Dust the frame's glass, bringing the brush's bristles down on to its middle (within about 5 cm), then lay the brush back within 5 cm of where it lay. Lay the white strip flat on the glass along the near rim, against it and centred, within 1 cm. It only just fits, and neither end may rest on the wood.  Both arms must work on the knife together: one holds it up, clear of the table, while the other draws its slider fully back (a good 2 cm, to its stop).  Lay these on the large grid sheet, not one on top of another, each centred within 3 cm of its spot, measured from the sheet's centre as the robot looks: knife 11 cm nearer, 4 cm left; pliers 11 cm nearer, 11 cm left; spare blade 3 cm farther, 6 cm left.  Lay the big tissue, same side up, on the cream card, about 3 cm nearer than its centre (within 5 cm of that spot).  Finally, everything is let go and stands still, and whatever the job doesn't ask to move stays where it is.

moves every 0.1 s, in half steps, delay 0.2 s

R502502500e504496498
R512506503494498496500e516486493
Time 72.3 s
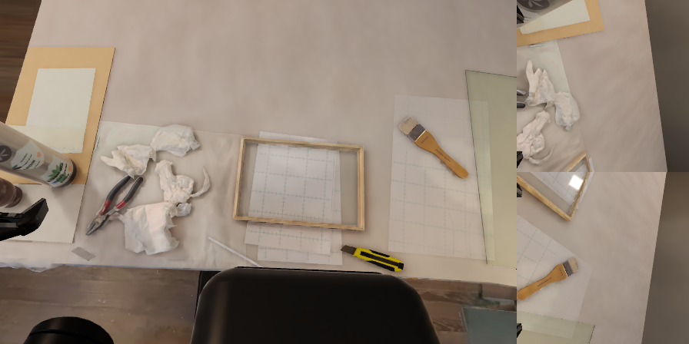C575 R618625271472558577594502533107e602641181 L405627281537558573590497457107e407634181

R526514504487496491500e537470486
R534520508483492487500e553452481
R539526513479490483500e564436478
R545528515475490480500e573420483
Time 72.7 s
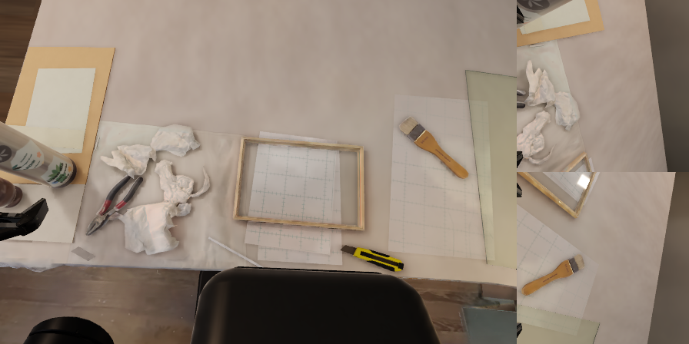C575 R622628273473564572593499536107e608635179 L405627281537558573590497457107e407634181

R547530521471486480500e581406493
R546532527471484480500e582394507
R540536535471484480500e579386523
R531542542471484480500e573384541
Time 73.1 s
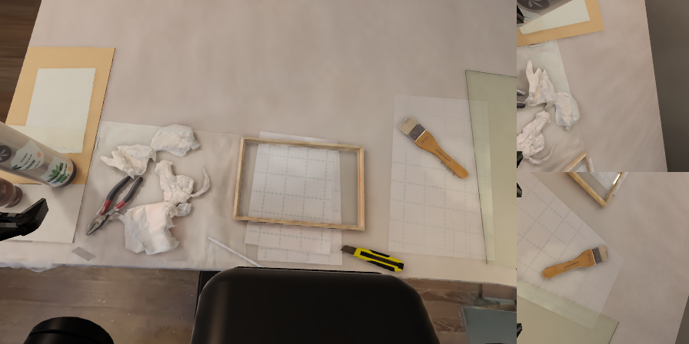C575 R631633278477579557589494545107e622618179 L405627281537558573590497457107e407634181

R519546551471482482500e566386562
R506552557473482486500e555394580
R494558562475482488500e542408593
R482564561479484489500e527422602
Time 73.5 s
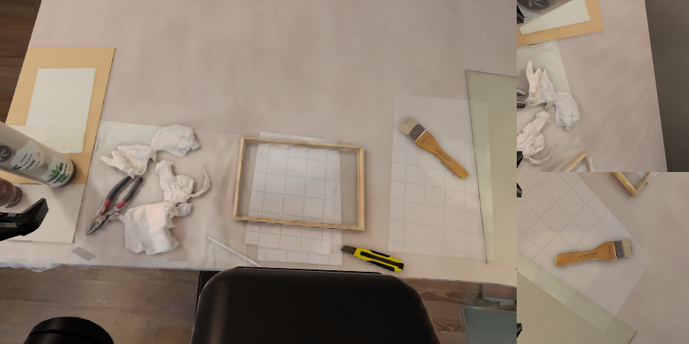C575 R635642288481590540583493556107e634597189 L405627281537558573590497457107e407634181

R468570558480486493500e517438607
R458574553482488495500e505456607
R455572547484490495500e497472600
R453568539486490497500e492484590
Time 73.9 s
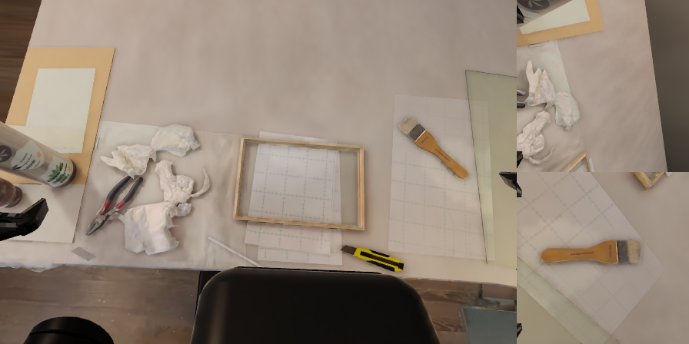C575 R629654301483595527577496564107e639584208 L405627281537558573590497457107e407634181

R458558531490492499500e489492571
R468544522494494500500e490496553
R479528511e494500532
R492512503e497500514
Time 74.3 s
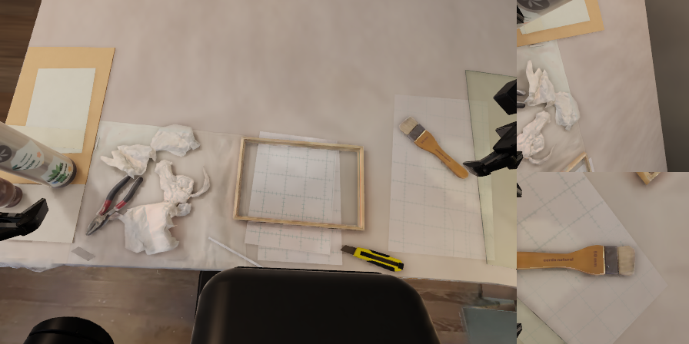C575 R621665308482596520574499568107e638581222 L405627281537558573590497457107e407634181

R498504500
hold
hold
hold
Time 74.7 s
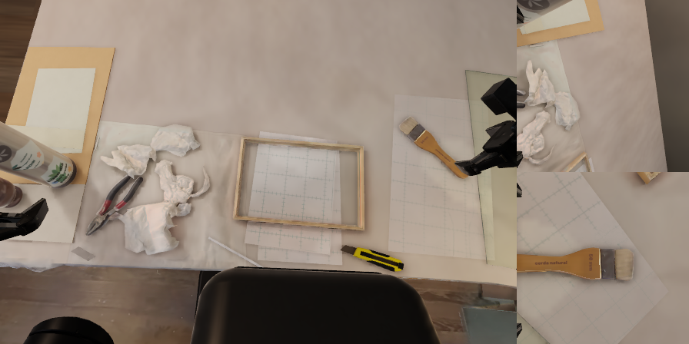C575 R620667308483597519573500568107e637580226 L405627281537558573590497457107e407634181

R498514506498500500460
R495528510498502500460
R495546510498502500460
R495558510498500500460
R496556506498500500469
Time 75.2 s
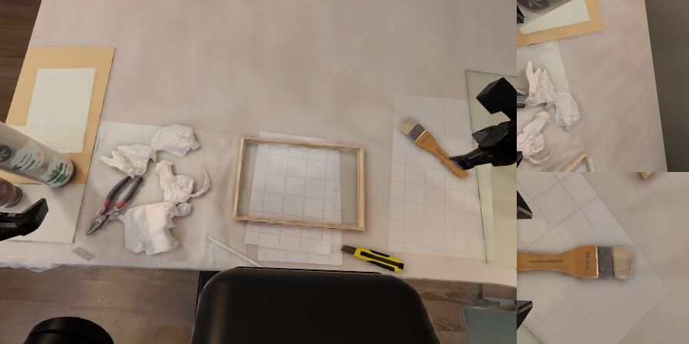C575 R620671311483596520574500567066e636581229 L405627281537558573590497457107e407634181

R496548502498500500482
R498538498498500500494
R500532496
R500528498
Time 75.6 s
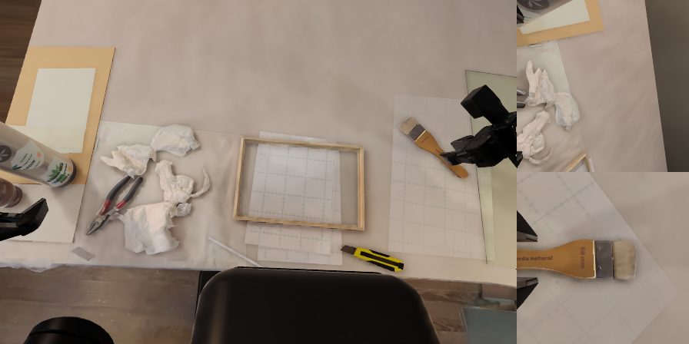C575 R619681312483597519574500567035e635583233 L405627281537558573590497457107e407634181

R500526498
R498516498
R498506496
hold
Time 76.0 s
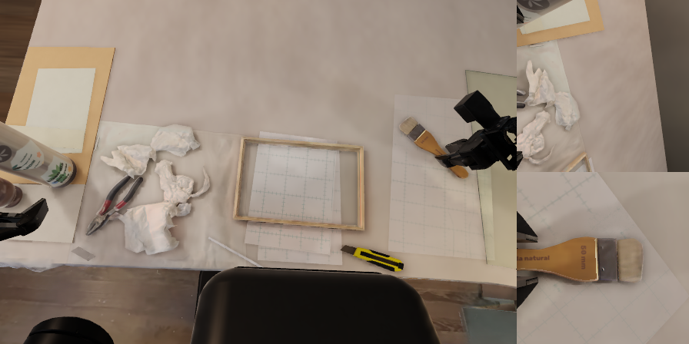C575 R619685312483597519574500567035e634584234 L405627281537558573590497457107e407634181

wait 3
R500502500
R502504500
R502506500
R500506500
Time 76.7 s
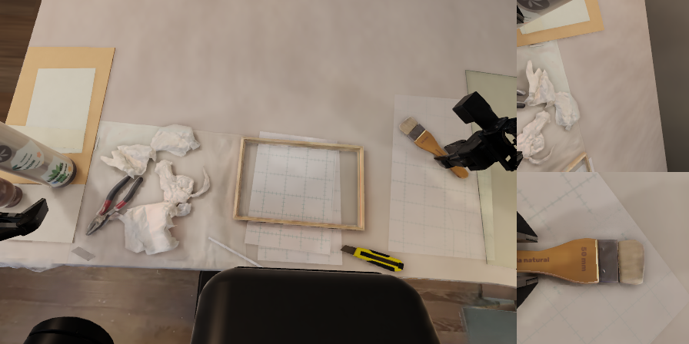C575 R619685312483597519574500567035e634584235 L405627281537558573590497457107e407634181

R498506500
R498506500
R498506500
R500506500
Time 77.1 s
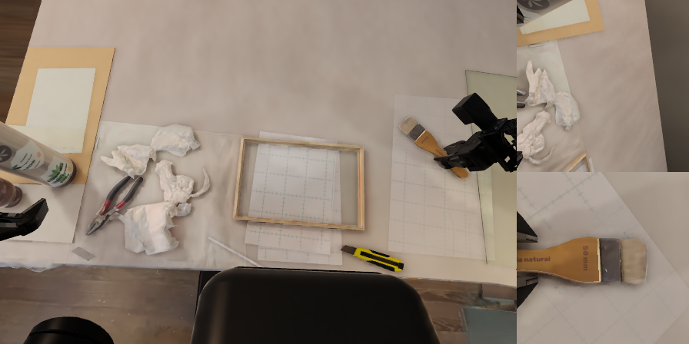C575 R619686312483597519574500567035e634585235 L405627281537558573590497457107e407634181

R500500500
hold
R500498500
hold
R500498500500500500465
R500498500500500500465
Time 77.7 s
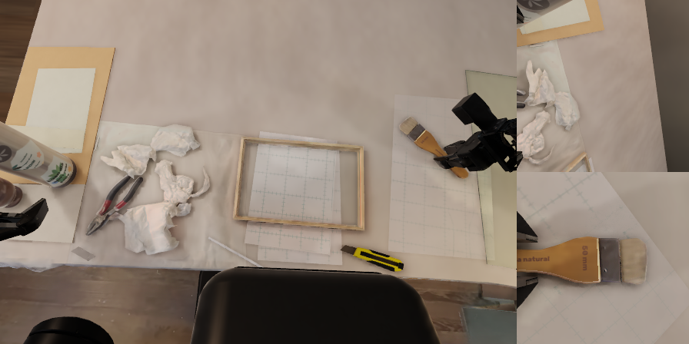C575 R619686312483597519574500567035e634585235 L405627281537558573590497457107e407634181

R500500498500500500473
R500500498500500500473
R502500498500500500473
hold
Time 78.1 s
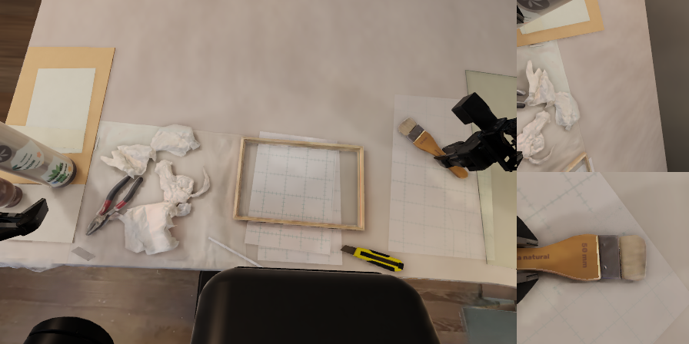C575 R619686312483597519574500567028e634584234 L405627281537558573590497457107e407634181

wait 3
R502486500
R502472500
R500448502
R498428502
R470440492498502498490
R443462480496502494490
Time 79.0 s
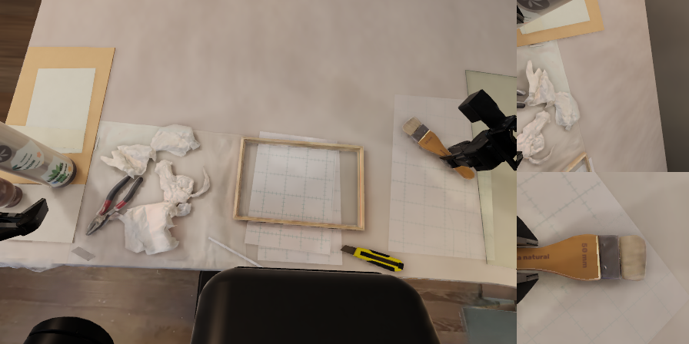C575 R619678310483597517574501567028e635582232 L405627281537558573590497457107e407634181

R410478464493500491490
R393480457491500491490
R385482454489498491490
R387484452489498489490
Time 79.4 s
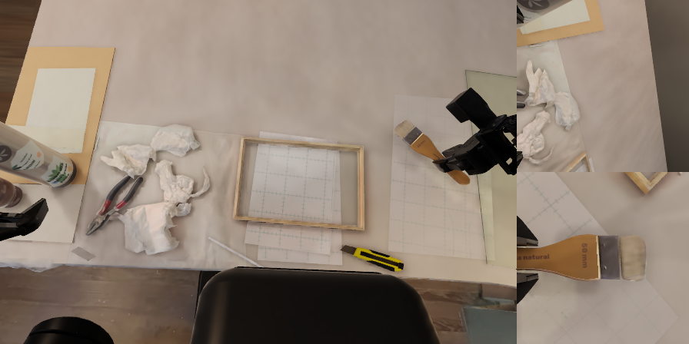C575 R604672302489599512577501564028e634580234 L405627281537558573590497457107e407634181

R389486453487498489490
R389486453487498491490
R391488453489498489490
R391490451489498489490
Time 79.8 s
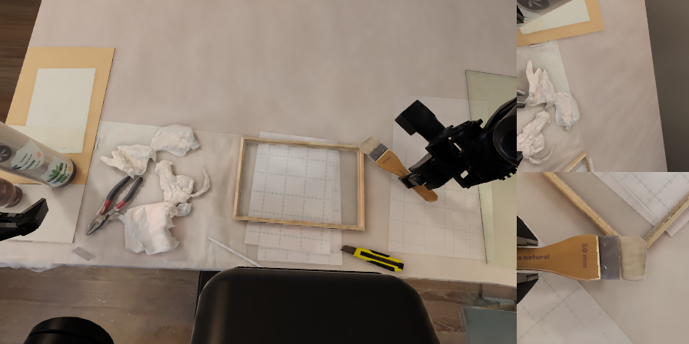C575 R582669292496600503578501563028e628579246 L405627281537558573590497457107e407634181

R391490449487498489490
R393488449487500489490
R395488449489500489490
R399490451489498489490
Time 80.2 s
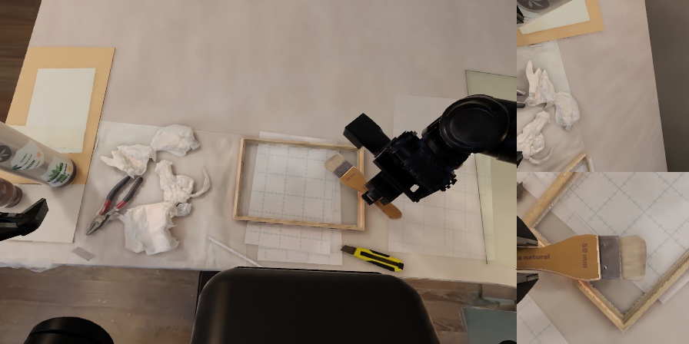C575 R559667281504600493579501561028e618576259 L405627281537558573590497457107e407634181

R420502461491496491490
R440514470494496494490
R467524482496498496490
R487528489e477508515
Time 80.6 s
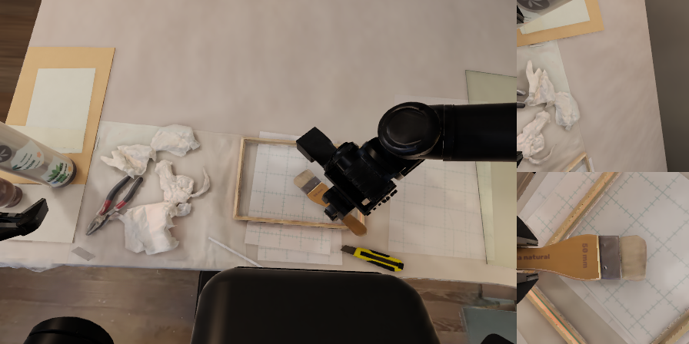C575 R542666273509599487579500561028e606574270 L405627281537558573590497457107e407634181

R496520498
R498506498
hold
hold
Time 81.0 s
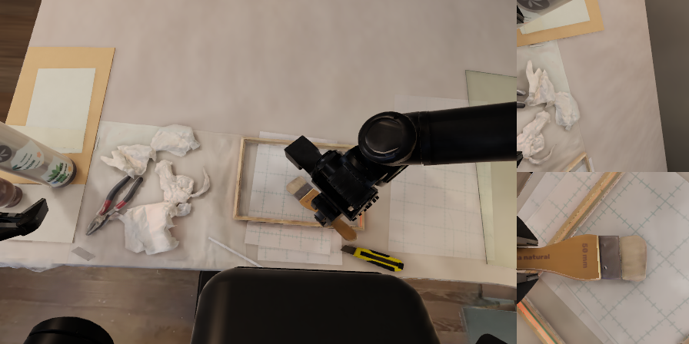C575 R541670272510599486579500562028e602575272 L405627281537558573590497457107e407634181

R498502500
R498504500
R498504500
R500504500
R500506500
R500506500
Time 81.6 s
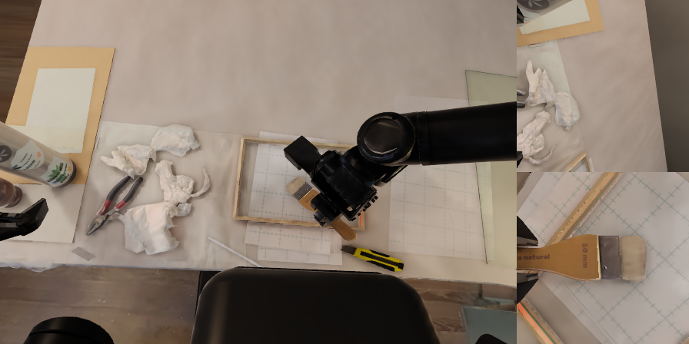C575 R541671272510599486579500562028e602576273 L405627281537558573590497457107e407634181

R500500500
R500500500
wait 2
R514500499
R528502498
R548502495
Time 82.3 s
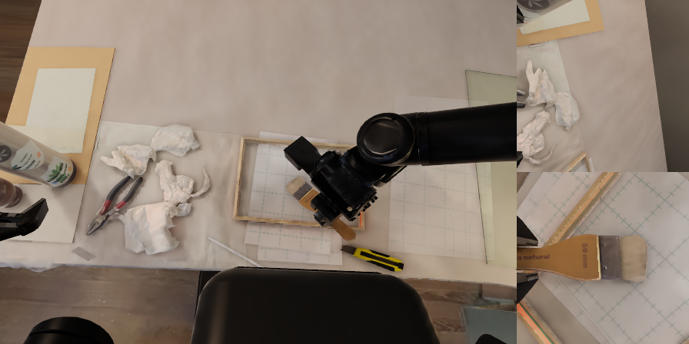C575 R541671272510599487579500562028e603576272 L405627281537558573590497457107e407634181

R559502494
R567496494
R569490494
R572474505506500504490
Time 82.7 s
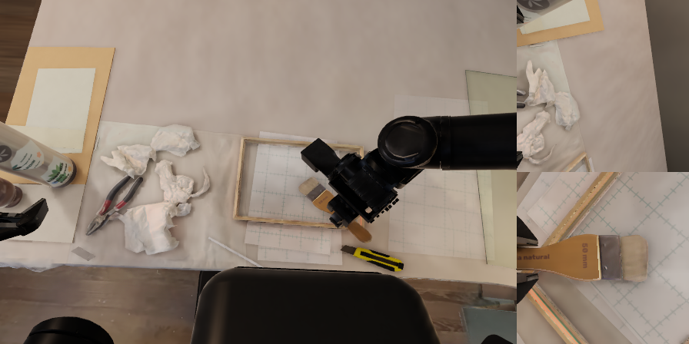C575 R552671271511599486578500562028e611575266 L405627281537558573590497457107e407634181

R575458511511500509490
R586472540513500511490
R596494566515500513490
R601506577515502513490
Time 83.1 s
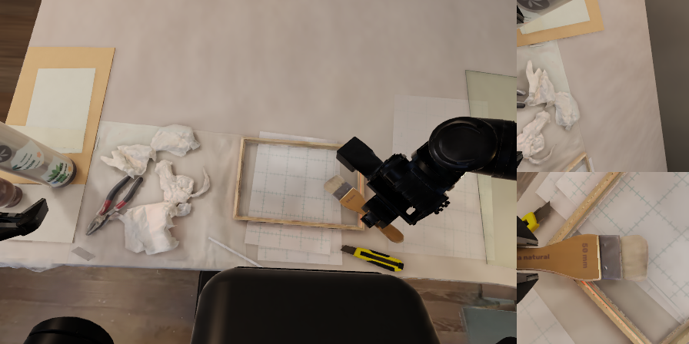C575 R568667274506599492577501564028e623575254 L405627281537558573590497457107e407634181

R602508571513502513490
R602508569513500513490
R602508569515500513490
R600510567513500511490e521502449
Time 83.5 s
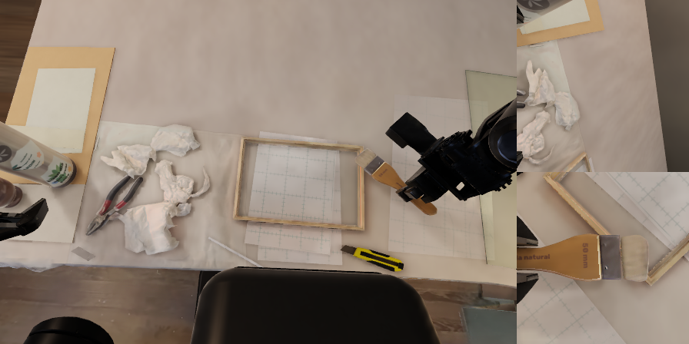C575 R589669290497600503575501566028e631577241 L405627281537558573590497457107e407634181

R600512567513500511490e515500461
R602512567513500511490
R604514563513502511490
R577538543510502507490
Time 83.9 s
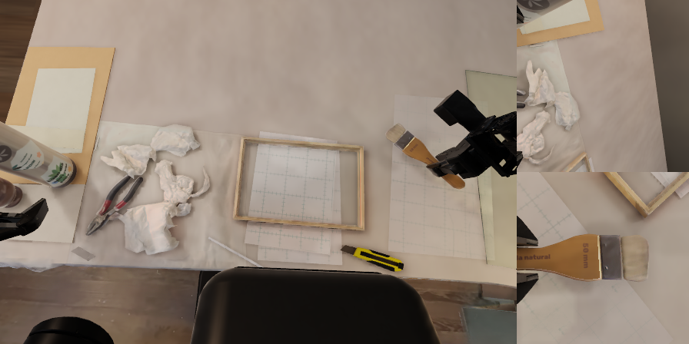C575 R609671305487598513574500568028e635579233 L405627281537558573590497457107e407634181

R551562523504502504490
R520568505
R508562497
R498544494
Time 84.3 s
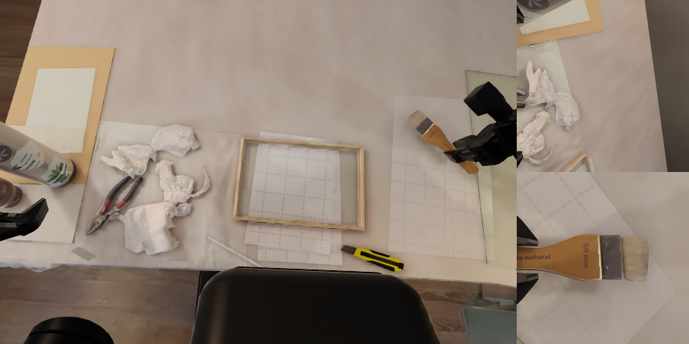C575 R621680312484597518574500567028e635582233 L405627281537558573590497457107e407634181

R500530496
R500514500
R500506498
hold
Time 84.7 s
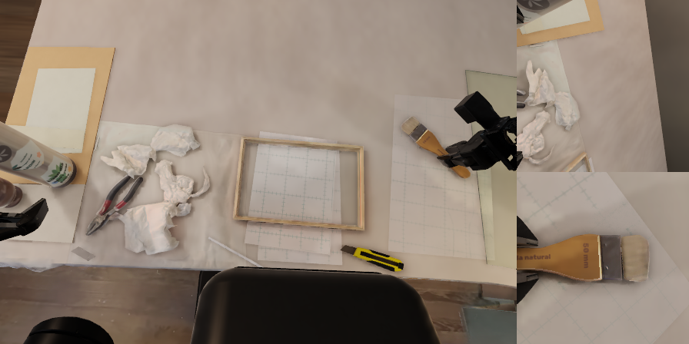C575 R621686312484597518574500567028e634584236 L405627281537558573590497457107e407634181

hold
R500502498500500500514
R500500498500500500511
R500500498500500500509
R500498500
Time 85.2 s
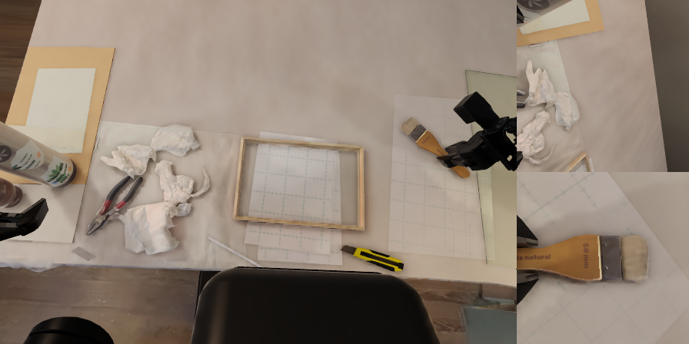C575 R620686312483597518574500567036e634584236 L405627281537558573590497457107e407634181

R502484500
R502468500
R494438500
R486414499
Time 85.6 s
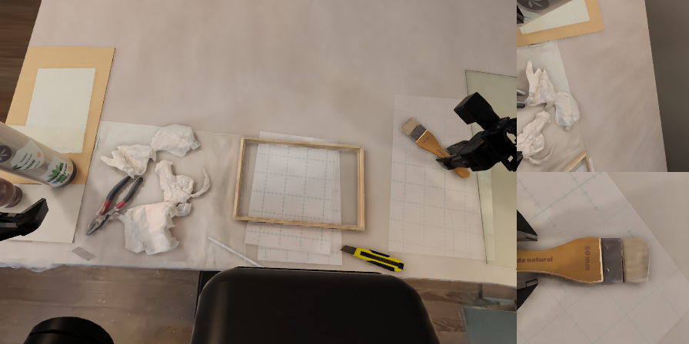C575 R621684311484597517574501567038e634583234 L405627281537558573590497457107e407634181

R455432485502496500500
R426460469502492498500
R399484447500490498500
R390492441500490498500
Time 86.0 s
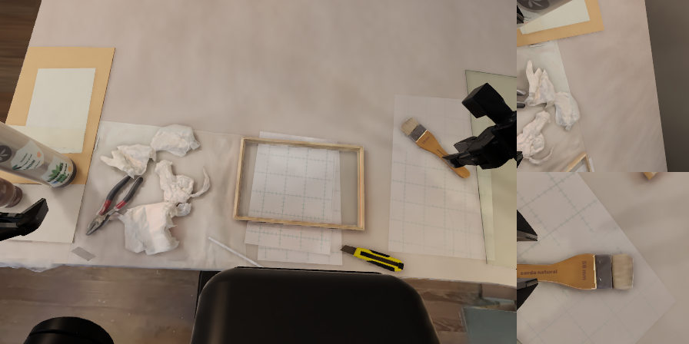C575 R612673306484597516573500569038e636580230 L405627281537558573590497457107e407634181

R386496434498488498500
R386498434496488498500
R384498434496486498500
R384500434498486496500
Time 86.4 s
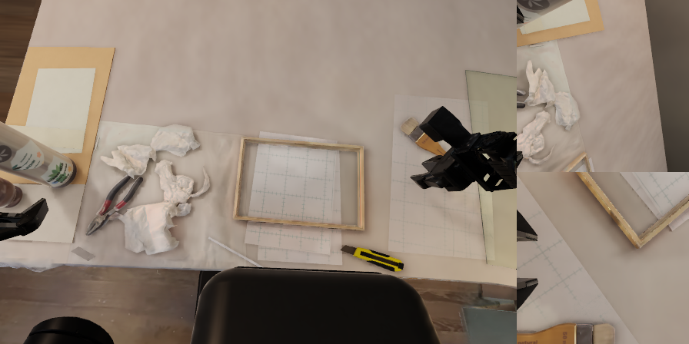C575 R590672293485598514569500573038e635580231 L405627281537558573590497457107e407634181

R386500434498486496500
R384500434498486498500
R384502434498488498500
R384504432496488498500
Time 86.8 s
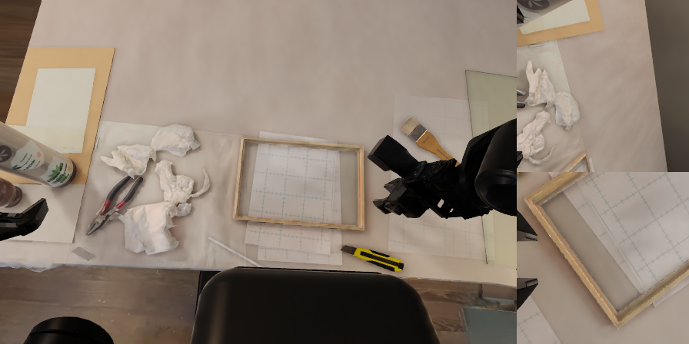C575 R567672280487598512563499577038e631580242 L405627281537558573590497457107e407634181

R384504428494486498500
R384504428496486498500
R384504428496486498500
R385504424496486498500
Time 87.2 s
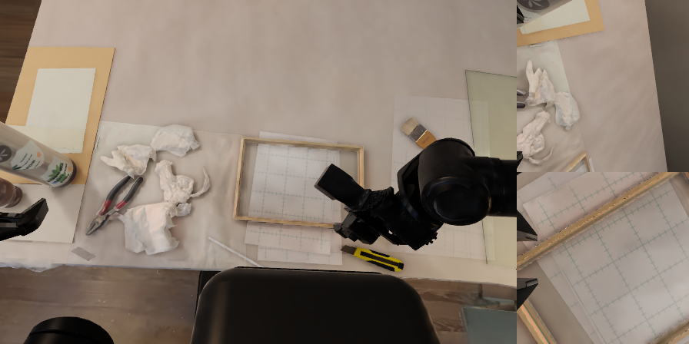C575 R543672267488599510558499581038e618582258 L405627281537558573590497457107e407634181

R383506426496484498500
R383508424496484498500
R390518433496486498500
R398528435496488498500
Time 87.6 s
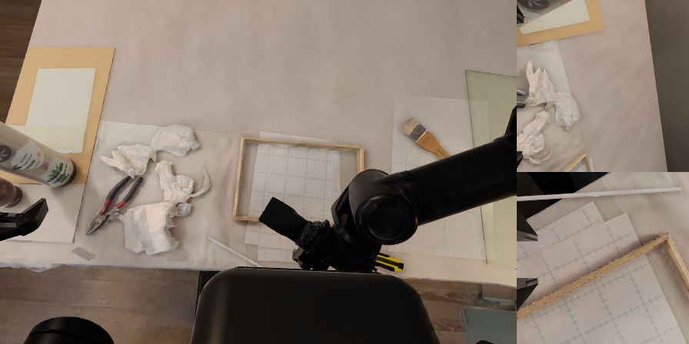C575 R520673253490599507552499585038e597588274 L405627281537558573590497457107e407634181

R427526455498492500500
R454520467498494500500
R481510487
R492502493
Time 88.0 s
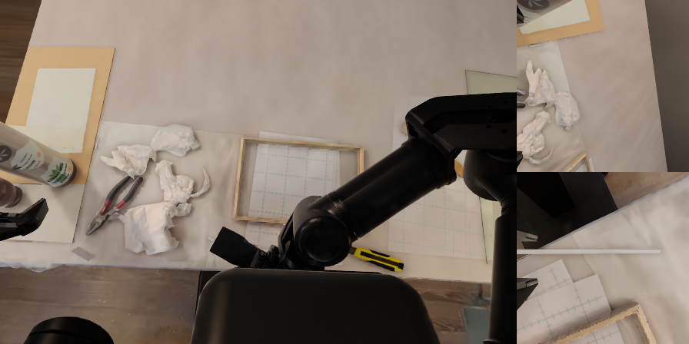C575 R505678244491599505547500588038e579594280 L405627281537558573590497457107e407634181

hold
hold
R498510500500500500481
R498522498500500500481
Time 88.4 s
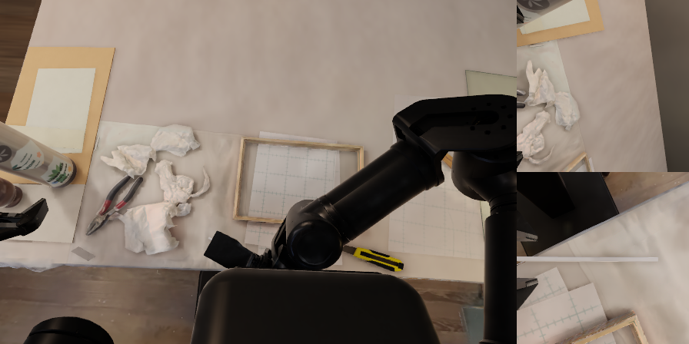C575 R505678243491599505547500588038e576596280 L405627281537558573590497457107e407634181

R498532496498500500487
R498536496
R500530498e505534490
R500522496e509534489
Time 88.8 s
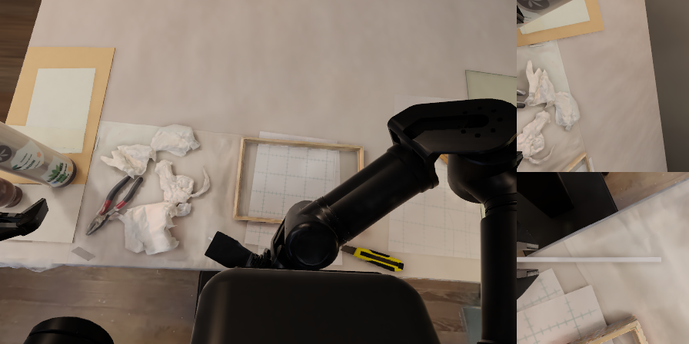C575 R504683244491599505547500588019e576599280 L405627281537558573590497457107e407634181

R498512496
hold
hold
hold
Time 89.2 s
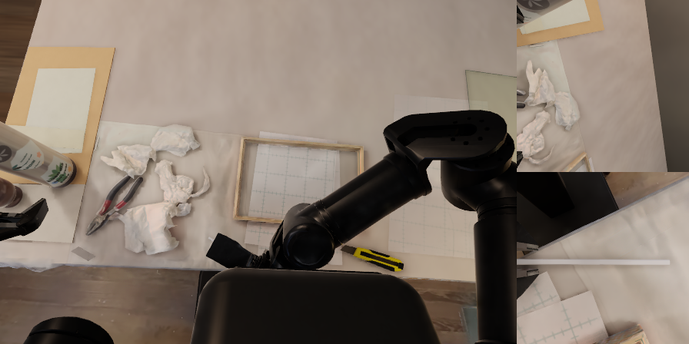C575 R504686243491600504547500588019e576603279 L405627281537558573590497457107e407634181

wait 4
R500502500
R500504500
hold
R502504500
R502506498e509516493
R502506498e509518493
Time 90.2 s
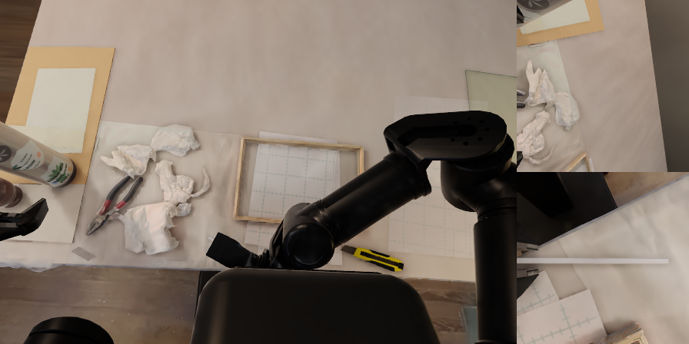C575 R504687243491599505547500588019e577604278 L405627281537558573590497457107e407634181

R498504496
R500500500
hold
hold
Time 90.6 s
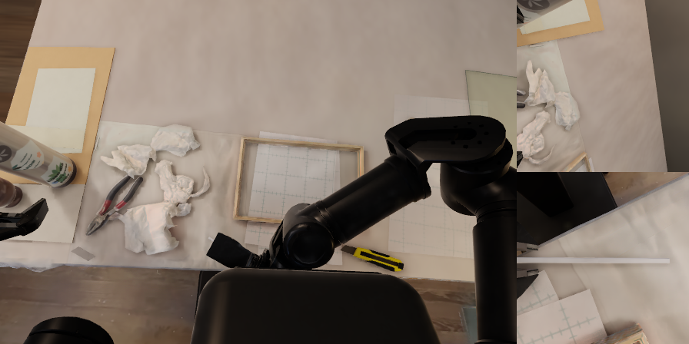C575 R504687243491599505547500588019e577606278 L405627281537558573590497457107e407634181

hold
R500500500500500500481
R500500500500500500481
R500500498500500500491
R500500498500500500495
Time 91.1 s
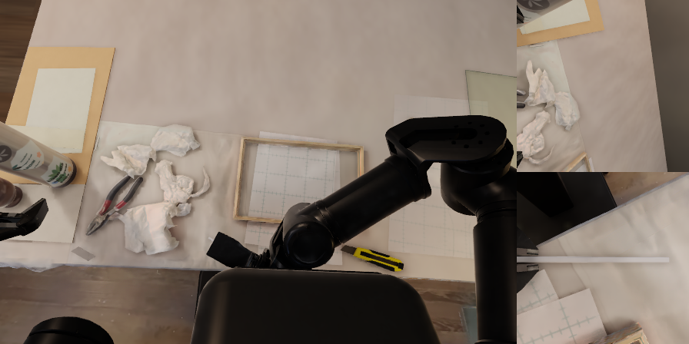C575 R504687243491599505547500588005e578605278 L405627281537558573590497457107e407634181

R500500498500500500495
R500500498500500500495
R500486500
R500472500
R501450508502498500495
R503436514
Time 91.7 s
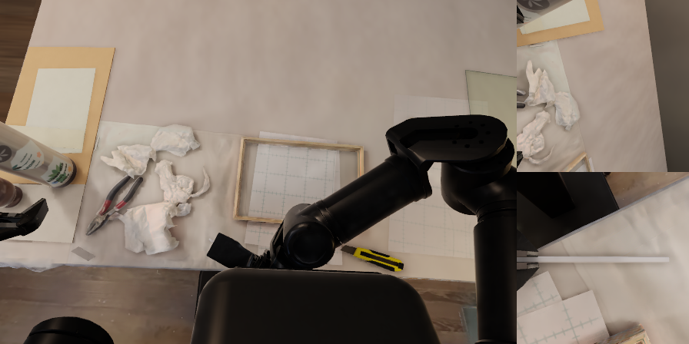C575 R505685243491600504547501588005e578603278 L405627281537558573590497457107e407634181

R523458544502486500495
R544484569502474498495
R564500598502470496495
R571502607502468496495
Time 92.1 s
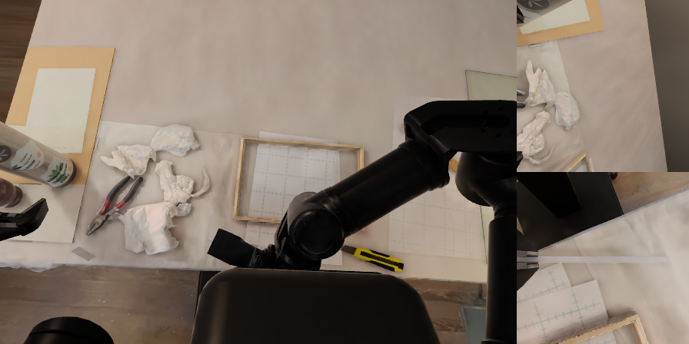C575 R510677248492600502537501593005e582596279 L405627281537558573590497457107e407634181

R571502607502472494495
R564502594502472496495
R544500567502480498495
R528498538500490498495e516478495
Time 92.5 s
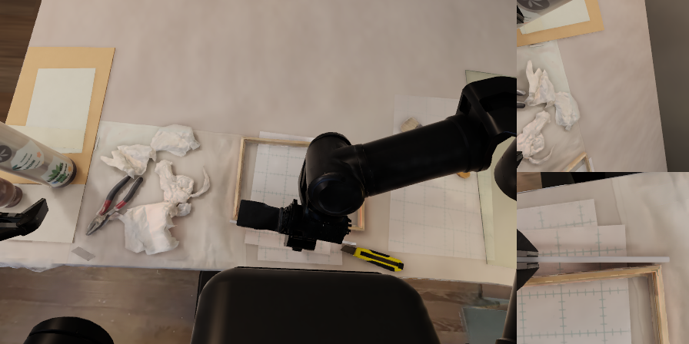C575 R524679269495600500512500599005e590589278 L405627281537558573590497457107e407634181

R511498517e504480500
R505496508
R500498502
hold
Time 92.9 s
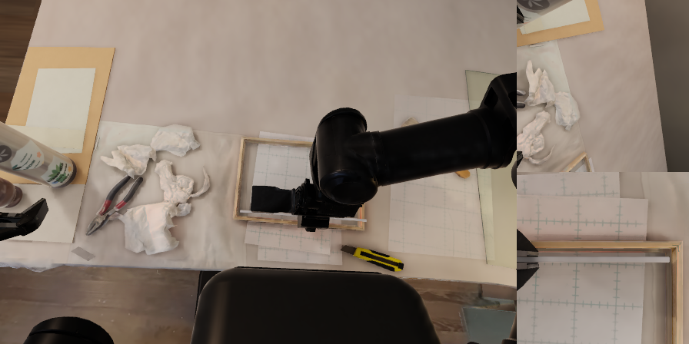C575 R527679273496600500508500600005e593587277 L405627281537558573590497457107e407634181

R498506504
R496512504
R492516501500502502495
R488516501
R490514499500502504495e496496502
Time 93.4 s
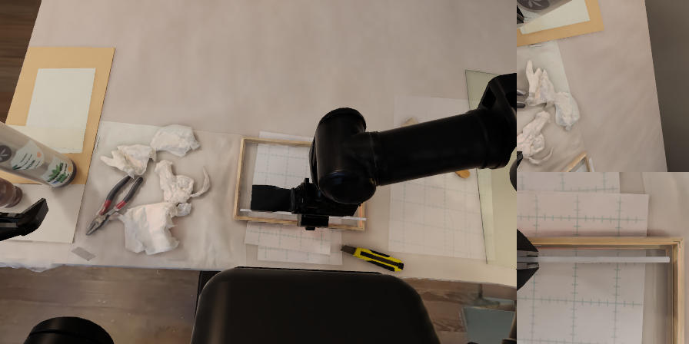C575 R527681274495600501509500600006e593588277 L405627281537558573590497457107e407634181

R492514497500500506495e504496498
R500512500502498506495
R500512500502500506495
R502508496
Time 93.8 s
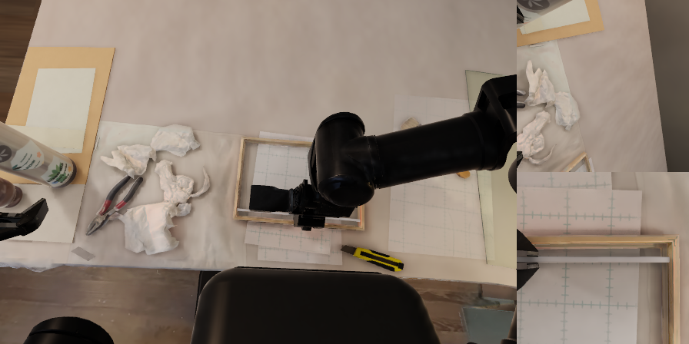C575 R525683274491600501509499600006e593588277 L405627281537558573590497457107e407634181

R500504496
R498500500
hold
R500502500
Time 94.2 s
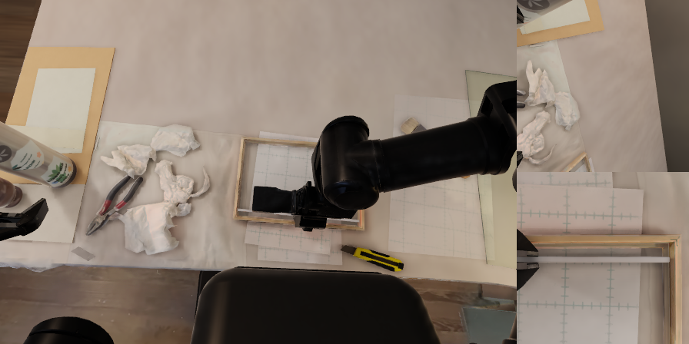C575 R526684274490600501509500600006e594589276 L405627281537558573590497457107e407634181

R500504500
R500504500
R500504500
R498506500
R500500500
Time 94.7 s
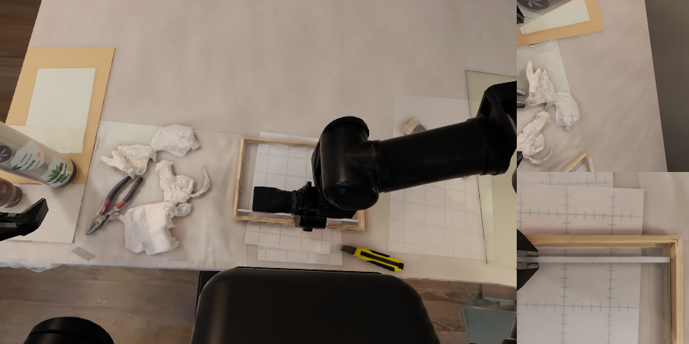C575 R526685274490600501509500600006e594589276 L405627281537558573590497457107e407634181

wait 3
R500498500500500500514
R500498500500500500507
hold
R500496500
R500490502
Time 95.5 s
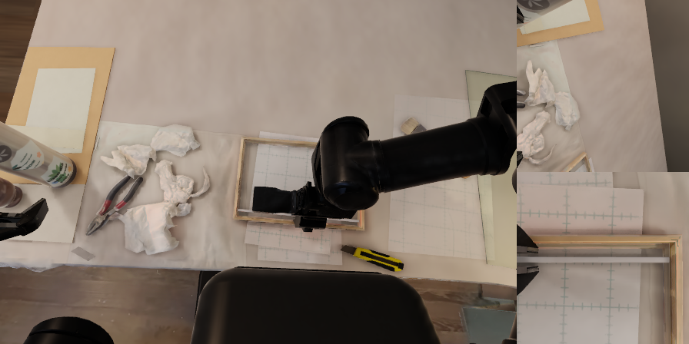C575 R526685274490599501509500600012e594589276 L405627281537558573590497457107e407634181

R500484506
R503490522
R504498536
R504506526
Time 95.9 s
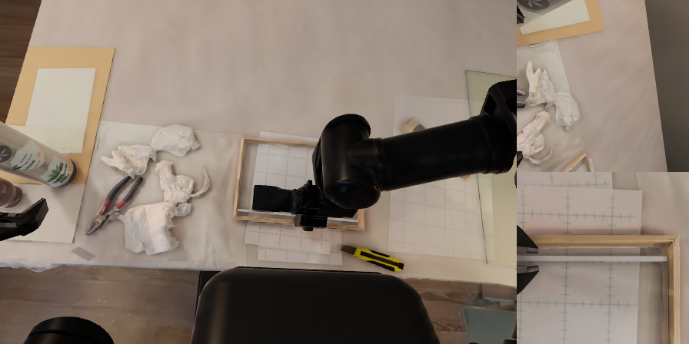C575 R526683275490599501509500600012e595588276 L405627281537558573590497457107e407634181

R501510508
R499510492
R497506486
R497502482
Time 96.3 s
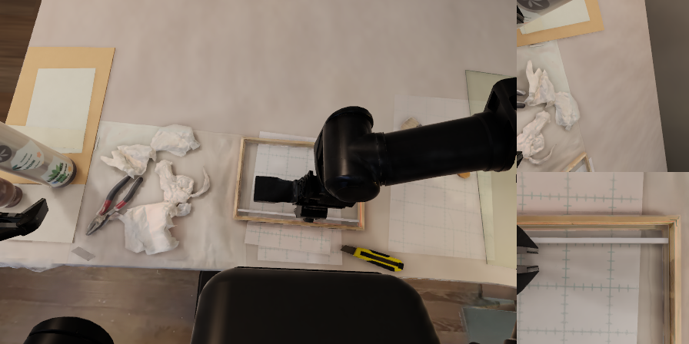C575 R526684279490599502509499600012e595588276 L405627281537558573590497457107e407634181

R497500480
R497500482
R497500484
R497502490
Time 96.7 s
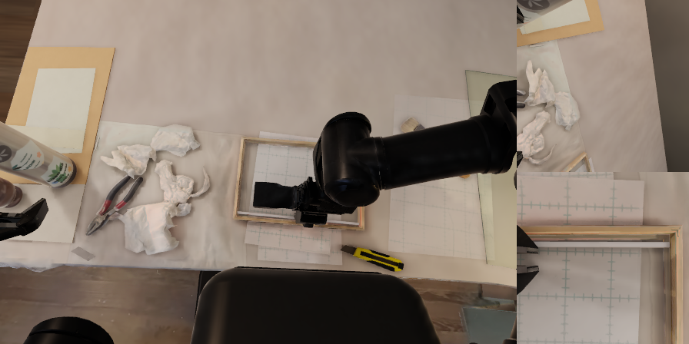C575 R526684276490600502509499600012e595589276 L405627281537558573590497457107e407634181

R498502494
hold
hold
hold
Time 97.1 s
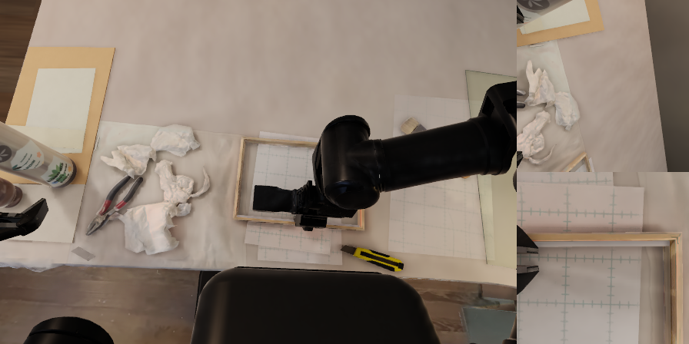C575 R526684274490599502509499600012e595589276 L405627281537558573590497457107e407634181

R500494506
R499486512
R503460512
R505438508
R530448494504504506500
R555470480505508512500
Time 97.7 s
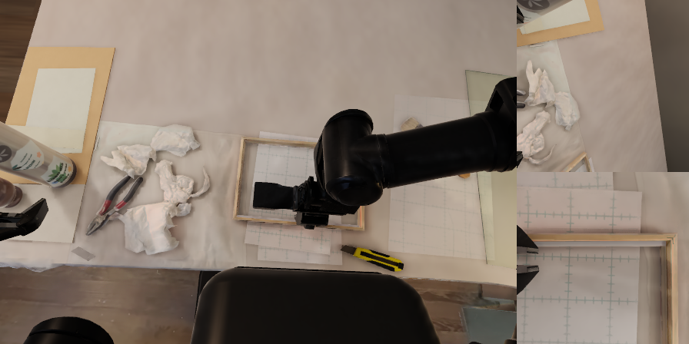C575 R526678275490600500509501600012e599586274 L405627281537558573590497457107e407634181

R587490456505514516500
R602498443505518520500
R611502431501518520500
R611502429501518520500
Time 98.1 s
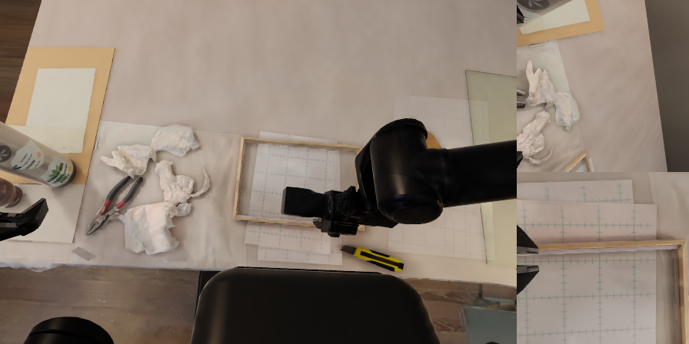C575 R541674268479598506516497599012e618584256 L405627281537558573590497457107e407634181

R611502429501520520500
R611502425501522520500
R603502429501522520500e494488199
R605504423499522520500e453462232
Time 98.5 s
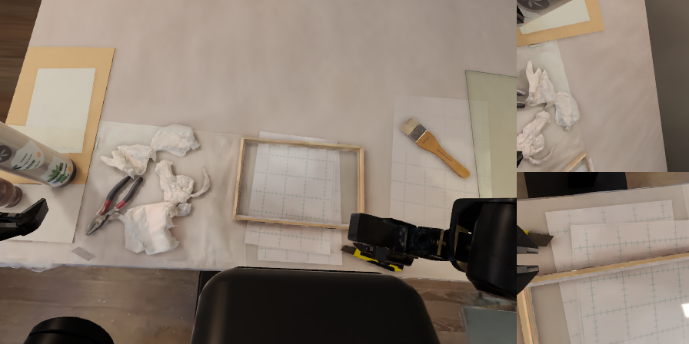C575 R562674258466593512525497597012e636584213 L405627281537558573590497457107e407634181

R584506435497518514500e450456322
R563510456496516504500
R527504484498506502500
R512502495
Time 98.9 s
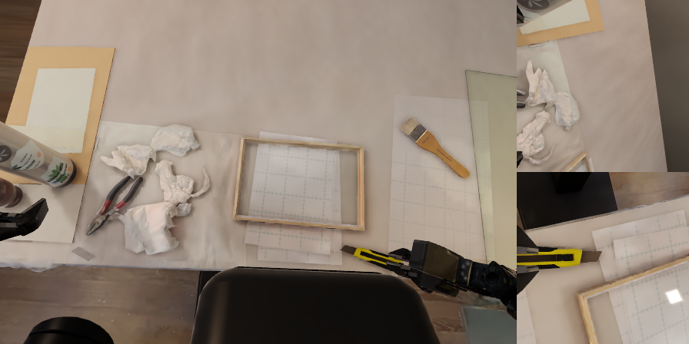C575 R576674247457589516535500594012e632580176 L405627281537558573590497457107e407634181

hold
hold
hold
R494514504500500498534
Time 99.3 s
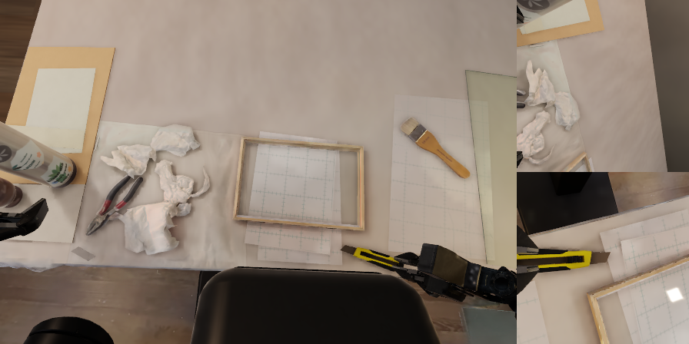C575 R578675246457589516536501593012e631579174 L405627281537558573590497457107e407634181

R486526507500500498534
R482538505500498500523
R488546503500498500506
R492540499
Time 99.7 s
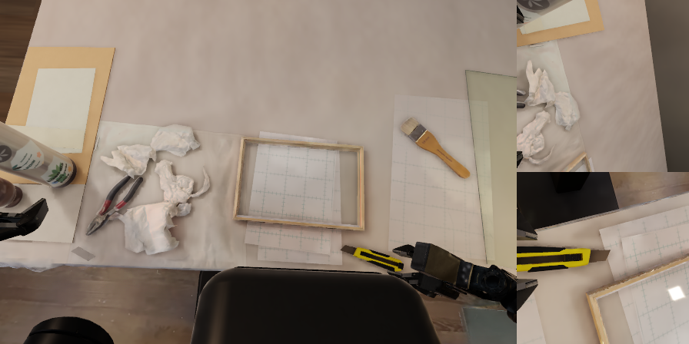C575 R576679247458589517536499593044e633581178 L405627281537558573590497457107e407634181

R494530498
R498516500
R498506500
hold
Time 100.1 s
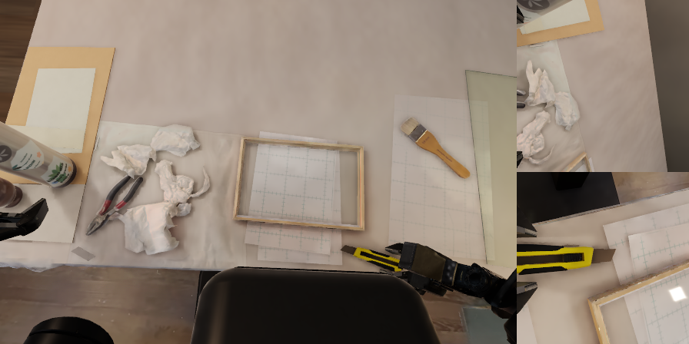C575 R575685247458589516536500593045e635583183 L405627281537558573590497457107e407634181

hold
hold
R498500500500500500460
R500500500500500500460
R500500500500500500467
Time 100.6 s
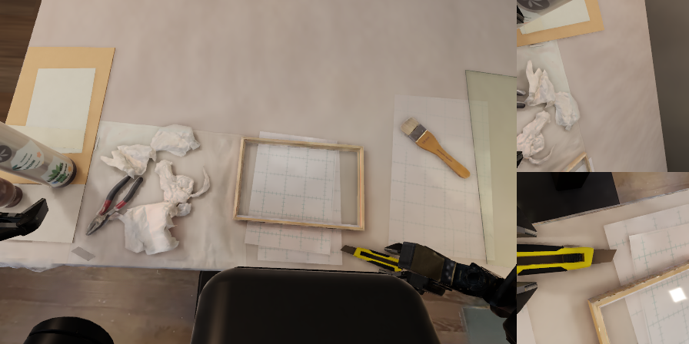C575 R575685248458589516536500593033e636583184 L405627281537558573590497457107e407634181

R500500500500500500471
R500500500500500500471
R500500500500500500471
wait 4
R500488500 L514504503500506502460
R500474500 L528506508498510502460
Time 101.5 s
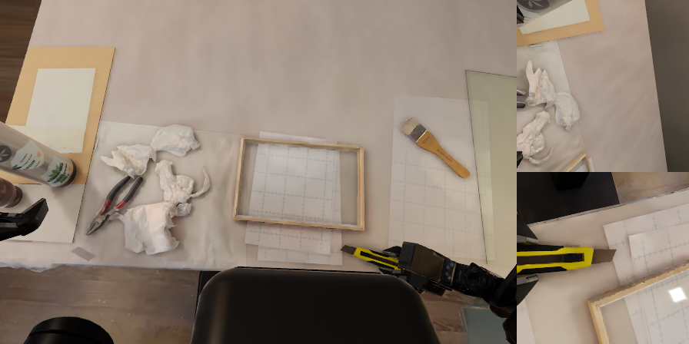C575 R575685247458589516536500593030e635583183 L405627281537558573590497457107e406634181

R498448506 L559516516496524504460
R493430510 L587522522495536508460
R468436534504494500490 L609528525493542508460
R446450555504488500490 L618530528493546508460
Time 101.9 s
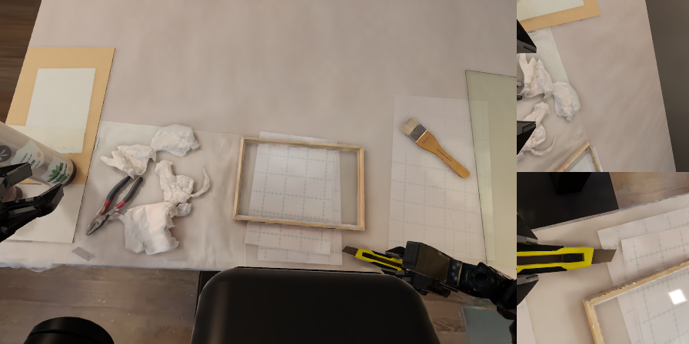C575 R574677247458589515535501594030e635583184 L416629285545560566583499444054e403632184

R425458573504480500490 L623528524495548508463e444468556
R416462585506476500490 L623528520496546506476e446466567
R414462589506476498490 L619528514496542504492
R416464587506476498490 L622526508498542500500
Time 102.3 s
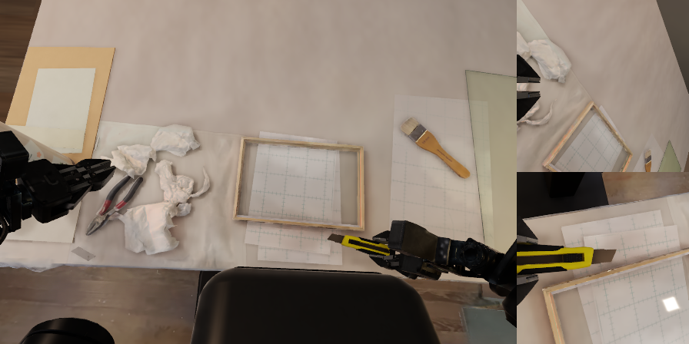C575 R560669258455589510526503596030e637584202 L440635290560565546561500421000e394627194

R423468581506478498490 L624524500498540496500
R427472571504482498490 L625524496498536494500
R447480551504486500490 L623520488503534492500
R466486534504490500490 L623520482503532488500
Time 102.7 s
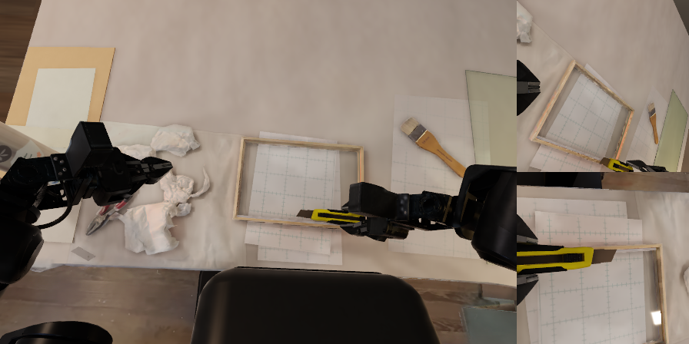C575 R545663273455589505513501599030e635581232 L465640290571564528537499407000e389626209

R485494515 L622520474501528484500
R494496506 L620518472503526484500e523524550
L622516468503526482500e533532546
L621518466503526482500
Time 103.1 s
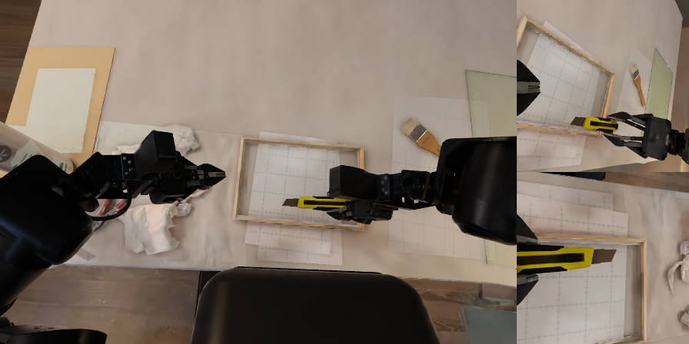C575 R540661277455589504509500600030e631579242 L490644286582556514518499402000e393630220

L619518466501524482500
L615520465501522482500
L592526476501514488500
L571532483500510494500
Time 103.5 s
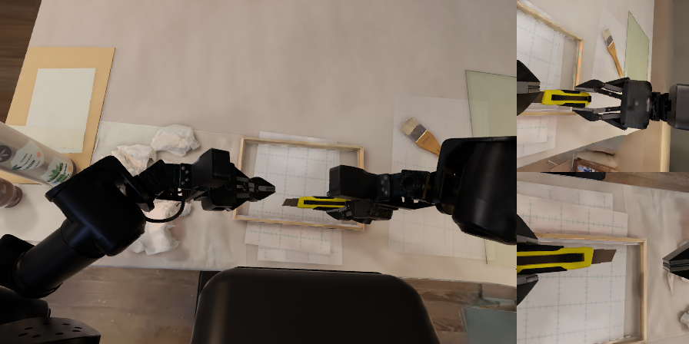C575 R540661277455589504509500600030e631579242 L513648280589545501501500400000e401637228

L549528491500506496500
L534522496
L516512499
L506502498
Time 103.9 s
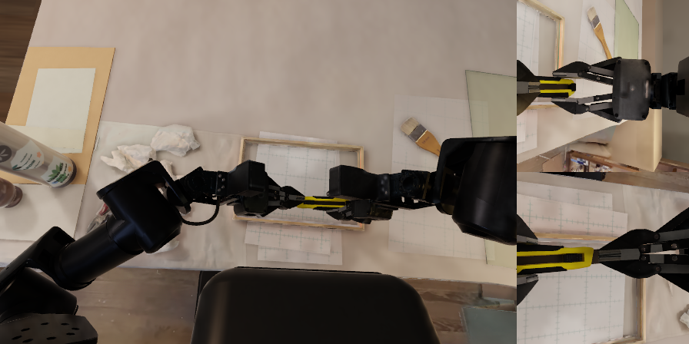C575 R540661277455589504509500600030e631579242 L524654278590543497497500400000e408642231

hold
hold
L502502502
L502504502
L500506500
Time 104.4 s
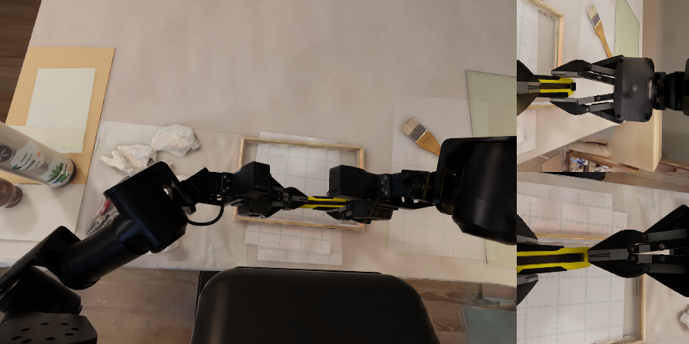C575 R540661277455589504509500600030e631579242 L525654278591542497497500400000e409642231

L500506500
L500506500
L500506498
L500506498
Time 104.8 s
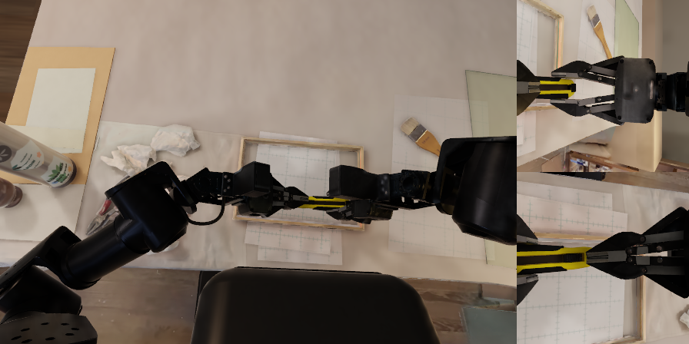C575 R540661277455589504509500600030e631579242 L525655278591542497497500400000e409642231

L500508498
L500508500
L500508498
L500508498
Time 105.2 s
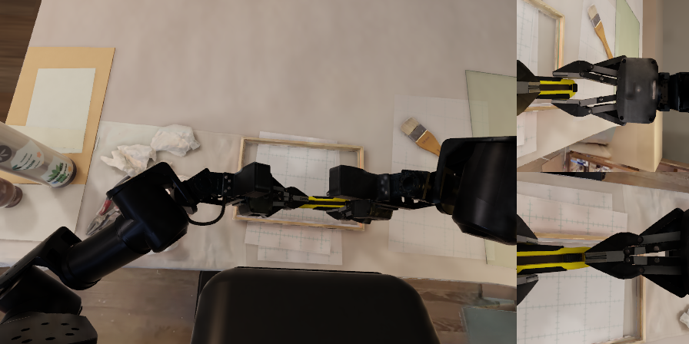C575 R540661277455589504509500600030e631579242 L525656278591542497497500400000e409642231

L500508498
L498508500
L498508498
L498510498
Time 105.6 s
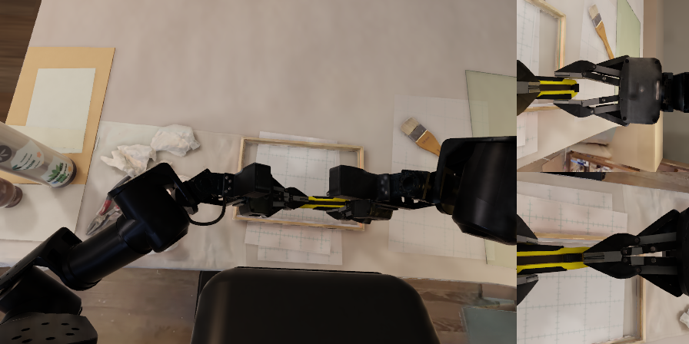C575 R540661277455589504509500600030e631579242 L525657278591542497497500400000e409642230

L498508498
L500500500500500500500
hold
hold
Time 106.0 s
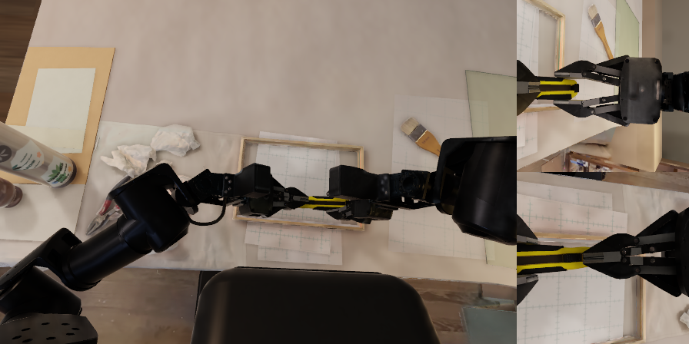C575 R540661277455589504509500600030e631579242 L525657278591542497497501400000e409643230

hold
L508502499
L514502495498500502500
L520502495
L522500497
L524500500
L524500498
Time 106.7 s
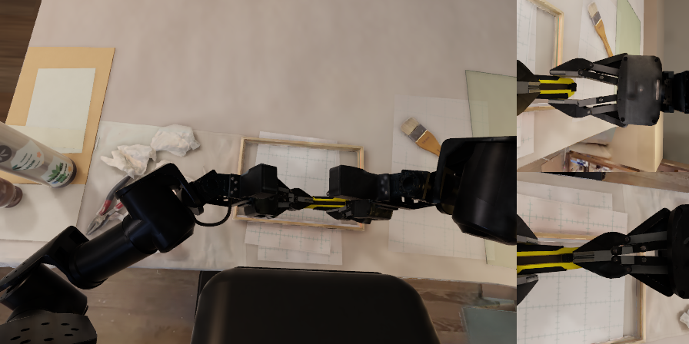C575 R540661277455589504509500600030e631579242 L529657278591542497497500400000e412644232

L522500497
L522500497
L514502499
L506502498
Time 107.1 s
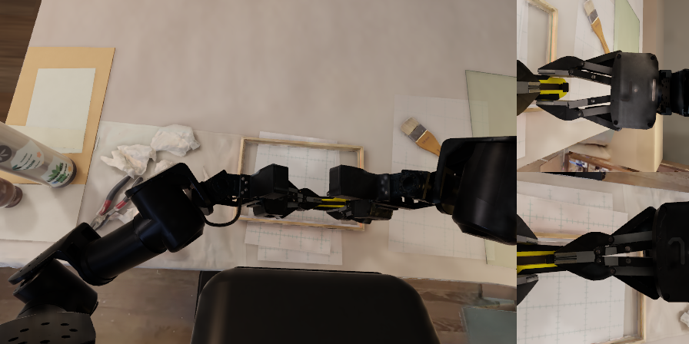C575 R540661277455589504509500600030e631579242 L533657278591542497497500400000e415645233

hold
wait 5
R512500499 L492488497500500500540
R528502498500502500490 L482478499500500500540
R563510494498524500490 L450468505498492504540
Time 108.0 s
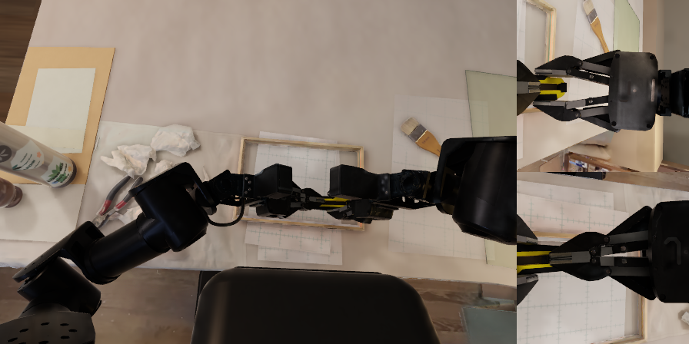C575 R541661277454589504508500600030e632579239 L533656277590543497497500400009e415645233

R585514492498544500490 L421466507495484510540
R593516488500556500490 L393480513495468518537
R589514484500562500490 L377498516494456526524
R587516482498564500490 L371504512492452528510
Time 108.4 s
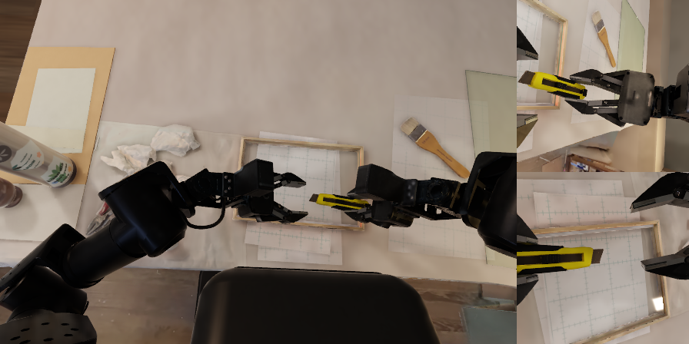C575 R555663277457589517534499594030e637582223 L519651279587549507509497400068e410643229

R587516482498562500490 L373504512492452526500
R587516482498562500490 L377506508488450525500
R587516482498564500490 L382510502486448525500
R585516482498564500490 L388510501484448525500
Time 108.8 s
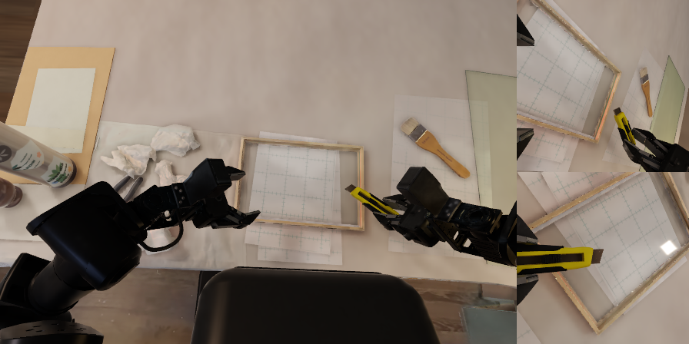C575 R572665274468588534572499570030e639585202 L492654280568567529543494410078e405641220

R587516482498562500490 L366516497478438529500e393400505
R588516480498562500490 L348516488470426532500e373366488
R588516480498564500490 L335524477462414536500e374352472
R584518479498562502490 L332534465451410537500e394362463
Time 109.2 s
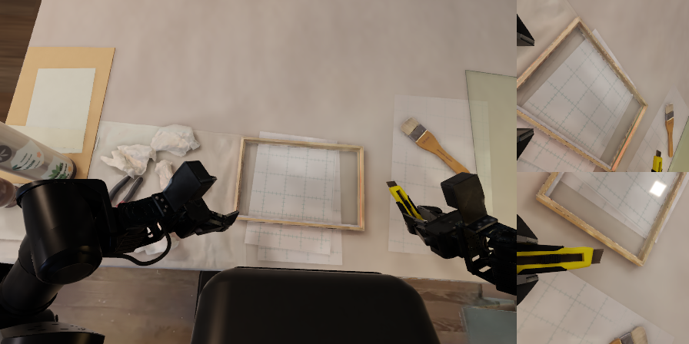C575 R590667271486588545595499531030e635587185 L482656280555574538561495421078e397634218

R584522479500562502490 L339546455447410537500e421382459
R565540482498548500490 L361552449448418533500e447410458
R545556483498532500490 L399552445456436525500e470440464
R521562487498514502490 L433542452467452516500
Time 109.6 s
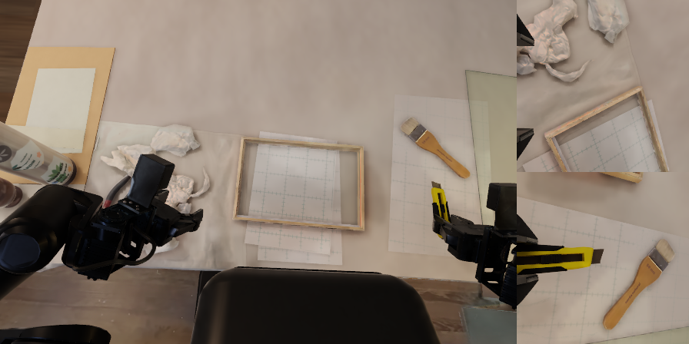C575 R606672269506588547599500489030e632589175 L456662274519592535594494466078e384618212

R505562490 L447534458471458512500
R496546496 L464524472480470507500e487464491
R496532496 L479516483488480503500e482456503
R498516498 L487508489494492506500
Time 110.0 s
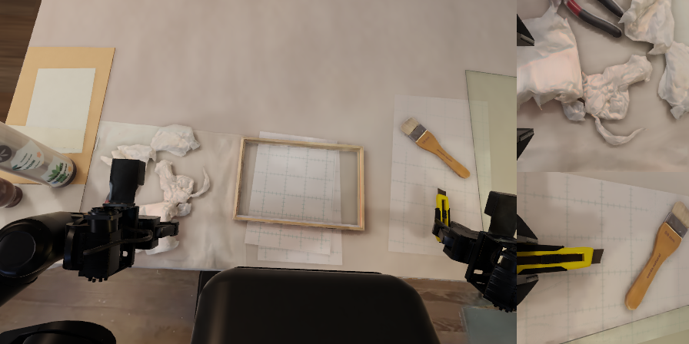C575 R609682268508588546598500482030e632590176 L445669267502598519600498497078e381611207

R498508496 L496504494
hold
hold
hold
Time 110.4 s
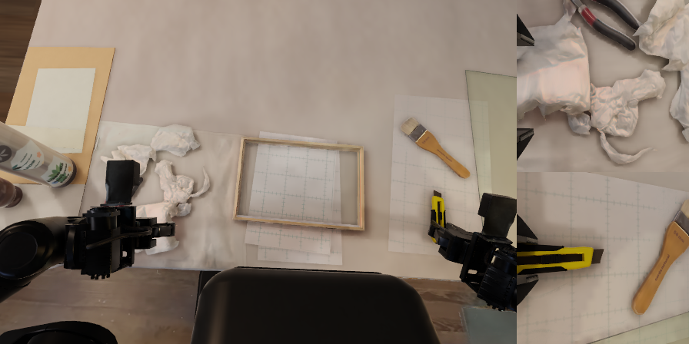C575 R608684267508588546598500482030e632591177 L444670265499599517600501501078e379606208

R500502498498500500515 L502504502
R500500500498500500515 L504510504
R500498500500500498513 L505522512
L509532519502502498500e484450553
R498488496 L507540518e483438569
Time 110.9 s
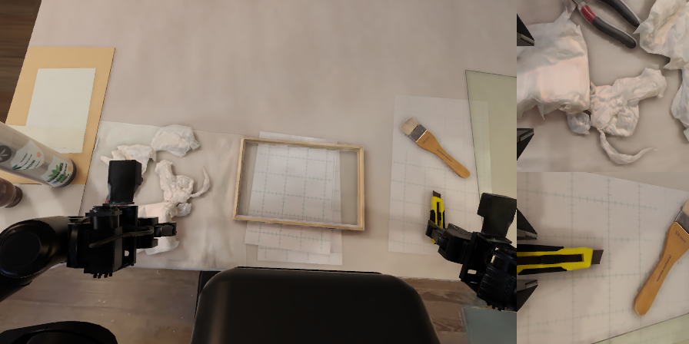C575 R609684267508588546598500483043e632591177 L444672266500599517600500501078e378604212

R501476490 L501546510
R499448484 L502542504
R499428480 L502532506
R501438486 L502522504
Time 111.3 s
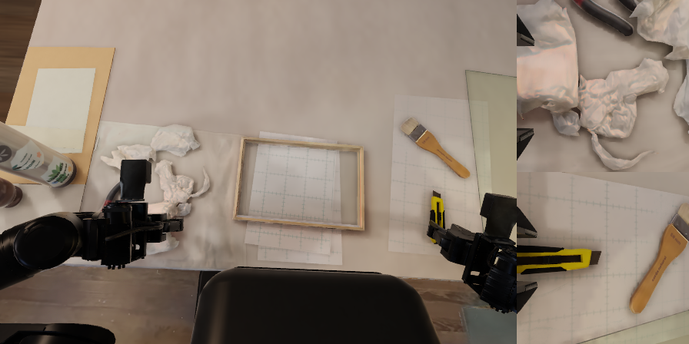C575 R608679266508589546599500483044e631590174 L446680269500598518600500500078e377599219

R505456492 L500516502
R502480494 L500508502
R502494496
hold
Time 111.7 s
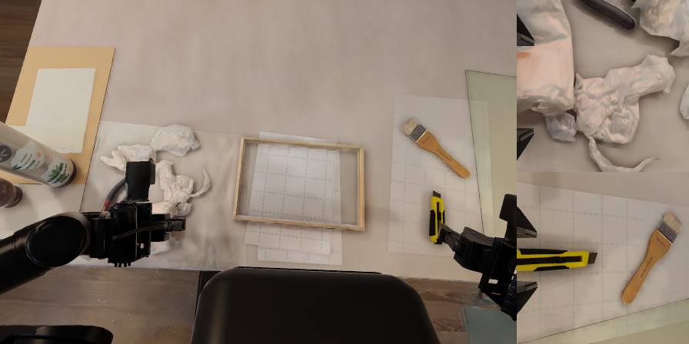C575 R608669264508588546598500483044e628588168 L446684270500598518600500500078e378604219

hold
hold
hold
L500502500500500500460
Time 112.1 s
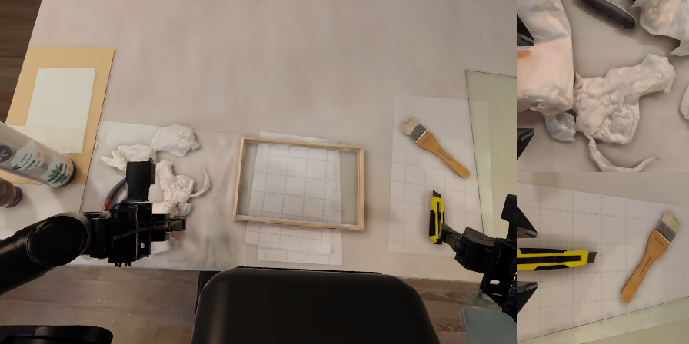C575 R608669264508588546598500482044e628588168 L446684270500598518600500500078e378604219

L500500500500500500460
L498502498500500502460
L498502498500500502474
L502500500500500500485
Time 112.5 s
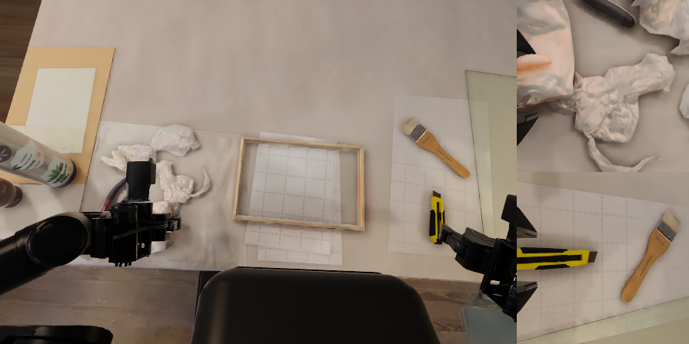C575 R608669264509588546598500482044e628588168 L446684270500598518600500500037e378604219

L502500500500500500492
L500500500500500500493
L500500500500500500494
L500500500500500500494
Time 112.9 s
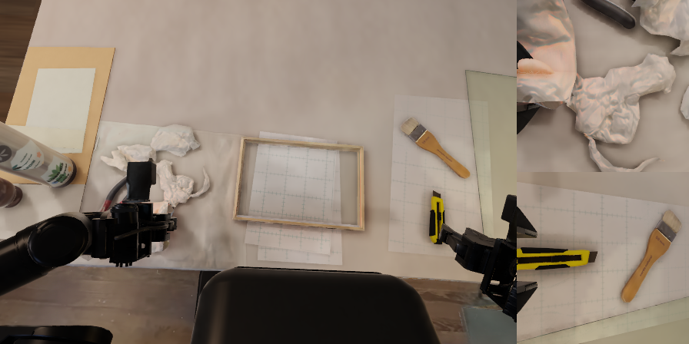C575 R608669264509588546598500482044e628588168 L446684270500598518600500500029e378604219

L500500500500500500504
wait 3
L500484500
L500470502
L500436506
L499408508
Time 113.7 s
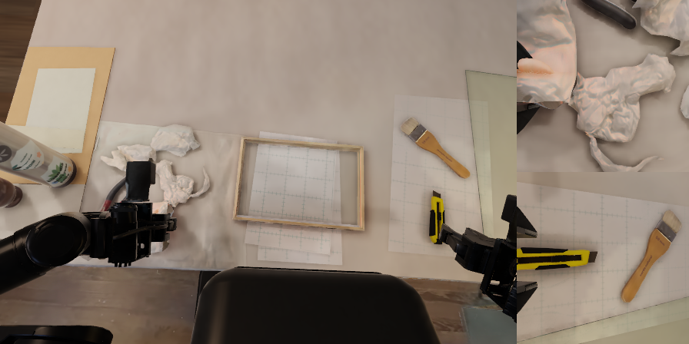C575 R608669264509588546598500482044e628588168 L446681270500598517600500500029e378602219

L497388512e497490482
L499380516
L491396544504500504500
L485418571504502506500e498408566
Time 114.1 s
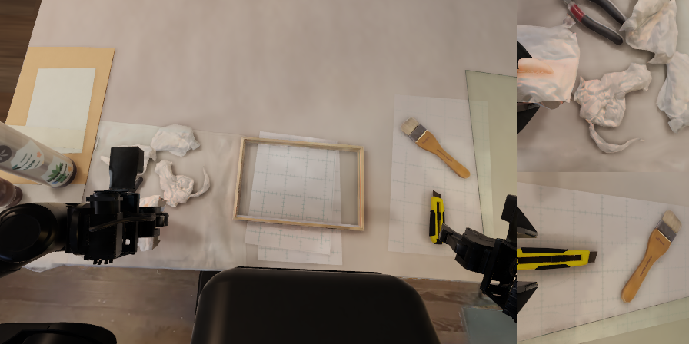C575 R608669264509588546598500482044e628588168 L446660270500599516600500500029e377593222

L471452604505502514500
L468482620503502516500
L464496622501502518500
L464498624501502518500e567394603
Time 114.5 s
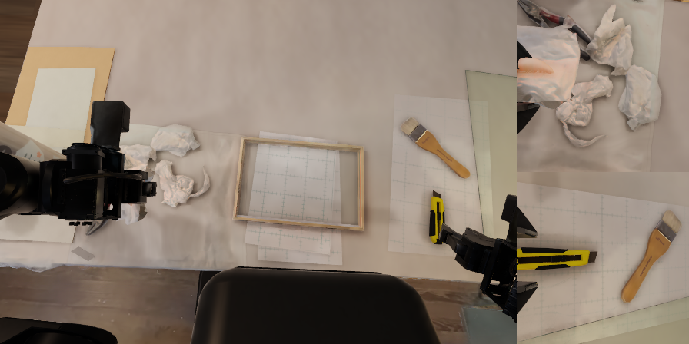C575 R608669264509588546598500482044e628588168 L442650289494598517600506499029e380575236

L464502620499502518500e574418595
L460502620499502520500
L450508615499502520500
L441510610501502520500
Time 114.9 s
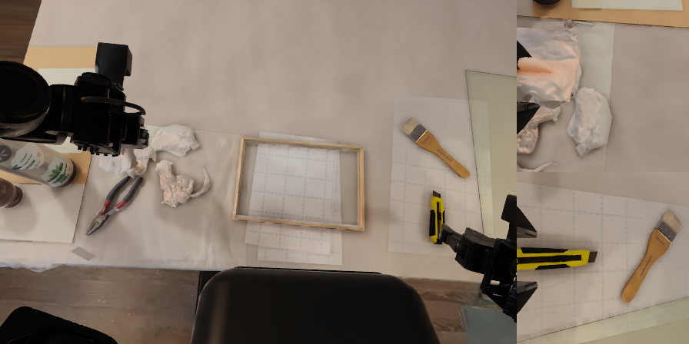C575 R608669264509588546598500482044e628588168 L435649314483597517598518497029e392557255

L420516591501502520500
L407520576499502520500
L391526549499502518500
L382530528499502518500
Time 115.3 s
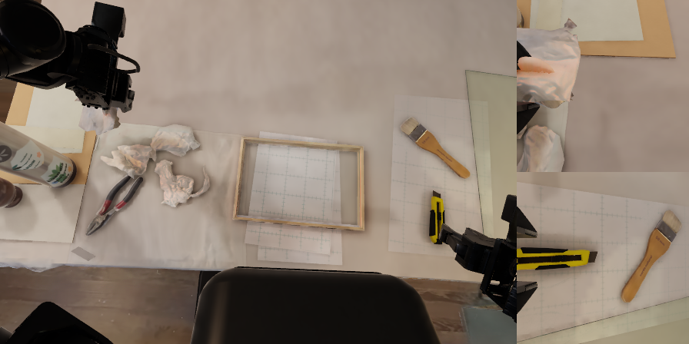C575 R608669264509588546598500482044e628588168 L419652333470594518595532495029e402556266

L377534506499500516500
L378534496499500516500
L389540489497498514500
L398546489497500512500
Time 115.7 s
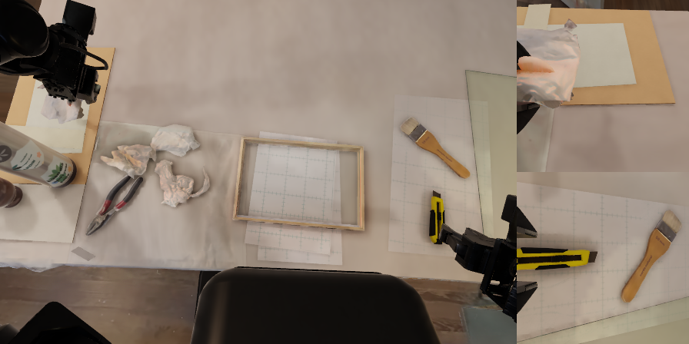C575 R608669264509588546598500482044e628588168 L394657337459589519590543493029e402561268

L430560491499500510500
L458568491500498506500
L484568493
L496564494
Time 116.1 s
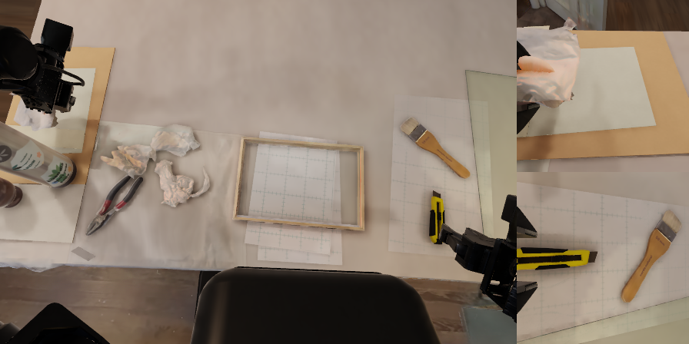C575 R608669264509588546598500482044e628588168 L380668336453586519587549493029e400566268

L502552496
L504542496
L504522500e500520502
L504508500e496512500
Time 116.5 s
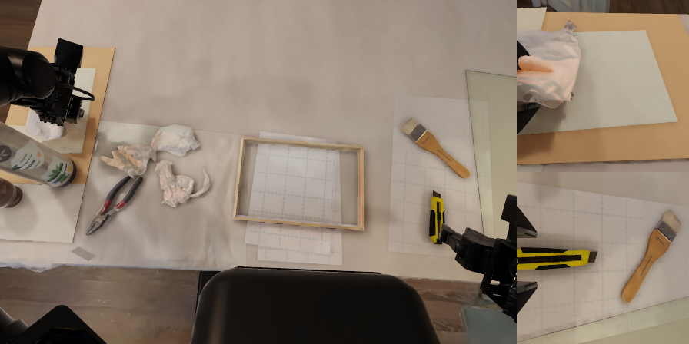C575 R608669264509588546598500482044e628588168 L379678336452586518587549493029e401572270

hold
hold
hold
hold
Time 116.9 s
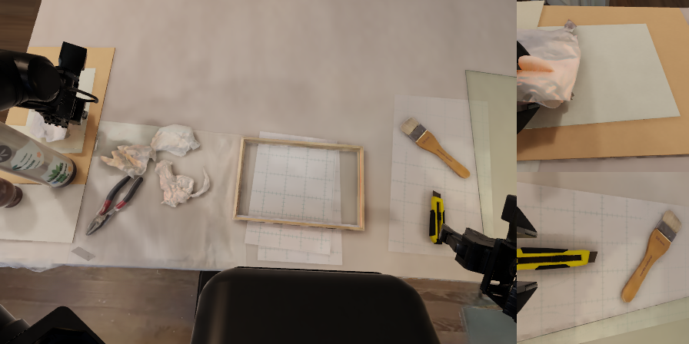C575 R608669264509588546598500482044e628588168 L379679336453586518587549493029e401574270

L500500500500500500540
L500498500500500500540
L500498500500500500531
L500498500500500500512
L508486501
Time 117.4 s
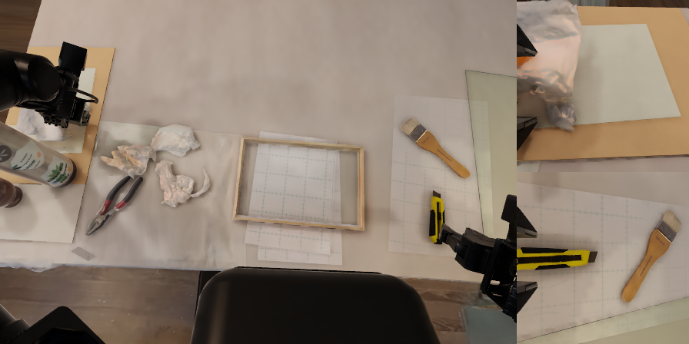C575 R608669264509588546598500482044e628588168 L379679335453586518587549493067e401574270

L516474503
L534444504500502500500
L548420503
L567422486493518489500
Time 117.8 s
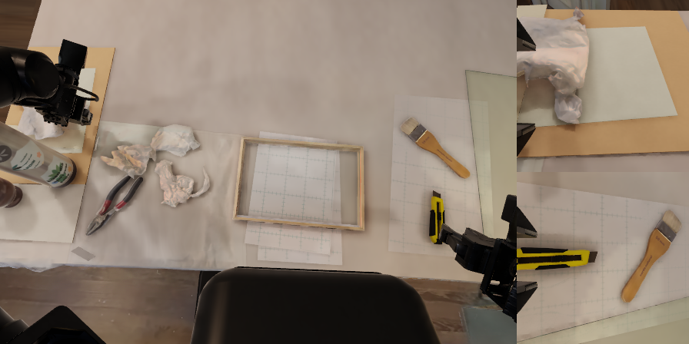C575 R608669264509588546598500482044e628588168 L382674335452586517586550492070e400570269

L576438465483532483500
L574464447477540480500
L572482441475546478500
L561494428473550478500
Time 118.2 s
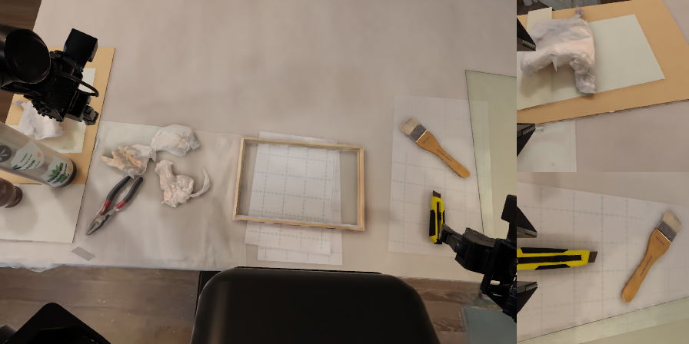C575 R608669264509588546598500482044e628588168 L396663328464592515587540469070e398562264

L555496425475552480500
L539500418479552485500
L526504414481554487500
L504512404483556491500
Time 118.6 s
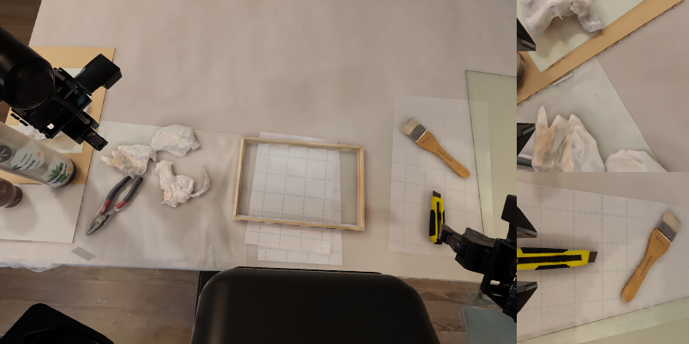C575 R608669264509588546598500482044e628588168 L406662313481598509571520433070e392560255

L491514399486558495500
L484514407490550495500e447524392
L492510433494532496500e471506424
L492512435496534496500
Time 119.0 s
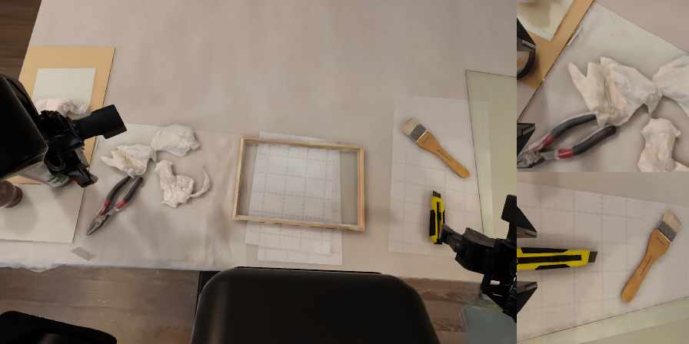C575 R608669264509588546598500482044e628588168 L404665295486599505538510408070e383561240

L487506453498528498500
L471508426492534499500
L466512412494552500500
L455518387490556503500
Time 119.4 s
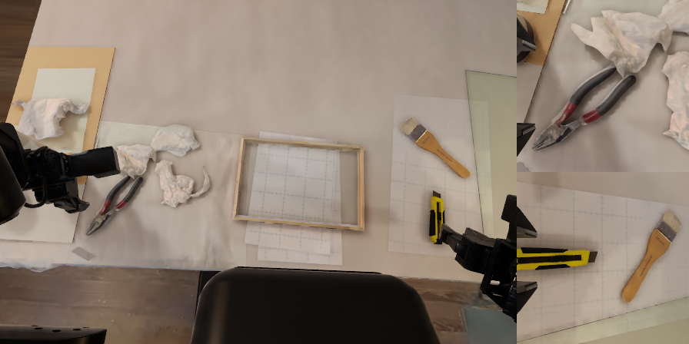C575 R608669264509588546598500482044e628588168 L403667285491599507514508401070e383553230

L456520383488554501500
L461518389488550501500
L461518395488546501500
L473514424490532501500
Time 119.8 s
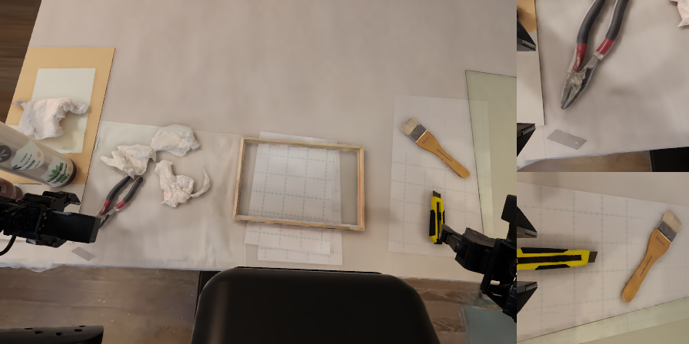C575 R608669264509588546598500482044e628588168 L396670265493600506471504404070e390539227

L479508447492518501500
L492504475496508500500
L495502488
L498500496
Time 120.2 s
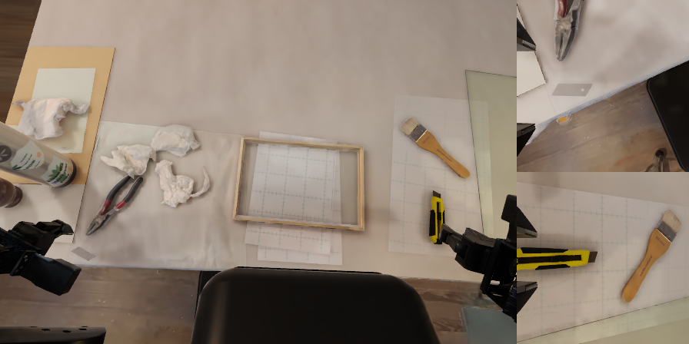C575 R608669264509588546598500482044e628588168 L392672254494600503455500411070e393535229

L498500496
L498500496
L498500496
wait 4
L502514500500500500460
L504528500500502500460
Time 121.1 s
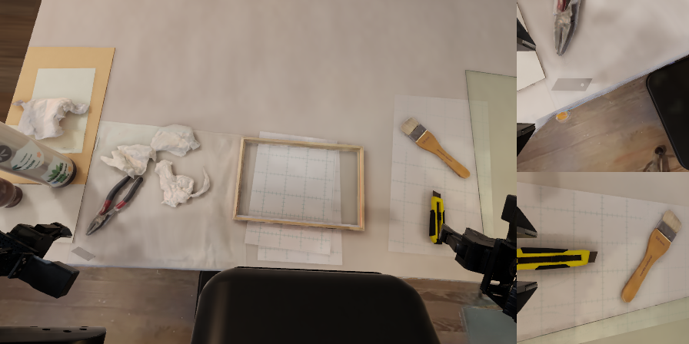C575 R608669264509588546598500482044e628588168 L392672254494600503455500411070e392536229

L508540503500502500468
L508544503500502500486
L506540502500502498495
L504534502
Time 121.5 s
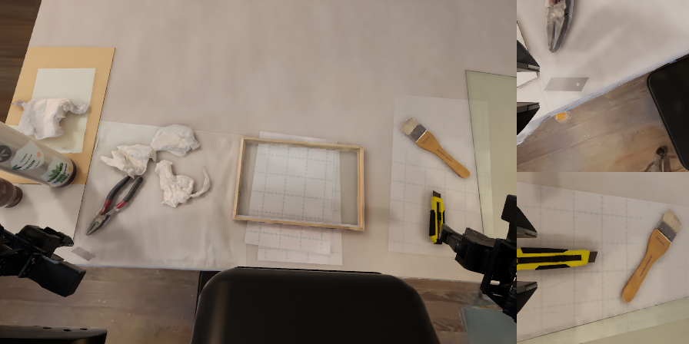C575 R608669264509588546598500482044e628588168 L392679254493600503454499411027e389541231

L500528502
L502524502
L502514502
L502504502
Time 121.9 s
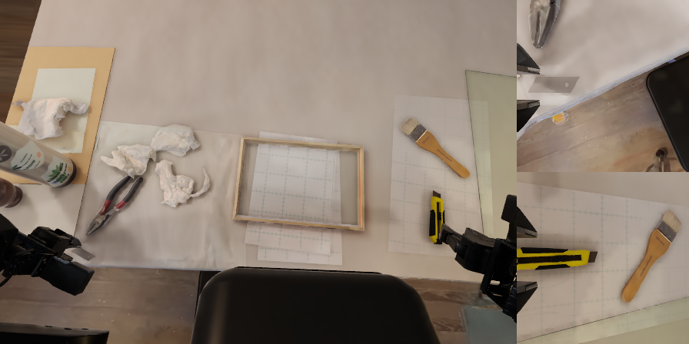C575 R608669264509588546598500482044e628588168 L392685254494600503454499411026e386547232

hold
hold
L502500504
L502500504
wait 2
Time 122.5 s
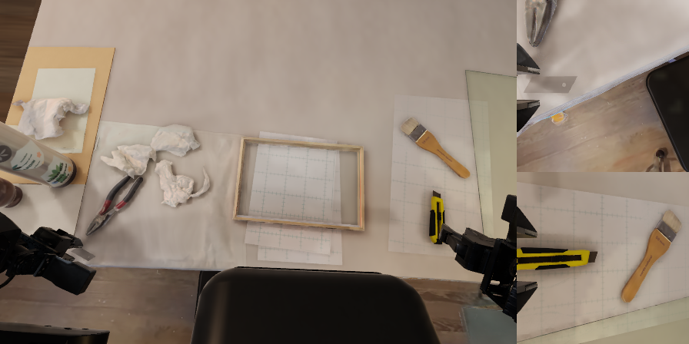C575 R608669264509588546598500482044e628588168 L393686254494600503454500411026e385548232

hold
L502502502
L502504502
L502504502
hold
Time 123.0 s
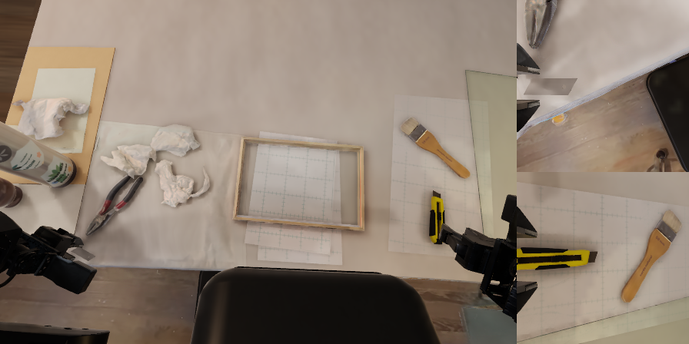C575 R608669264509588546598500482044e628588168 L393686254494600503454500411026e385549232

L500502502
L498504502
L498506502
L498506500
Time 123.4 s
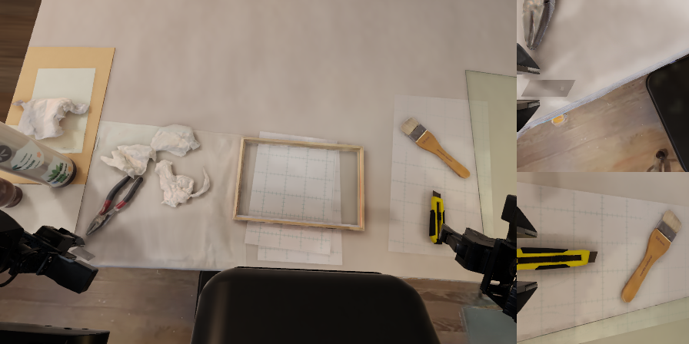C575 R608669264509588546598500482044e628588168 L393687255494600503454500411026e385549232

L500506500
L500504500
L498504500
L500500500
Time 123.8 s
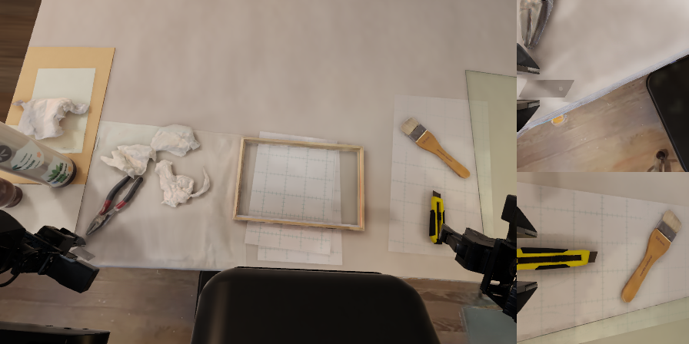C575 R608669264509588546598500482044e628588168 L393688255494600503454500411026e384550232

hold
L500498500
L500496500
hold
L500500500
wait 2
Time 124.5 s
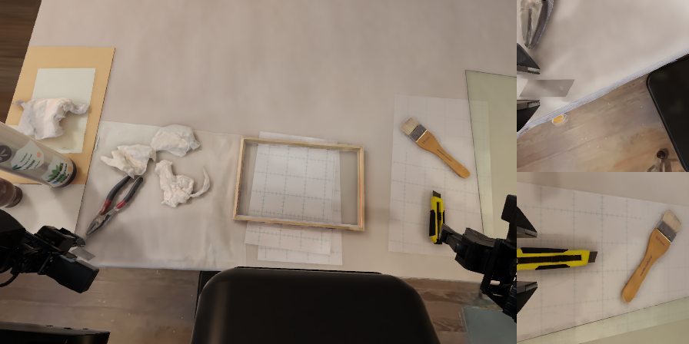C575 R608669264509588546598500482044e628588168 L393688254494600503454500411026e384550232

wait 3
L498502500
L498504500
L498504500
L500500500
hold
L500498500
L500496500
hold
L500500500
hold
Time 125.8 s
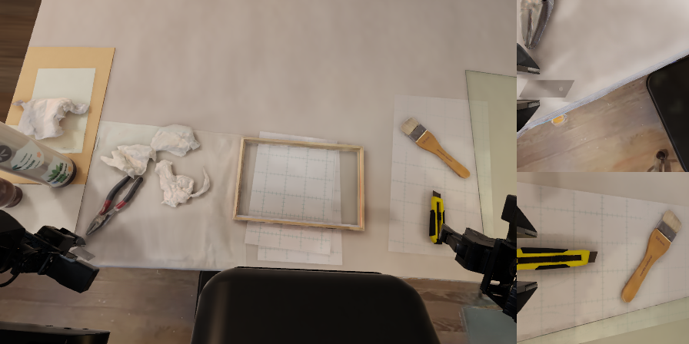C575 R608669264509588546598500482044e628588168 L393687255494600503454500411026e384550232

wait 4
L498504500
L498504498
L500502500
L500500500
hold
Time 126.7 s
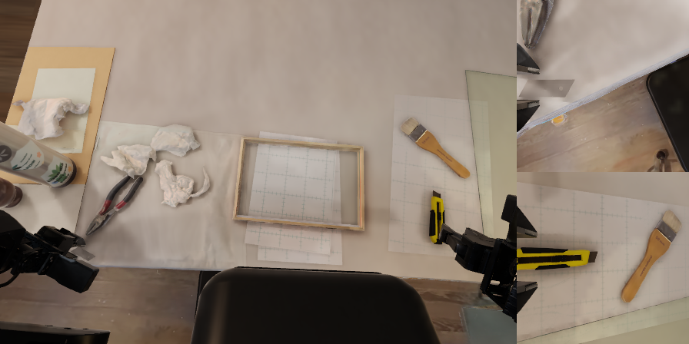C575 R608669264509588546598500482044e628588168 L393688254494600503454500411026e384550232

L500498500
L500496500
hold
hold
L500500500
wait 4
L500502500
L500504500
hold
hold
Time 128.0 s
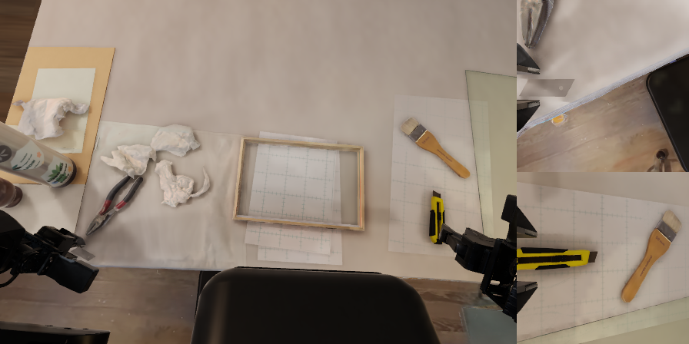C575 R608669264509588546598500482044e628588168 L393688254494600503454500411026e384550232

hold
hold
L498502500500500500474
L498502500500500500474
L498502498498500500485
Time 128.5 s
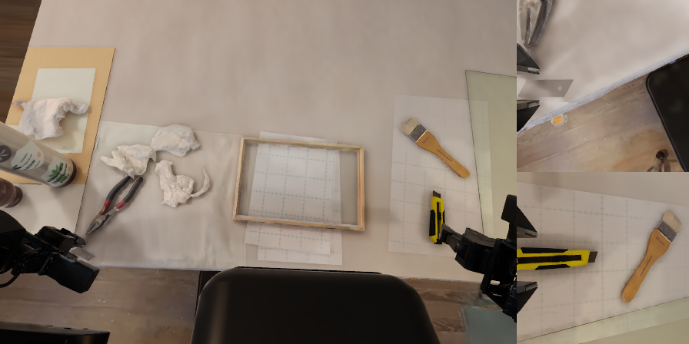C575 R608669264509588546598500482044e628588168 L393688255494600504454500411017e384550232

L498502496498500500485
L498502496500500502485
L498502498
L498502496
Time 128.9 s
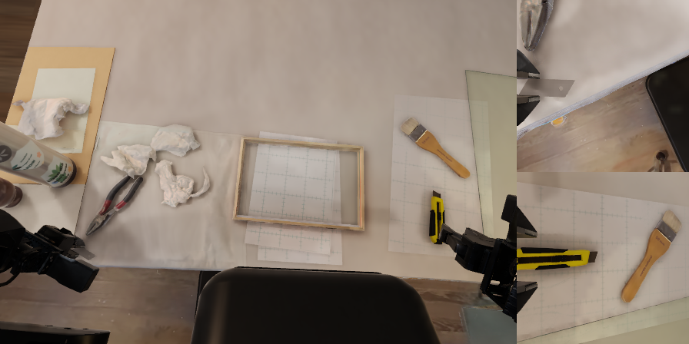C575 R608669264509588546598500482044e628588168 L393688255494600504454500411017e384550232

L498502496
L498502496
L498502496
L498502496
L498502496
L498502496
R492498503500494502489 L498488496
R482494505502490502490 L498474496
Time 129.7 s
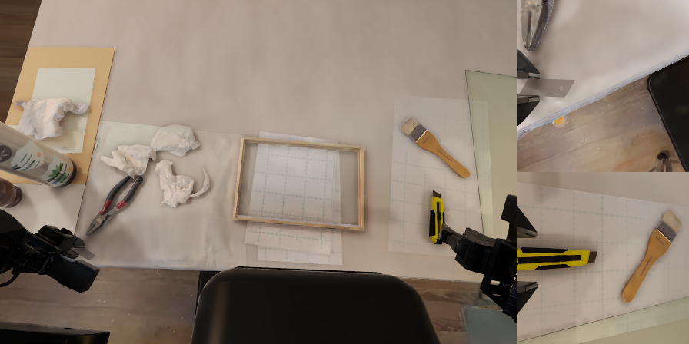C575 R608669264509588546598500482044e628588168 L393688255494600504454500411017e385549232

R463488510506480504493 L502440502
R443484512508468507500 L504414504
R429478515511460509500 L527418516500496496490
R417476517513454511500 L555434524500492494490
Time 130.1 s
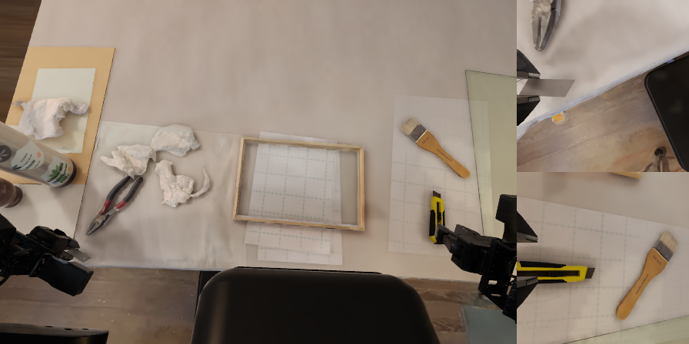C575 R601668265498587549600504497034e628587169 L394677254494600502454499411017e389541231

R413476516511454511500 L590446536501490490490
R413474518511454509500 L609454543501488488490
R413474518513452509500 L617458546501490488490
R411474518513452511500 L621462544501490486490
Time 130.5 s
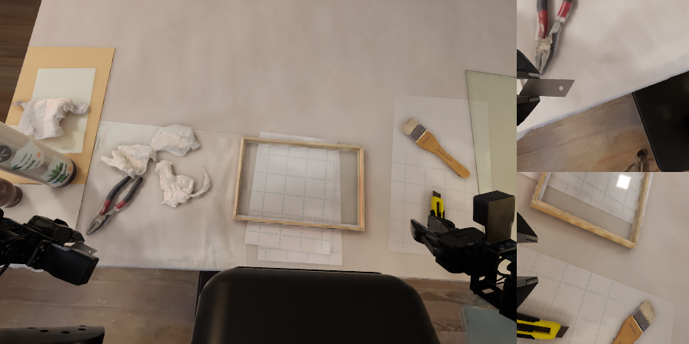C575 R583663268475581552595510530034e630587172 L409666259500600500463500407017e394533228

R409474518513452511500 L623468542501490486490
R409474518513450511500 L626472540501490486490
R409476514513450511500 L630478535501490484490
R411480516513452511500 L632484533499490484490
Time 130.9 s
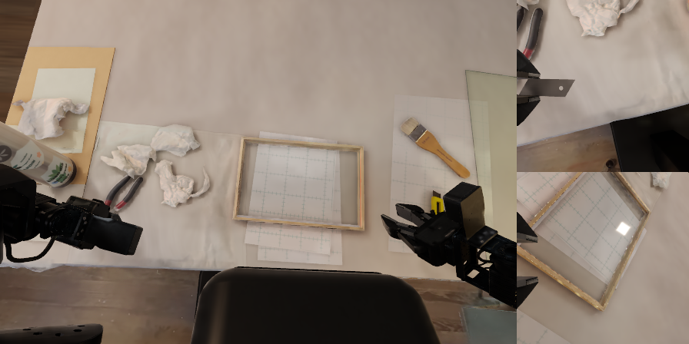C575 R565657272451573547577513562034e635587183 L433660266508600499474501403016e390541230

R411482514511452511500 L632492529499490484490
R411484514511452511500 L637496525499488484490
R411486514513452511500 L645502524497486484490e579508643
R411490512511452509500 L647506522497488486490e599498639
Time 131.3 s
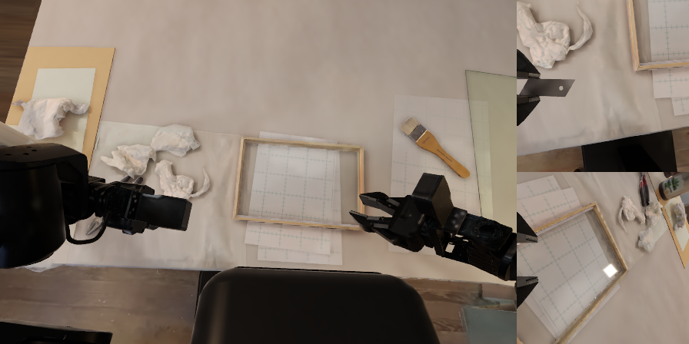C575 R547653275431564533551511585034e638586201 L456658272518598500485503401016e389554246

R409496510511450509500 L639508519497492486490
R407498510513450509500 L629508520497490488490
R411506506509456509500 L617508520497490490490
R416508504508462507500 L609506517497490490490
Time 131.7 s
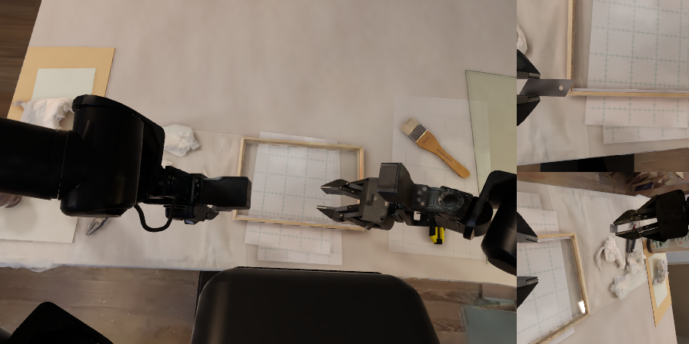C575 R528651278418556513518504598034e637584225 L484659276528596500496501400016e406554268

R432512504506476504500 L577504511499492492490
R446514500504486502500 L550502507500496494490e529518522
R458516497500494500500 L522502501e509514511
R462516498 L508500499
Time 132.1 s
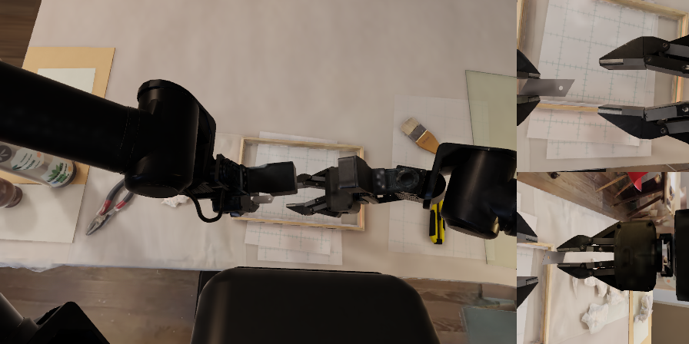C575 R515653279415553500500500600034e630585244 L500659279534594501502501400016e418556277

R470514498
R474512496
R484506499
R494502498
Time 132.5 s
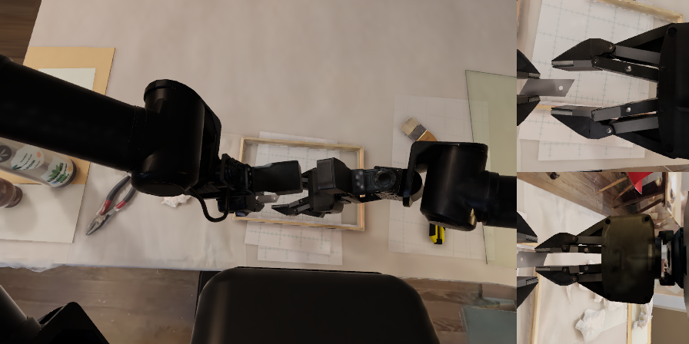C575 R509655279415553499499500600034e626586250 L501660279534594501502500400016e419557278

hold
hold
R498502500500498500465
R496504502502498500465
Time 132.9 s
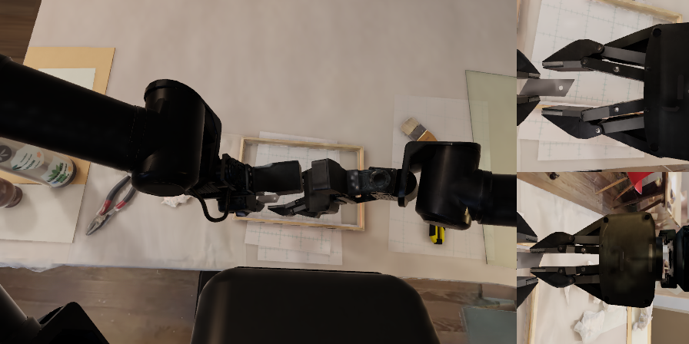C575 R508655279415553499499501600034e625586251 L501660279534594501502500400016e419557278

R496504502502498500478
R498502500500500500485
R498502500500500500485
R498500500500500500485
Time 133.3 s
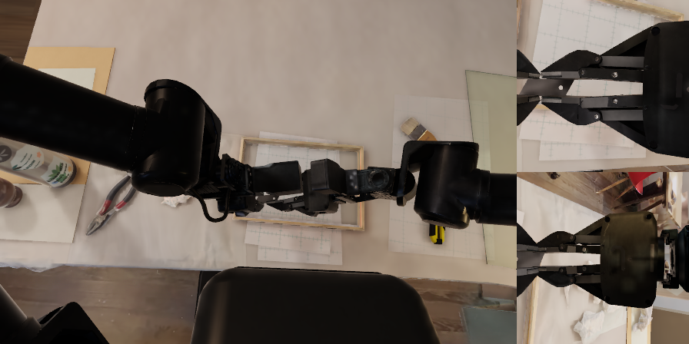C575 R508656279415553498498500600016e625587252 L501660279534594501502500400016e419557278

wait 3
L502498500500500500540
L502498500500500500540
L502498502500500500535
R500498500 L496500502500500500516
R514492499 L486500501500500500505
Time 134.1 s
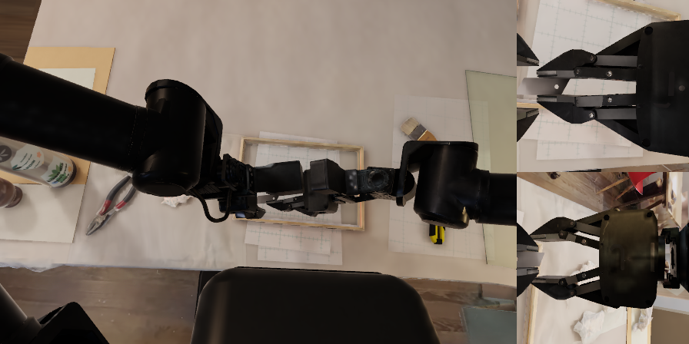C575 R507656279415553499498500600016e625587251 L502659279534594501502500400053e419557278

R530488500 L476500498
R569486511500504502490 L450500497500498502500
R599484517500508502490 L430498495500494500500
R620502534502520504490 L410502494500484498500
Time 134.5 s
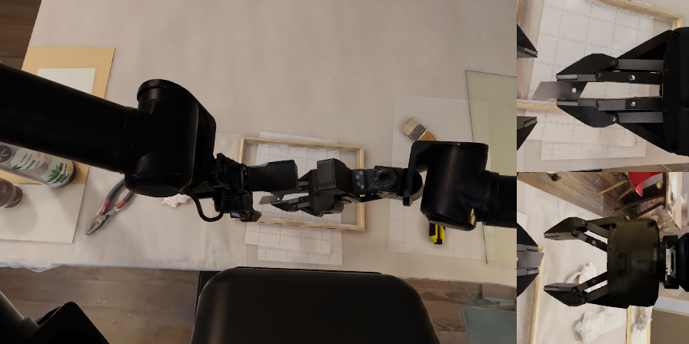C575 R513654279415553497497500600016e629586245 L497659279535594501502501400058e412558274

R623518542504524506490 L398506489502476496500
R629532543500526506490 L395510487502470494500
R629532543500526506490 L397510485503468492500
R630534541502526506490 L397508485501468492500
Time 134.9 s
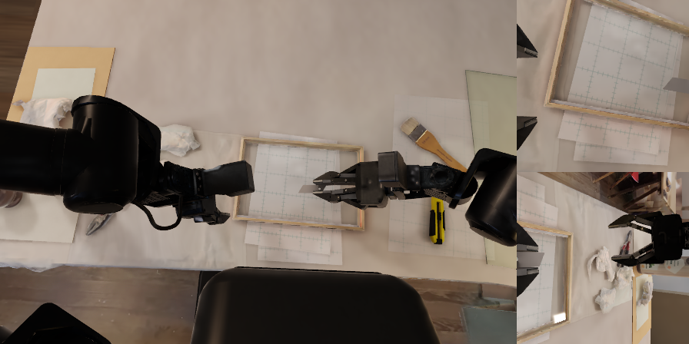C575 R537655286413549510510499599016e636586228 L478660278536593509517503401058e393565257

R630536539500526506490 L399508483501468490500
R630538537500526506490 L403508488505468490500
R630536539500524506490 L409506488505466488500
R628536536500524504490 L411508488503466488500
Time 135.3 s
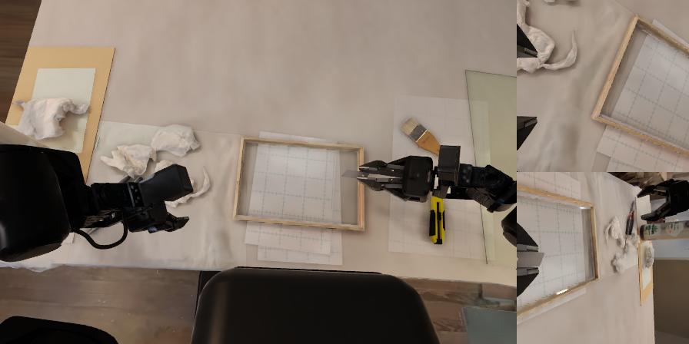C575 R563661295414544526528498596016e638588219 L455662276537591518537503407058e378585223

R628536536500524504490 L401518481501466490500e535520338
R624538534500522504490 L395526481501466492500
R622540532500522504490 L389530483498466494500
R589554522500516502490 L393530485498468494500
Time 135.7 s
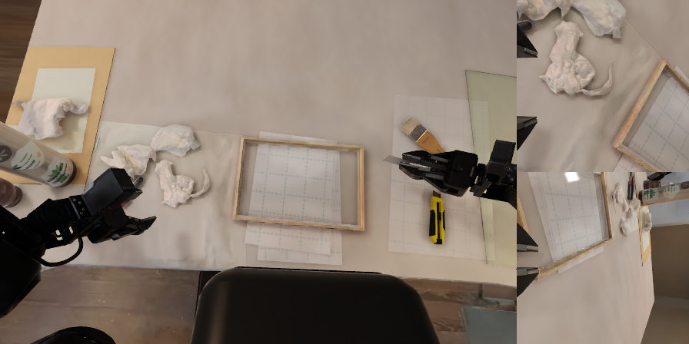C575 R589666304417539541544499590016e637591220 L436664275539587531557504418058e382601189

R561570510498510500490 L394530491500468494500
R524572498 L408530492500470494500
R505568490 L420528495500474496500
R497550490 L446520496500484496500
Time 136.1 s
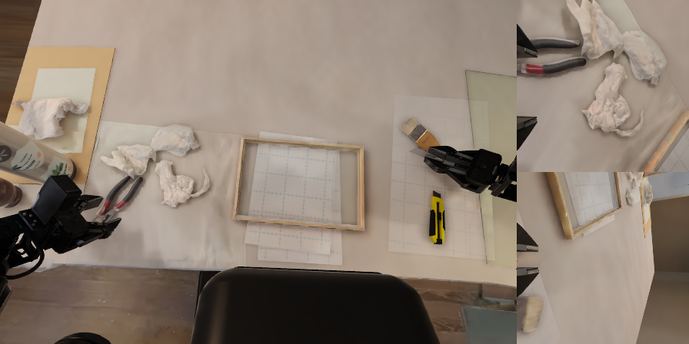C575 R603676309421537549552499585016e635597228 L416669274535585540574501432058e389601174

R499534492 L466512496500490498500
R498516496 L484506497
R498504498 L496504500
L500502500
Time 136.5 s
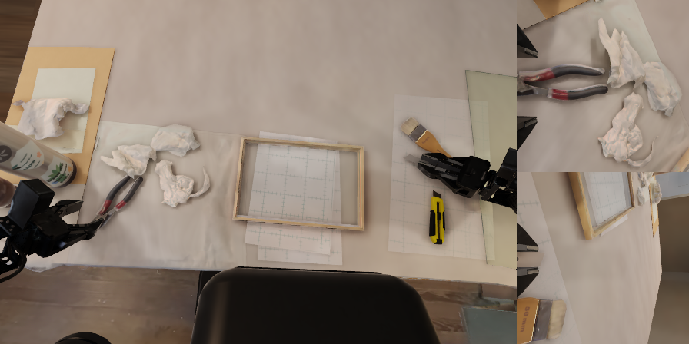C575 R602683308421538548552500586016e632602231 L408672273533584543579500439058e391601171

hold
hold
R500498500500500500519 L502508502
R500498500500500500519 L504512506
R502498500500500500515 L509526519500498498500
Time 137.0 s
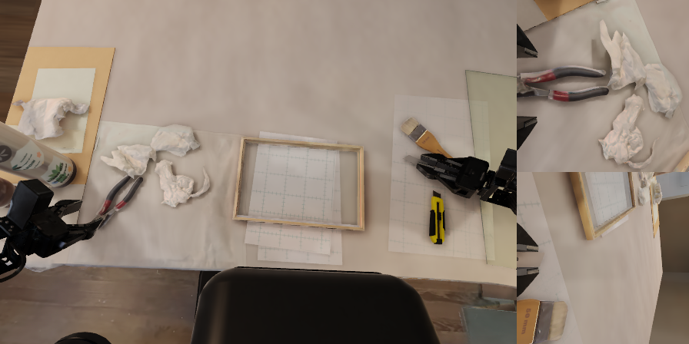C575 R602683308421538548551500586018e632602232 L408672274533584543579500439058e391602172

L512538527500496498500
R504486498 L513540521
R508476497 L511538513498498500500
R514446495 L506534506
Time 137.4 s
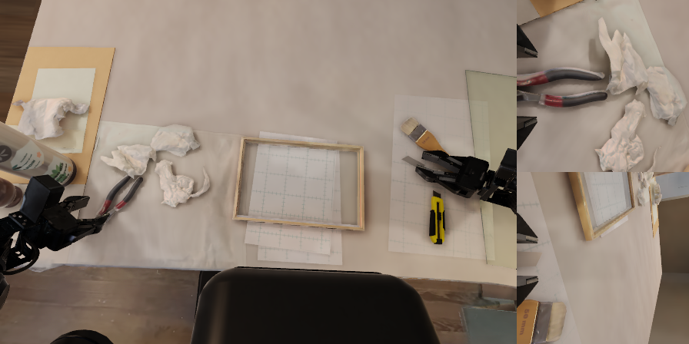C575 R602682307420538547551501586033e633600230 L409679278532584544580500441058e390605175

R517426491 L504528500
R516428499 L500522500
R512446503 L500518500
R504474502 L500510500
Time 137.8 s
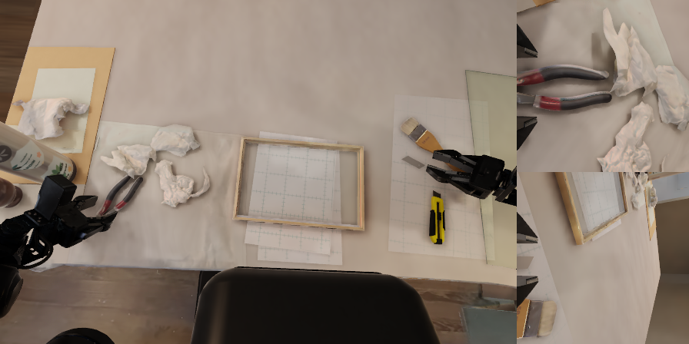C575 R605671305421538547552501586033e636594224 L410685278532584544581500441058e389607178

R502490502
hold
hold
hold
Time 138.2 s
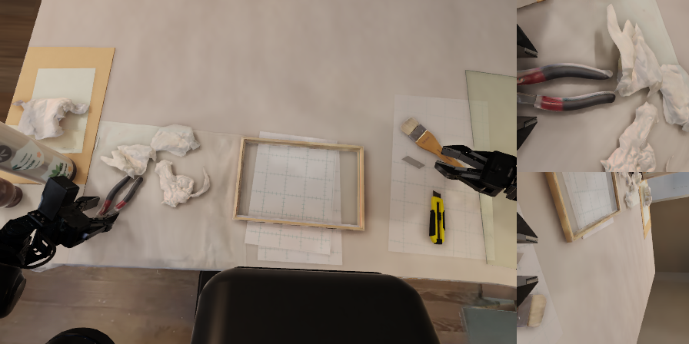C575 R606668306421538548552500586033e637592221 L410686278532584543581500441058e389607178

L500500500502500500460
L500500500502500500460
L500500498500500500460
L500500498498500500465
L500502498498500500465
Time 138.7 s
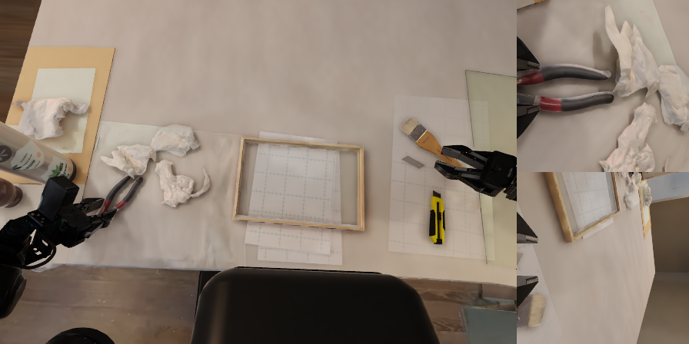C575 R606668306421538548552500586033e637592221 L410686279532584544581500441036e389607178

L500500498500500500465
hold
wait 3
R492498497500498500536 L497498490
R482496495500496498536 L495494480
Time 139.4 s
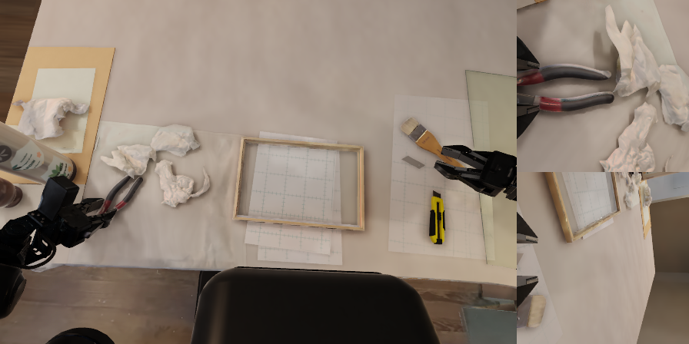C575 R606668306421538548552500586033e637592221 L410686279532584544581500441036e389607177

R463492490500494496525 L492490471
R447486484498492494508 L490486469
R429478479499488492500 L493460482
R417472479501484490500 L499436490
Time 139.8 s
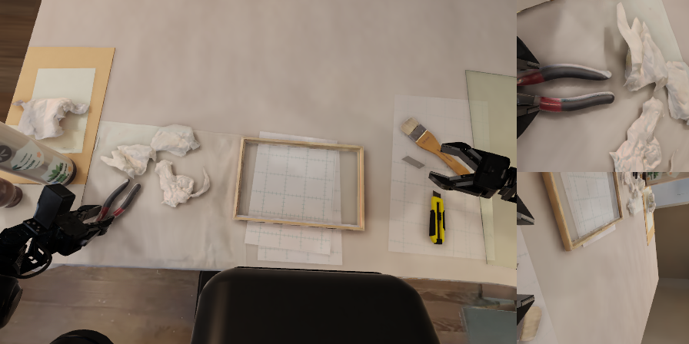C575 R598668302420542543547500588069e638590218 L409685273532584543581500441036e391604173

R409470478501484490500 L510420501504504500490
R407470476501484492500 L518418501502506500490
R406470474499482492500 L557438514502518502490
R408472474499482490500 L591460524504528502490
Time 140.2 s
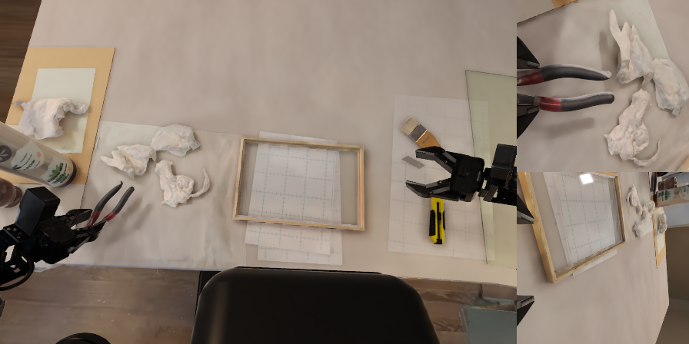C575 R581664297419549533536498593070e639587213 L411671270534584542580498440036e392601171

R408472474501482490500 L618470528504534500490
R406474472499482490500 L624474528504536500490
R404478472499482490500 L631476527504540498490
R400478473499482490500 L629478524504538498490
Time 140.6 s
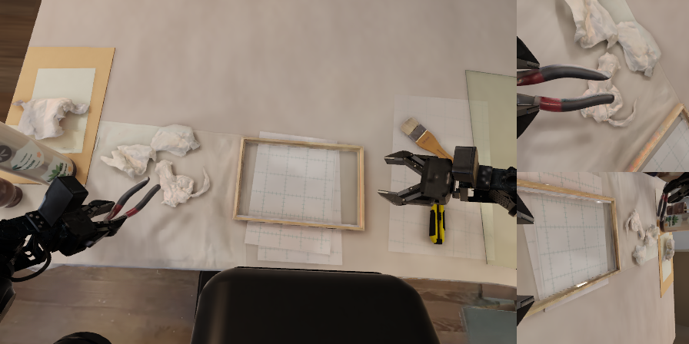C575 R563660291420557522525498597070e639586213 L432665274541585534566499425036e386601182

R402482471499482490500 L629482520504538500490
R400484471499480490500 L629482520504538500490
R400488469499480490500 L625486516504538502490
R400490469499478490500 L619490518504538502490
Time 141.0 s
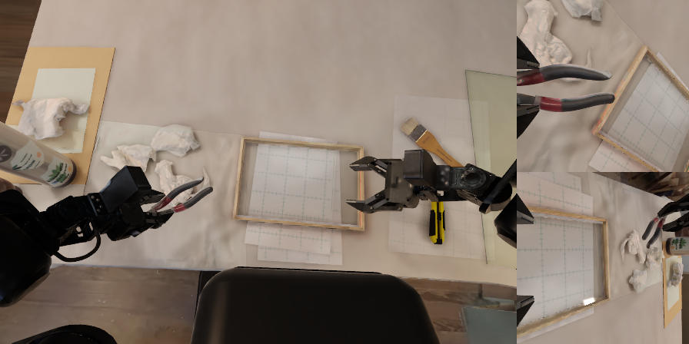C575 R544657285424563512514498599070e637585223 L459663276550584523544498410036e380593211

R402496469497480490500 L611502511502538506490e589298738
R404498474499480490500 L622510504500540506490e624372711
R419504479498484494500 L625510494500540502490
R435510486500490496500 L615506496500534500490
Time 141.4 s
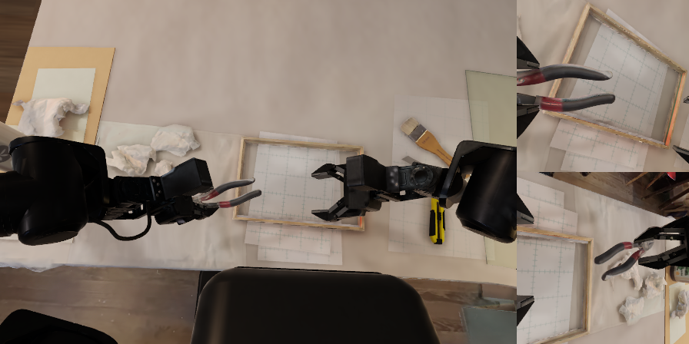C575 R525657280428569501501500600070e632584239 L483661279553584511520500402036e388567251

R452518491 L582502499500522500490
R460518491 L554498502502514498490
R468520496 L526498502502506498490
R470520496 L512496501
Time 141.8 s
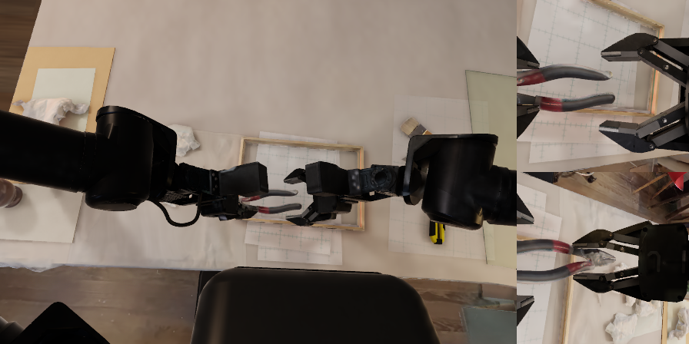C575 R514659278429571499497499600070e625585251 L500663279554584501503500400036e405561271

R474518496 L506496502
R478514497 L506496502
R486508497 L506496502
R494504498 L506494502
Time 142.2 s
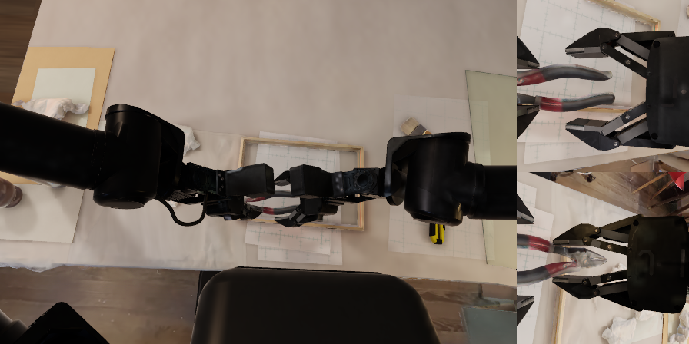C575 R509662278429571498497499600070e622587256 L501663278554584501502500400036e407561272

L504496502
L502498502
hold
hold
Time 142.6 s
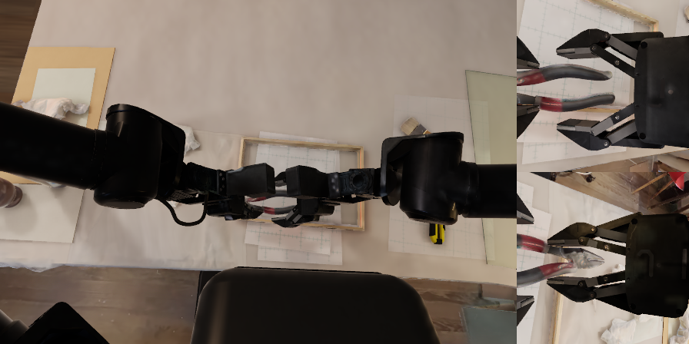C575 R509663278429571498497499600070e621587257 L501663279554584501502500400036e407561272

R498502500498500500460
R496502500498502500460
R498502500500500500460
R498500498500500500460
R498500496500500500460
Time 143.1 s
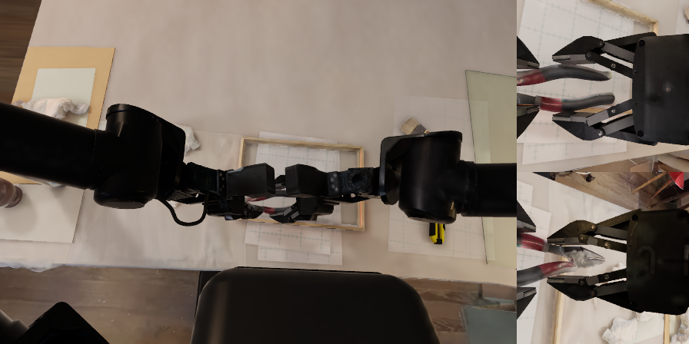C575 R509663278429571498498500600055e621587257 L501663279554584501502500400036e407561272

R498500496500500500460
hold
hold
hold
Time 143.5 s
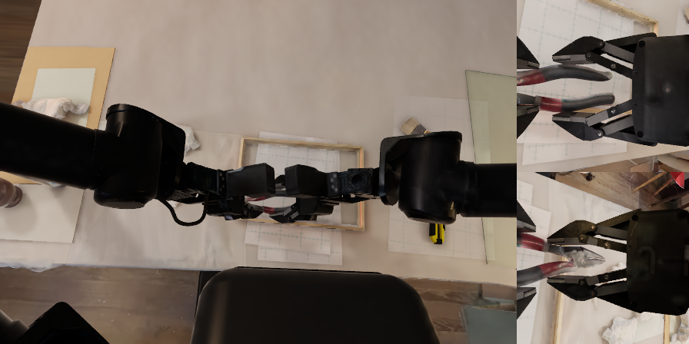C575 R509663278430571499498500600055e620587257 L501663279554584501502500400036e407561272

hold
L500498500500500500519
L500496500500500500519
R498498498 L500498500500500500516
L494504498498500502505
R514500503 L484494497
R528502502 L474484498
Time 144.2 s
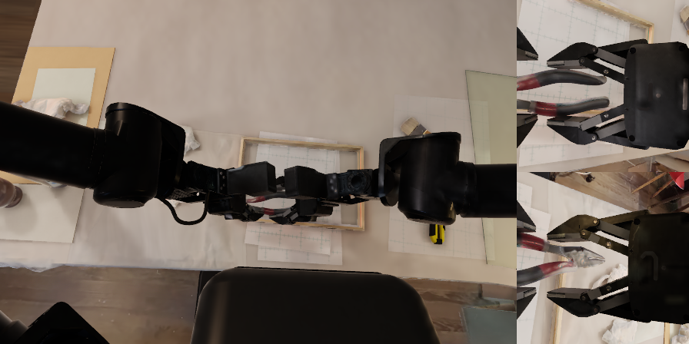C575 R509663278430571498498500600055e621587256 L502661279555583501502501400054e406560271

R564506502500514500490 L446468492500498500500
R592508500500526502490 L421456485500496498500
R603510495500544502490 L398468473500486494500
R599510490498556500490 L386486462503480490500
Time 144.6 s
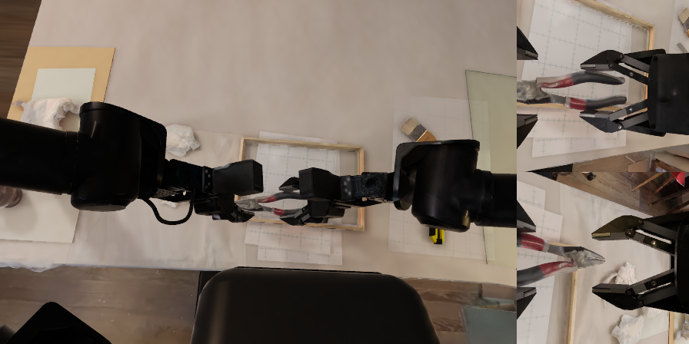C575 R520664278429571504505499600055e628587246 L492655278556583501502500400054e395564258

R595508484498560500490 L393498453499480486500
R593508486500560502490 L411494456499480482500e482786198
R591508482498560502490 L428492469499476484500e524694251
R591510484498560502490 L424504471495474492500e537592304
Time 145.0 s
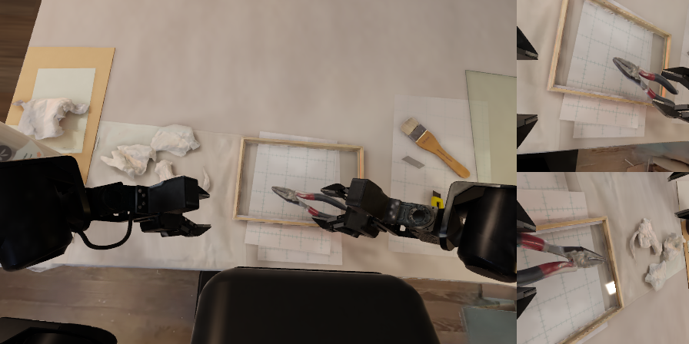C575 R539666276437570533545498589055e637587221 L474653271561579507507503400054e378586222

R591508484498560502490 L461510479494484498500
R593510482498560502490 L491506489
R591510482498560502490 L498504494
R592510480498562500490 L498504496
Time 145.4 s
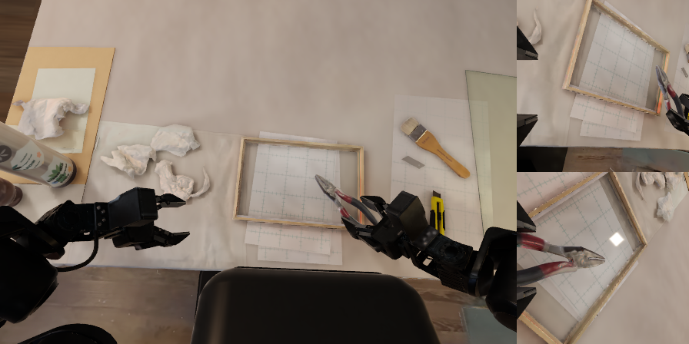C575 R557667274456570556578499562055e638585198 L465653268563577513519501402054e381605196

R591510482498560500490 L498504496
R589510482500560502490 L498504496
R591512482500558502490 L500502496e494486502
R588518480498556502490 L500502496e494484502
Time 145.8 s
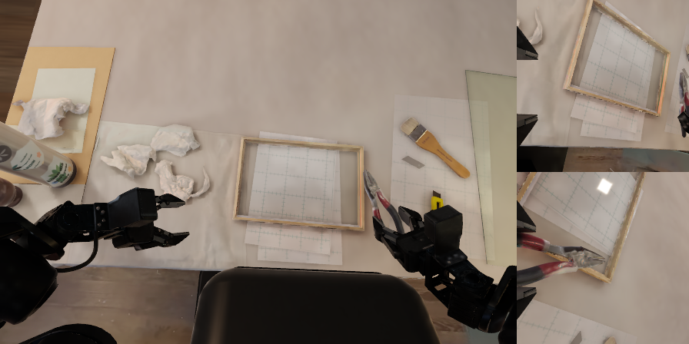C575 R576668272484569570597499523055e635583184 L464653268563577513519501402054e381605196

R565536486500542500490
R539552493500526500490
R514558495498510500490
R502554500
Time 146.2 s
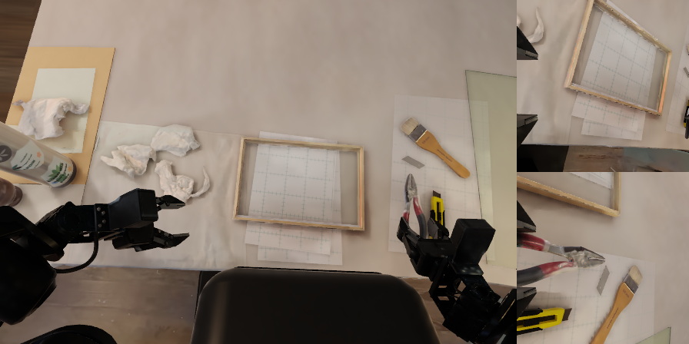C575 R590675269506570572600500492055e634584181 L464653267563577512519500402054e380603196

R498538502
R500526502
R500510502 Le496486502
Le496488502
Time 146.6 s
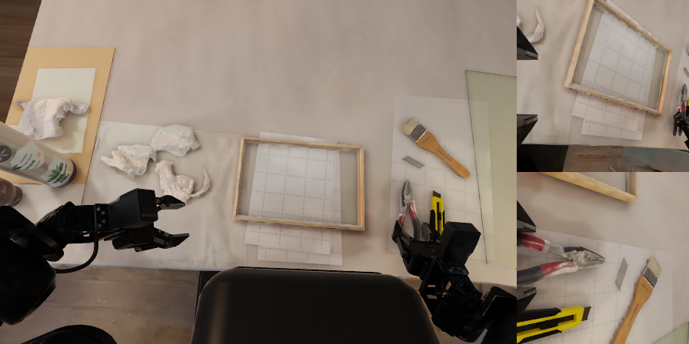C575 R590683268506570571600500491055e637588189 L464653267563577512519500402054e380603196

hold
hold
hold
hold
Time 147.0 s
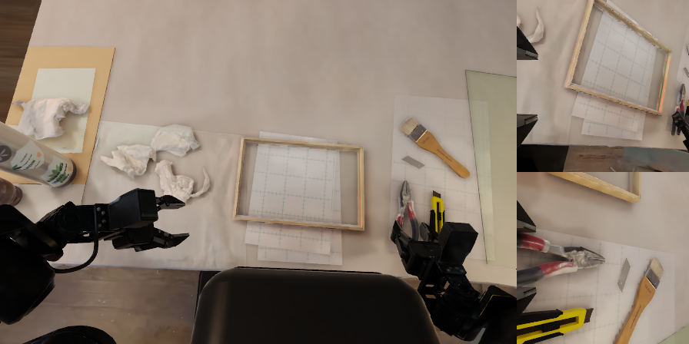C575 R590684268506570571600500492055e637588190 L464653267563577512519500402054e380602197

hold
R500500500500500500514
R500498500500500500512
R500498500500500500509
hold
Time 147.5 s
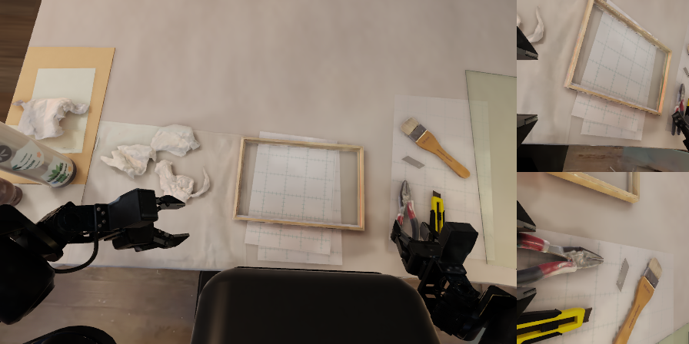C575 R590683269506570571600500492064e637588190 L464653267563577512519500402054e380602197

R500490498
R500476498
R502442494
R503416490
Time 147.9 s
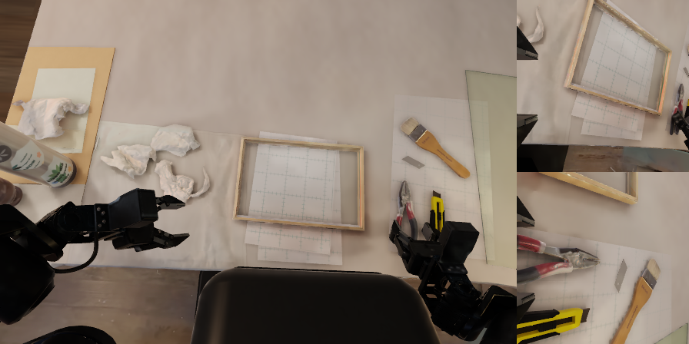C575 R590681269506570571600500492065e635586185 L464653267563577512519500402054e379602197

R508410470
R509414454
R511444457
R508466468
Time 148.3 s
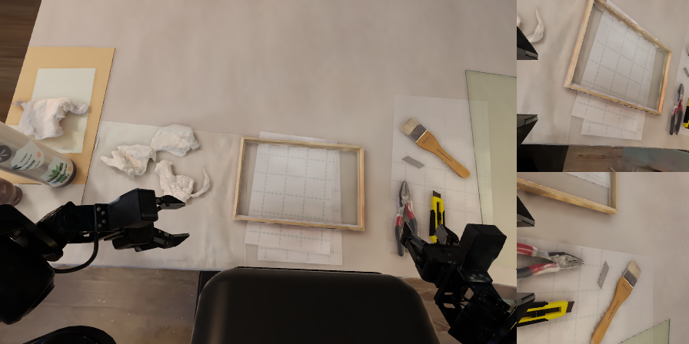C575 R590664264505570572600501493065e629578169 L464653267563577512519500402054e379602197

R503486482
R503496492
hold
hold
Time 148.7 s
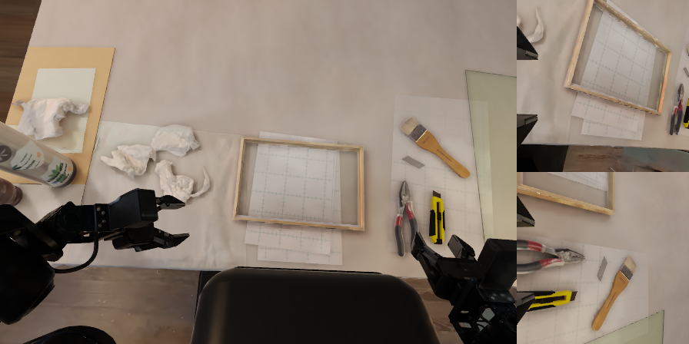C575 R591660260506570571600500491065e623571161 L464653267563577512519500402054e379602197

hold
hold
hold
hold
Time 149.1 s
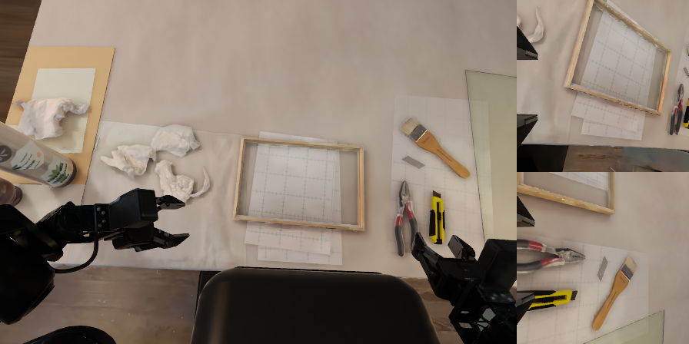C575 R591660260506570571600500491065e622571161 L464653267563577512519500402054e379602197

hold
hold
hold
hold
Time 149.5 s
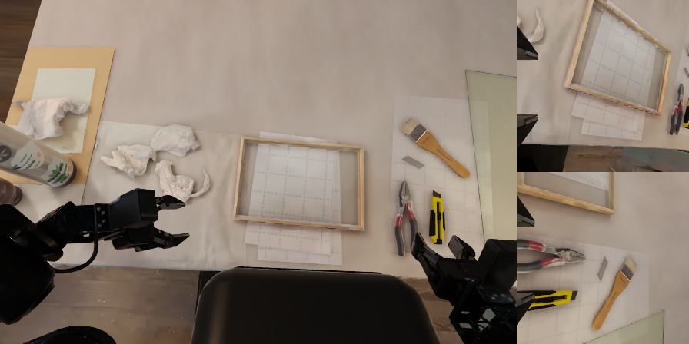C575 R591660260506570571600500492065e622571161 L464653267563577512519500402054e379602197

hold
hold
hold
hold
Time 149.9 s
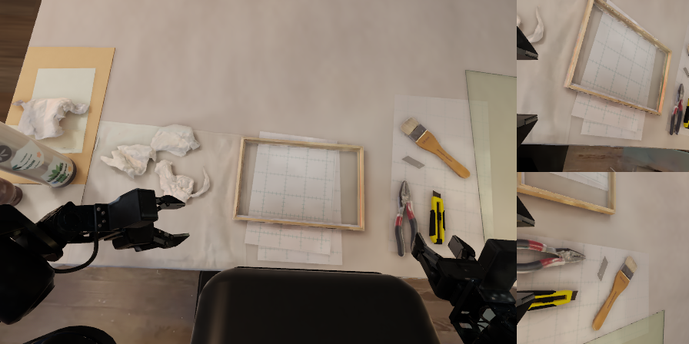C575 R591660260506570571600500492065e622571161 L464653267563577512519500402054e379602197

done
